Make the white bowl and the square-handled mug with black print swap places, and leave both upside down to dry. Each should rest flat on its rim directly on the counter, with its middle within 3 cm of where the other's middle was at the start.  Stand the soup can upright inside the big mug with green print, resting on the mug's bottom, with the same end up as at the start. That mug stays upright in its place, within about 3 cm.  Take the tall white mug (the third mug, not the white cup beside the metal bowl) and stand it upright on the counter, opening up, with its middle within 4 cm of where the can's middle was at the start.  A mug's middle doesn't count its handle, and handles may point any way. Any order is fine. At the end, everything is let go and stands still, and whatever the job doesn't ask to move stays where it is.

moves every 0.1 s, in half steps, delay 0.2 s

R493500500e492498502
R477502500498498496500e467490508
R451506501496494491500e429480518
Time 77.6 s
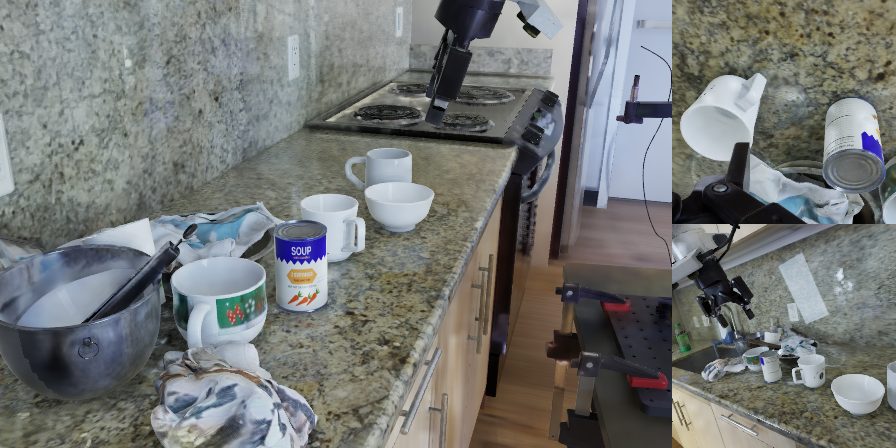C521 R529554482474595519488516402090e656457448

R418512500493492484500e383472528
R386524495489488479500e338470538
R362544493486486473500e298478545
R346566490483482469500e271492548
R340588486483482469500e259514550
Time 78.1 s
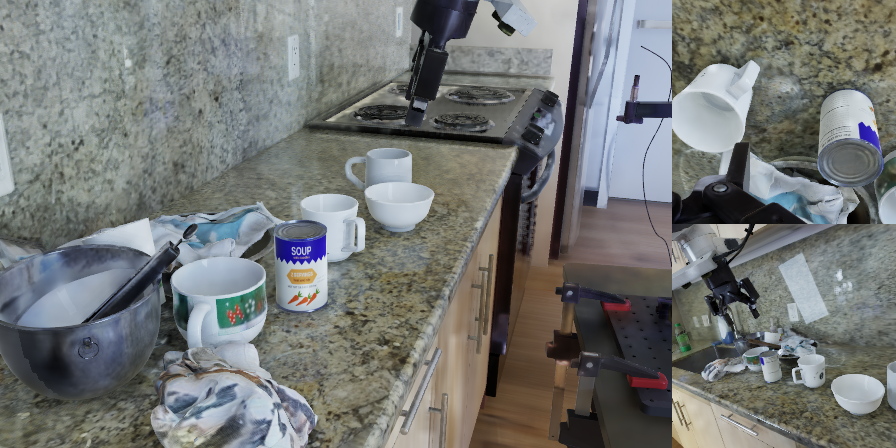C521 R518556481478597515493513401090e642455451

R343606483483482469500e259536545
R353614480482482471500e276554539
R372612480485484475500e304564532
R396596483487486478500e341564524
R427566487490490485500e389552515
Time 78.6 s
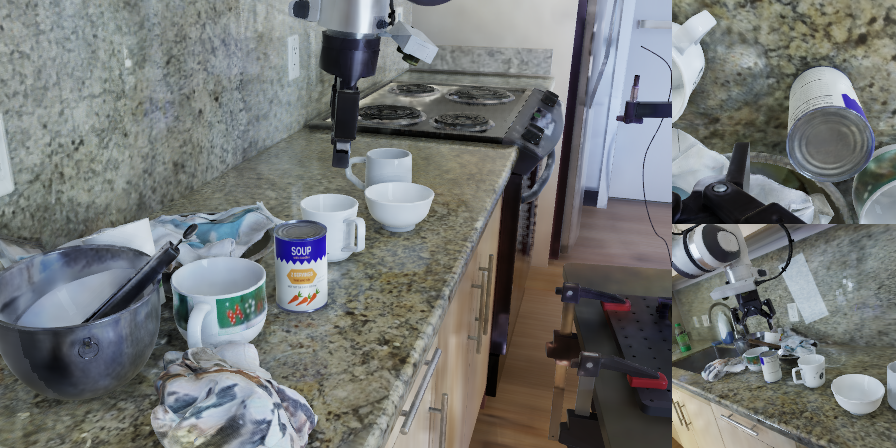C521 R494573479493600504504505400090e608457458

R452534490493494489500e434534509
R474508494494496494500
R487494495496498495500
R494490494
R497492493
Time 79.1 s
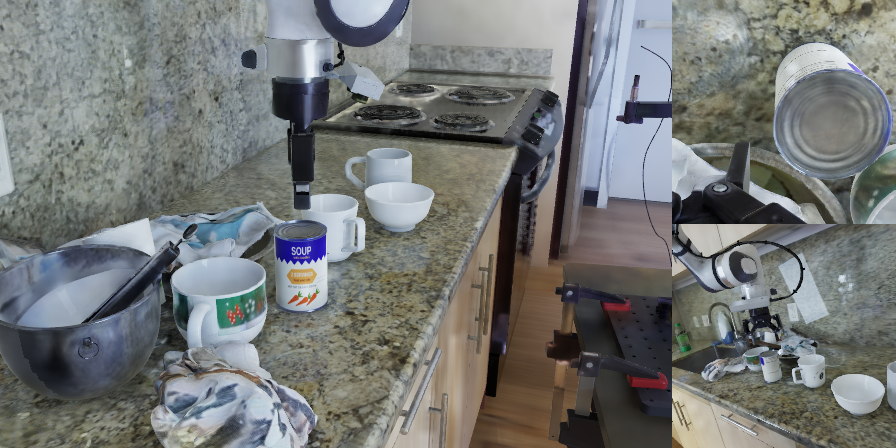C521 R485583478499600501508501400090e592464460

R499494495
R499496495
R498500496
hold
hold
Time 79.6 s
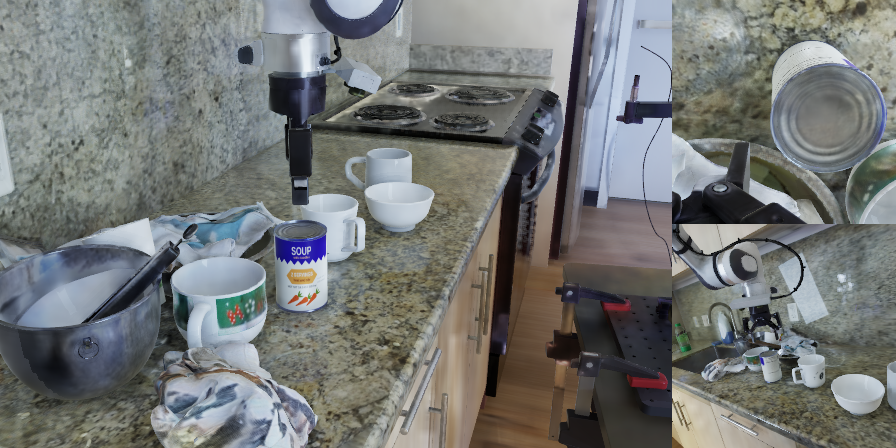C521 R485581477500600500508500400090e592464460

hold
hold
hold
hold
hold
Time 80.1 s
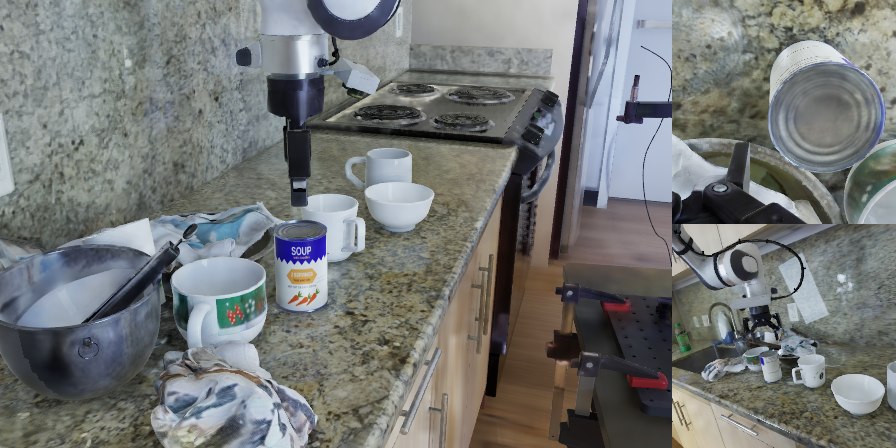C521 R485582477501600500508500400090e591464461

R502504501
R502510501
R502516501
R500522500
R500524500
R497524501
R496524502
R495524501
R492524502501500505500
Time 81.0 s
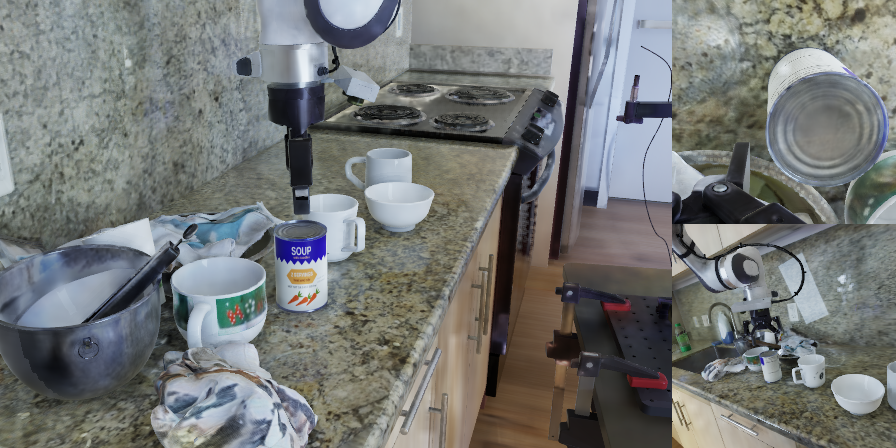C521 R486585477503600499508499400090e590465461

R493524503501500505500
R495522501501500505500
R495522501501500505500
R495524501501500505500
R496524502501500505500
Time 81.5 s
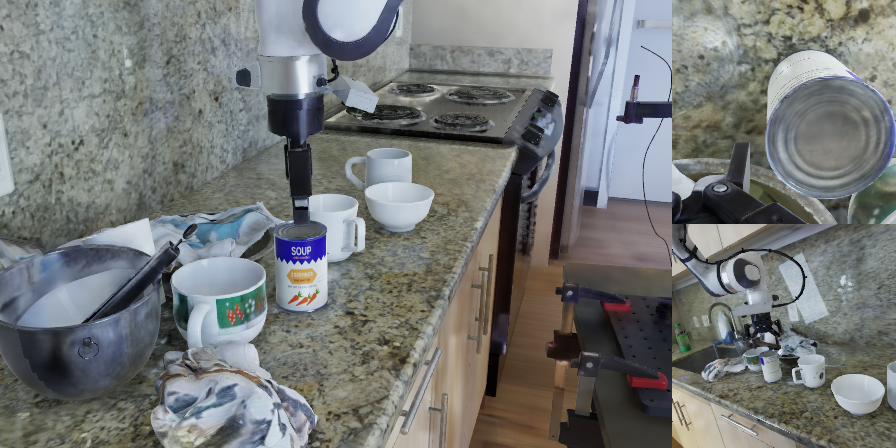C521 R485589477503600499508499400090e588466461

R496526502501500505500
R496526502501500505500
R497526501501500505500
R499526502501500505500
R499526502501500505500
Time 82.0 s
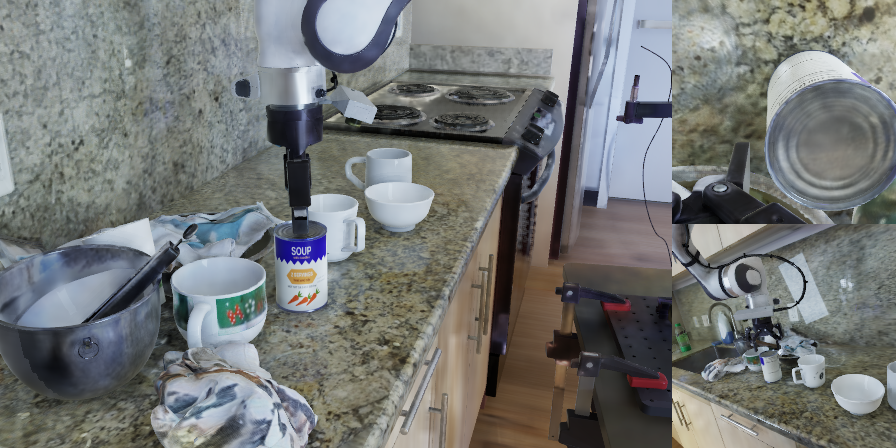C521 R485592477503600499508499400090e586468461

R499526502501500505500
R499526502501500505500
R499522502501500505500
R499516502500500507500
R501510503500500507500
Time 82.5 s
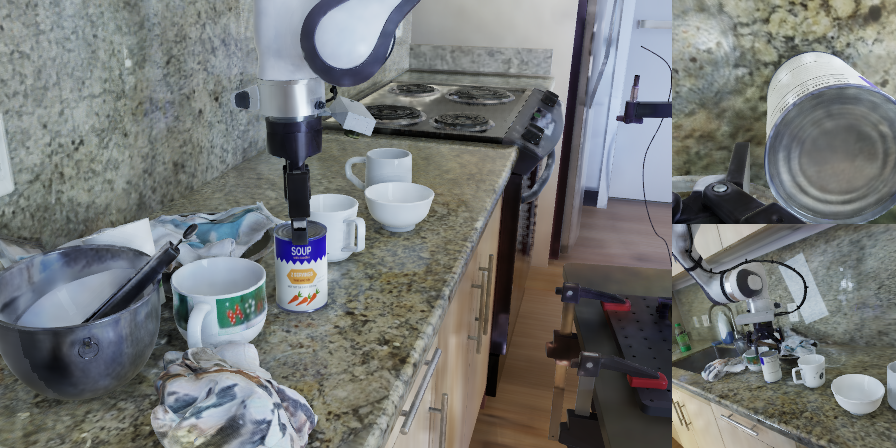C521 R485596477503600499508499400090e584469462

R502506501501500505500
R503504502501500505500
R503504502501500505500
R503504502
R506502501
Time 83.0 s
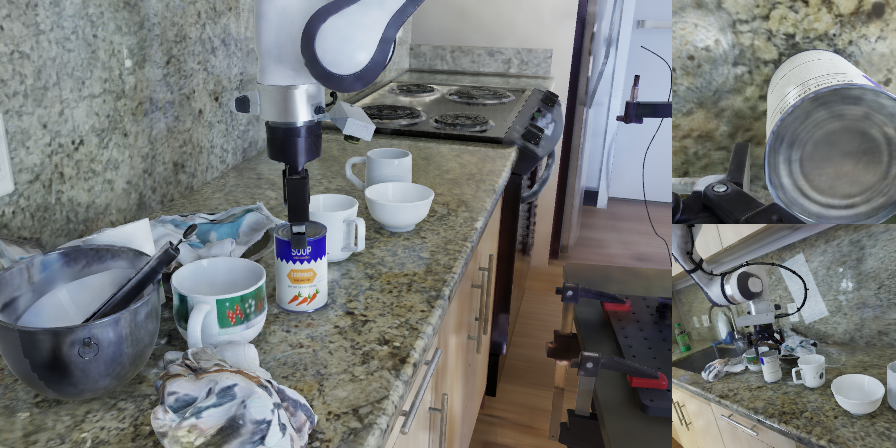C521 R484597477502600499508499400090e584469462

R504498500
R503494502
R503492502
R503492502
R503494502
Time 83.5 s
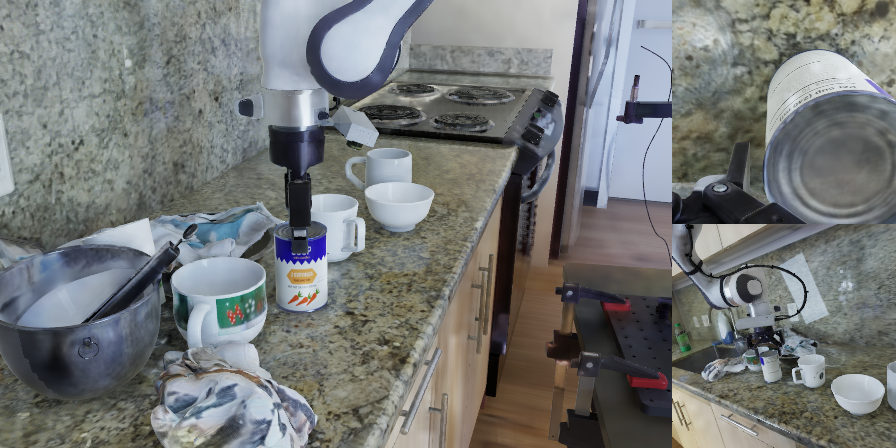C521 R485598477500600500508500400090e584469462

hold
hold
hold
hold
hold
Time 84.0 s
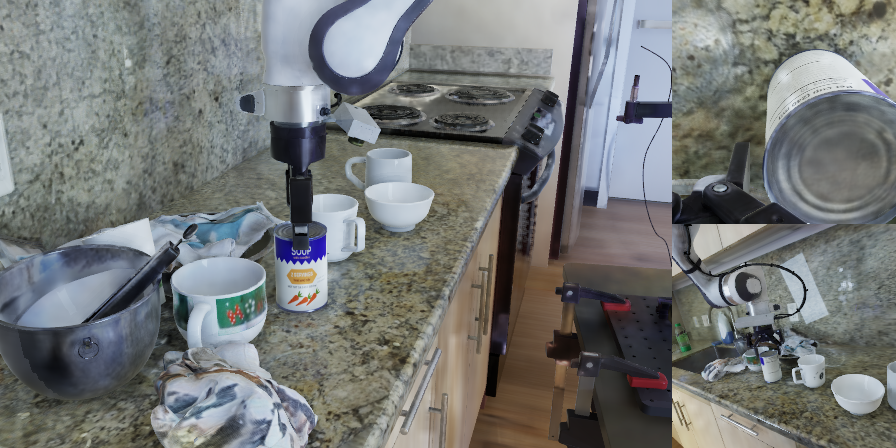C521 R485597477500600500508500400090e585468462

R499502502500500500460
R499502502500500500460
R500502500500500500460
R498502499500500500460
R498502499500500500460
R498502499500500500460
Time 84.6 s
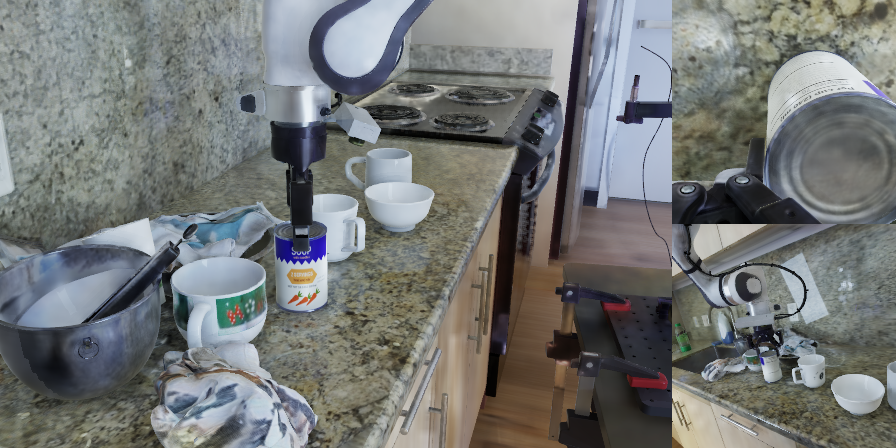C521 R485597477500600500508500400076e585468462

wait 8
R498464499
R498428499
R498390499
R498356499
R487340490502494501490
R478340478502490501490
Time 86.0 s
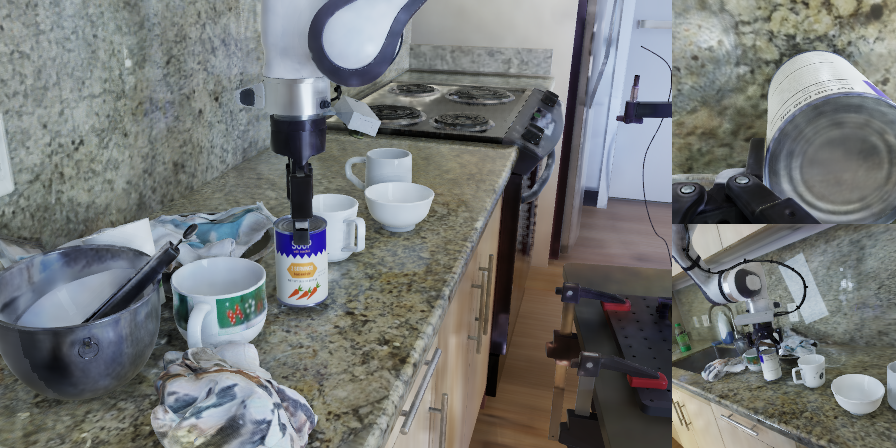C521 R485591477501600500508500400076e587467461

R463370457500478500490
R450400443500468500490
R452430448501468498490
R442450445503466499490
R433460444503462499490
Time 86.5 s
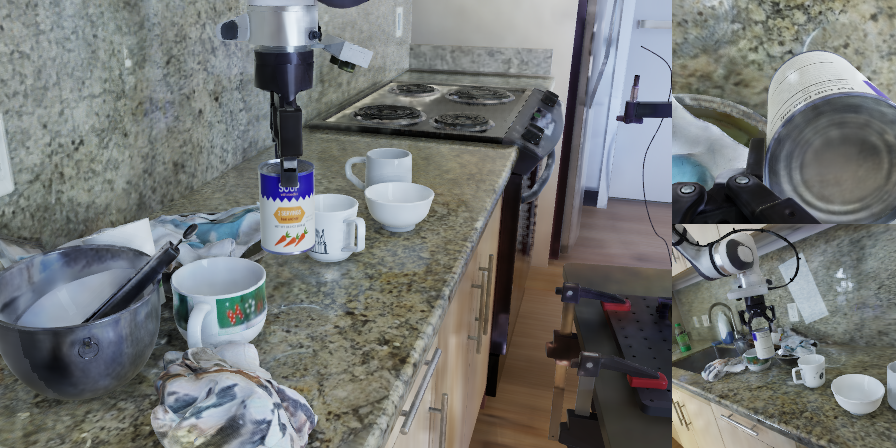C521 R480571470500600499521499402076e592464459

R434466451503466499490
R429470451503466499490
R432474455504468498490
R434474458504470498490
R442474465503474499490
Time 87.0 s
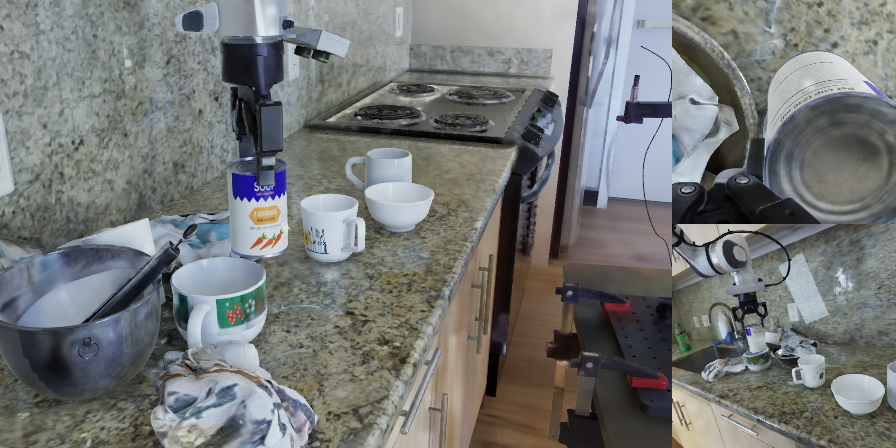C521 R471569459500600498541499409076e586467458

R450482475503480499490
R459488483504484500490
R467490489504488500490
R472490493504490500490
R475488492504490500490
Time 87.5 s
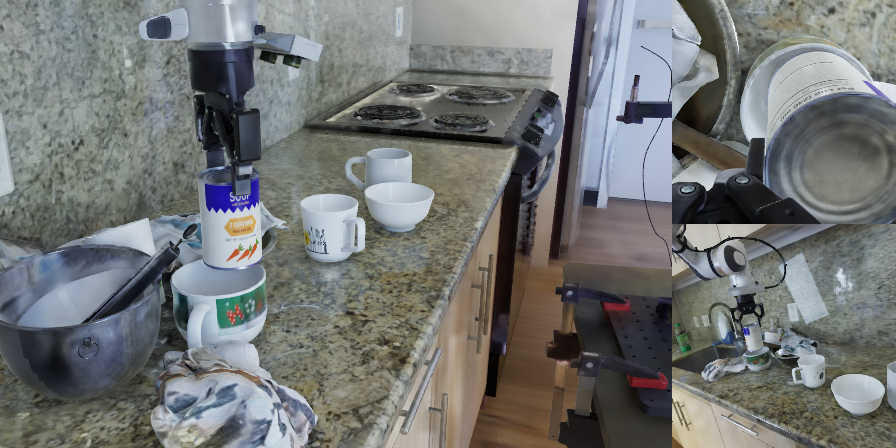C521 R464571453500600499552499415076e580472457

R475486492504492500490
R475484492504492500490
R475484492502492501490
R480480495502494501490
R482476499
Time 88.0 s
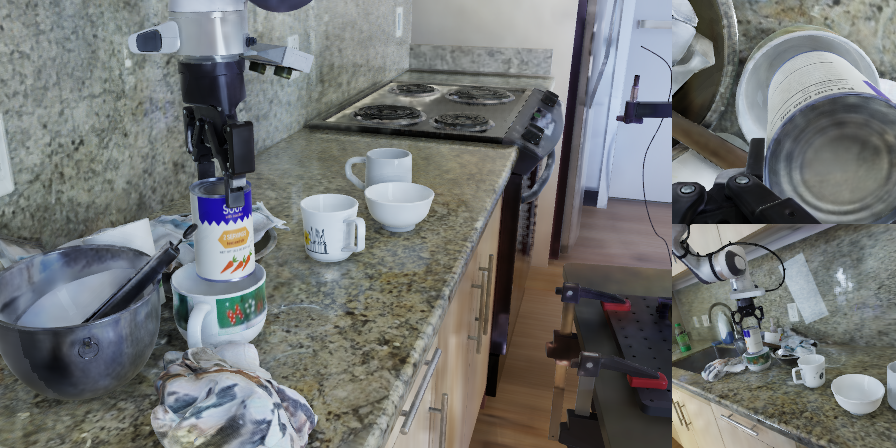C521 R462574451501600499556499417076e578474456

R486474501
R486472501
R486472501
R487472502
R490476501
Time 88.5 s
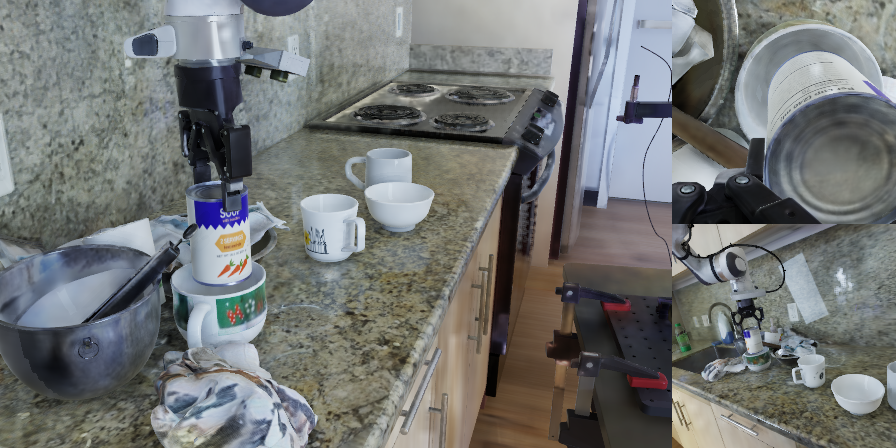C521 R461574451500600499557499418076e577475456

R493484500
R497494501
hold
R502504501
R502504501
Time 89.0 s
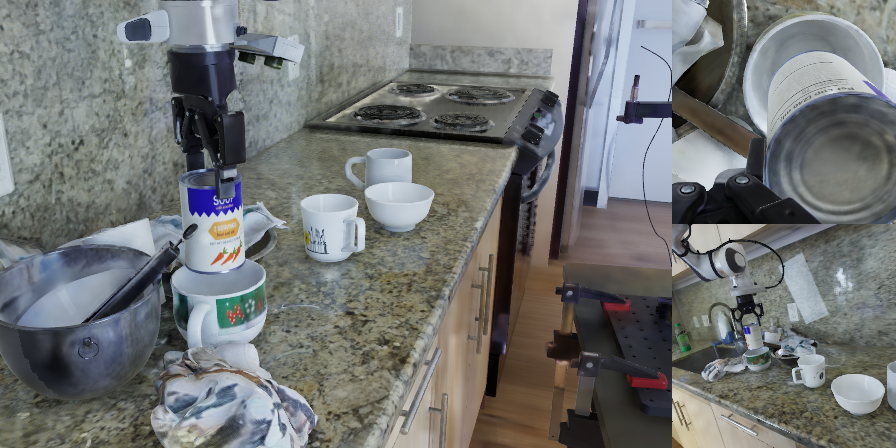C521 R460570451500600500558500418076e577475456

hold
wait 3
R500528500
R500558500
R500556500
R498574499
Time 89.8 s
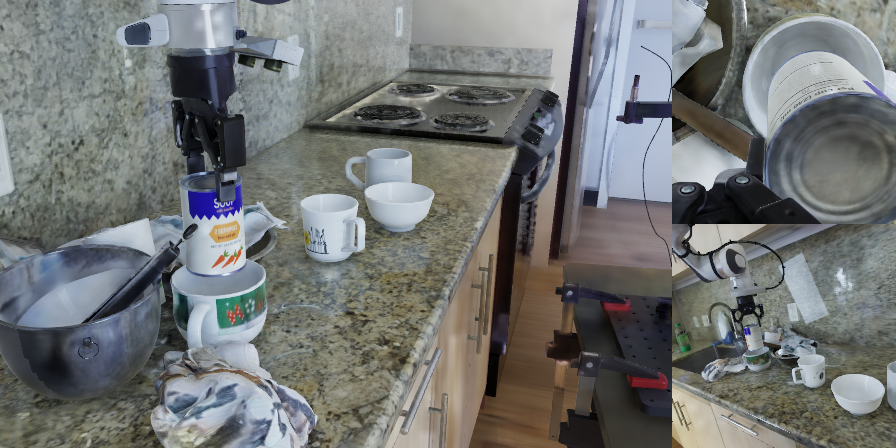C521 R460573451501600500558499418076e575476456

R497576501
R499564502
R501558503
R501550503
R501542503
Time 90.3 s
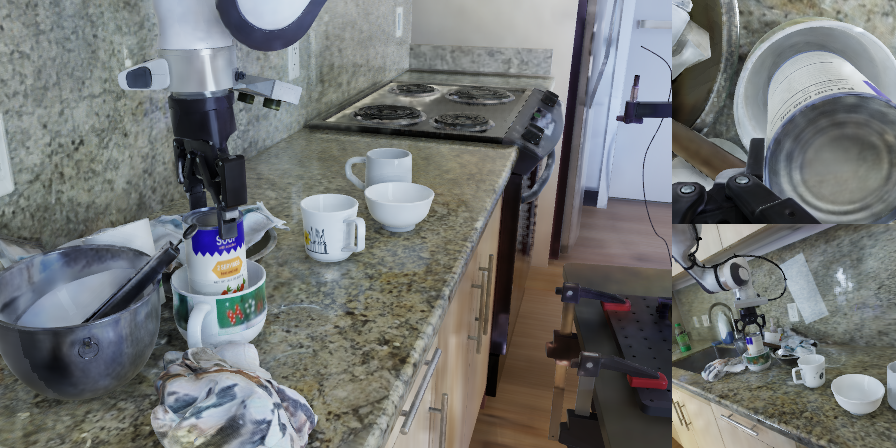C521 R460585451502600499558498419076e572479457

R502538504
R502534504
R502530504
R502522504
R501520505
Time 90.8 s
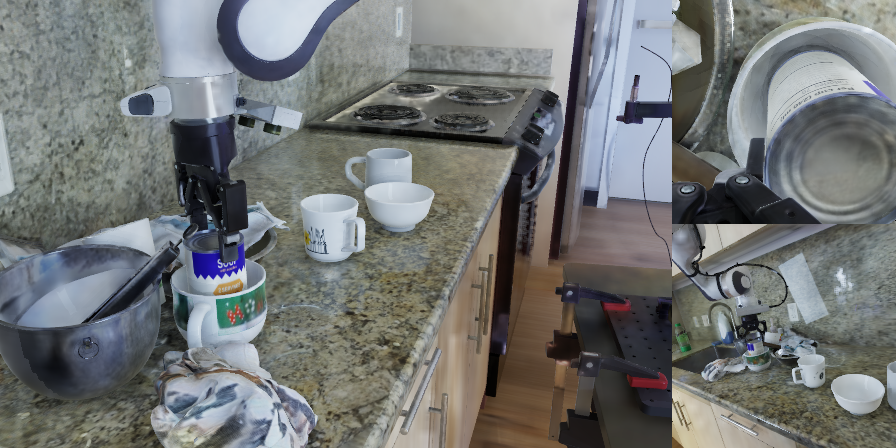C521 R460591450502600499558498419076e570481457

R501520505
R503518507
R503518507
R504518505
R503516507
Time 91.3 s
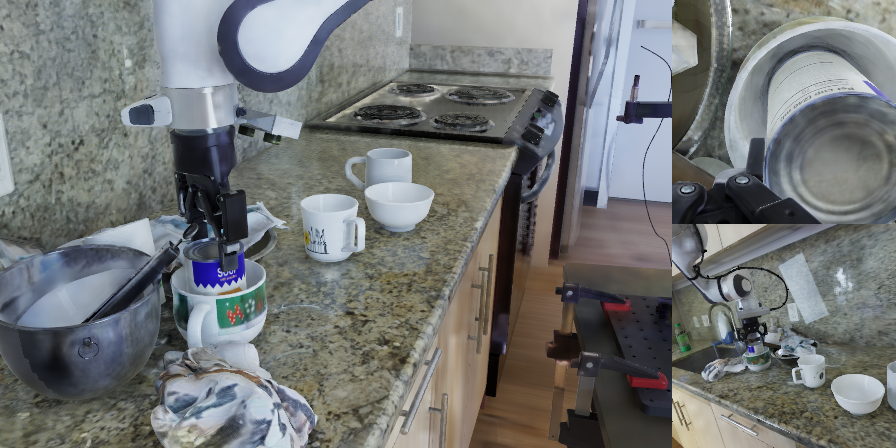C521 R460593450502600499558498419076e569482457

R503512507
R503510507
R503508507
R503506507
R506506506
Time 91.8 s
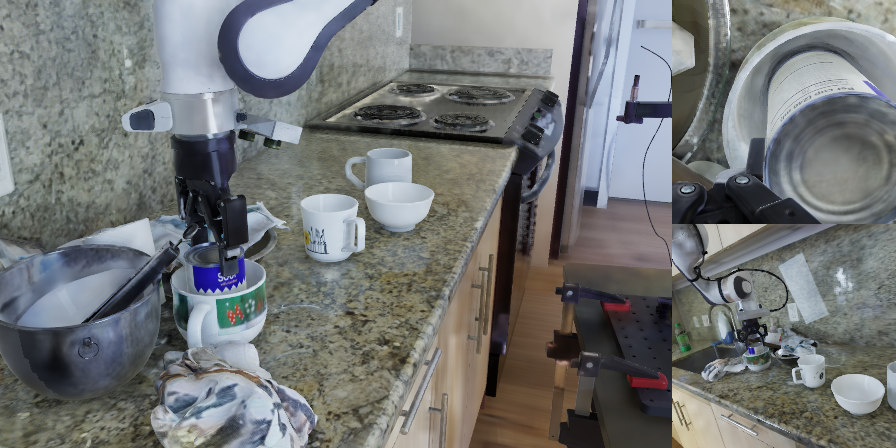C521 R459595450502600499558498419076e569483457

R507504504
R506500501
R509500501
R508500502
R506500501
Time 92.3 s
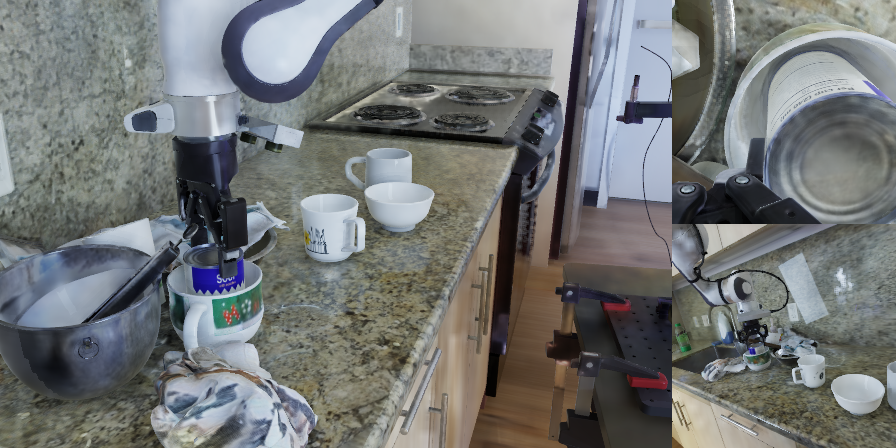C521 R459595451500600499558500418076e569482457

R506500501
R506500501
R506500501
R504500500
hold
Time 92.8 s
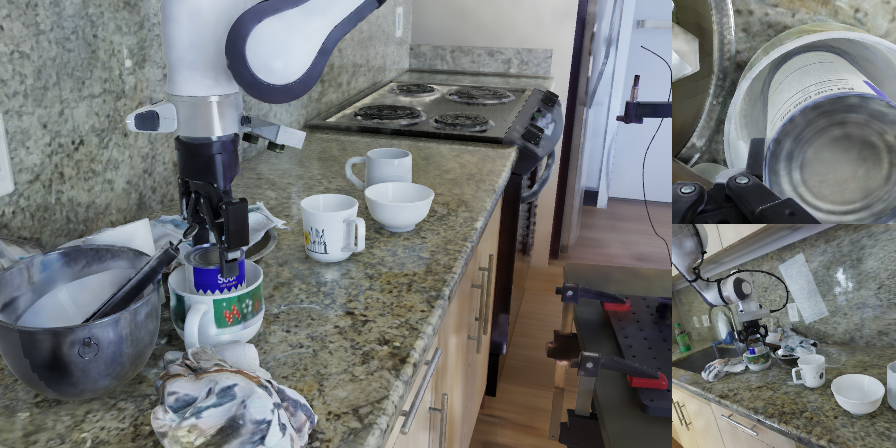C521 R460595451500600499557500418076e570482457

hold
hold
R501500498501500498514
R501500498501500498514
R501500498501500498514
R503502499501500498507
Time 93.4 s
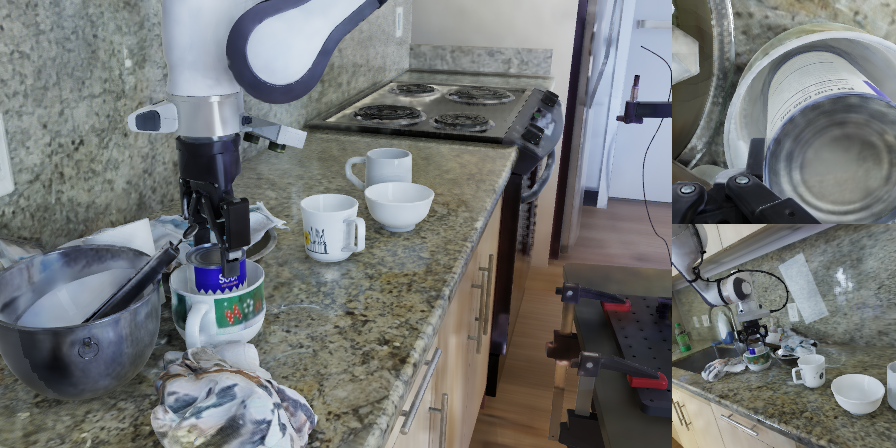C521 R460595451500600500557500418083e570482457

R503504499
R500506500
R500506500
R498506499
R498506499
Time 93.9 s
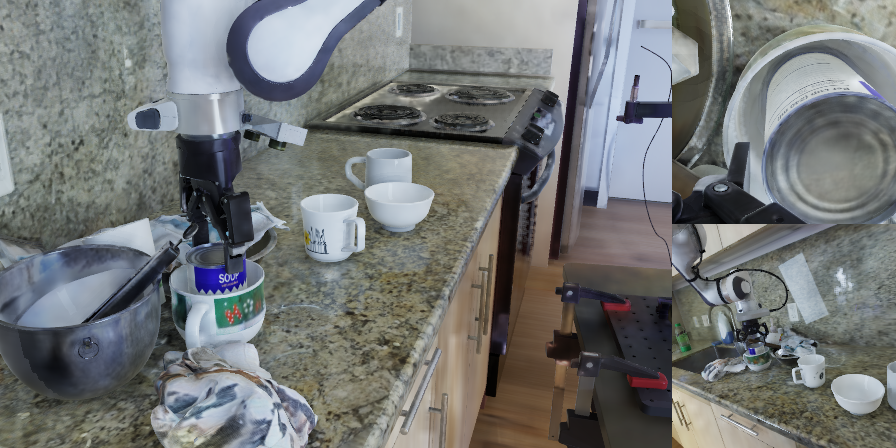C521 R460595451500600500557500418090e570481456

R498506499
R498506499
R496504500
R496504500
R496502500
R496502500
R496470500
R496440500
R496408500
R500386500
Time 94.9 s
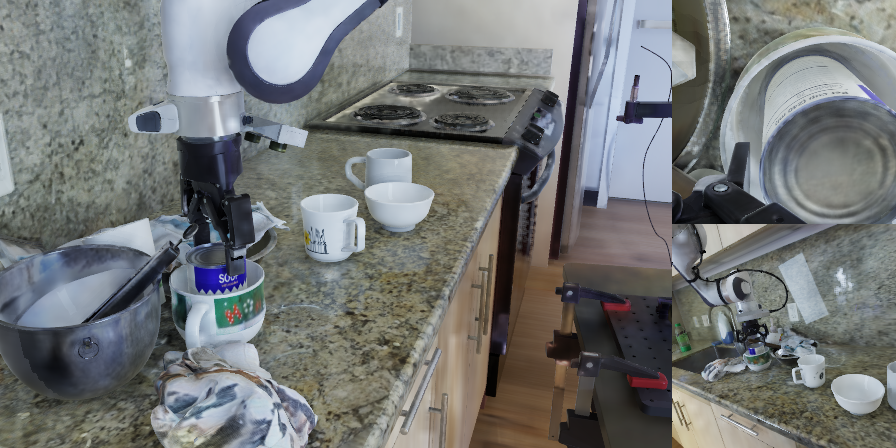C521 R460594451500600500557500418090e571481456

R504408498
R507440497
R509472493
R509492493
R506498494
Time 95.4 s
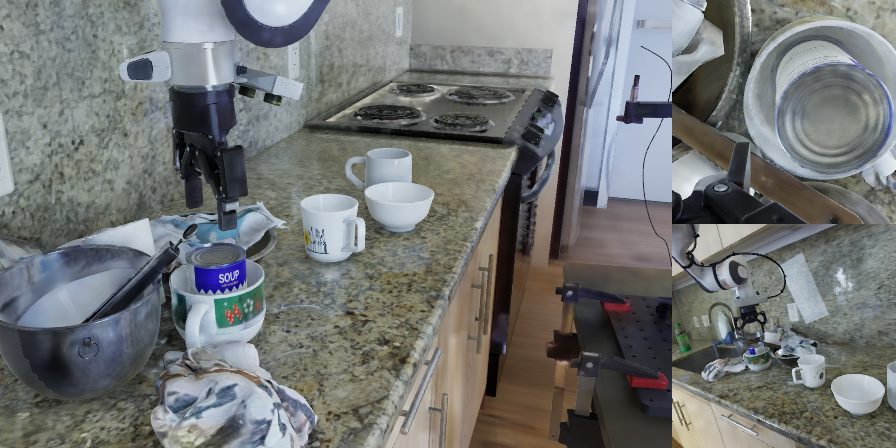C521 R459580452500600502557501418090e574477456

R504496493
R501496494
R501496494
R500496496
R501496498
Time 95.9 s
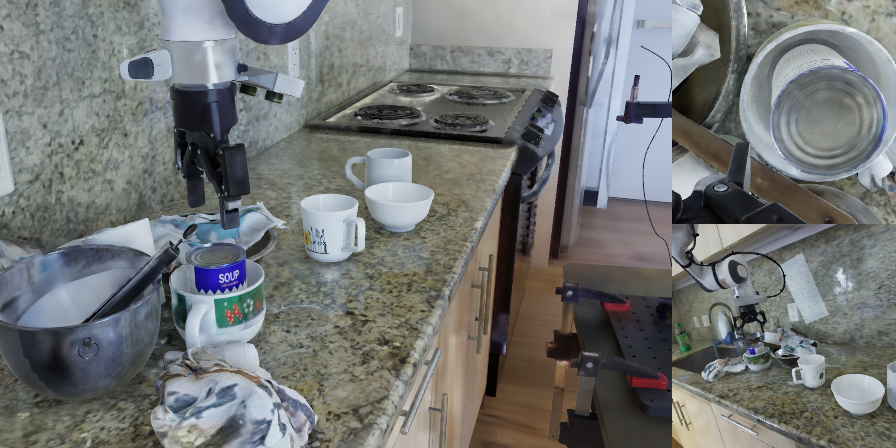C521 R460580451500600501557501418090e574477456

hold
hold
hold
hold
R502502501e501500503
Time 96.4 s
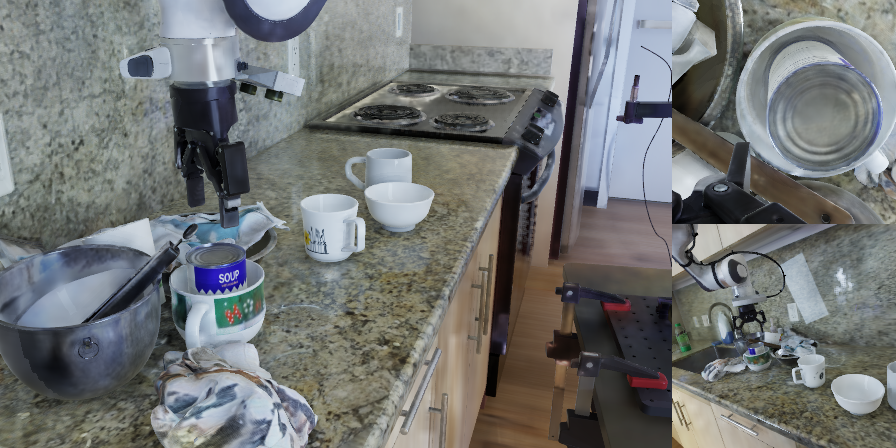C521 R460580451500600501557500418090e574477456

R505504503496500500500e502498504
R509506505491500499500e505496508
R514510511487500499500e507494511
R520514517482500499500e509492517
R526514523478502498500e514488520
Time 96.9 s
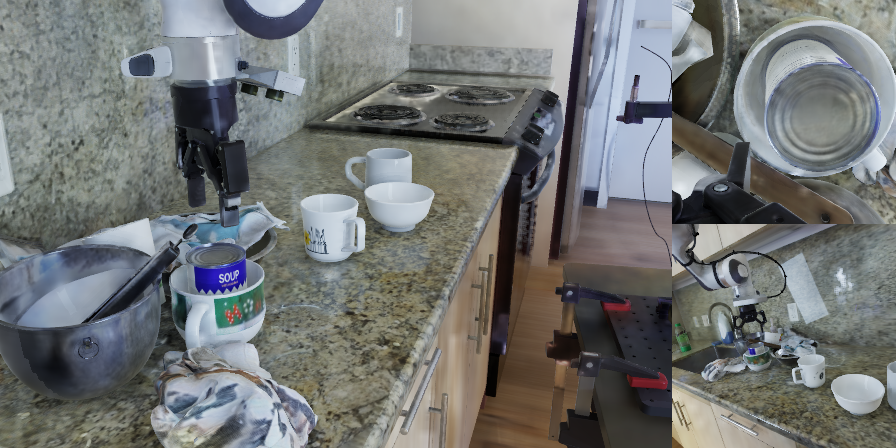C521 R460580451501600497556497417090e574477457

R529514526474504501500e516486524
R530514532470506503500e521482527
R531512537468508507500e526480527
R529510541465510512500e528478528
R527510549465512516500e532476528
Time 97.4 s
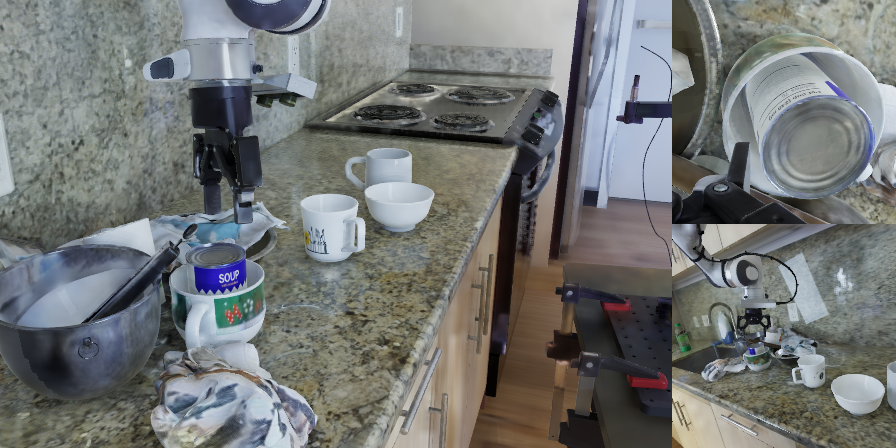C521 R466582455502597475552478418090e577475463

R526508558465516519500e534476529
R526506566466520522500e536476529
R525504575468526527500e539474528
R525502587470530531500e542474527
R528500598473534533500e545472527
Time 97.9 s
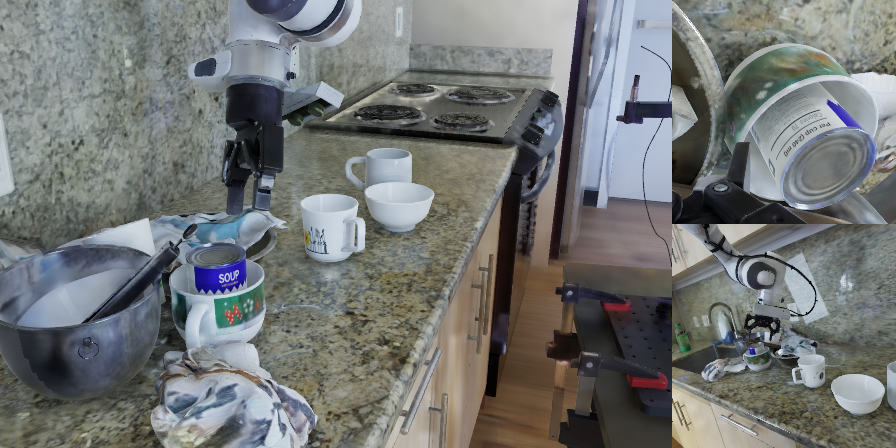C521 R469583464489587452547462420090e581473469

R531498609478538533500e548472524
R533498620484542535500e549472522
R540500628488546535500e550472521
R548502638493550535500e553472517
R560504645497554533500e554472516
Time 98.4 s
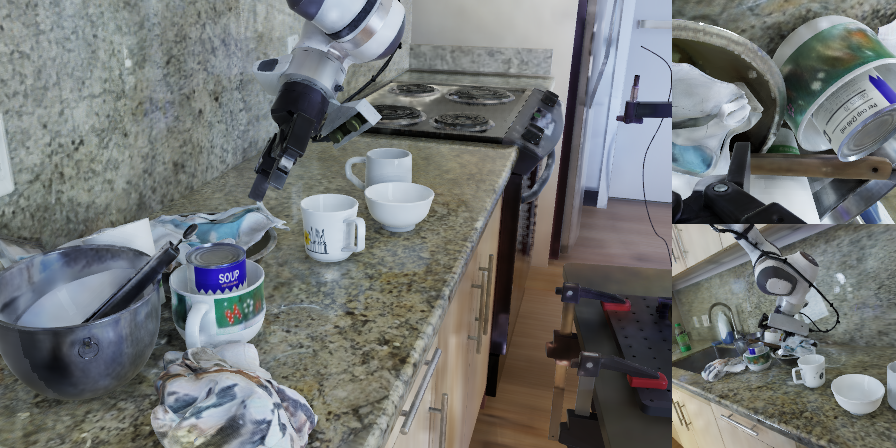C521 R473581485455568442534454418090e589469476

R572508652502558532500e554472511
R585512655507560527500e553474508
R596514655510562522500e552474506
R607518652513562517500e552476503
R618522645514562511500e551476500
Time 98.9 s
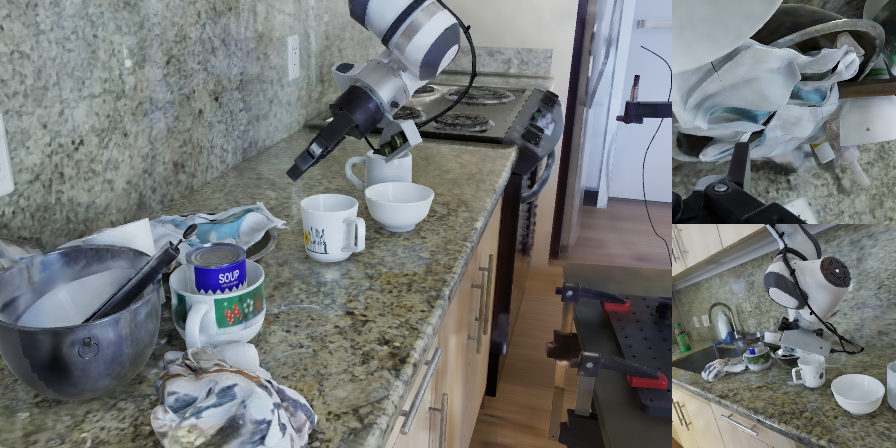C521 R484582514423553464511456411090e597466480

R630524638516560507500e549478499
R638528629517558503500e547478495
R642528617517558499500e545480494
R645530605516556496500e542480492
R645530589514552492500e541482490
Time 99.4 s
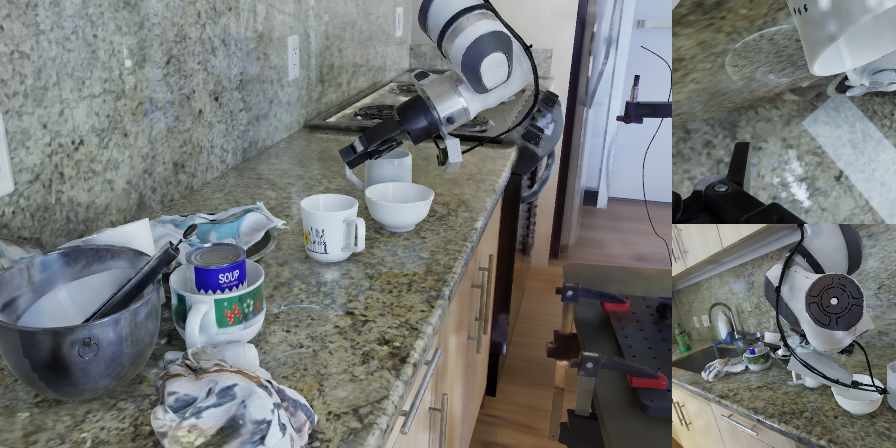C521 R503585538412548497482461410090e604464482

R643530576513548489500e537484489
R637530563512544488500e535484488
R628528551511540486500e530486488
R618526540508536486500e529486487
R605522530506530485500e524488487
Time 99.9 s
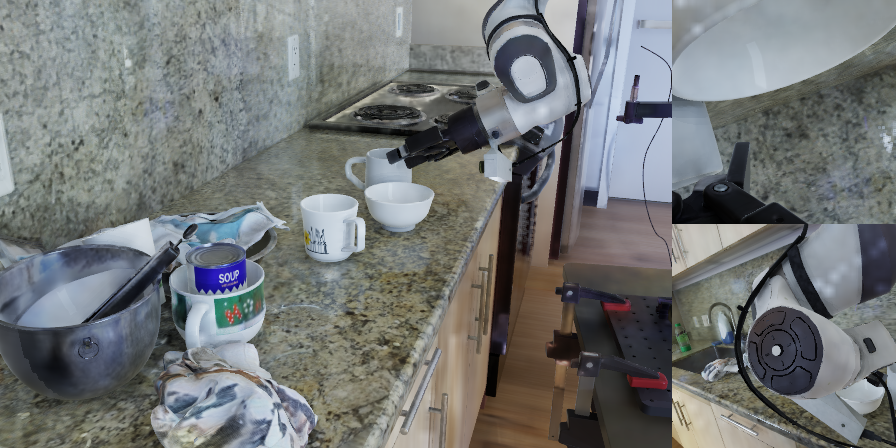C521 R526591554417548528453468418090e610462482

R590518521505524487500e522490487
R573514513504518486500e517490487
R554510507503512488500e513492487
R537506501502506489500e509494489
R526504499501504491500
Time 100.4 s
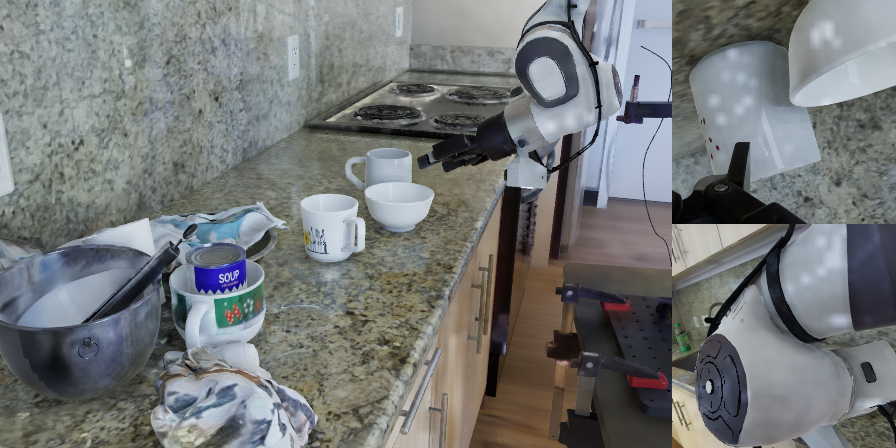C521 R539594559424550542440471425090e613461482

R522504499501502491500
R521504501501502491500
R519504500501502491500
R519504500501502491500
R516502500501500494500
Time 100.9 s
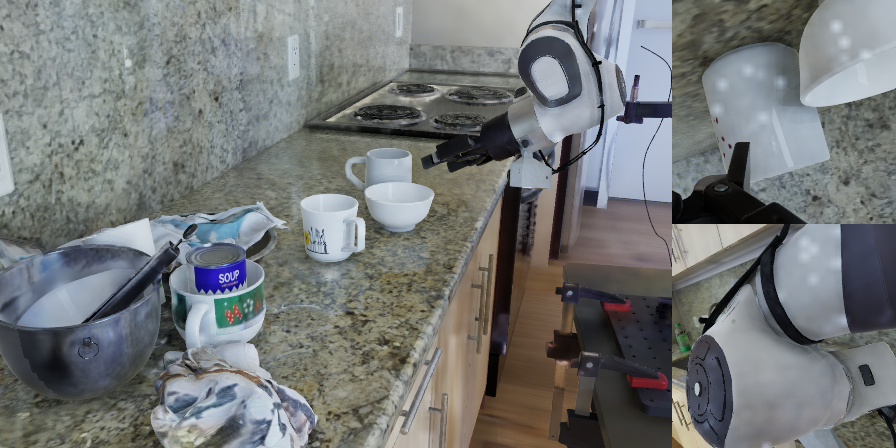C521 R541594559425551543439472426090e614460481

R510502499
R505500499
hold
hold
hold
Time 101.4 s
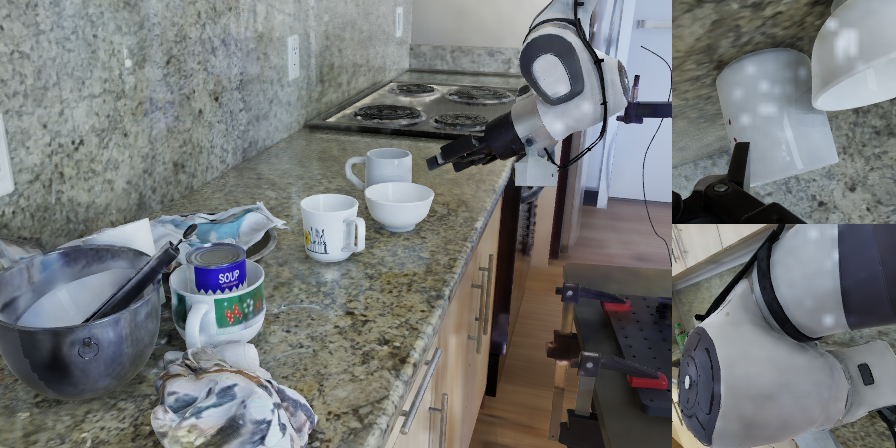C521 R543594559427552543438474426090e614460481

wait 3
R495506501500500500460
R491510504500500500460
R489514507500500500460
R487518511500500500460
R485522514500500500469
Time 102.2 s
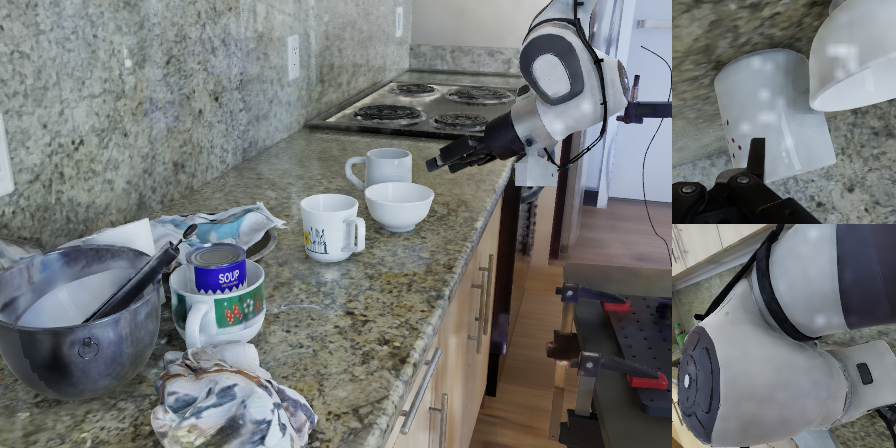C521 R542594558427552543438474426060e614460481

R481526517500502500479
R479528520500502500490
R478530522
R477530523
R477530523
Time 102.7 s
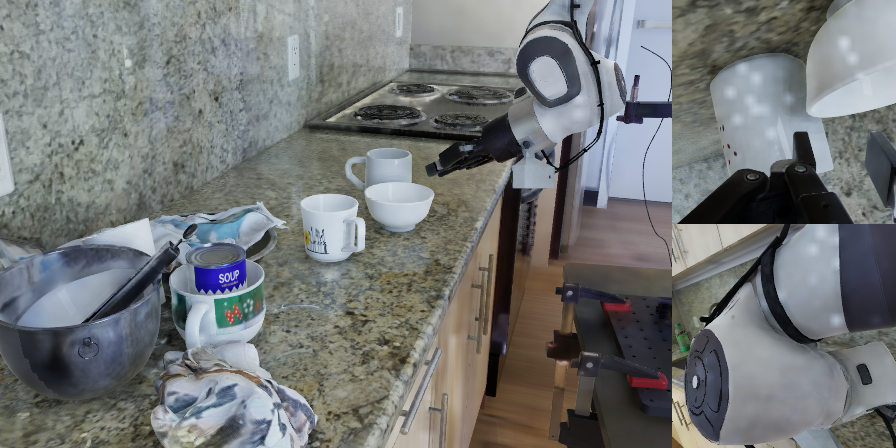C521 R541595558427553543438475425034e613461482

R477528523
R477528523
R477528523
R475528522
R475530522
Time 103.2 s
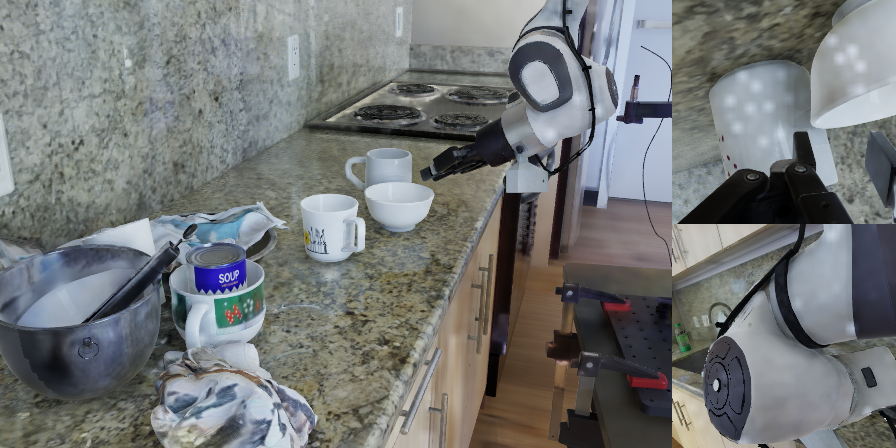C521 R539598560427553543438475425034e610463485

R475530522e464524525
R475530522e462524524
R473530521
R473530521
R475530522
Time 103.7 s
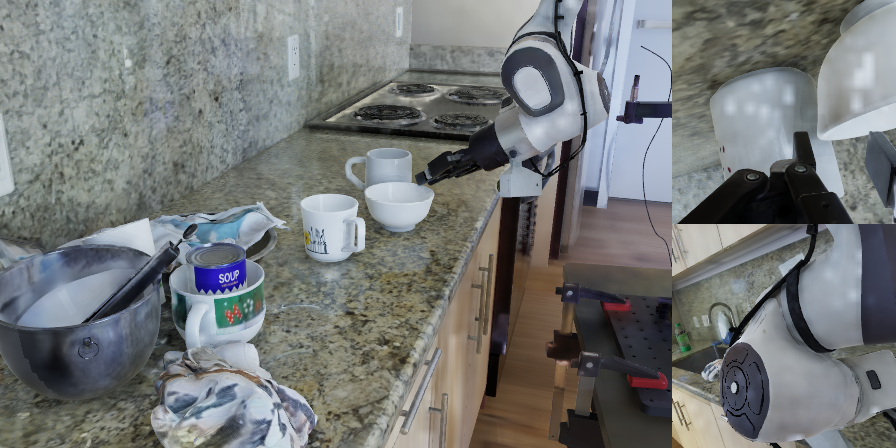C521 R536601561427554543438476425034e607464487

R477530523
R478528524
R481524521
R484520519
R486518515
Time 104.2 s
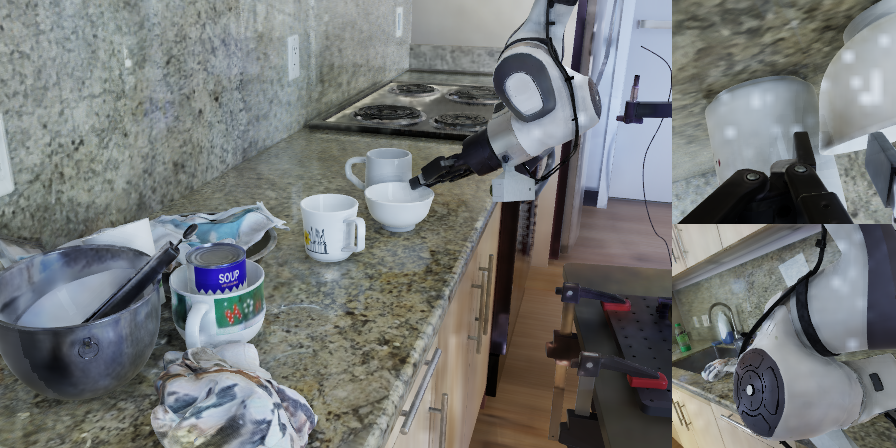C521 R534603563427554542438476425034e605466488

R489516514
R489514514
R491514511
R493512508
R497506505
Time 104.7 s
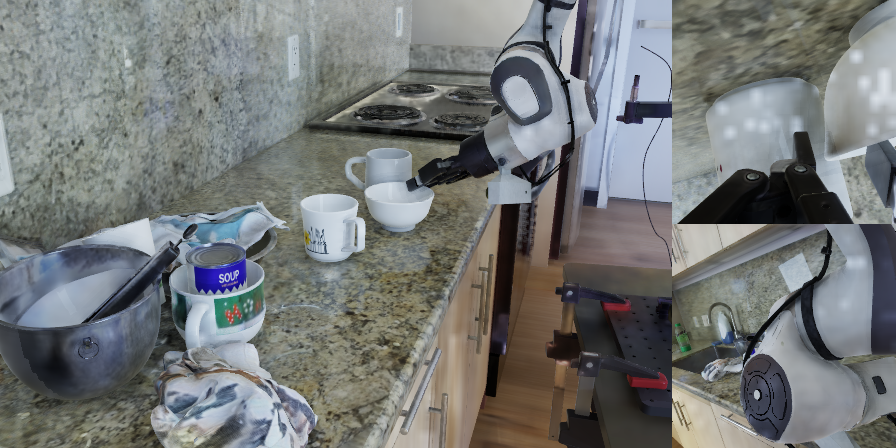C521 R533605564427553543438474426034e603468490

hold
hold
R501494498
R501496498
R502496497
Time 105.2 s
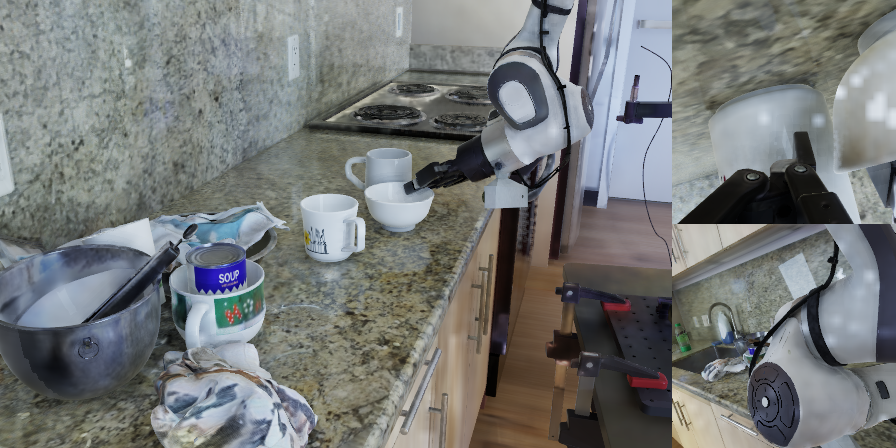C521 R532605565427553543438474426034e602469491

R502496497
R502496497
R502496497
R502496497
R502496497
R502496497
R502496497
R502496497
R502498497
R502498497
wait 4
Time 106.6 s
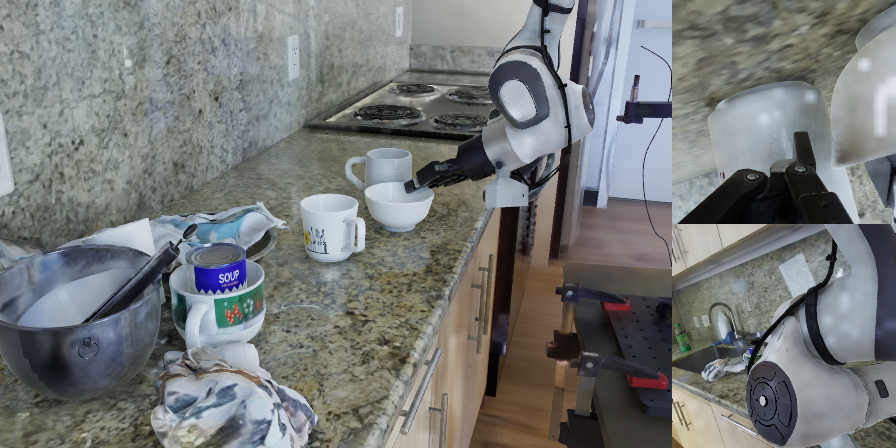C521 R533605565427552543438474426034e603468491

R500502500500500500466
R500502500500500500466
R500502500500500500470
R499502502500500500481
R499500502500500500490
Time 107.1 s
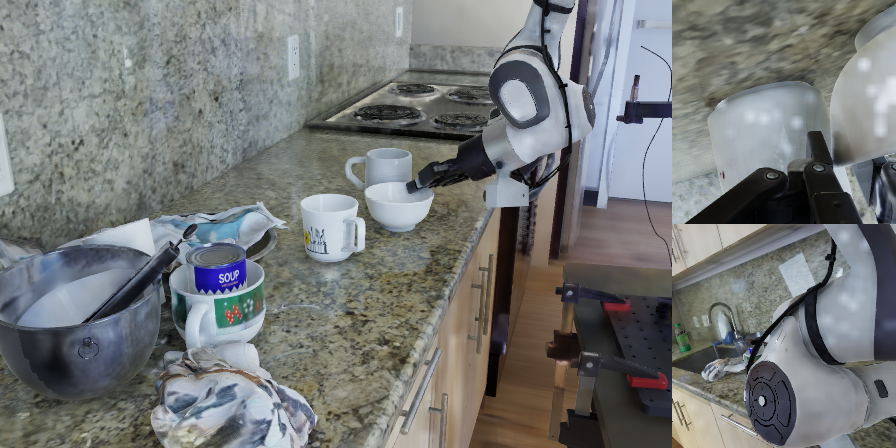C521 R533605565427553543438474426010e603468491

R499502502500500500492
R499502502500500500492
R499502502500500500492
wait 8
R497462501
R497424501
R493410496486504508492
R486404489474506517492
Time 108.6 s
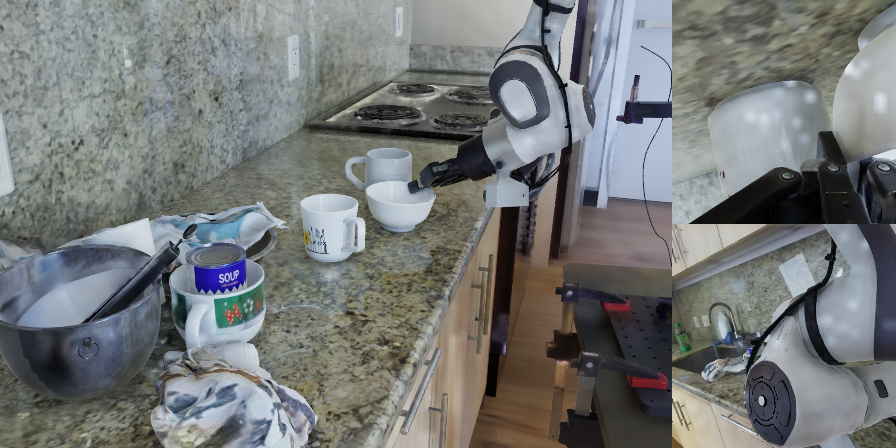C521 R533604565427553544437475426008e604467490

R481418482461508526492
R484438476455510529492
R487454476452512530492
R487458476451512531492
R482458475450512533492
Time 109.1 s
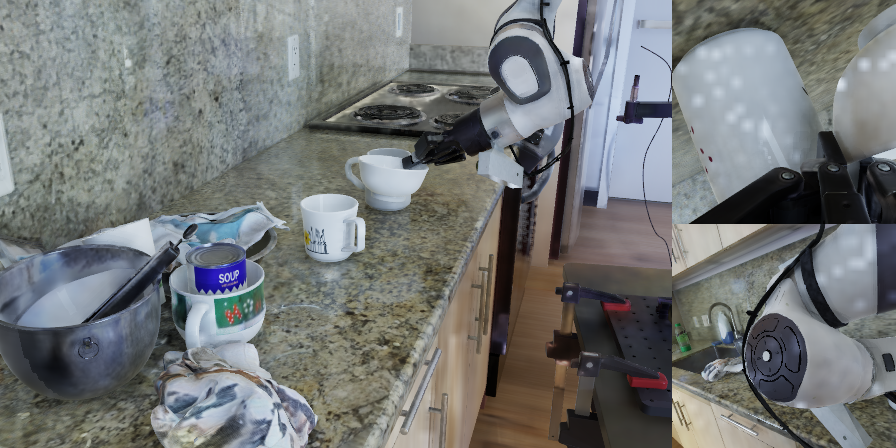C521 R529593564423551539438454437008e608463485

R479456476450512533492
R478456475451510536492
R476456474451510536492
R475458471448510532492
R476462470446508528492
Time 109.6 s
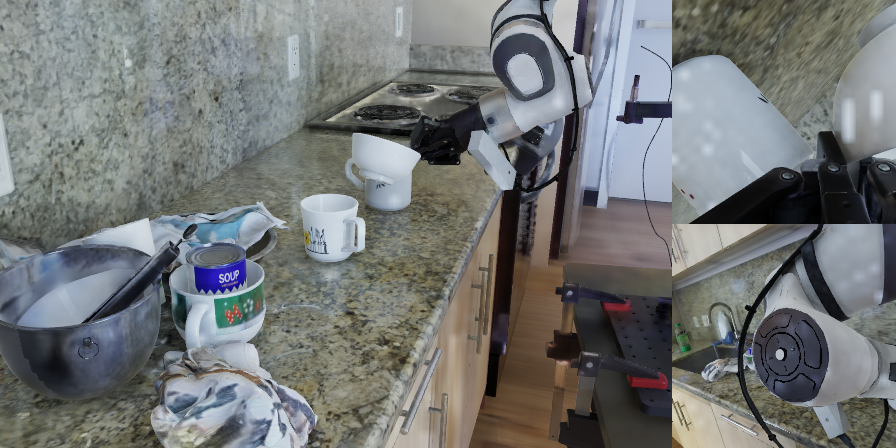C521 R525589562417546532444428459008e609463485

R473462470444506527492
R473462470442504526492
R472466472443504525492
R470468475442504524492
R468470476442504524492
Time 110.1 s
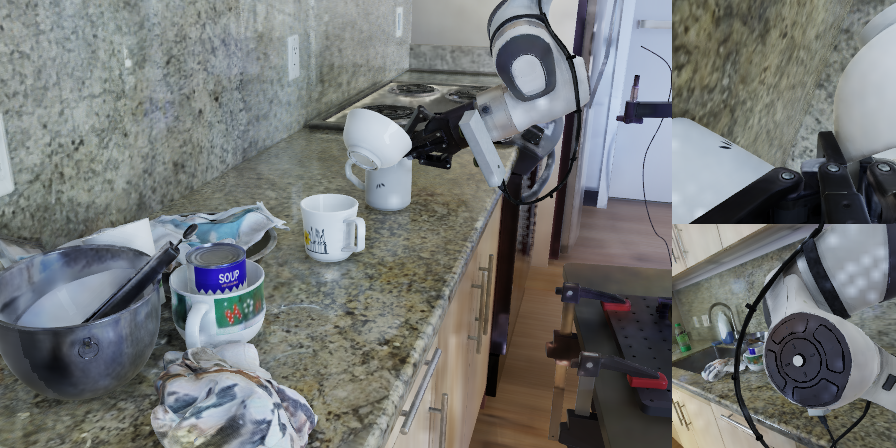C521 R521586558412542523454412487008e610463485

R465472477442504524492
R464476479442504524492
R463482480442504524492
R462488482439502520492
R464492483439500517492
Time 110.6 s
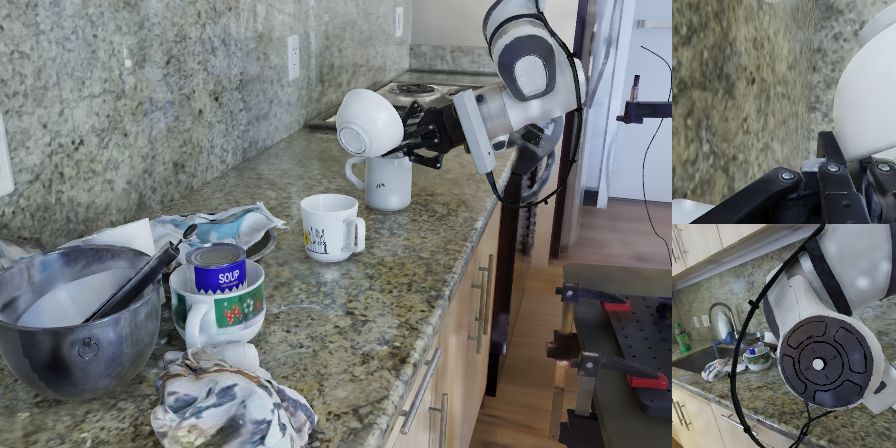C521 R516583553408537515466408518008e610463486

R464494483436500513492
R461494484437498512492
R462494482436498511492
R462496482436498511492
R464498483436498511492
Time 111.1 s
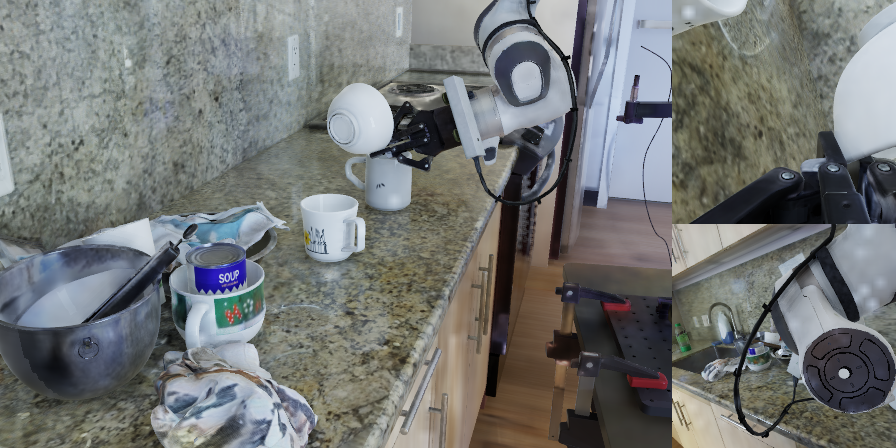C521 R511584550406533505473417549008e608465489

R464498483436498511492
R465500484437496509492
R465502484437496509492
R467504485437496509492
R467506485436496506492
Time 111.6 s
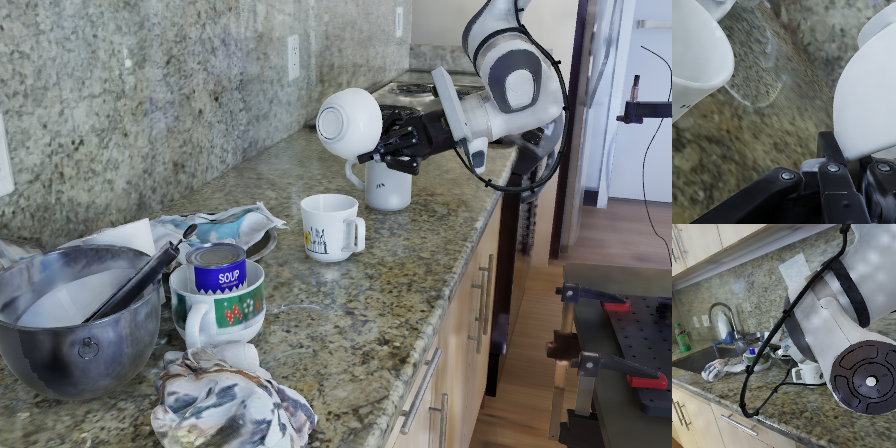C521 R506585546404529495477438575008e606468493

R469508486435494503492
R469510486436492499492
R470510487436492499492
R470512487435492496492
R473514486435492496492
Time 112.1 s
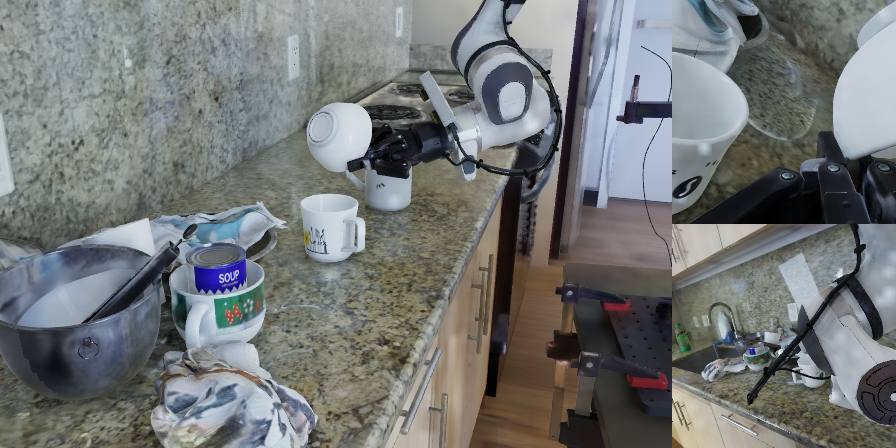C521 R501588543404525485477467592008e604473498

R475516487435492496492
R475516487435492496492
R475516487435490496492
R477520488435490496492
R477522488435490496492
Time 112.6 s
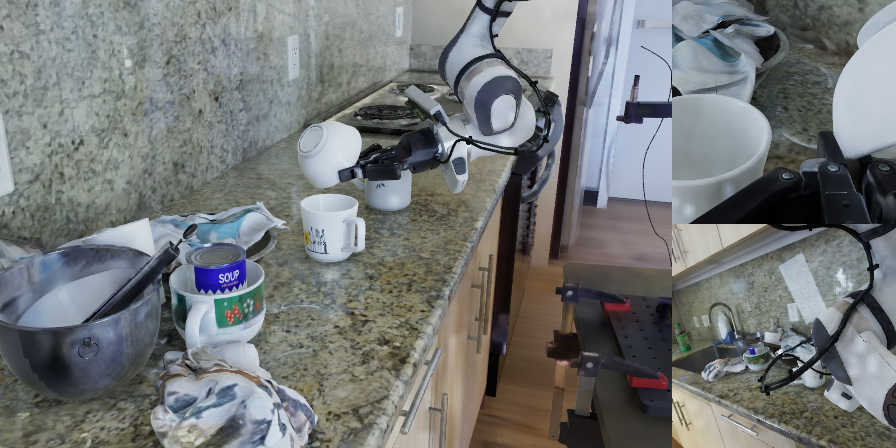C521 R498592541405521476475502597008e601479504

R482534491450492498492
R485542494466492498492
R489542496478494501492
R493534496483494501492
R493524496487494502492
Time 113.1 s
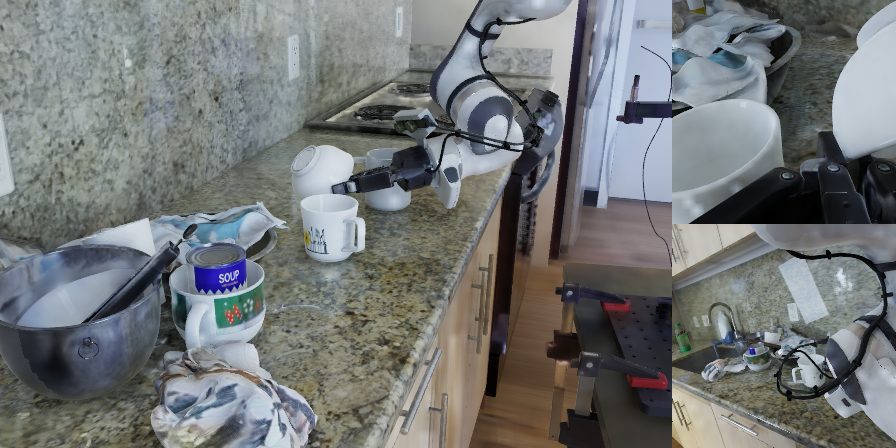C521 R495600540406517470475525593008e598486510

R495516497489494503492
R495506497491494504492
R495504497491492504492
R498506496492492502492
R498504496492492502492
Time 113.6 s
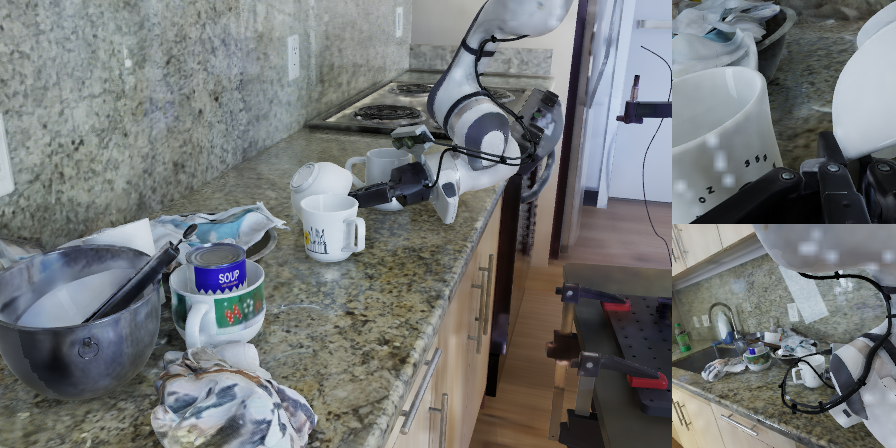C521 R495605540406516469475528593008e597492513

R499506495492494502492
R499506495493494503492
R500502496493494503492
R500502496493494503492
R501502494495494501492
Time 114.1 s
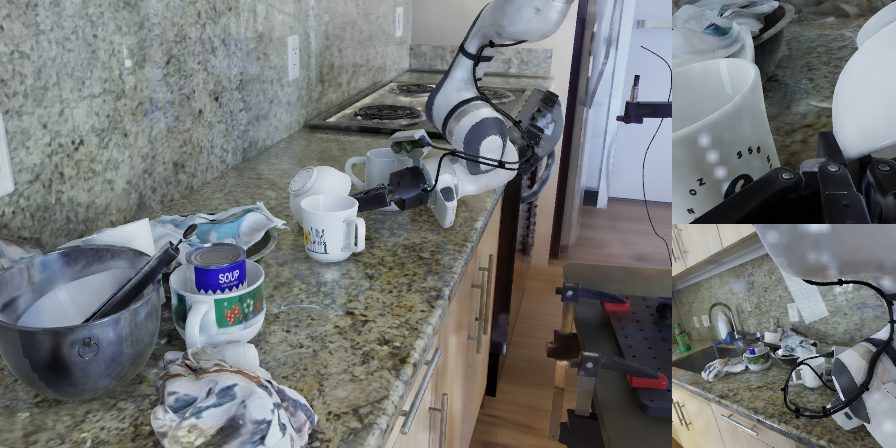C521 R494607540406516469474528592008e596493514

R501502494495494501492
R502502492495494501492
R502502492495494501492
R503502495493494500492
R502502497494496499492
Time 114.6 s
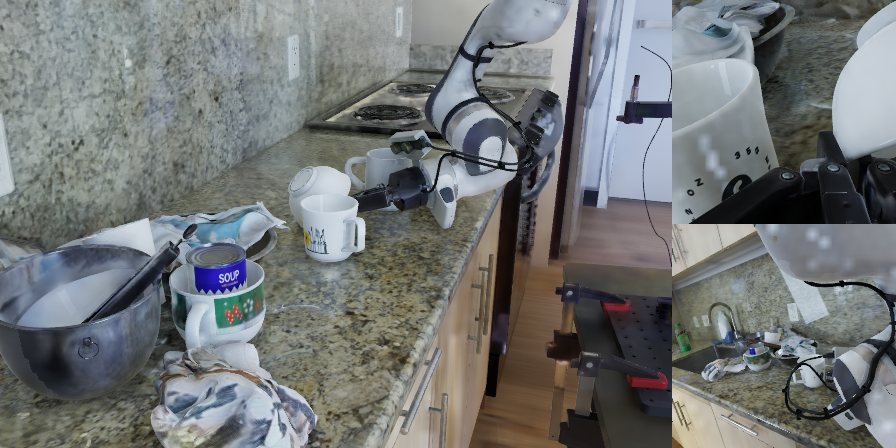C521 R494607540406514468472528592008e596494514

hold
hold
R499502497
R499502497
hold
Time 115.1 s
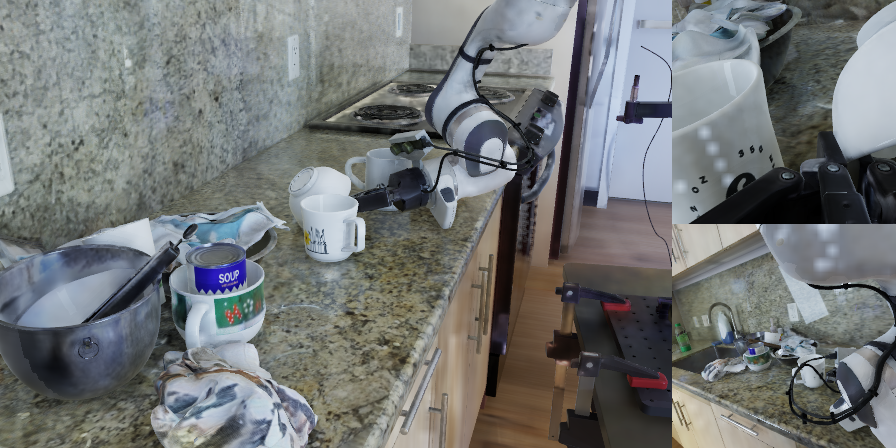C521 R494606539407514466471530591008e597495515

hold
hold
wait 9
R501502498501500498520
R501502498501500498520
R501502498501500498519
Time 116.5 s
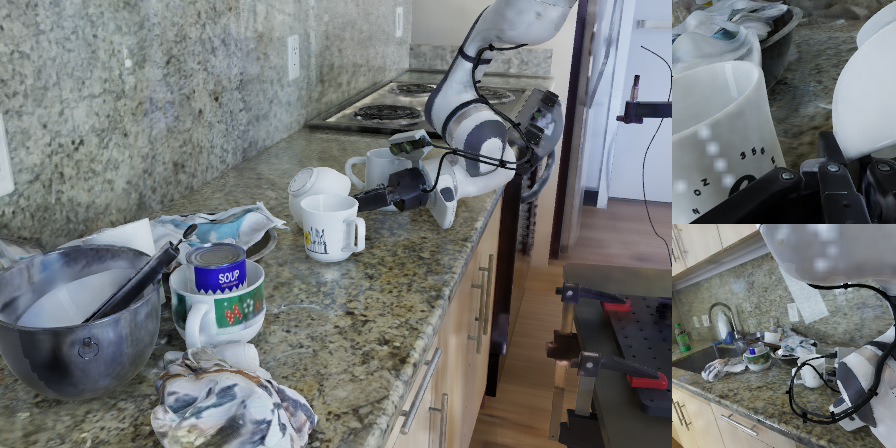C521 R494606539407514466471531591009e597495515

R499494497499500502509
R498490499
R500490500
R500490500
R500490500
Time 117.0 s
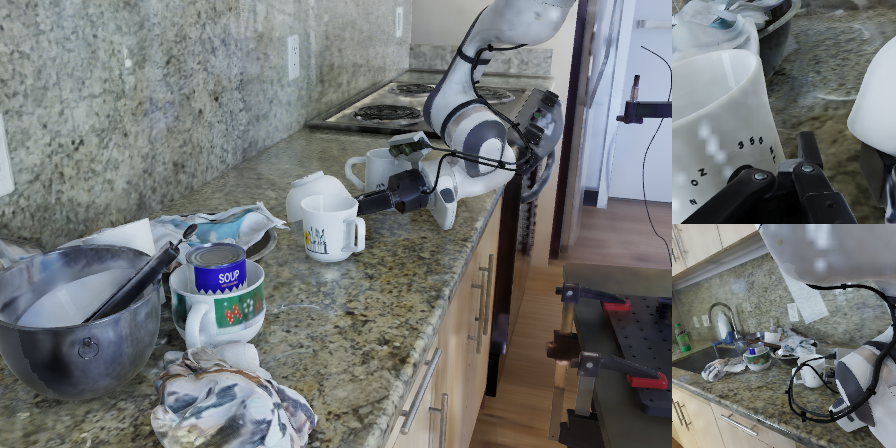C521 R494608539407516466472530591028e596495515

R500490500
R500490500
R500490500
R501492503
R501494503
R502496504
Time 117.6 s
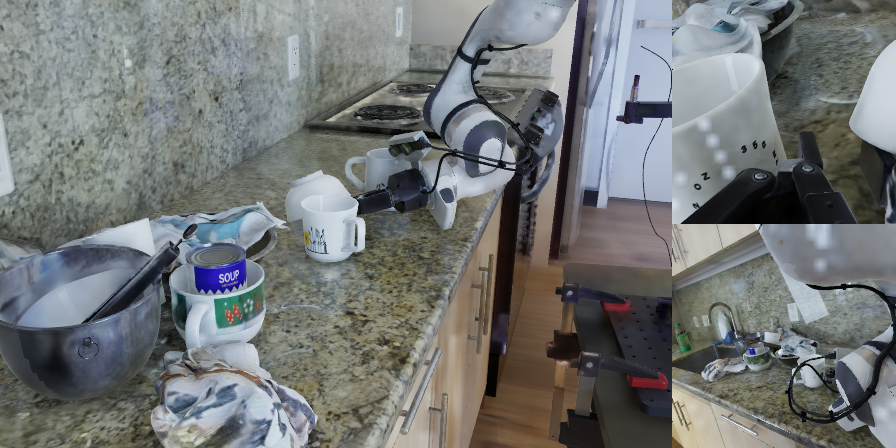C521 R494607539407515465471531591028e596495515

R502498504
R502498504
hold
hold
hold
hold
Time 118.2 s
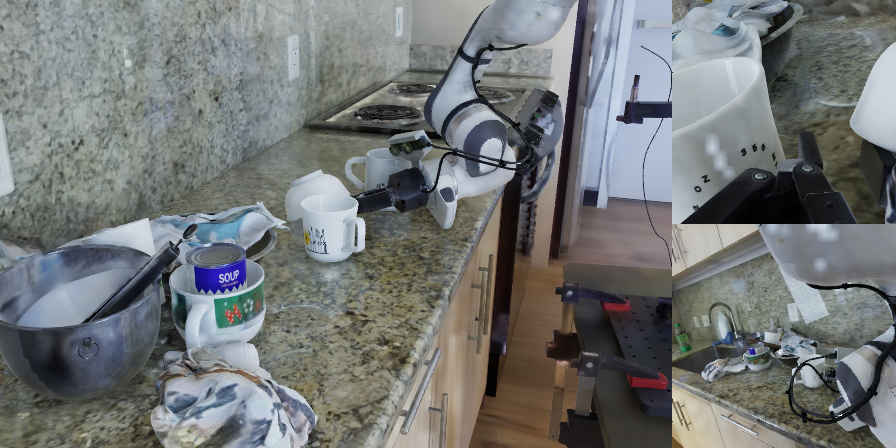C521 R494607539407514466471531591028e596494514

R502512501503500490500
R504526500509500482500
R508538502512500472500
R508546502513500466500
R515540502512498468500
R523534504511498474500
R535524507509496482500
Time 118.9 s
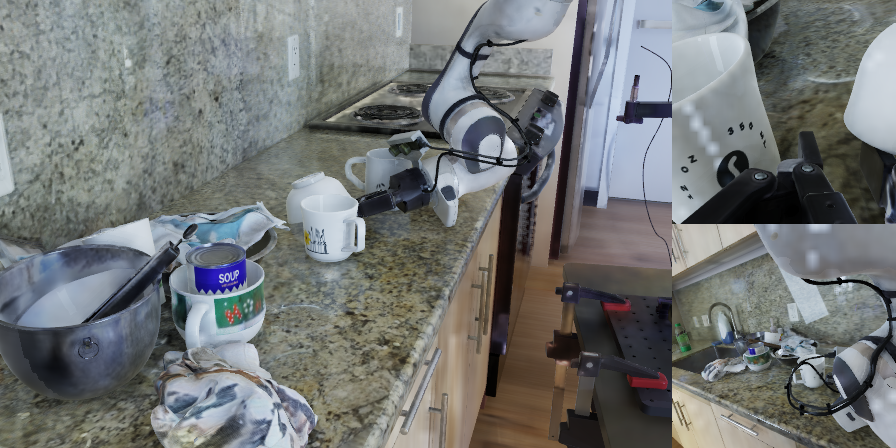C521 R496611540409527468477530593028e596492513

R545520510506496485500
R555506514504496489500
R556492515503496490500
R553444513504496489500
R549404508505494487500
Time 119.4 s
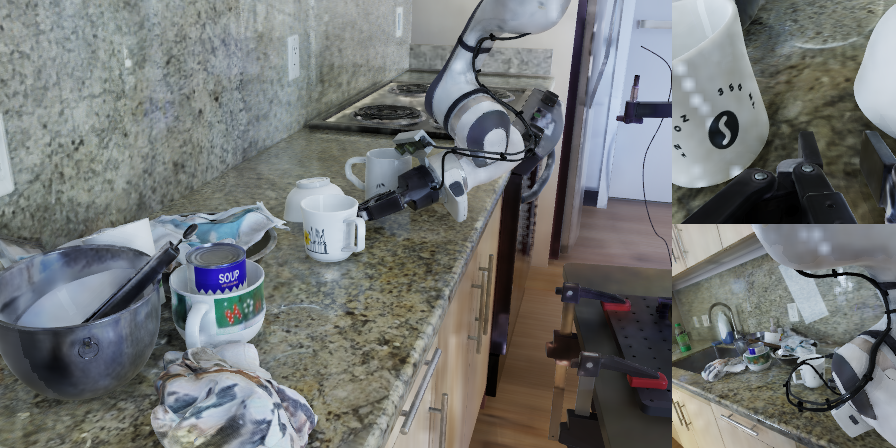C521 R502613543410532470479529593028e597488510

R537380501509494473500
R527372493515494460500
R519382488520496447500
R511392481523496442500
R510418476526488448500
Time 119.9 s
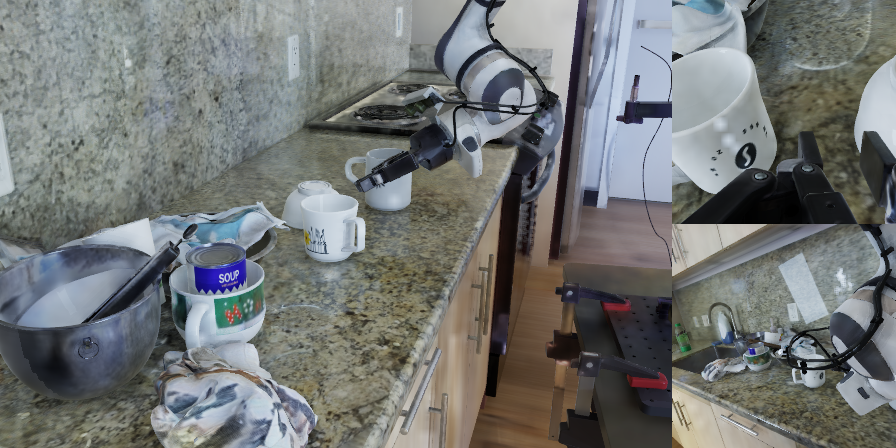C521 R508593546416545470482528594028e603475499

R512442477529482459500
R512476479532472473500
R515500483535464481500
R512518484534456485500
R507524484537452489500
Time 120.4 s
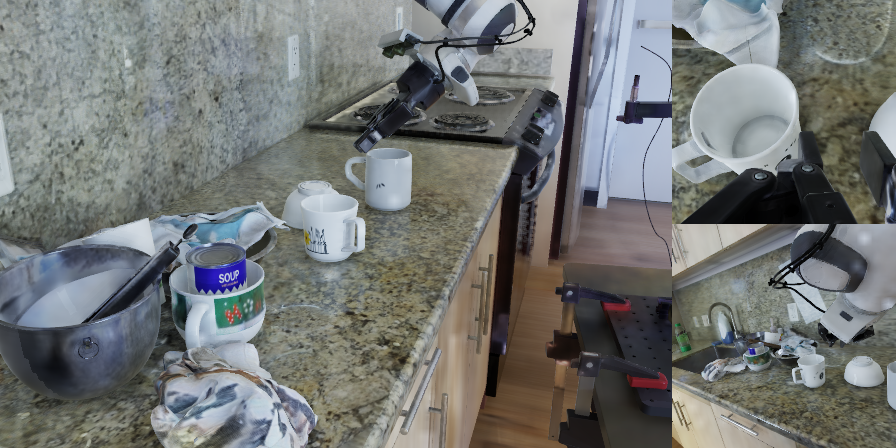C521 R508579540432567470475518595028e606463484

R501524482537450492500
R497520482539448493500
R493518484541446494500
R492516486540446496500
R488514488541446497500
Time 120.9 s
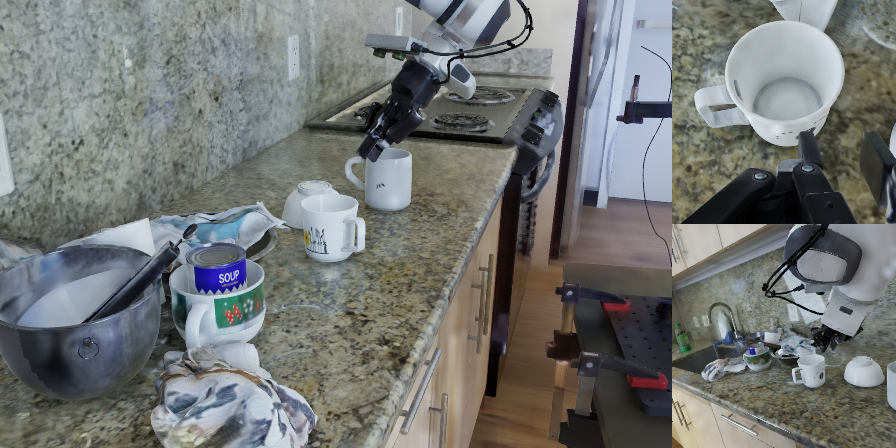C521 R510582534445576465450504587028e606463482

R488514488541446497500
R488514488541446497500
R487514487540446496500
R488514486540446496500
R488514486539446497500
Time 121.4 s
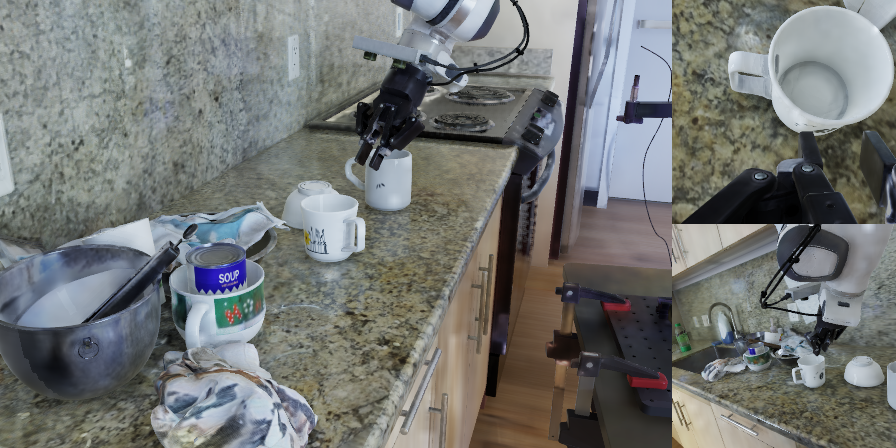C521 R510584528458584465426491567028e605462479

R488514486539444497500
R489514484539444497500
R491514483540444498500
R491514480540444498500
R492514479540444498500
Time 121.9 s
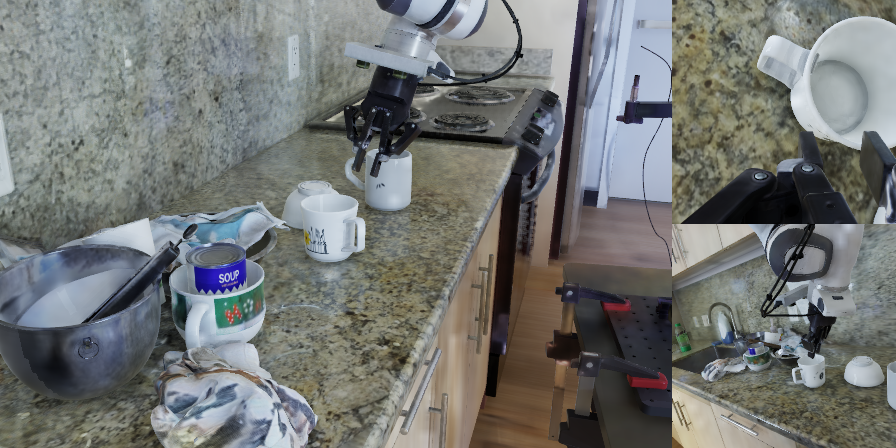C521 R509586523471591471408482536028e604462476

R492512479539444497500
R491510480538442499500
R489510479538442499500
R489508479538442499500
R489508479538442499500
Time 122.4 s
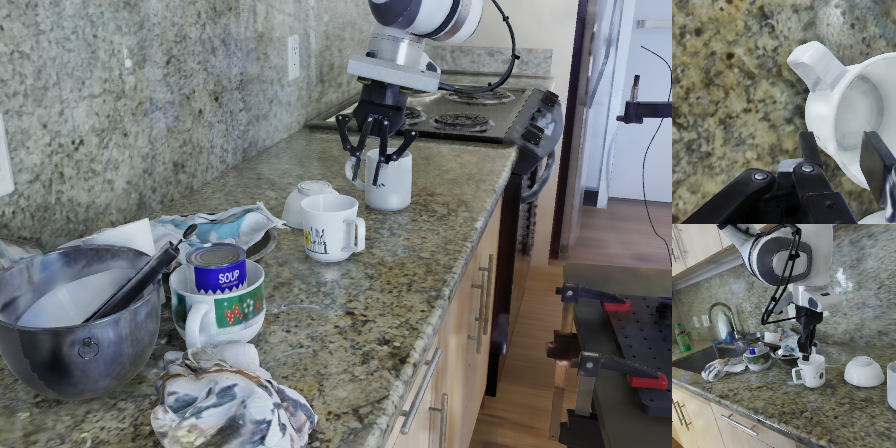C521 R509588518480596481402481507028e603461473

R487508478538442499500
R487506478538442499500
R486506477535442500500
R484506476535442500500
R483504478533444499500
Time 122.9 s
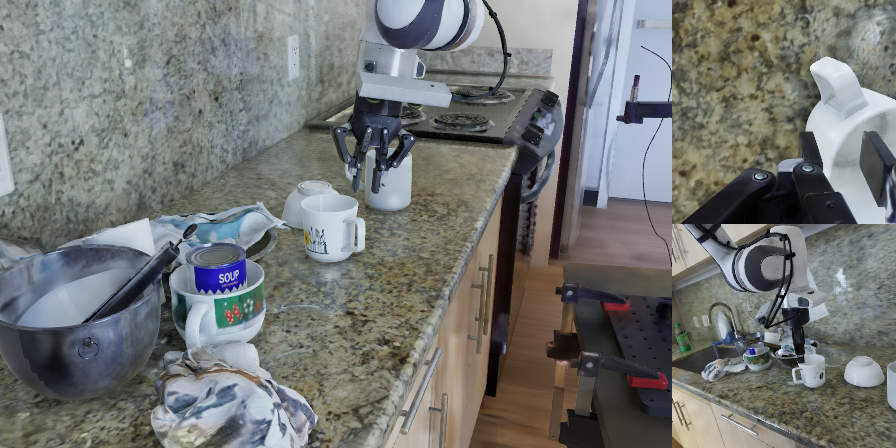C521 R509590513487599495405486474028e603460470

R483504481531448500500
R484502484527454502500
R482500487524456503500
R484500488524458503500
R483498490525458501500
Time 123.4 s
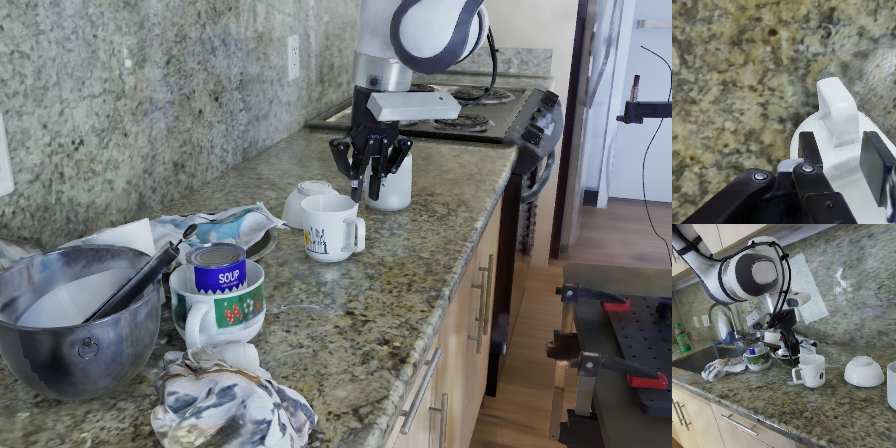C521 R509592509489599507414494449028e604459467

R484498493521464501500
R481496496515474502500
R481494500510484503500
R482494503507488504500
R481494505507490504500
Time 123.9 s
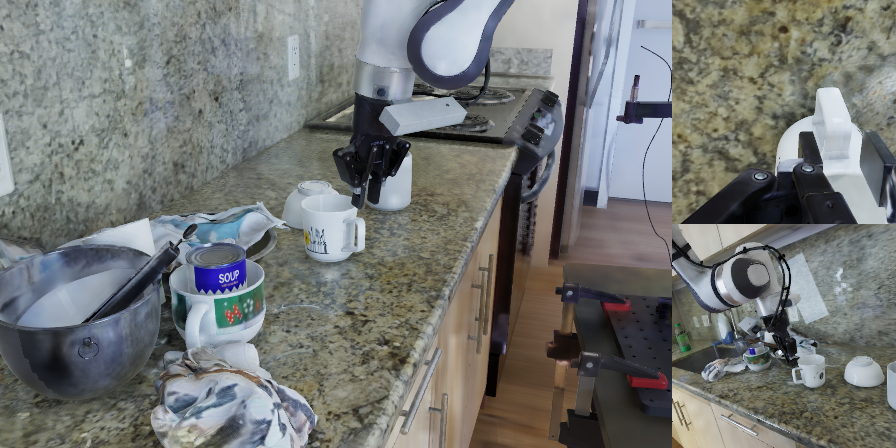C521 R509592506489599513423500437028e604459466

R481494505507490504500
R485496502505490503500
R488498500503494502500
R493500500
R496502502
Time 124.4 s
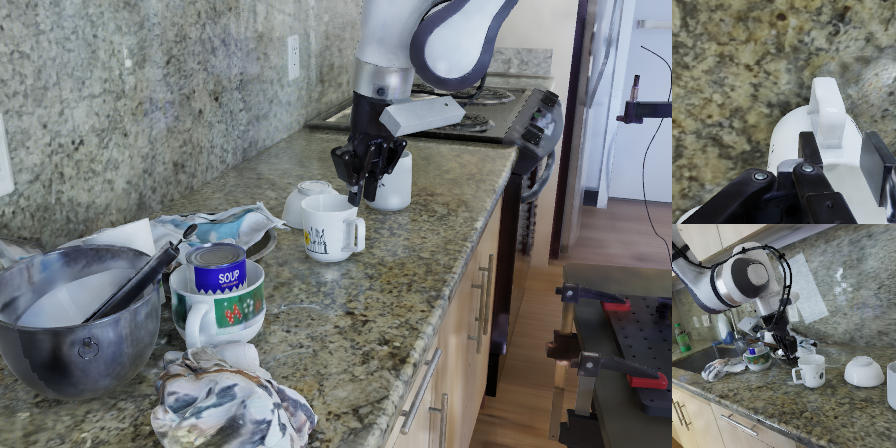C521 R507591507487598515425500434028e604459466

R498502503
R498502503
hold
hold
hold
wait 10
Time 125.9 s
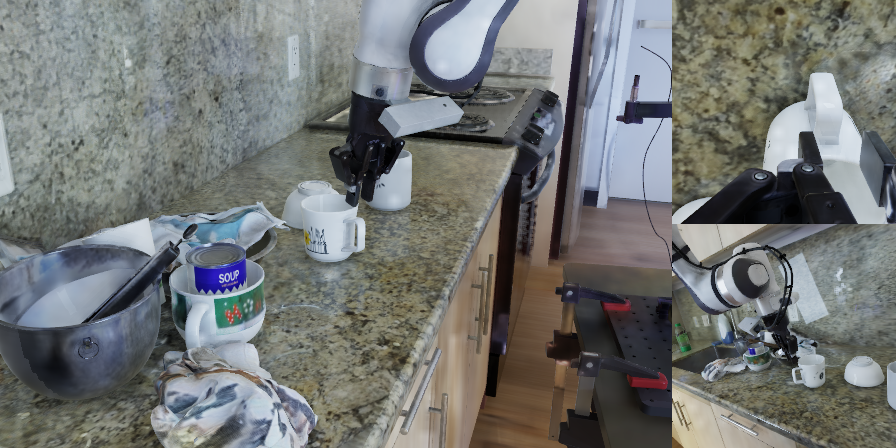C521 R506592507487598516426501433028e604459466

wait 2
R500506500500500500510
R499512502500500500510
R498518503500500500507
R497520505
R494522506
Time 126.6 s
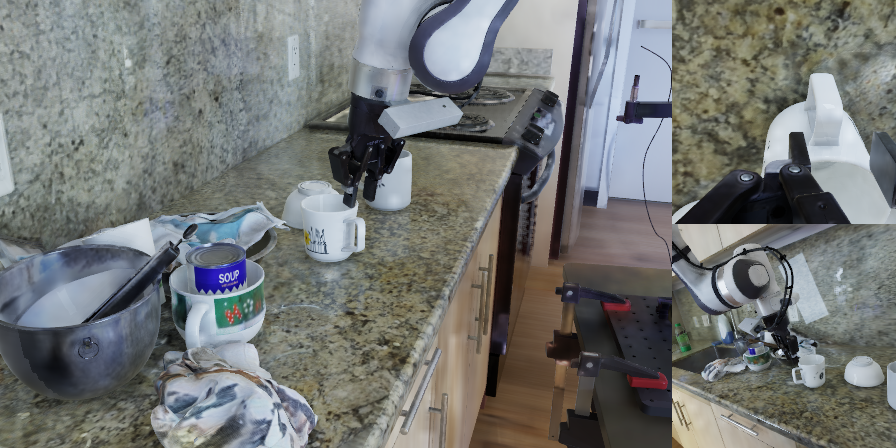C521 R506593507487598516426501433038e603459466

R493520508
R493520508
R493520508
R493520508
R494520506
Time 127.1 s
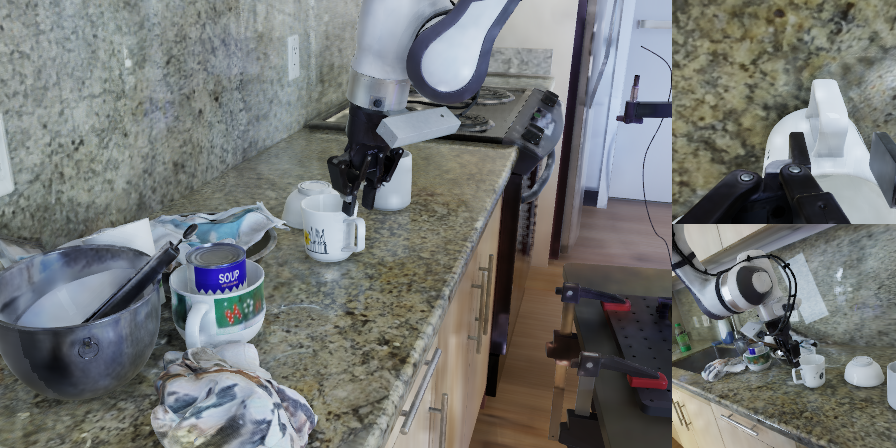C521 R506596508487598515426500433038e600461468

R494520506
R492516505
R492516505
R492516505
R493518503
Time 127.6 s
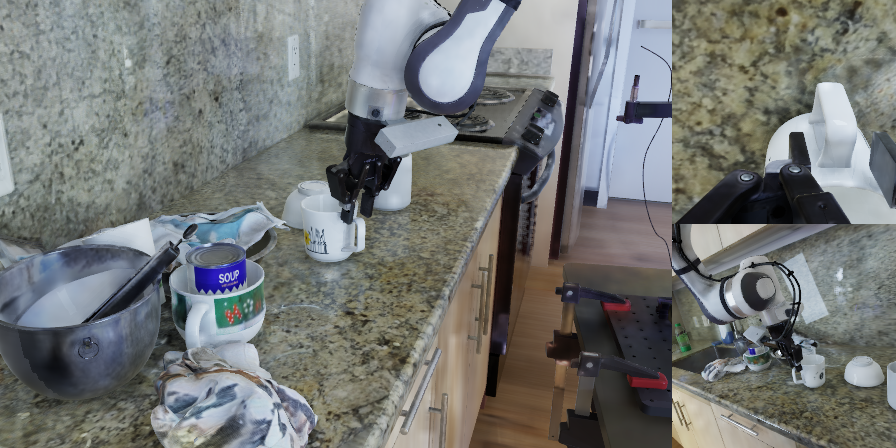C521 R505600509487598515426500433038e597462469

R493520503
R493520503
R492520502
R491520504
R492520502
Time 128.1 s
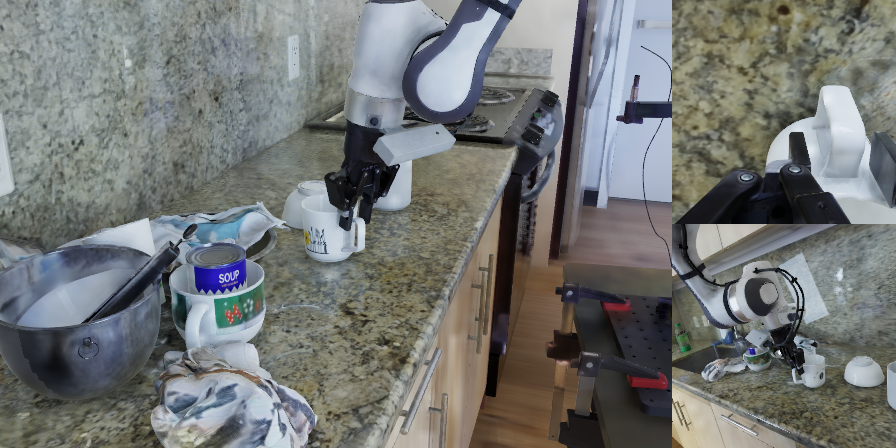C521 R505603510487598515426500433038e594464470

R492520502
R492520502
R492520502
R492516502
R493510500
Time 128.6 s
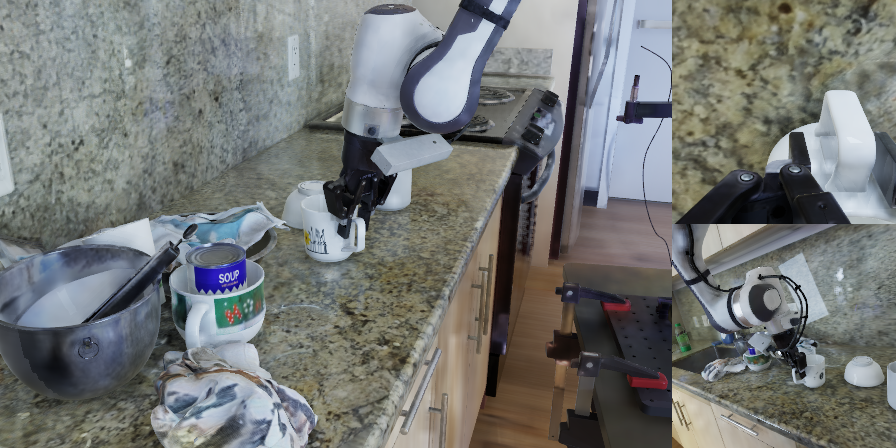C521 R504607511487598515426500432038e592466471

R494504499
R495500497
R497500498
hold
hold
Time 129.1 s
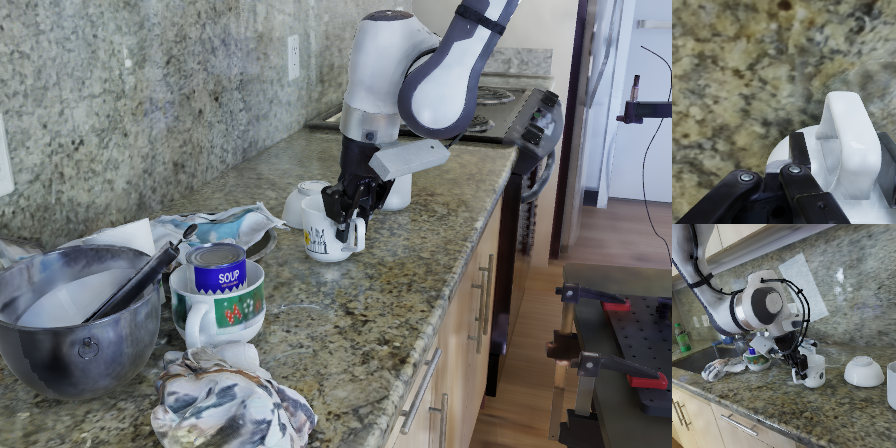C521 R503608511487598515426501432038e591467472

hold
hold
hold
hold
R501500498500500500462
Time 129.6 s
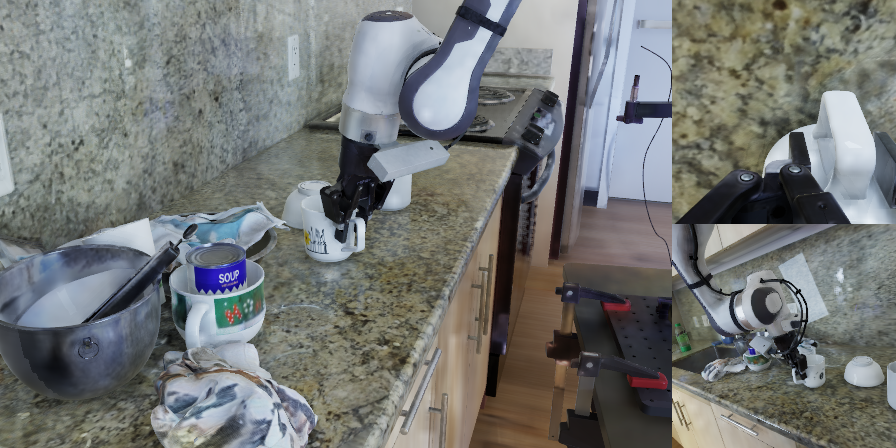C521 R503608511487598516426501433038e591467472

R501500498500500500462
R501500498500500500466
R502500501500500500477
R502500501500500500480
R502500501500500500480
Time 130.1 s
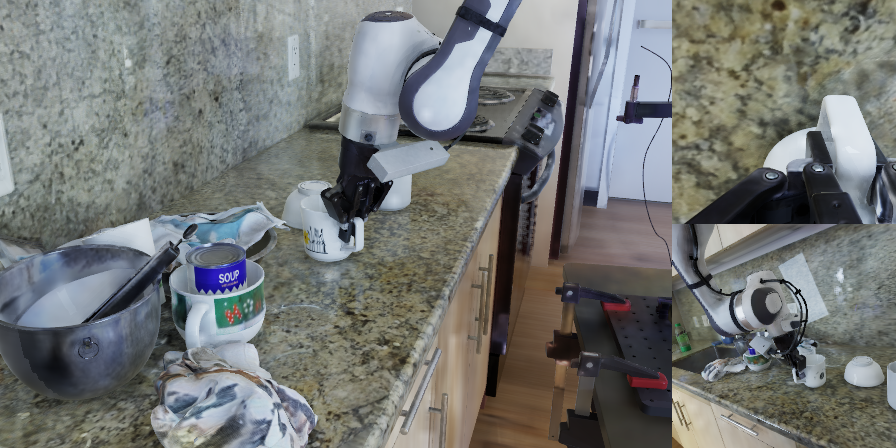C521 R503608511487598516426501433020e591466471

R502500501500500500480
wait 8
R502460501
R502422501
R504412505486508501490
R508410507472518500490
R511424509462524498490
R507442511456526499490
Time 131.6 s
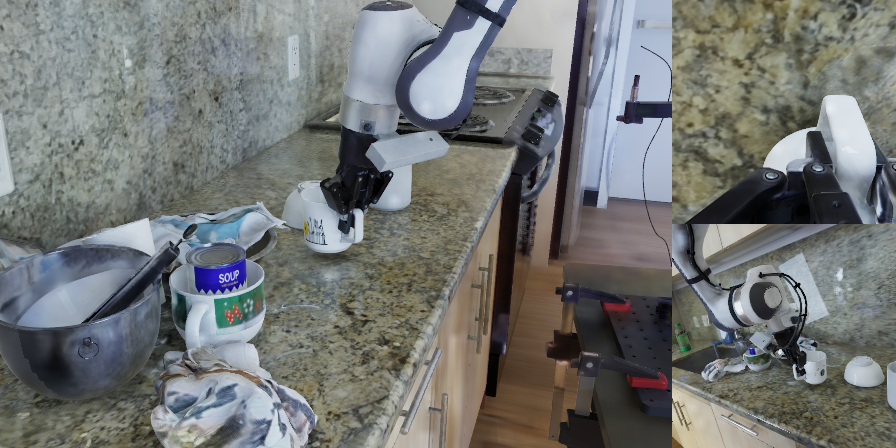C521 R504601512487599511421496439020e594465472

R504456509453526500490
R499462506452526502490
R493464503451526501490
R490464501450526503490
R486466501449526504490
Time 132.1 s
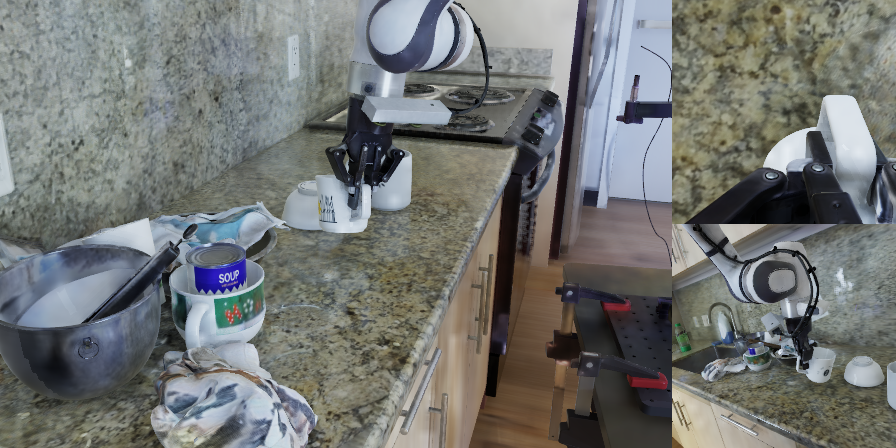C521 R508596517488599490411485458020e598464474

R480468502449526504490
R480468502449526507490
R477468503449526507490
R477468503448526509490
R476466505447526508490
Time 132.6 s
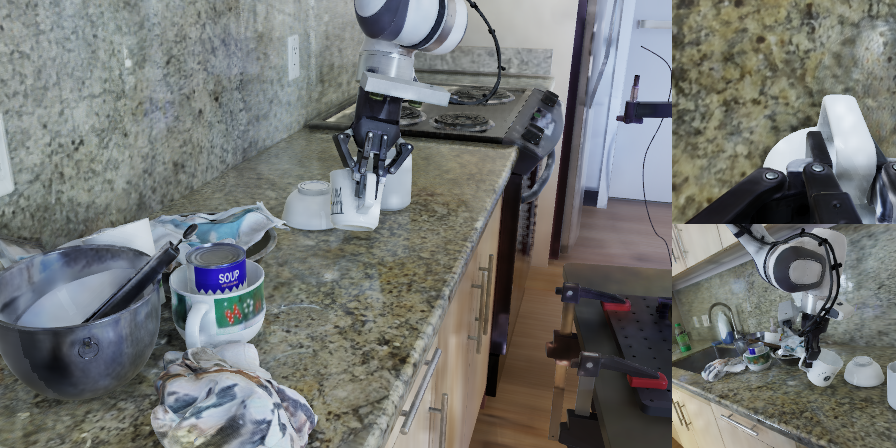C521 R510594520484593466404477483020e598466481

R477466507447528508490
R476464509448528509490
R477464512448530509490
R475462511447532508490
R475462511447532508490
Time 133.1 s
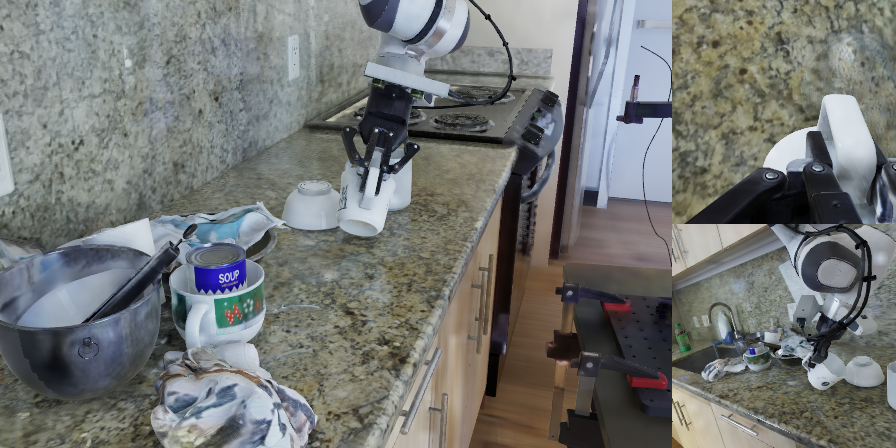C521 R511593523475580446403475508020e597470489

R476460513447532508490
R476460513447532508490
R476458516447532508490
R475458518447532508490
R475456518447534508490
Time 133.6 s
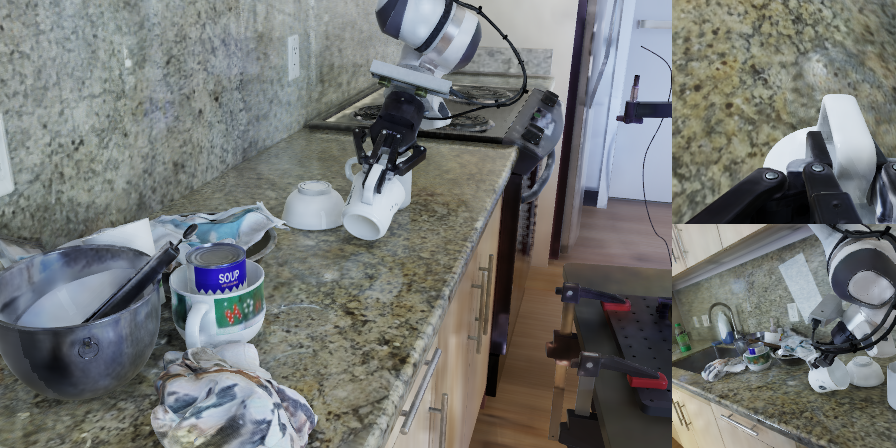C521 R512592526462563433408481535020e598475497

R476456521445534509490
R478454522447534510490
R478462522450532510490
R478468522452530511490
R475476515465520512490
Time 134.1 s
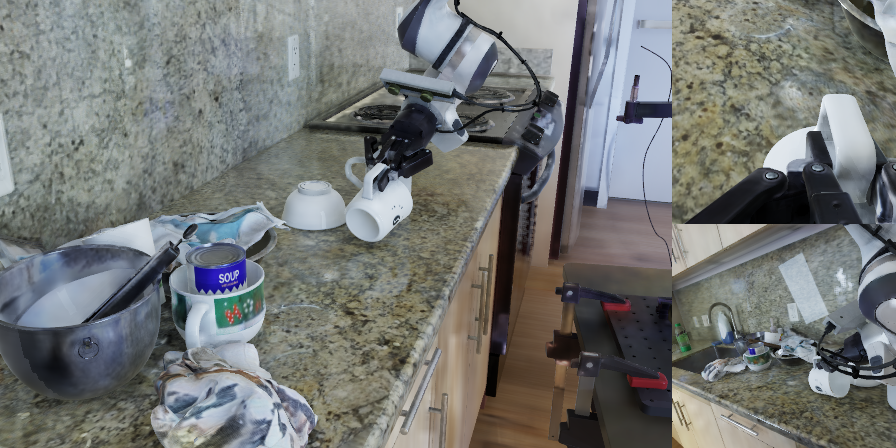C521 R513592530447544428418495557020e599481505

R473480510477510512490
R471480506484504511490
R467472504488502512490
R470478503491502511490
R473484502492502509490
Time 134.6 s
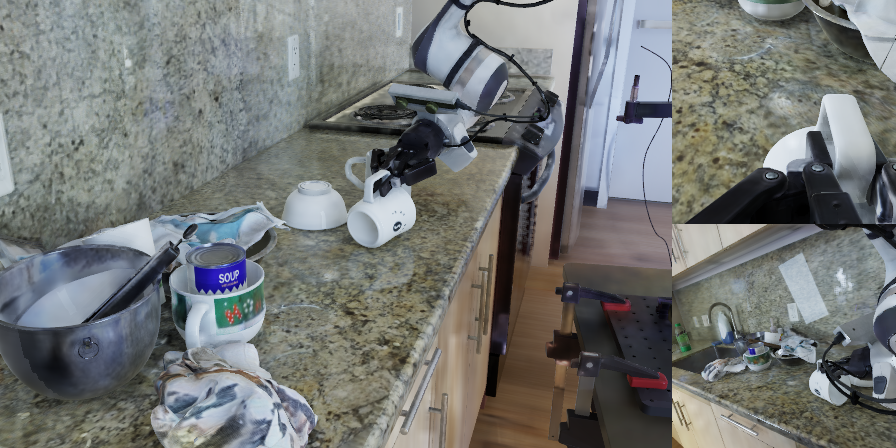C521 R514595531441535427423501563020e599485509

R473486502492504509490
R473490502492504509490
R476496502492504509490
R476496502495502509490
R477494503495502509490
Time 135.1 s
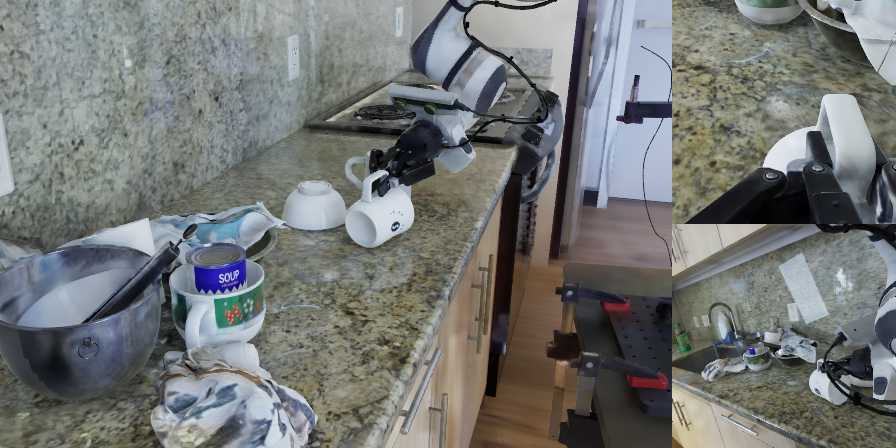C521 R513595532440534427423501564020e599486510

R477494503495502509490
R477494503495502509490
R478494501495502509490
R478494501495502509490
R478494501495502509490
R478494501495502509490
R487494502495502509514
R495496501496502507512
R500496500496502507512
R499492502508502498505
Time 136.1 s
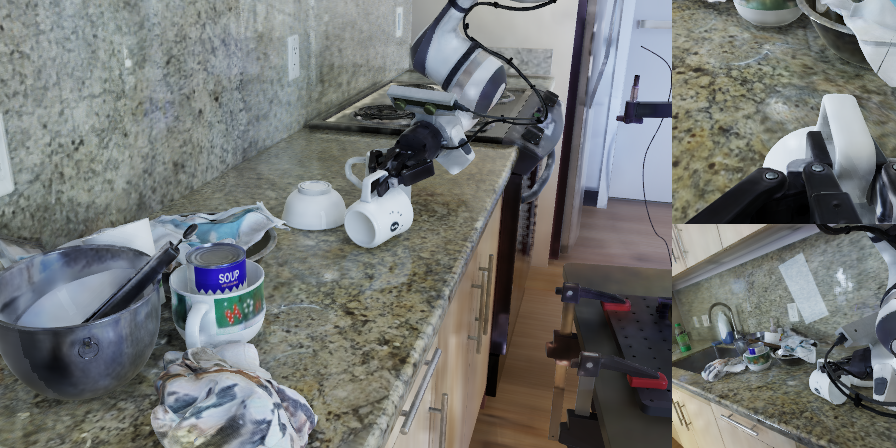C521 R513595532440534427423502564027e599486510

R497490501522502487500
R497490498534500478500
R497488493542500469500
R498488492547500465500
R501488491548500463500
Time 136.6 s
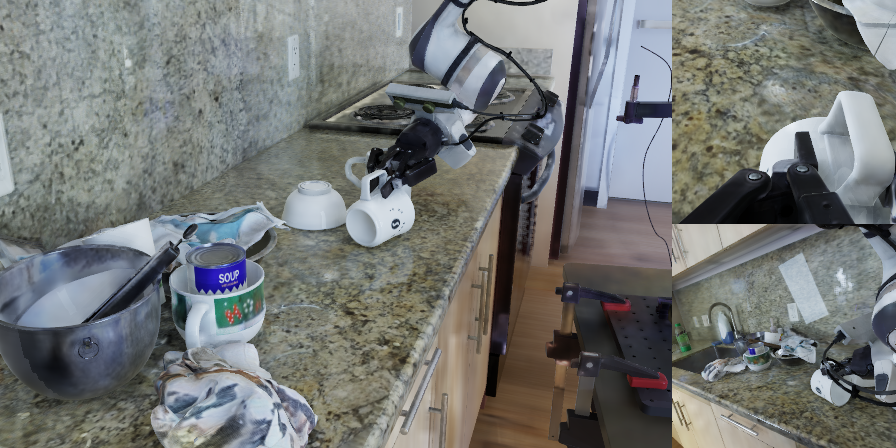C521 R513596533444546431423501564032e598482506

R504488489547502465500
R505486487544502466500
R507486488543502467500
R507484488541502466500
R508484486541502466500
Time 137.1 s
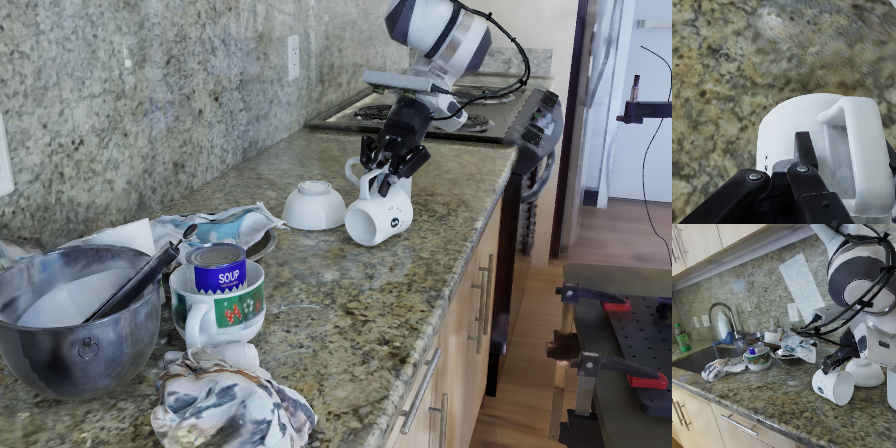C521 R513597534459576450423501564032e597473492

R508482486541502466500
R507482484540500468500
R507484484540500468500
R507486484539502470500
R506488485539502470500
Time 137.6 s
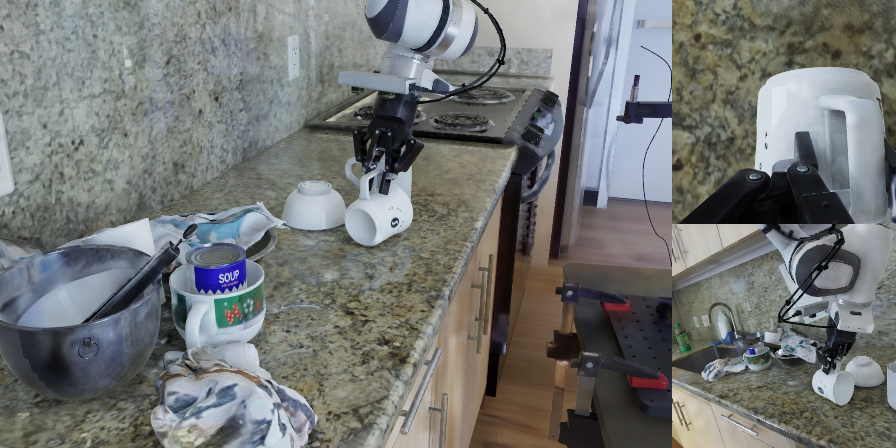C521 R514597535479594474423501564032e595468482

R506490485537502469500
R508490486538502467500
R508492486538502467500
R507492488540502468500
R506496490538502467500
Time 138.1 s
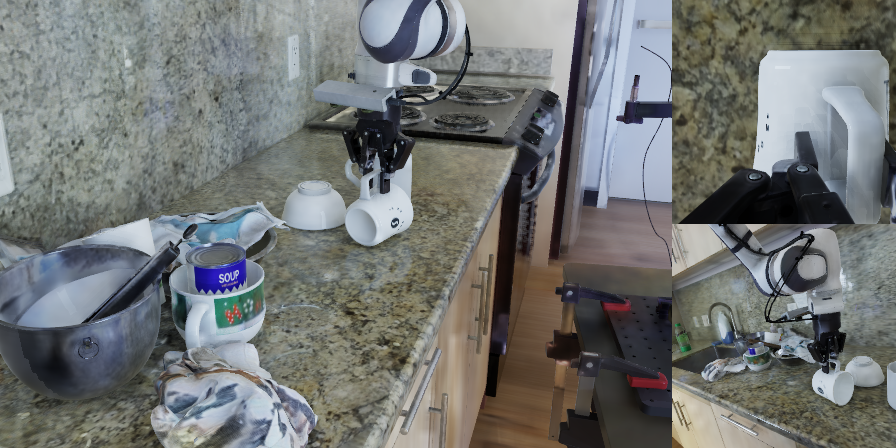C521 R515596536502600501423500564032e593466474

R508500491538502467500
R509502493538502464500
R507500497539504462500
R503500502540504461500
R500498504541504459500
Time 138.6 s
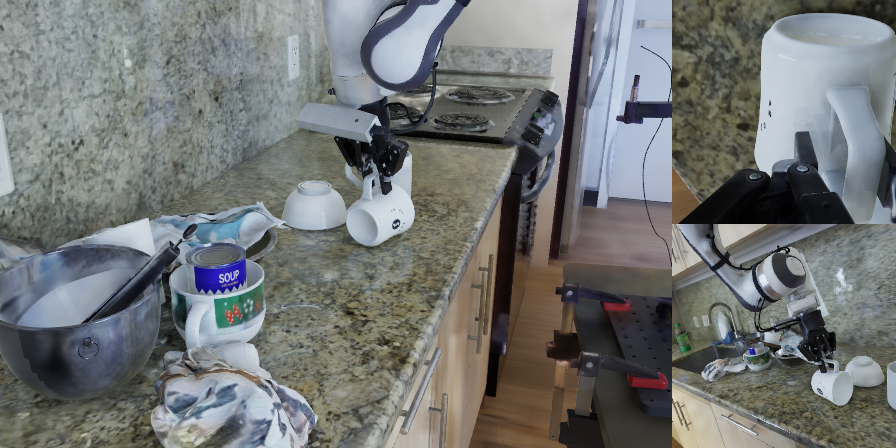C521 R516596535522593530423499563032e587468466

R499498506542504460500
R497500505542504460500
R497500505544502461500
R497498505545502459500
R495498504532502470500
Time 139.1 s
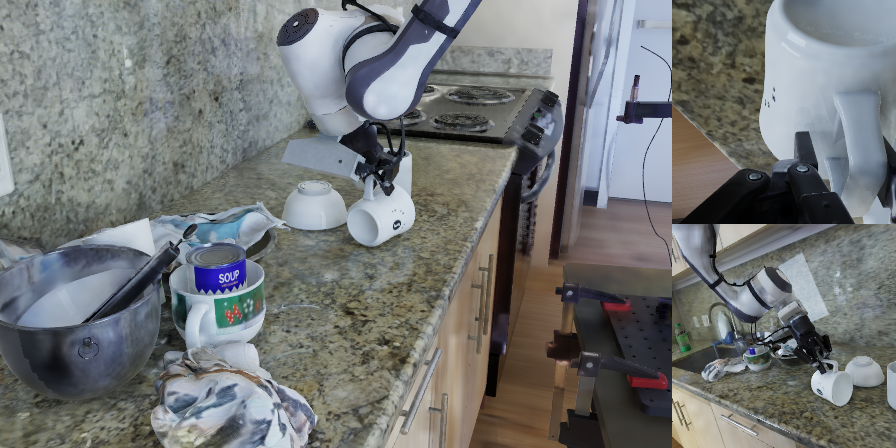C521 R517596535542574552423499563032e577475459

R493498503518504481500
R495496504509504489500
R500492504502504492500
R503492502501504494500
R505494496499502495500
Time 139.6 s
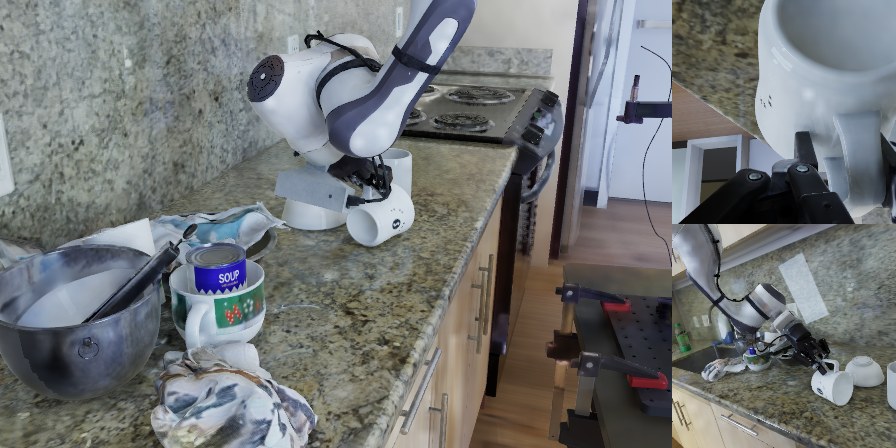C521 R516597536548564560423498564032e571481455

R502498492
R502500492
R501502491
R500504493
R499504495
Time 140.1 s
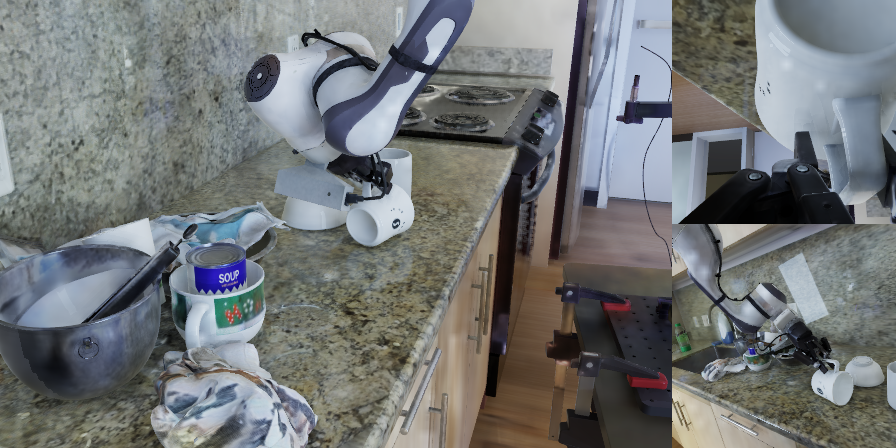C521 R517595536550563560424499564032e570481455

R500504496
R499504497
hold
hold
R501502498499502502468
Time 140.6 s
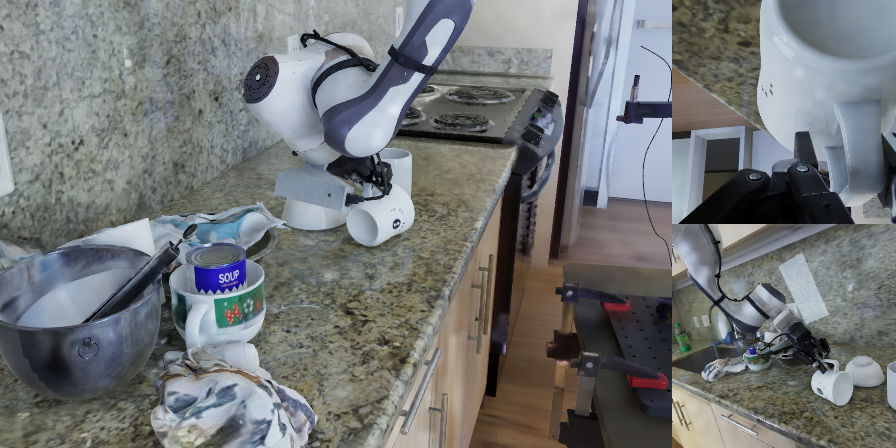C521 R516595536550563560423500564032e570481455

R500502500499502502468
R500502500500502500471
R500500500500500500482
R500500500500500500483
R499500502500500500483
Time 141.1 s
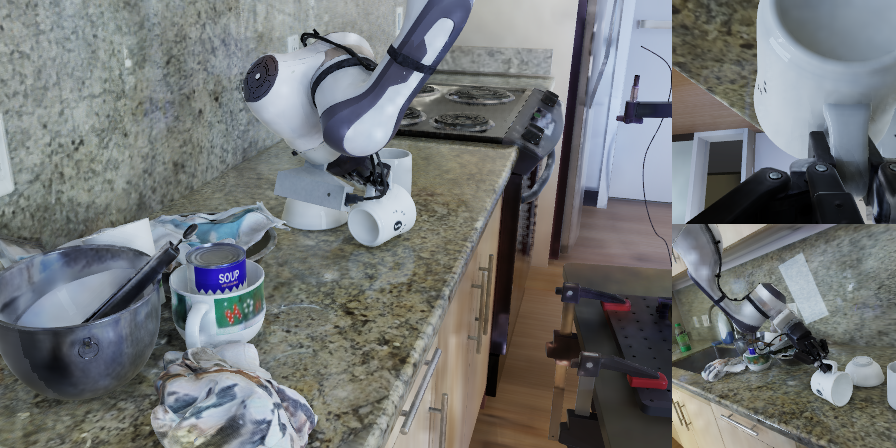C521 R517596535550563559424501564017e571481455

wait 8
R505476508492504509490
R510452515484508519490
R512452523478518529490
R512454530474524536490
R514462532474528540490
R515472530474528540490
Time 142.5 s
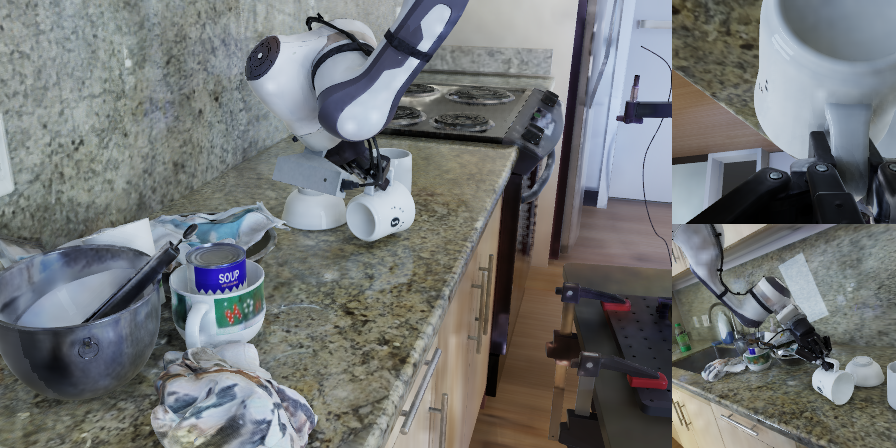C521 R517592539548574547431499572017e574478460

R513480524476528540490
R513484522476530540490
R515484518476530540490
R515484518476530540490
R515482518478530541490
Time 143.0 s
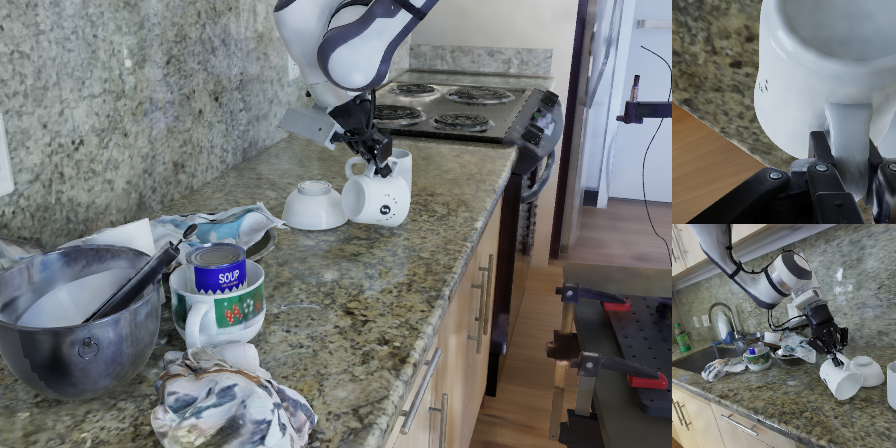C521 R518591545539588527446498584017e579474467

R513480517478532541490
R518488513479526543490
R524494510480520546490
R535504504479512550490
R545508499480506553490
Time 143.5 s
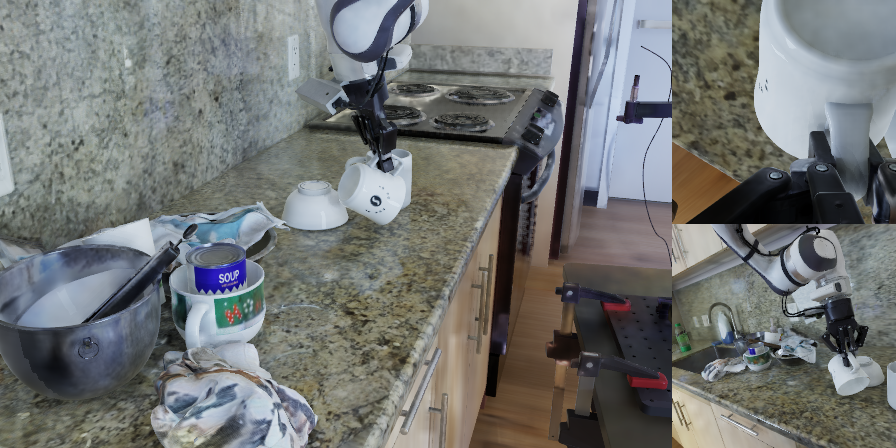C521 R520592551518598506464501593017e586471474

R550512495482502554490
R552512494483502555490
R550514490485502556490
R550520490486502555490
R549524492487502553490
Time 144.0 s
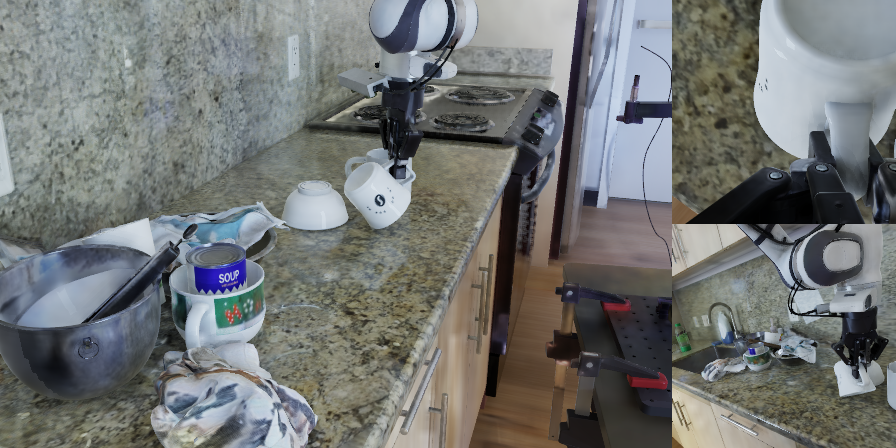C521 R526597554488599492466503594017e593468480

R550528495488502551490
R547530495487502548490
R541530497491502543490
R529524494491500532490
R521522492491500527490
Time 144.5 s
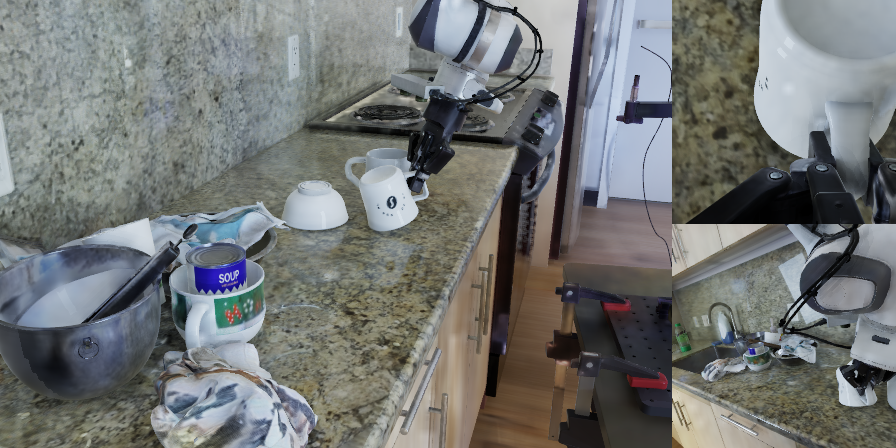C521 R533603555455588483466500594017e599468487

R517520491491500523490
R514518492490502520490
R513514494493502516490
R512514496492502514490
R512514496492502514490
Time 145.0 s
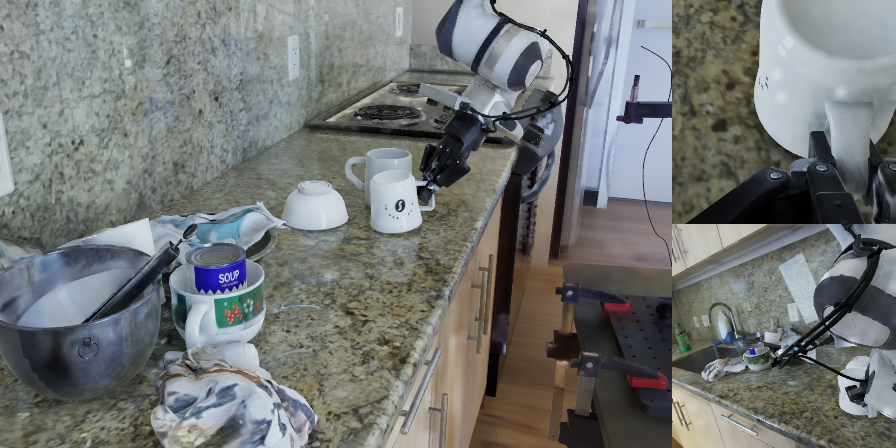C521 R536607555441578479465499594017e601470493

R509512496493502512490
R511512497493502512490
R511512497494502510490
R509510496494502506490
R508506495
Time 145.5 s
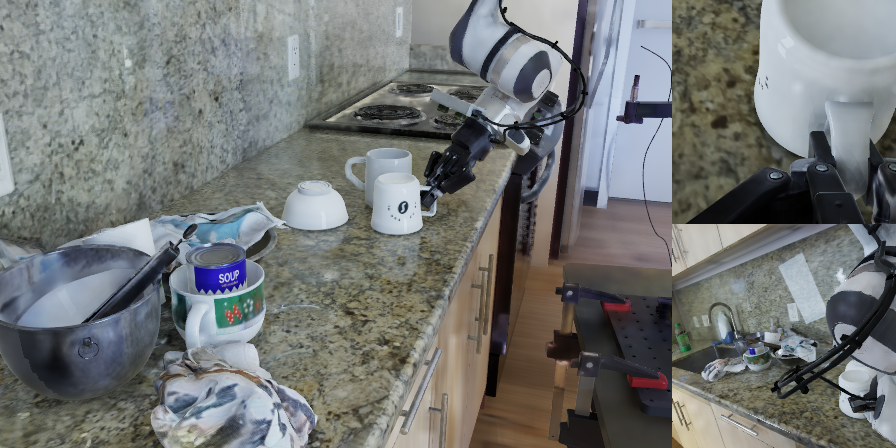C521 R537609556434572476465499594017e602472496

R508504495
R506504494
R507504492
R509504493
R509504493
R509504493
R509504493
R509504493
R507504492
R507504492
R507504492
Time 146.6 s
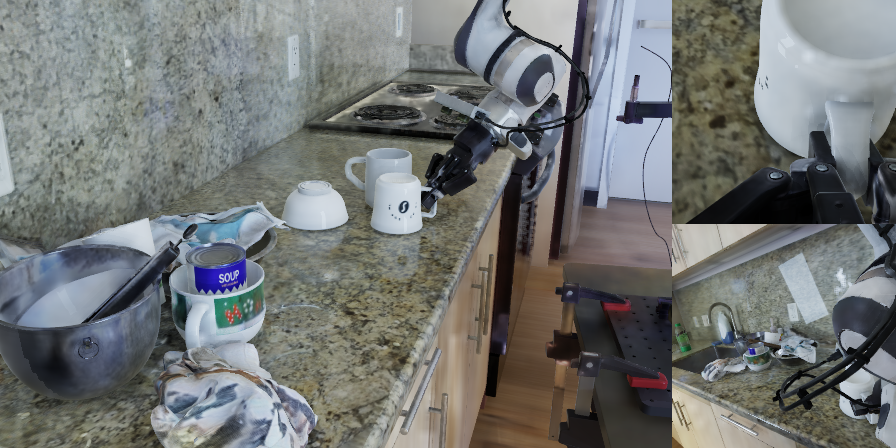C521 R537610556433570476466499594017e602473497

R507504492
R507504492498500499521
R507504492499500497521
R506504494499500497521
R503500499501500498511
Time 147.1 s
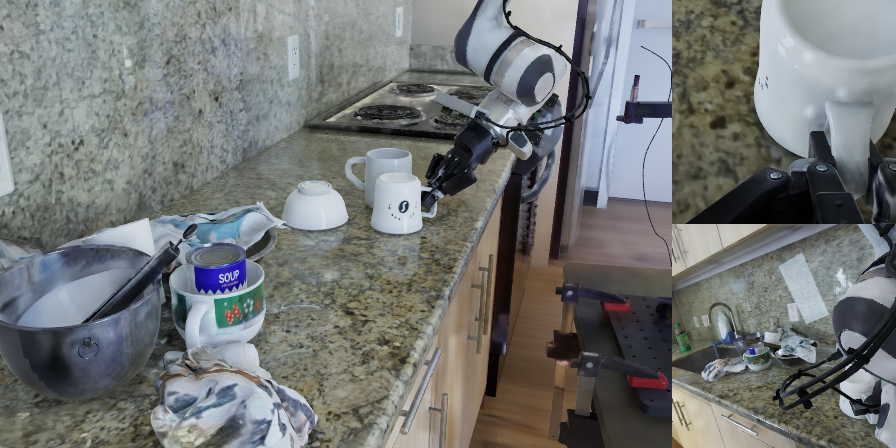C521 R538610555433570475466501594031e602473497

R499496506
R498494508
R498494508
R498494508
R498494508
R499496506
R498498503
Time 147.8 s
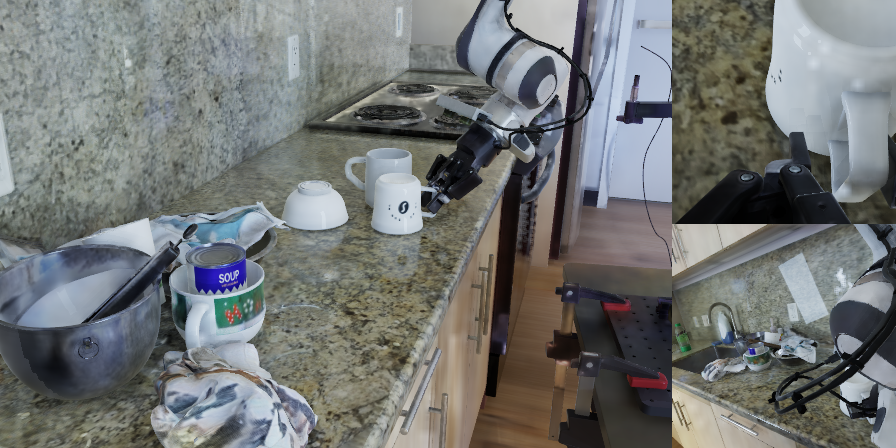C521 R538610555433570476466501594038e602473497

hold
hold
hold
hold
hold
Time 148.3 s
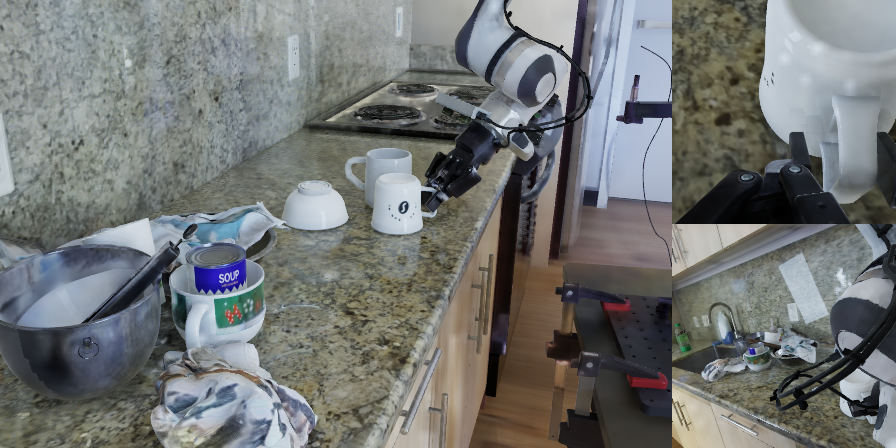C521 R537610555434571476466500594038e602472497

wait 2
R524472507
R547444514
R549400515
R541362506
R512352491498494503500
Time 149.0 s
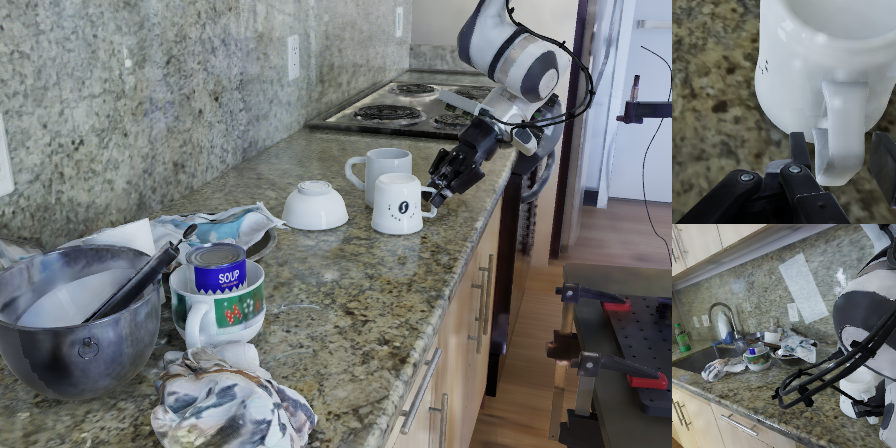C521 R542606559435573477467500594038e605470495

R491356480501490503500
R464404474508478495500
R448450474513468487500
R433490476517462482500
R422512491519460479500
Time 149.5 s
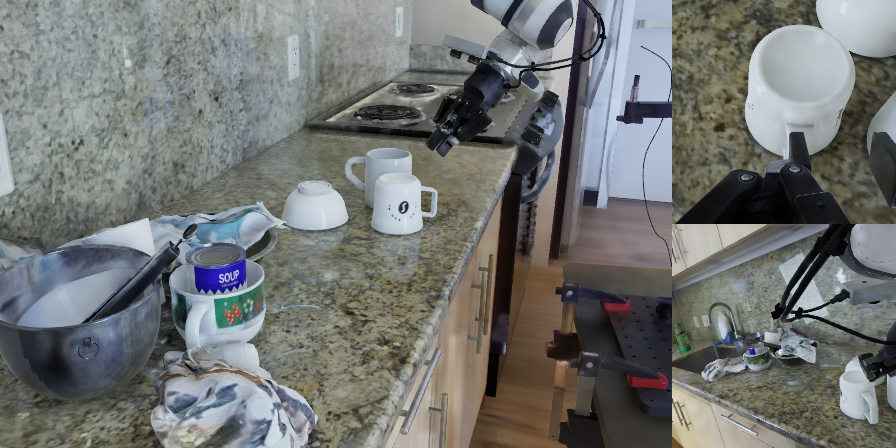C521 R539583559440576475457495590038e610463486

R416524504523458477500
R414530512525458478500
R414534516525458478500
R413536518525458478500
R413534518525458478500
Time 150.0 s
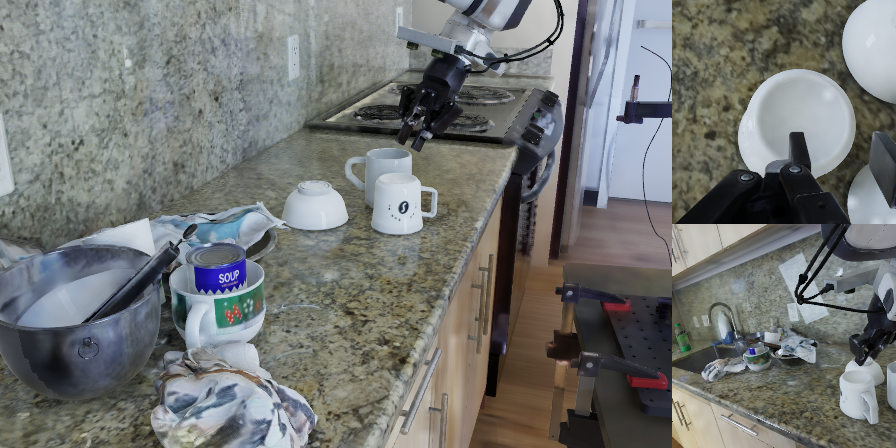C521 R526583557456586475436490576038e605464484

R412534520525458478500
R412534520523460477500
R412534520523460477500
R412536520523458477500
R414536519523458477500
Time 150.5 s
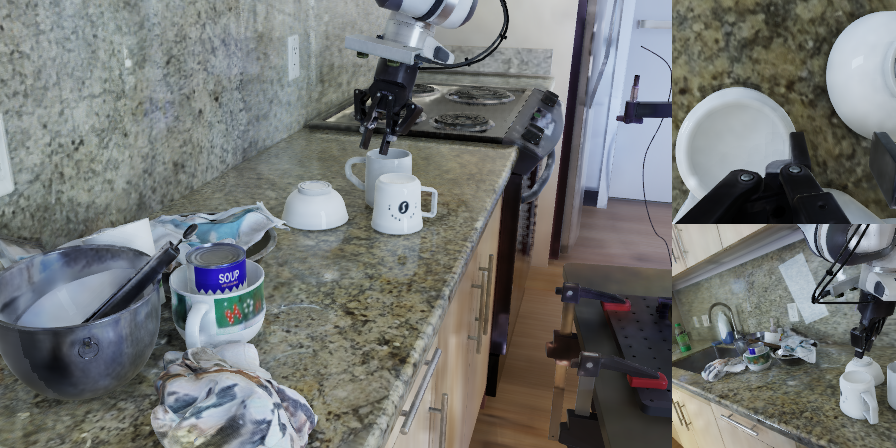C521 R511586558475595481417489555038e594470486

R422536518522460476500
R434534517518464478500
R447532515513470478500
R468528514506480482500
R478524513505484484500
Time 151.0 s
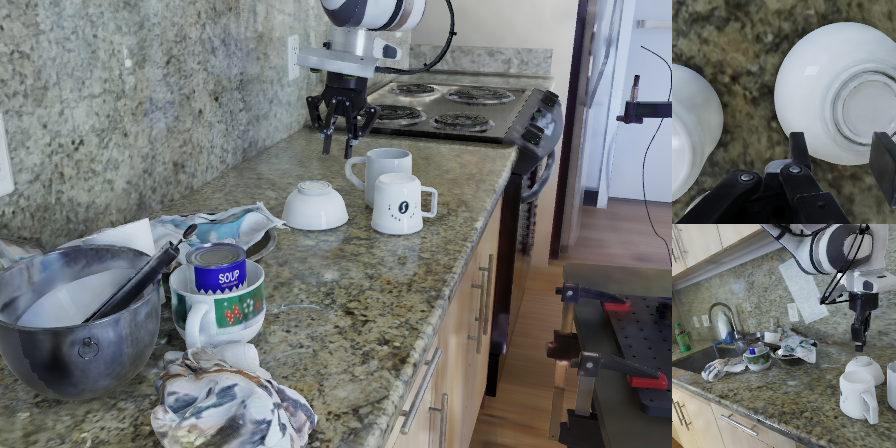C521 R495588560488599493406491533038e583478486

R484524511504484486500
R487522511504484486500
R487522506501486487500
R488522504501486487500
R488524504501486487500
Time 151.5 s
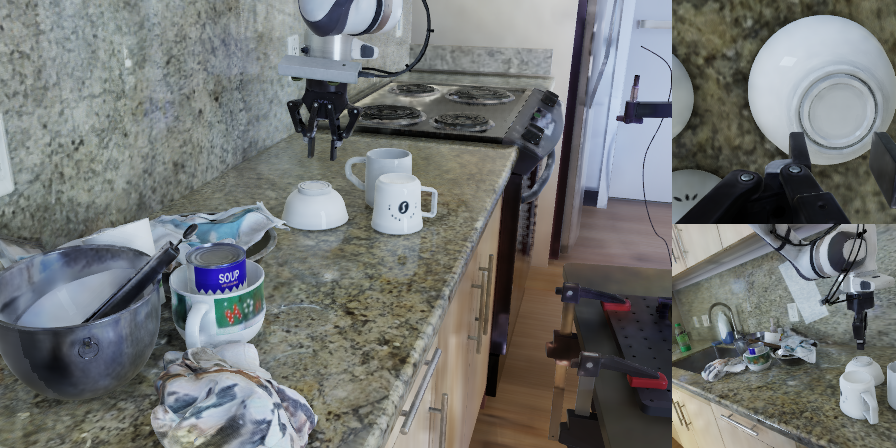C521 R490589561494600498403494525038e578483486

R491524504503486488500
R493524503500488488500
R501524503499490490500
R505522503496494491500
R510520503496494491500
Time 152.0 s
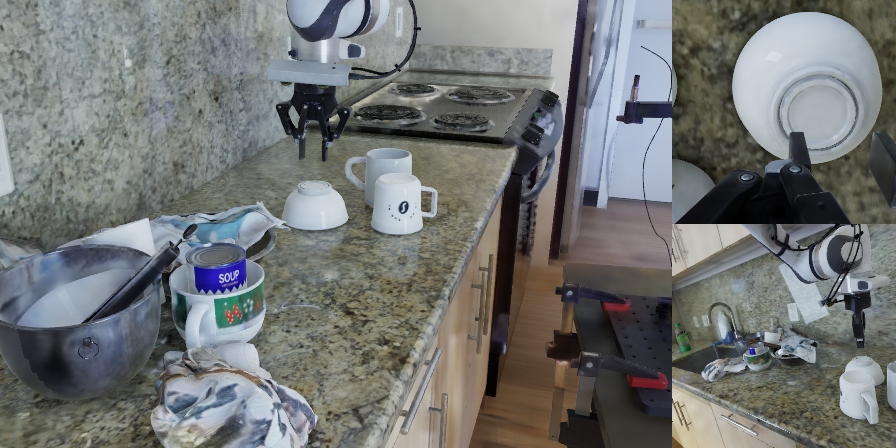C521 R486590561497600502402496520038e575486486

R512520503495494492500
R512520500495494492500
R513520498495494492500
R509518501497494493500
R505512503498496496500
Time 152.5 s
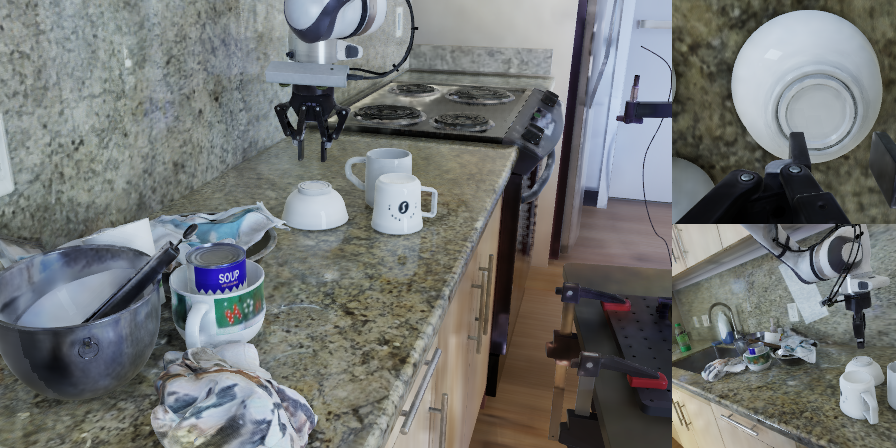C521 R487591561499600501402498519038e575487486

R502506501
hold
hold
hold
hold
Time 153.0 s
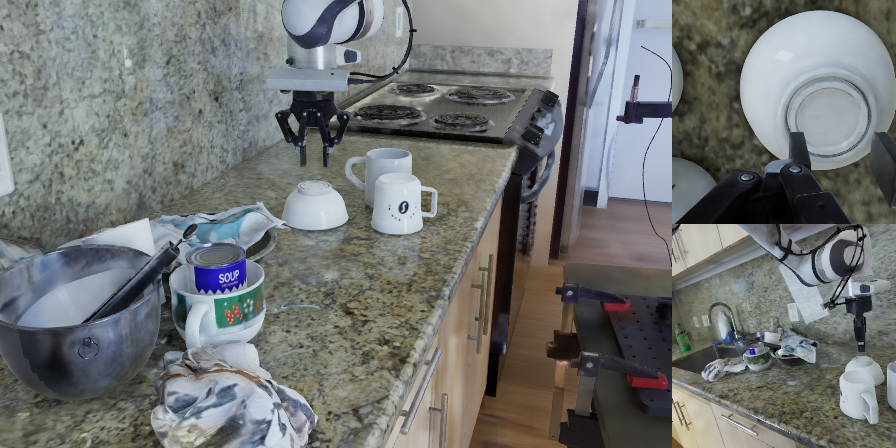C521 R488593562501600500402501517038e574488486

hold
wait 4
R499504497499500502536
R499510497499500502536
R499516497499500502533
R499522497499500502523
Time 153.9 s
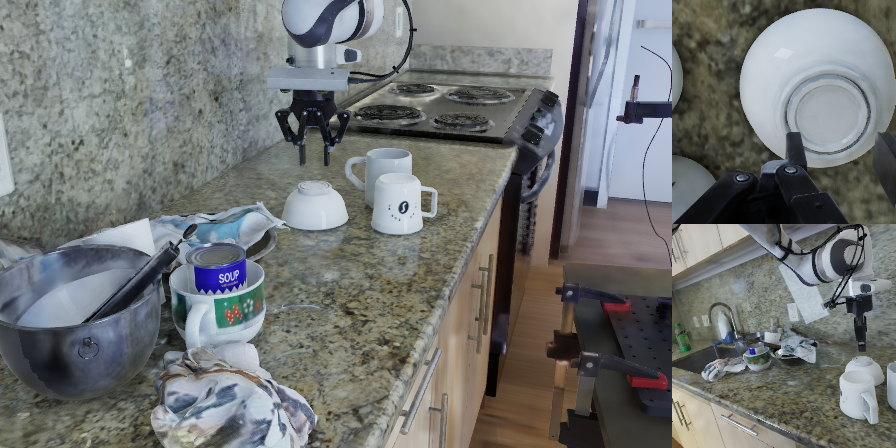C521 R488592562501600500402501517056e573489487

R499528497499500502513
R497530498
R497530498
R494530499
R491524499
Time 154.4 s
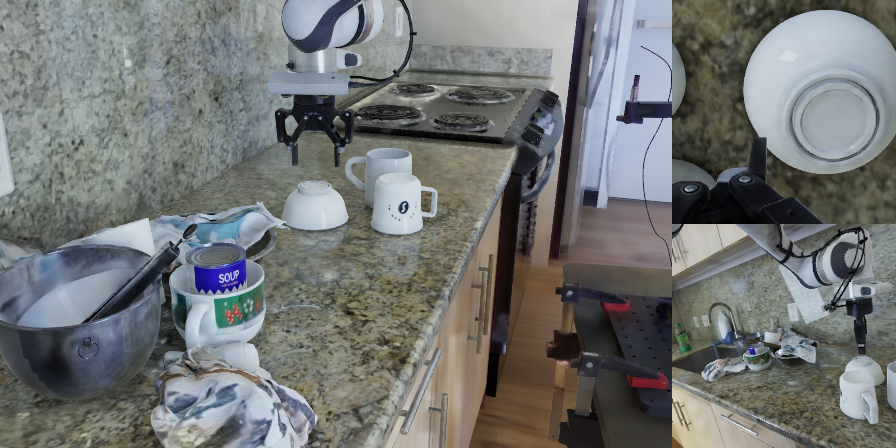C521 R489596562502600500401502517074e573490487

R490526501
R487526502
R487528502
R487530502
R487530502501500505500
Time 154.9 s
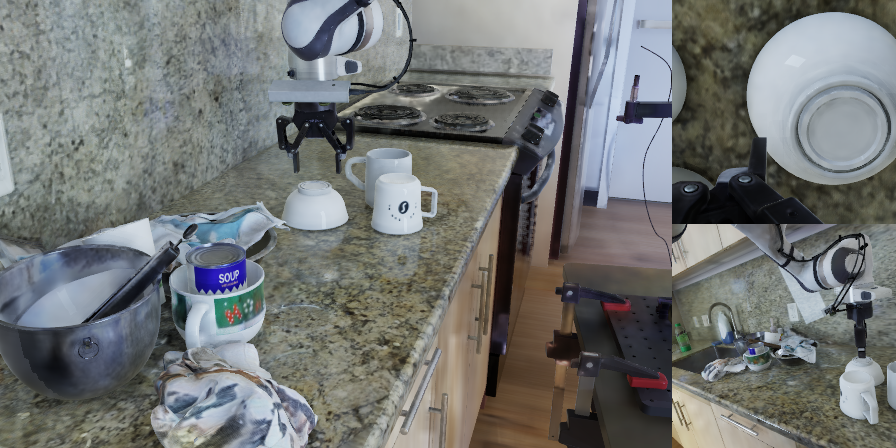C521 R489598562503600499401503517074e572491487

R487530502501500505500
R486530501501502505500
R486530501500502507500
R485526502500502507500
R485520502501500505500
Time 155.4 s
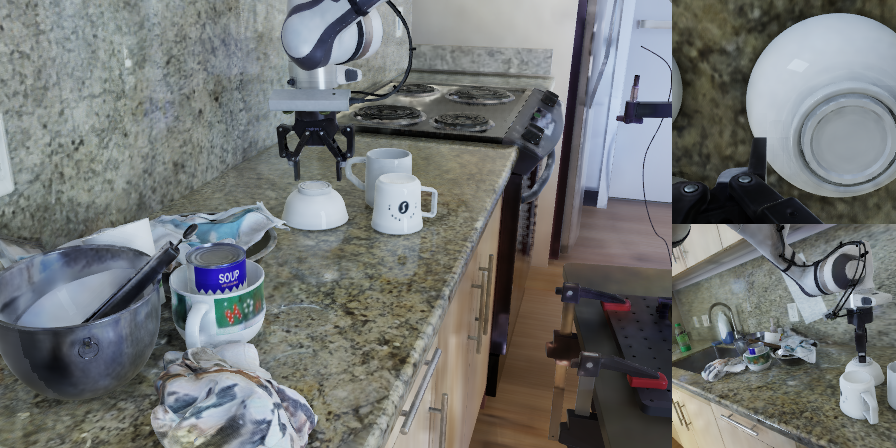C521 R489602562503600499402503517074e571492488

R485514502503500507500
R485510502503500507500
R485508502503500507500
R486508501501500505500
R488508500
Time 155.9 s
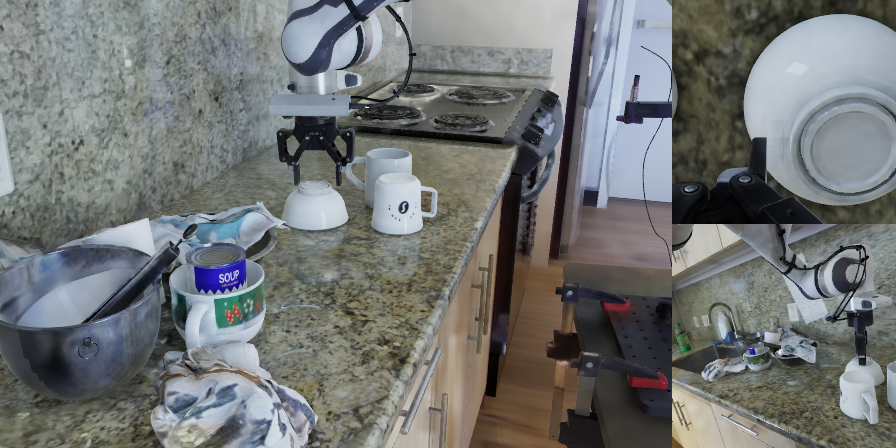C521 R489604562503600500401503517074e571493488

R492506498
R496504500
hold
hold
hold
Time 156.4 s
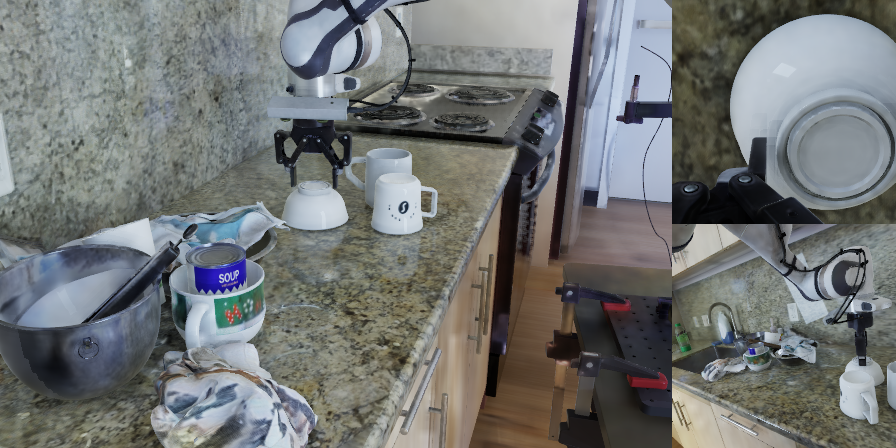C521 R487605562501600500401501517074e570494488

hold
R500498500500500500460
R500498500500500500460
R500498500500500500460
R500498500500500500460
R503502499500500500460
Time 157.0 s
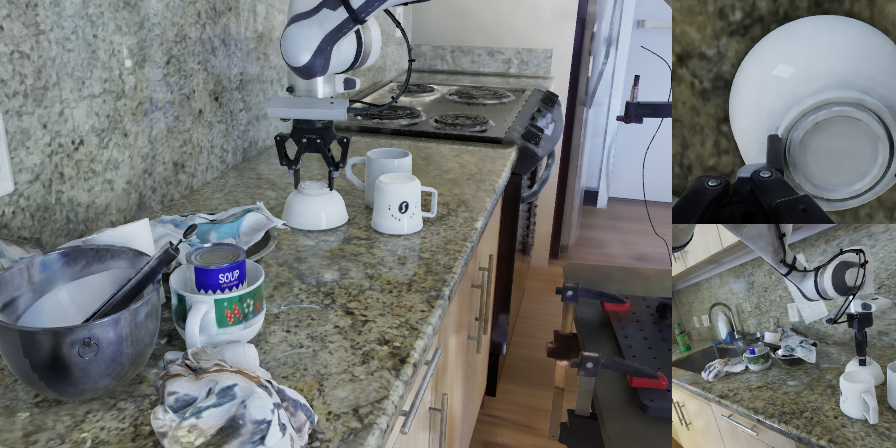C521 R487604562500600500401500517051e570494488

R503502499500500500460
R504502498500500500460
R504502498
R503502499
R503502499
R504502498
R504502498
R504502498
R505502499
R505502499
R505502499
R505502499
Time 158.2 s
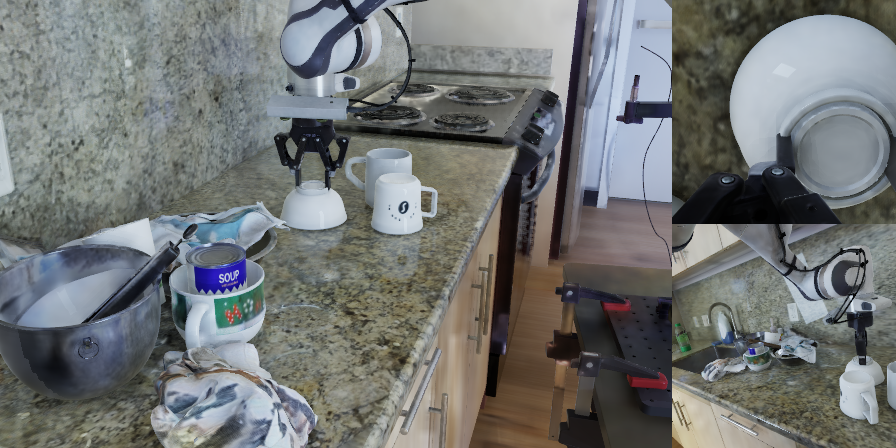C521 R487604562500600500401500517051e571493487

R505502499
R505502499
R507466488499498497490
R511430478499494497490
R517426452499484497490
R524424428498476499490
R534434408498470499490
R533446424501474498490
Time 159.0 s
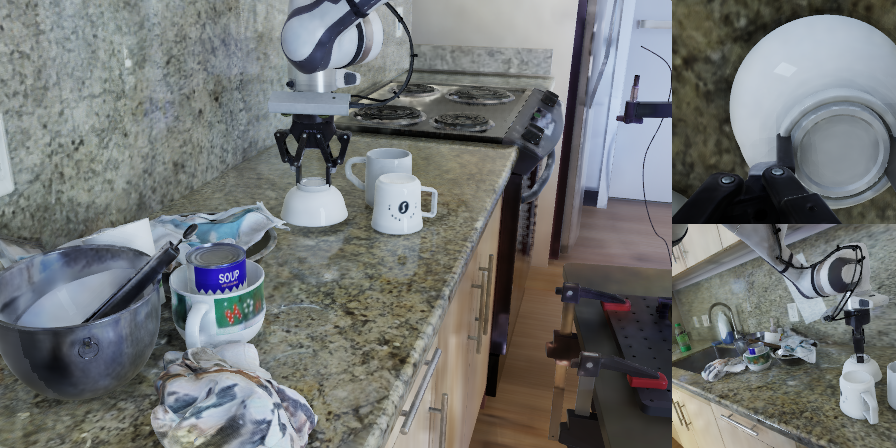C521 R487600557500600500401500511051e572489485

R534456427503472499490
R536464428504470500490
R535468421504466500490
R529468436506472501490
R527470432506472501490
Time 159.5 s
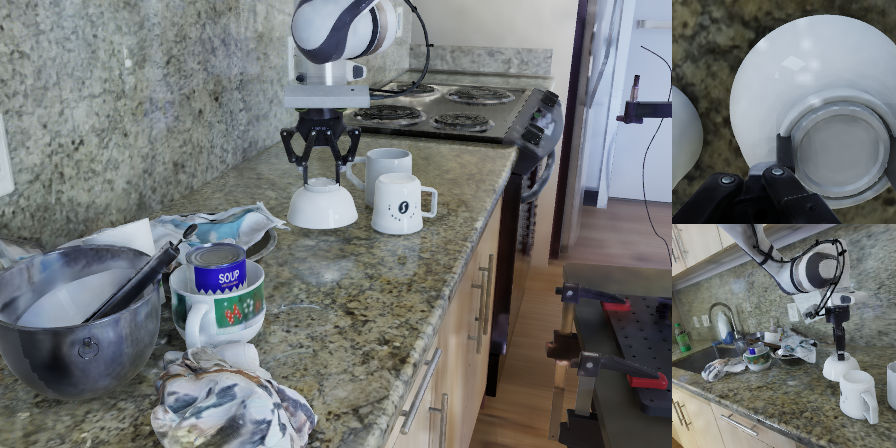C521 R493598541501600498400501493051e577479477

R526472429506470501490
R526476425505468503490
R518474446505474503490
R514480453505476503490
R511482462505478503490
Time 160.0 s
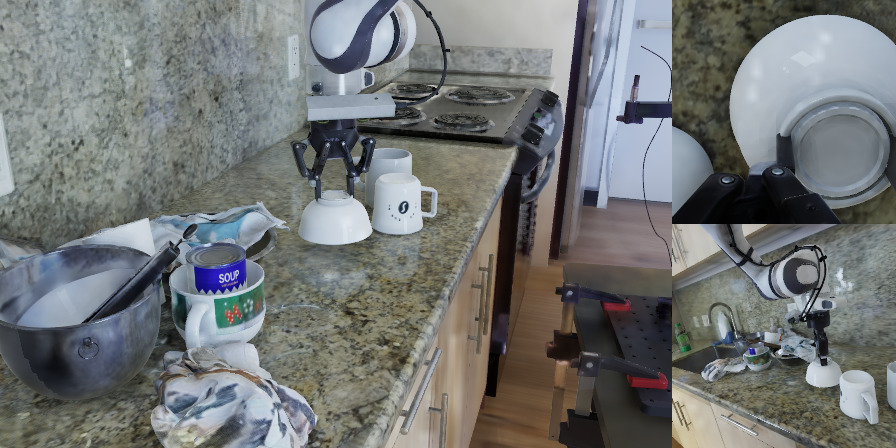C521 R498599527502600498403501476051e582473472

R508486467505480503490
R501492479505486503490
R495494492505492503490
R489494503505494503490
R485488510505496503490
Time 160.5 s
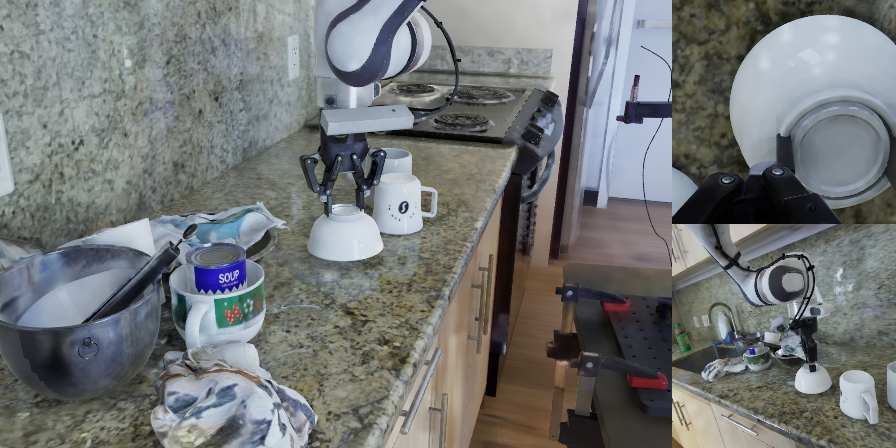C521 R502603519502600498405501467051e584470469

R481490512504496505490
R478492513
R478494513
R477496512
R478498513
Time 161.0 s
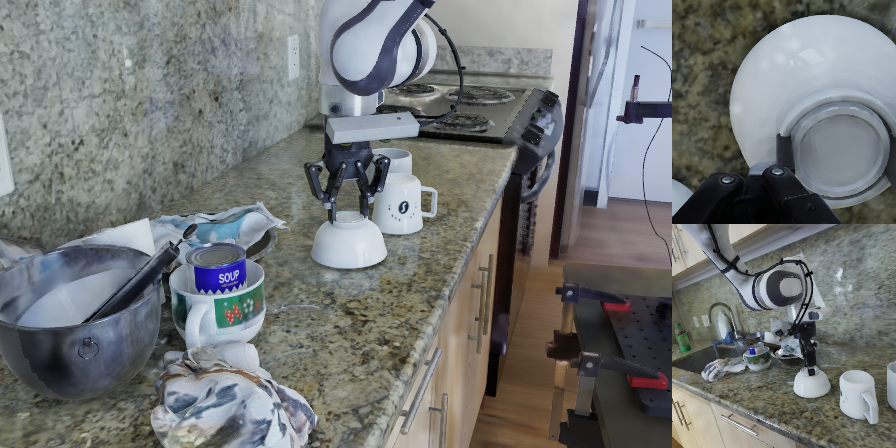C521 R502604519501600499406501466051e584470469

R478498513
R479498511
R479498511
R479498511
R479498511
R479498511
R479498511
R482498510
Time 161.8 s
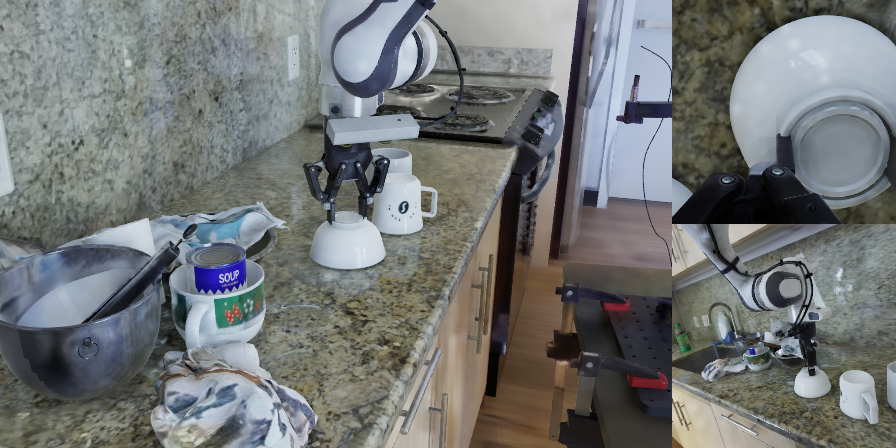C521 R502605519500600500406500466051e584471469

R487498511
R490498508
R495498504
hold
R503498499
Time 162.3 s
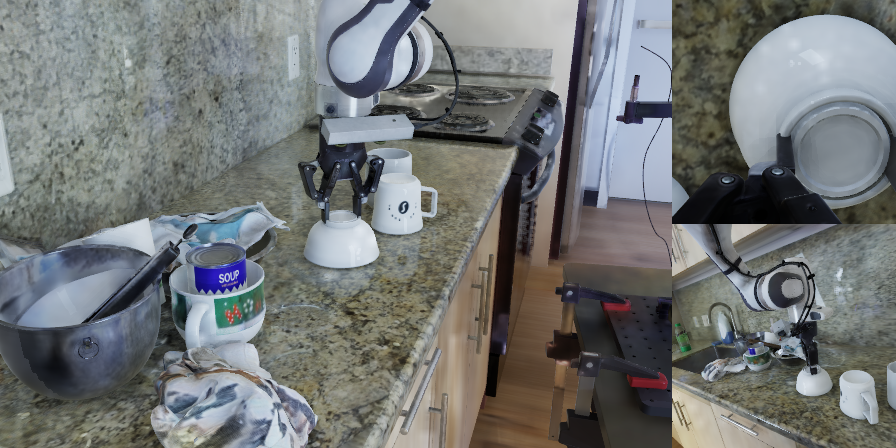C521 R499605520499600500406499466051e583471470

R505498499
R505498499
R505498499
R505498499499500497523
R505498499499500497523
R505498499499502497523
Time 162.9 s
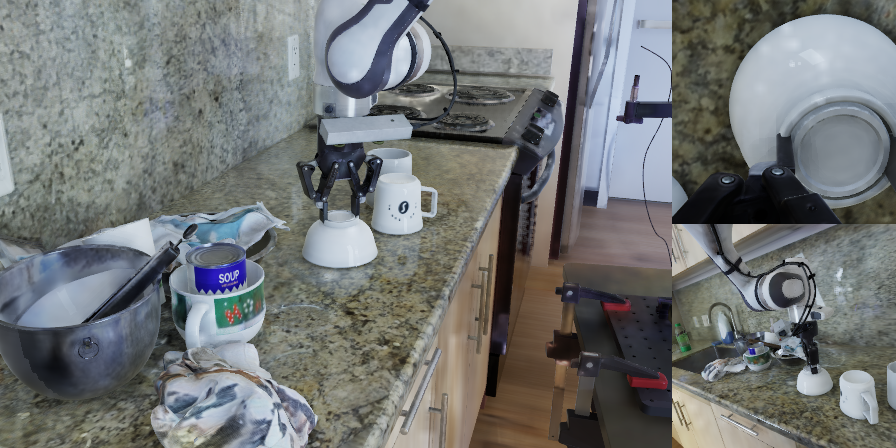C521 R499605521499600500406499465051e583471470

R504496498498502499515
R503496499498502499506
R501496498
hold
hold
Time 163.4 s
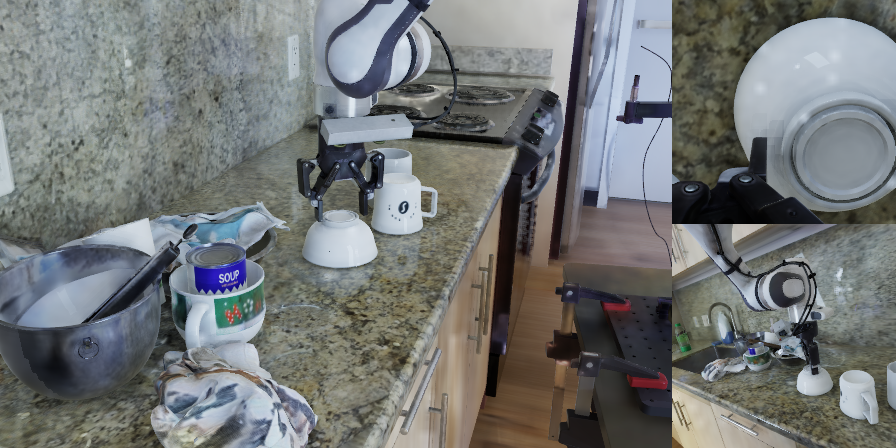C521 R500605521500600500406500465074e583472470

hold
hold
hold
hold
hold
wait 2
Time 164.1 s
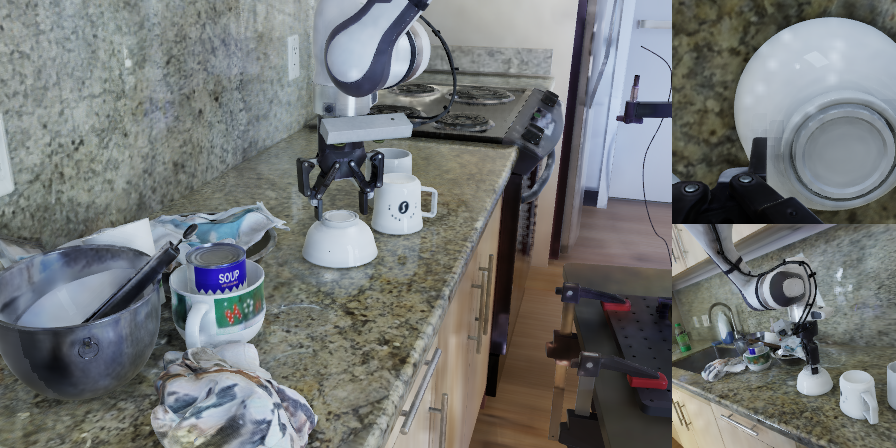C521 R500604521501600500406500466074e584471470

hold
R501458498
R501416498
R500378500
R502354501
R504392500
R507438500
R509482501
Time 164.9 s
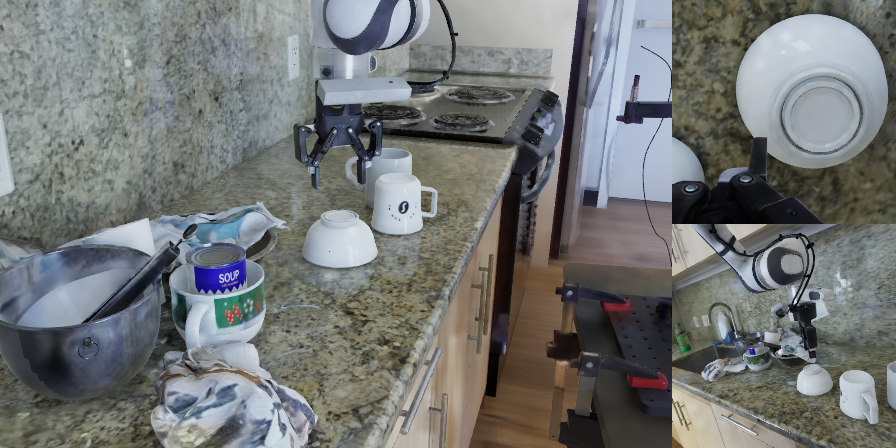C521 R499584520499600498406498466074e590466468

R507508504505498496500
R507514504507498497500
R506514506507498497500
R502512504
R500508504
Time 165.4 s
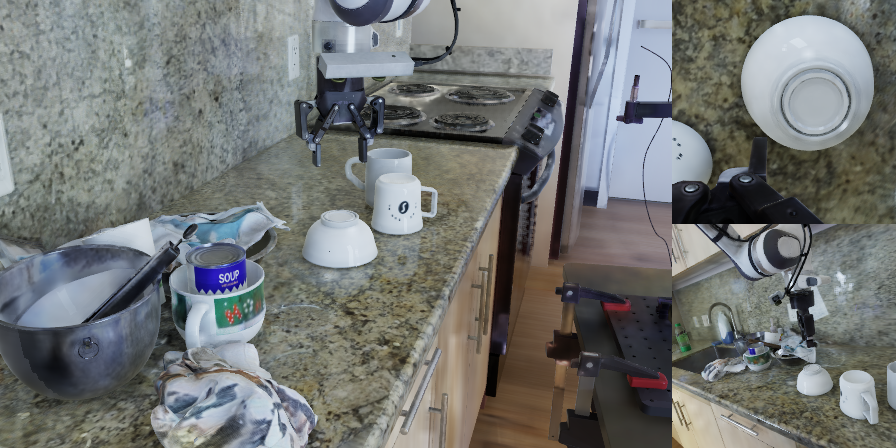C521 R500582520500600499406500466074e593464467

R497504505
R494502506
R495500504
R496500502
hold
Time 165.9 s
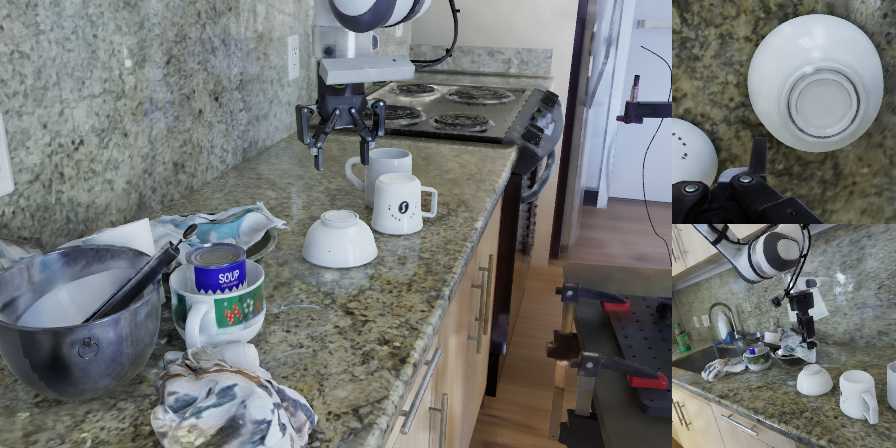C521 R500583520501600500406501466074e593464467

R500500507e500502504
R504500528500494500500e496504511
R510502557500488500500e493510524
R517502596501478498500e490516541
R524504631499470497500e486524559
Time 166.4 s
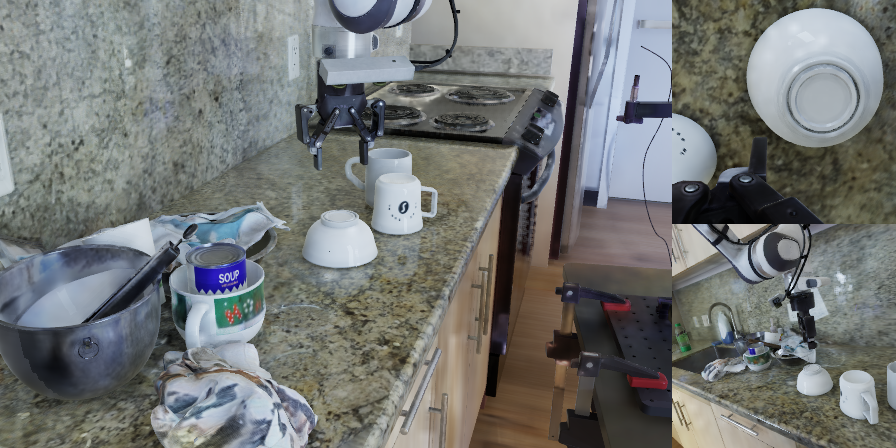C521 R500583522501600501406501465074e593465469

R531504658499464497500e486530575
R542508672497458498500e488536586
R554508679495456497500e493540594
R564508678493454496500e501544600
R572506673493454496500e510546601
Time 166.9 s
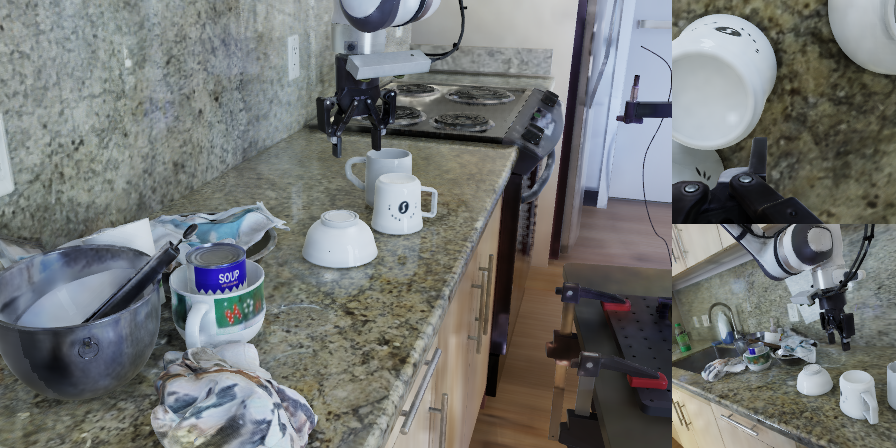C521 R509584551500600504415502448074e593468479

R575506663492456498500e516546598
R574504646491460499500e522544592
R568504624490466501500e524540582
R552502596490472501500e523534567
R532498563490478501500e515528549
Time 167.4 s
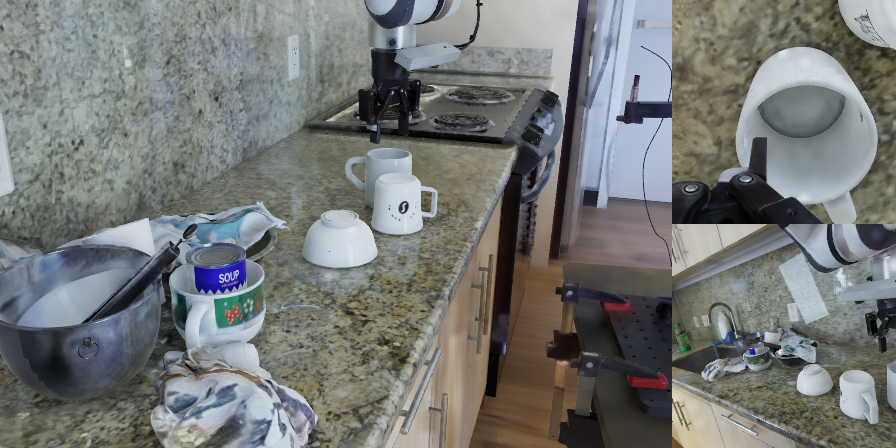C521 R528586584501600504430503429074e596474494

R509496531493484500500e508520533
R495494509493488500500
R489494498493492500500
R492494498493492500500
R496494500493494500500
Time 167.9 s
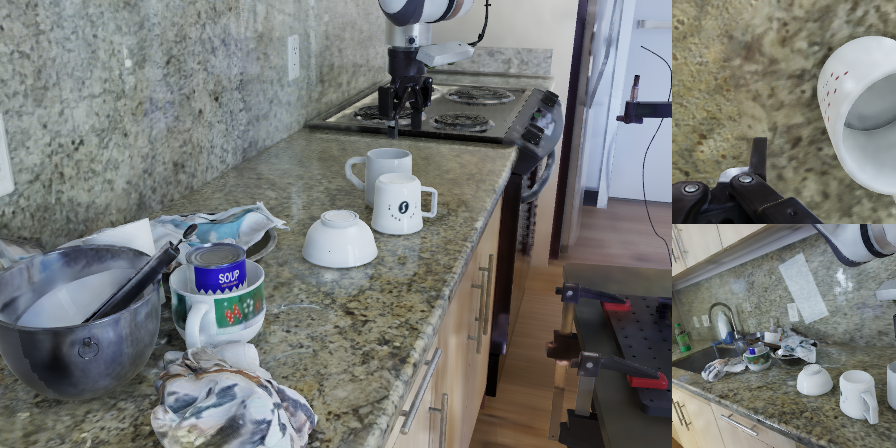C521 R531587590500600503434502425074e598476499

R499494502493494500500
R501496503495496501500
hold
hold
R497502498
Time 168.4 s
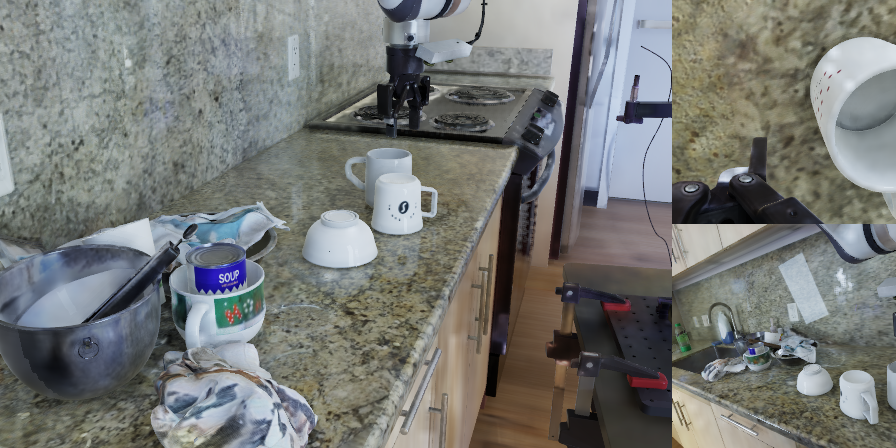C521 R531586590500600500436501424074e598477500

R496500495
R496500495
hold
hold
hold
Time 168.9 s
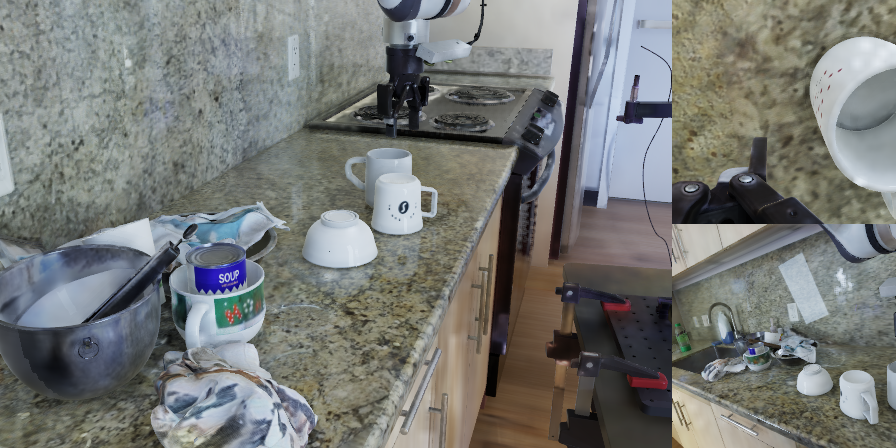C521 R530586590500600500436500423074e598477501

R501504498500500500460
R501510498500500500460
R500516500500500500463
R500522500500500500474
R498524499500500500485
R497524501502500501495
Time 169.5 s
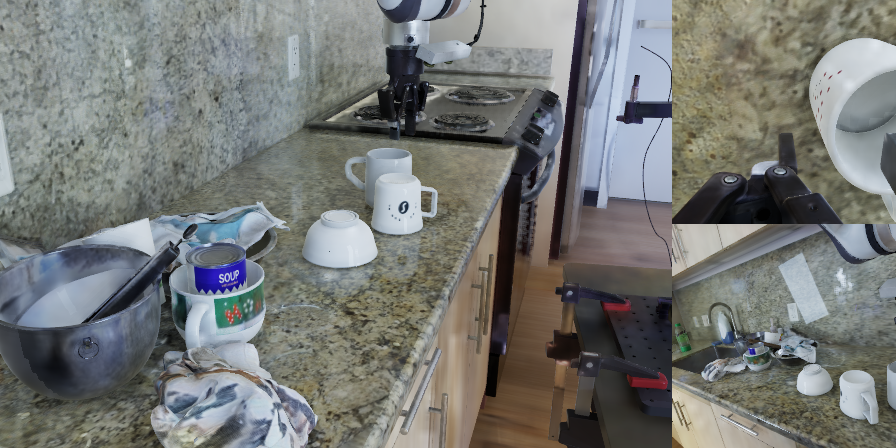C521 R531587590501600499436500423039e598478501

R495524504
R494524506
R493520508
R493520508
R493520508
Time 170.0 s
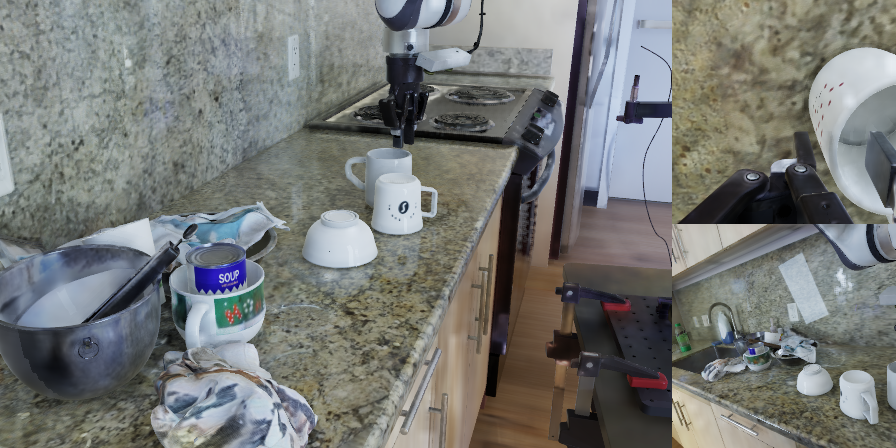C521 R531591589502600498436499423034e597479502

R493522508
R493524508
R493526508
R494526506
R494526506
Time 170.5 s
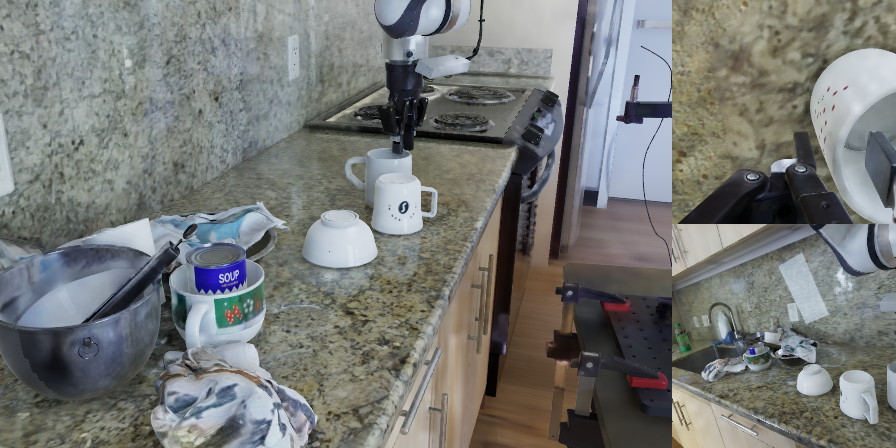C521 R531595589501600498436499423034e596481503

R494524506
R496520507
R496514507
R496510507
R496506507
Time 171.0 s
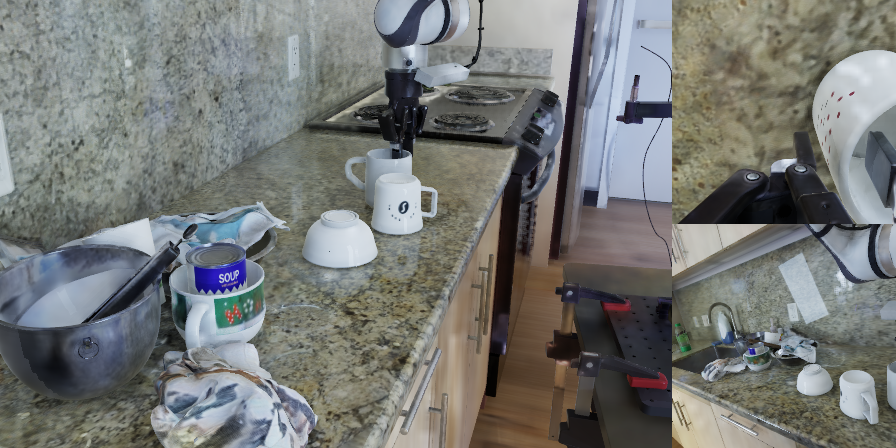C521 R531598589501600498436499423034e596482504

R496504507
R496504507
R496504507
R498504503
R500504500
R502502497
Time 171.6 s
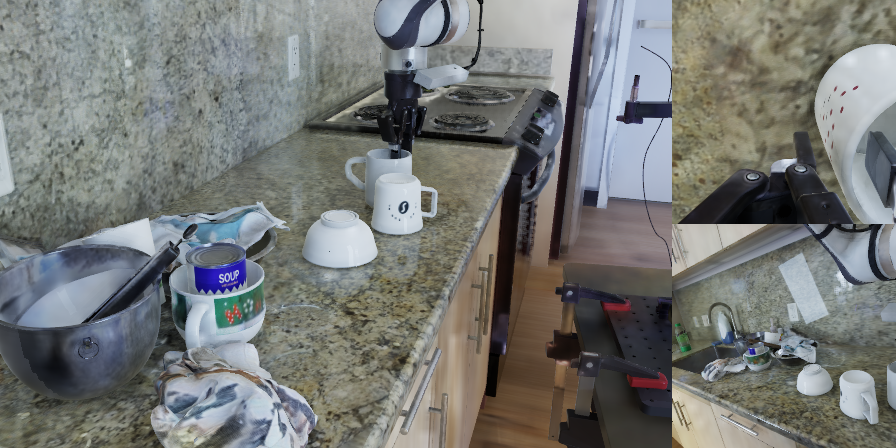C521 R530598590500600499436500423034e596482504

R502500497
R502500497
R504498498
R503496499
R503496499
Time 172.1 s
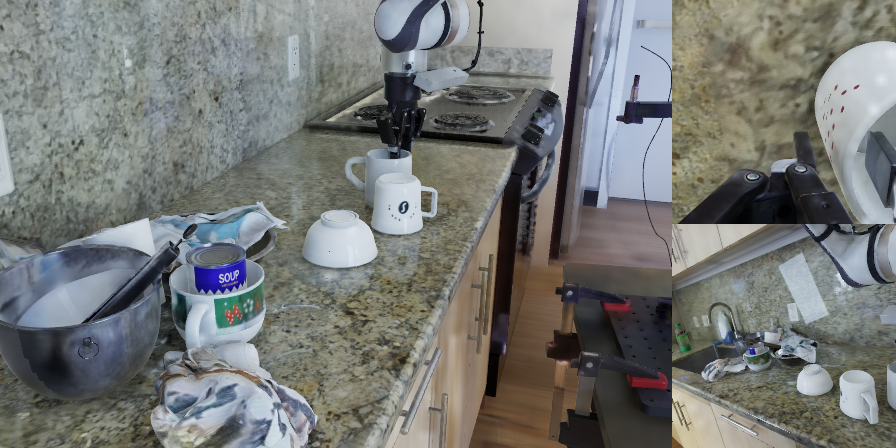C521 R530599590500600500436500423034e596482504

R503496499
R501496498
R501496498
R501496498
R501496498
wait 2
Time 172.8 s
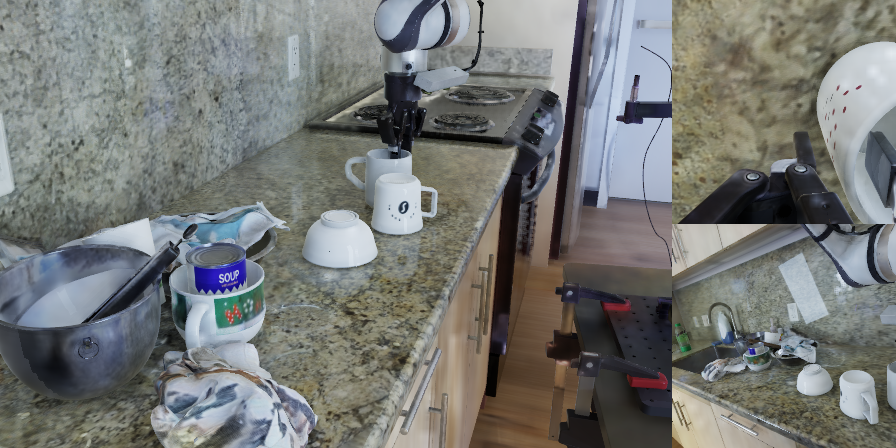C521 R530599590500600500436500423034e596482504

hold
hold
R501500498500500500466
R501500498500500500466
R500500500500500500470
R500500500500500500481
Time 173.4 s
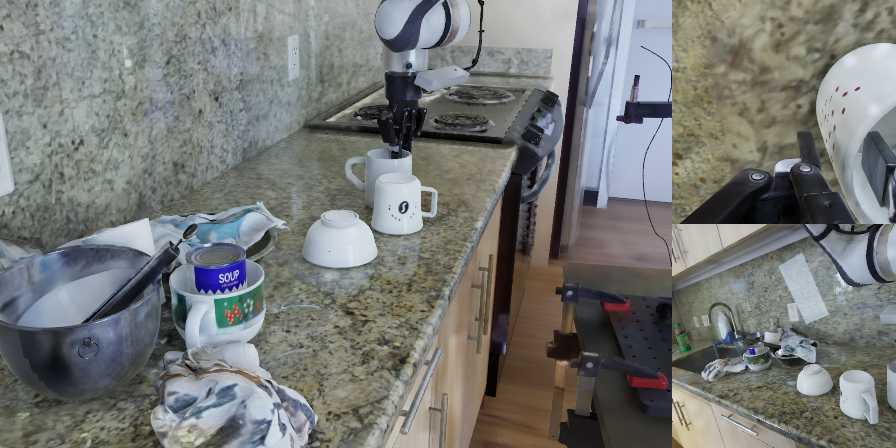C521 R530599590500600500436500423019e596482504

R500500500500500500491
R500500500500500500493
R500500500500500500493
R500500500500500500493
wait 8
R500460500
R500422500
R500384500
R501356498
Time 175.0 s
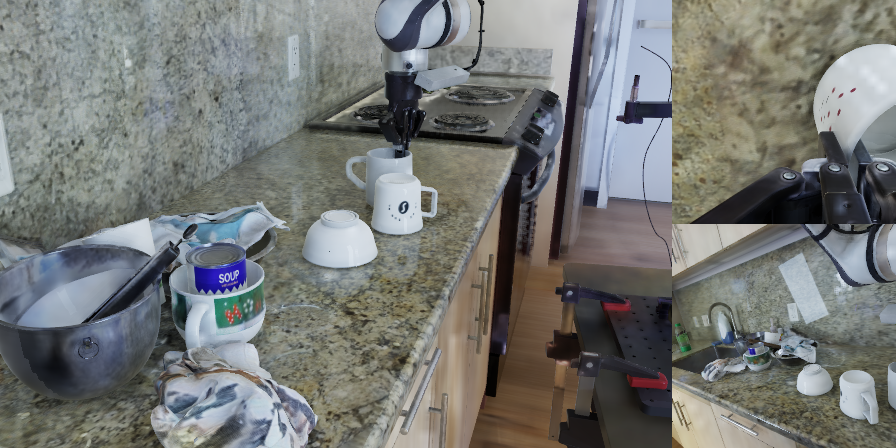C521 R530597590500600501436500423007e597480502

R499346495
R498346492
R487382467498508499493
R480414444497516498493
R474442426497522498493
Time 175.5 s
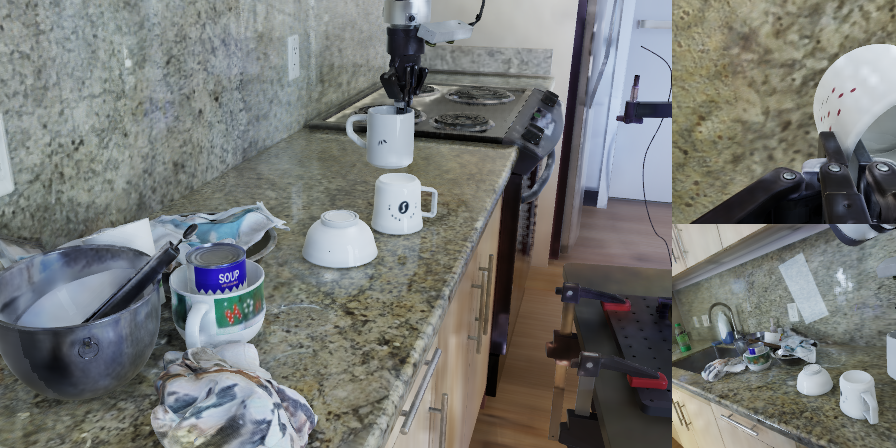C521 R530571588499600501436501423007e600472495

R473468409497526498493
R477482402498528499493
R479490399498530499493
R485490424500526500493
R481488426502526501493
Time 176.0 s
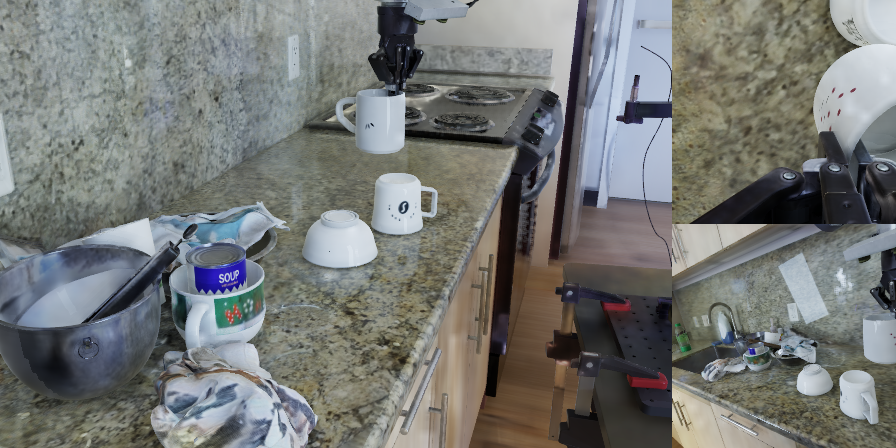C521 R524567572501600499427500432007e602467488

R478488424503526502493
R473488416503528502493
R475488429503524502493
R474488426503524502493
R472488425505526503493
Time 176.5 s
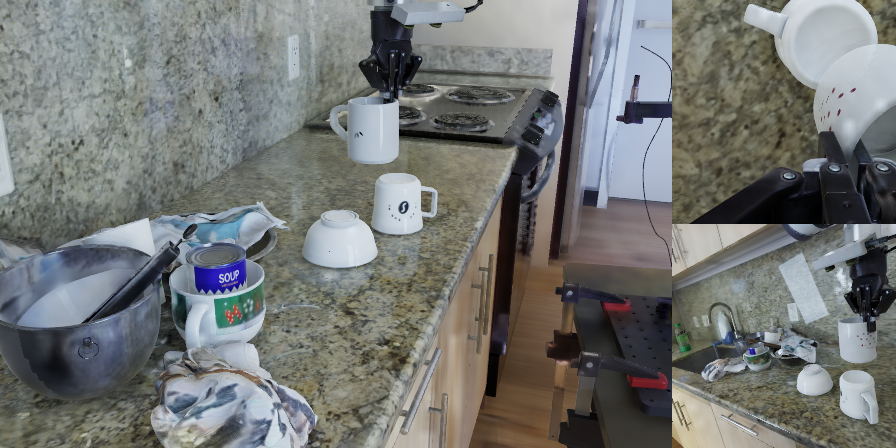C521 R521568557502600498419500442007e604463481

R470488417505528503493
R474488434505524503493
R475490429505524503493
R473492428505526503493
R471496420503528502493
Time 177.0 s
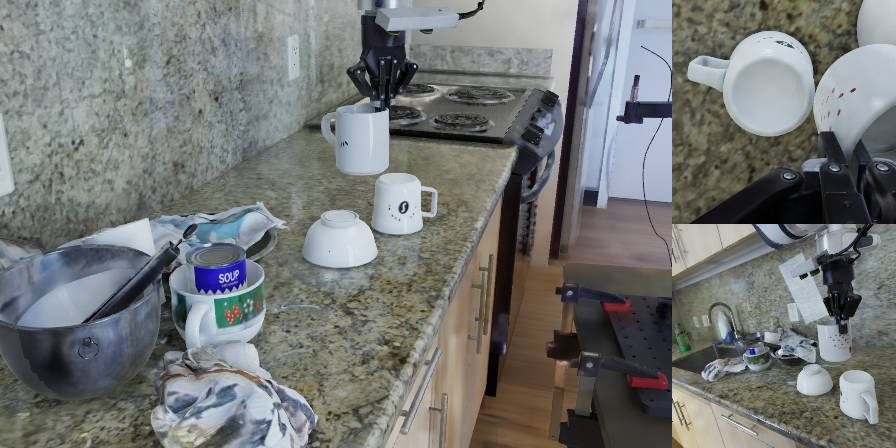C521 R517569544501600498412500452007e605461476

R473494435503524502493
R473496433506524501493
R471500431506526501493
R467504422506528501493
R471500439506522501493
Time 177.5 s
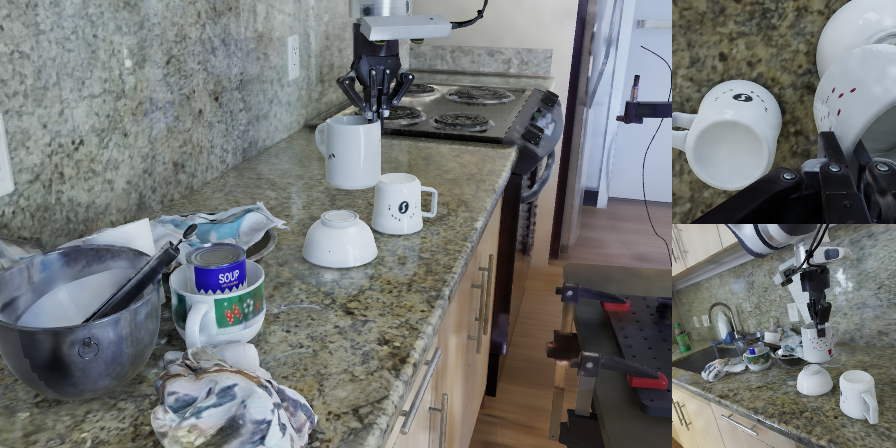C521 R513571530501600497407500464007e606459472

R471504439506522501493
R470506438506524501493
R468512429508528502493
R471506443508522502493
R470508440508522502493
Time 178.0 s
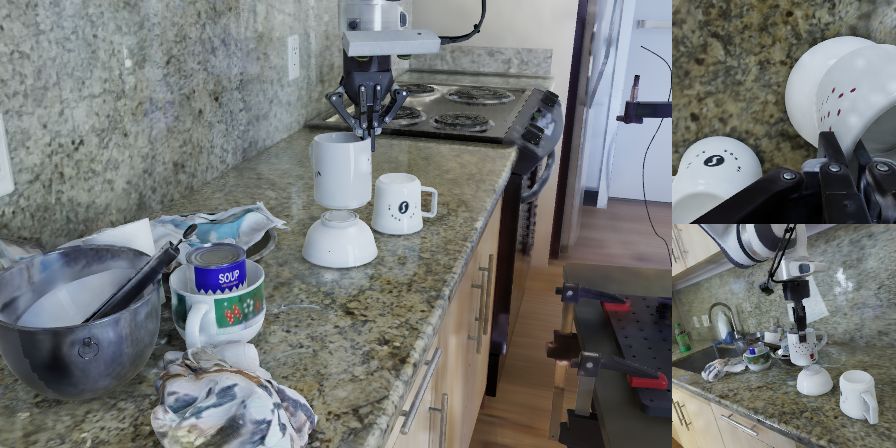C521 R509575515501600497403501477007e606459469

R470510440508524502493
R467514434508526502493
R470510445508522502493
R468512441506522501493
R464516439506522501493
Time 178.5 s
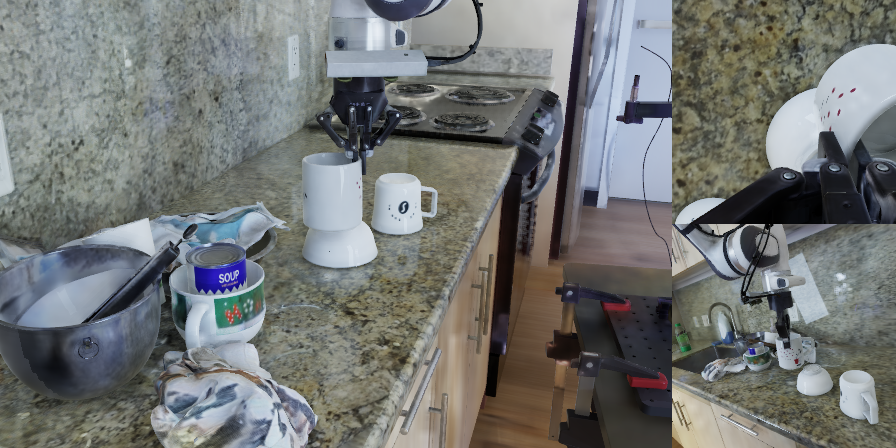C521 R506580501501600497401501490007e604459466

R458520433506524501493
R460518446506520501493
R458522442506522501493
R457524439506524501493
R453526435508524502493
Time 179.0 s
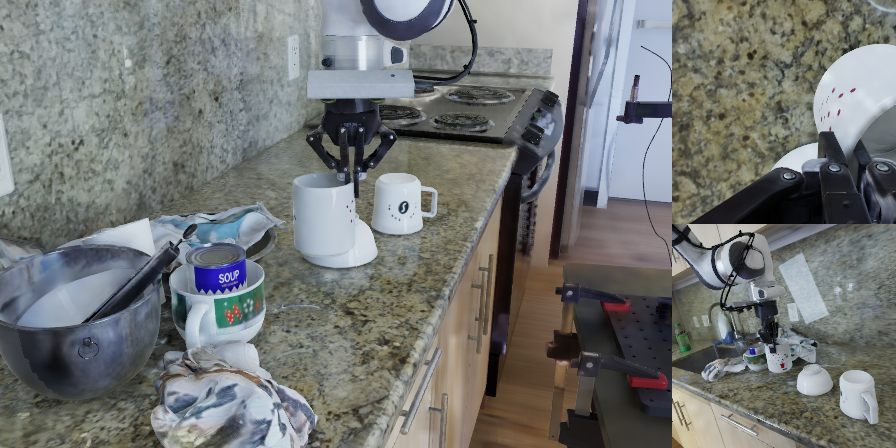C521 R503585487501600497400502503007e602459464

R459518452506518501493
R460520458505516503493
R463522469505516503493
R463522473505516503493
R467526481505510503493
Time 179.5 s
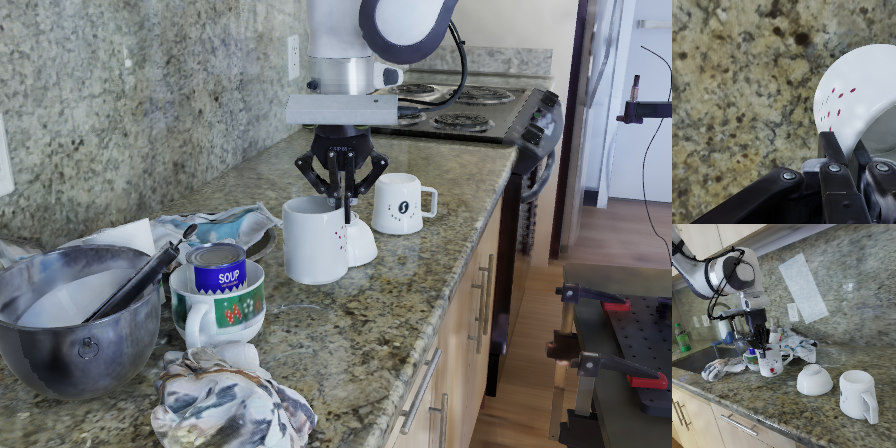C521 R500590477502600498401502513007e598461463

R469524489505506503493
R472522497505504503493
R473514502505504503493
R473512502505504503493
R473512502505504503493
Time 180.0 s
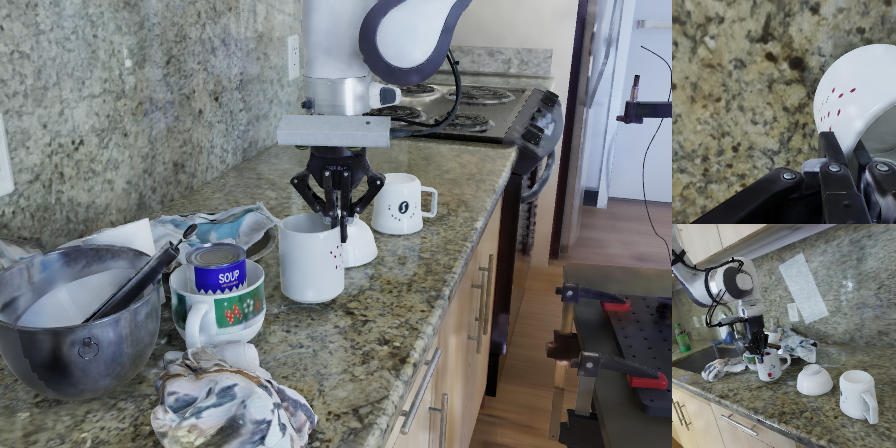C521 R499595474502600498401502516007e595462464

R473510502505504503493
R473510502504502505493
R475510504504502505493
R475504504505502503493
R476500505505502503493
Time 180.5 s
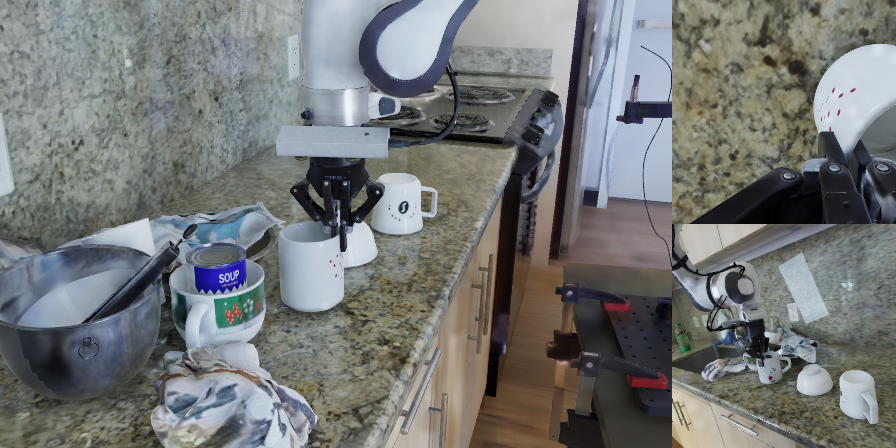C521 R499598474502600498401502516007e593463464

R476498505
R476498505
R476498505
R476498505
R477498503
R479498499
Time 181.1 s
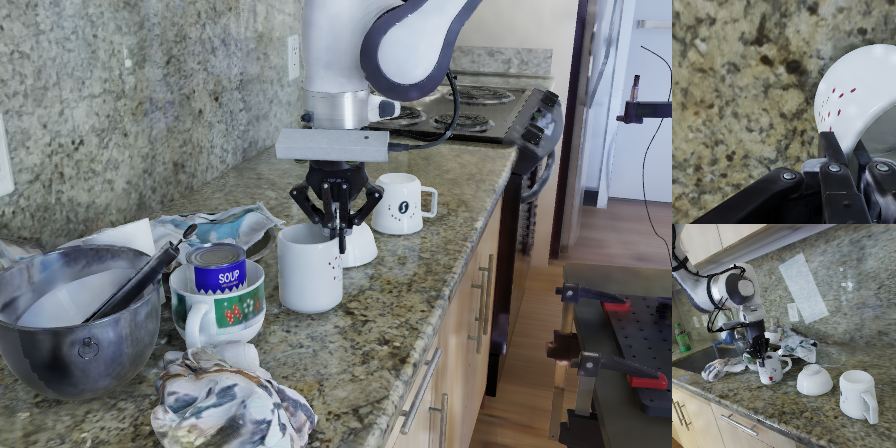C521 R498599475501600499401501517007e593464465

R485496498
R489498498
hold
hold
R504500500
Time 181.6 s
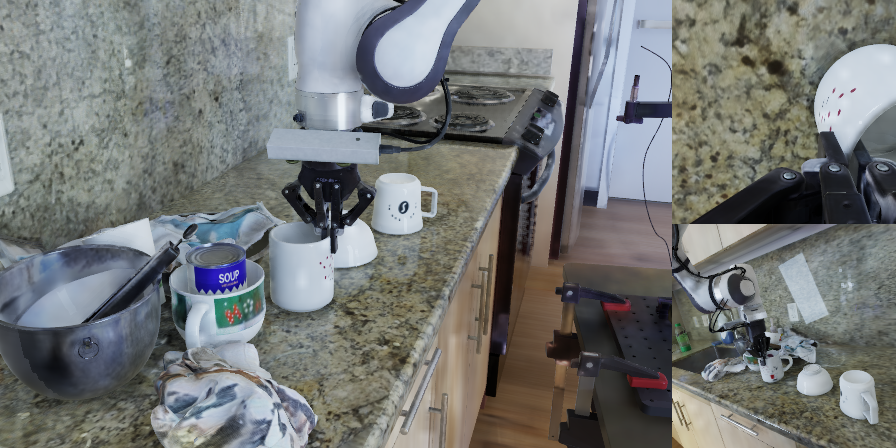C521 R495599475500600500402500517007e592465465

R506498501
R506498501
R506498501
R506498501
R504498500
R504498500
R504498500
R504498500
R504498500
R504498500
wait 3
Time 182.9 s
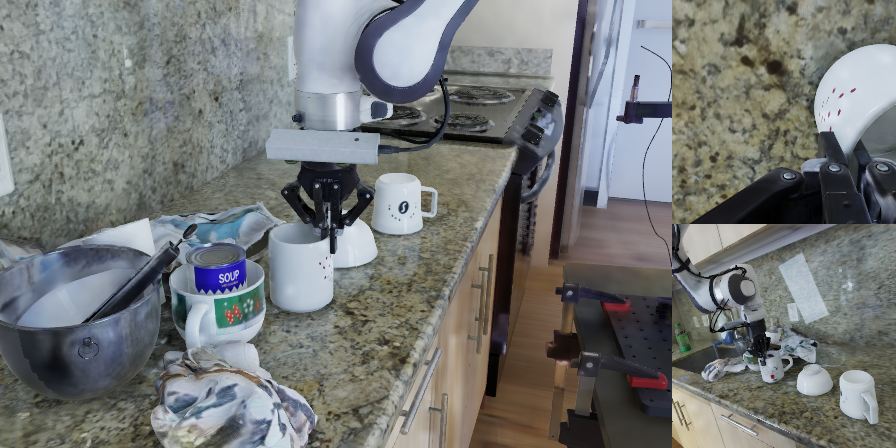C521 R495599475500600500402500518007e592465465

R503498499500500500527
R503498499500500500527
R503498499500500500526
R503502499500500500515
R505508499498500499505
R505510499
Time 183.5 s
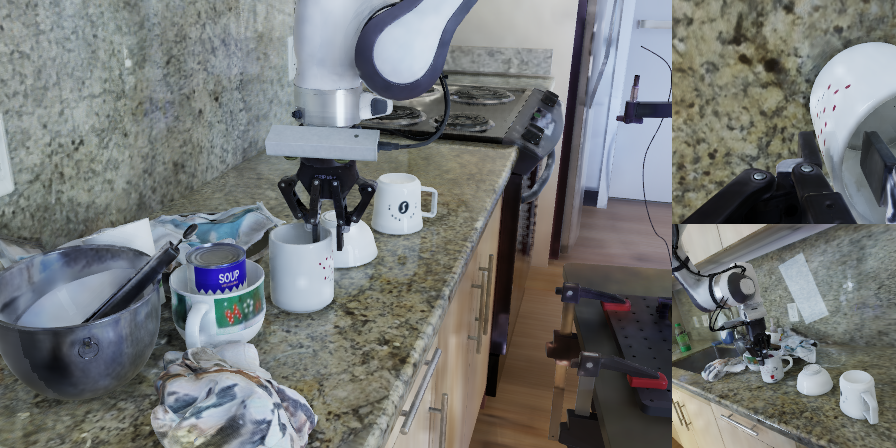C521 R495597475500600500402499518035e592464465

R505510499
R503508499
R499506497
R497504498
R497502498
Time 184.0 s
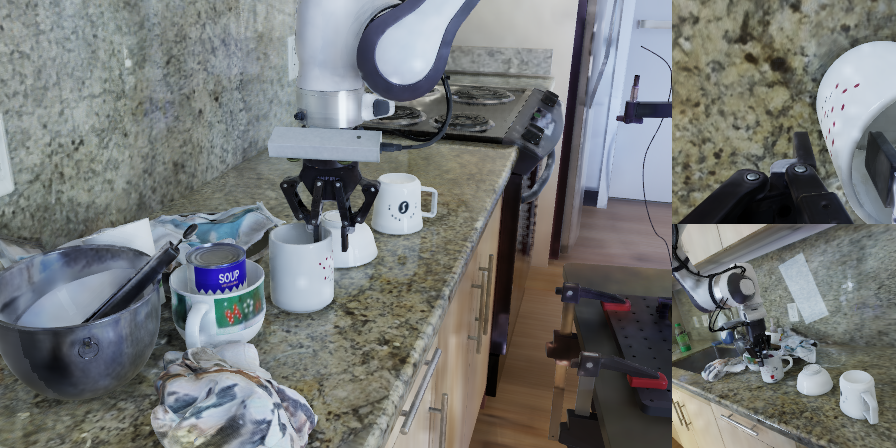C521 R496598475501600500402500518034e592464465

R497502498
R497502498
R497502498
R496502500
R496502500
R496472500
R494442499
R496412500
R502388501
R506408501
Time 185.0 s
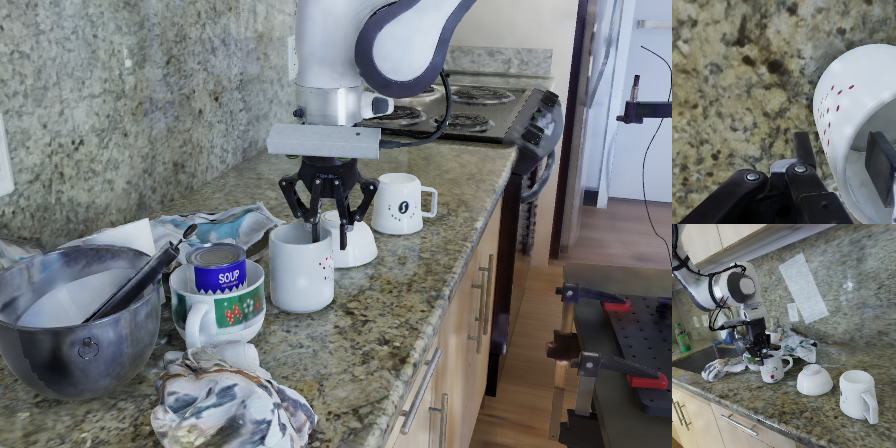C521 R495595475499600499402500518034e594463464

R509438501
R512468500
R512488500
R512494500
R509492501
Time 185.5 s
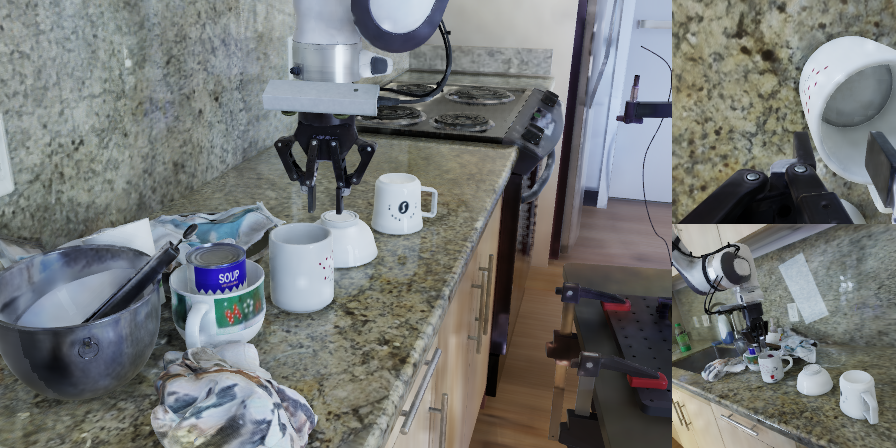C521 R495584475499600500402499517034e599460462

R504492500
R503492499
R502494501
hold
hold
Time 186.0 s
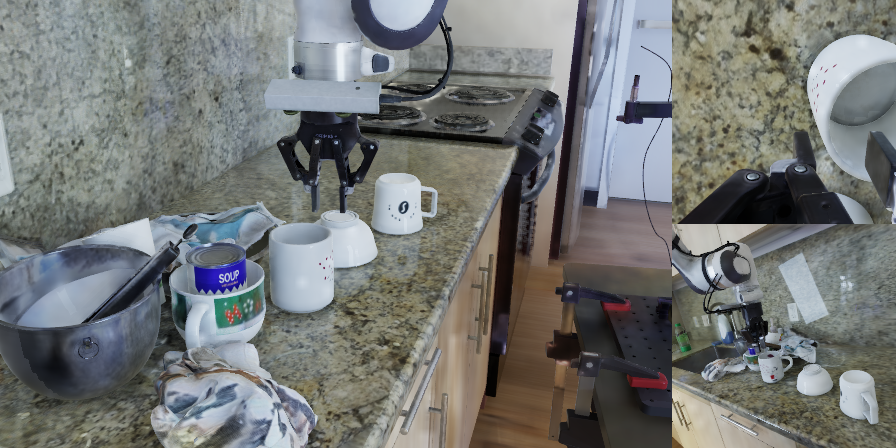C521 R496583475500600500402500518034e599460462

hold
hold
hold
hold
hold
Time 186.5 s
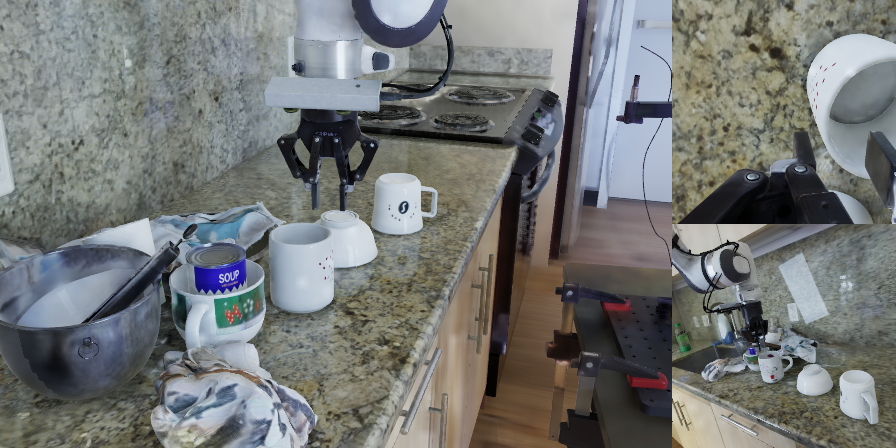C521 R496583475500600500402500518034e600460462

hold
hold
hold
hold
hold
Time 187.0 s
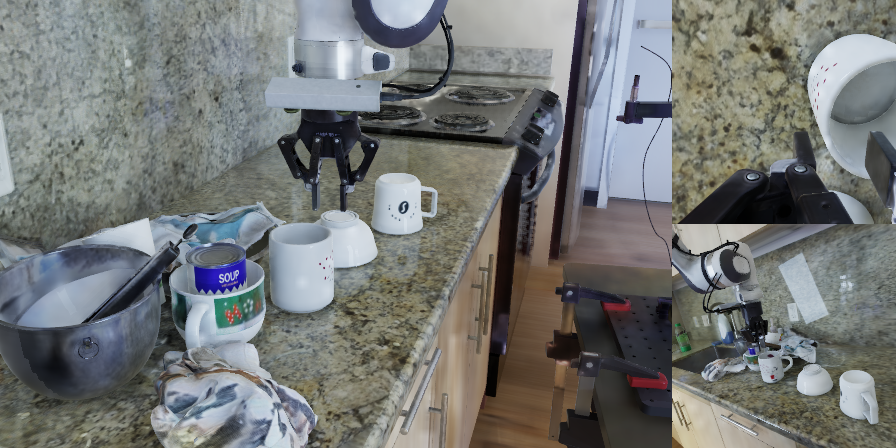C521 R496583475500600500402500518034e600460462

hold
hold
hold
hold
hold
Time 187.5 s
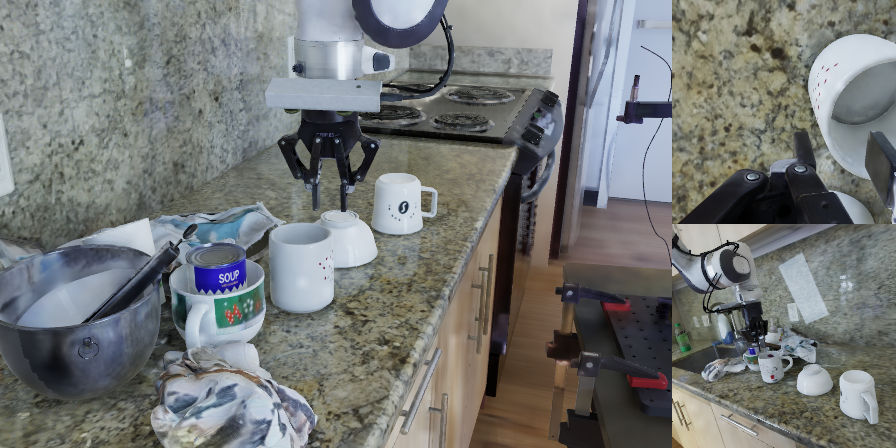C521 R496583475500600500402500518034e600460462

done
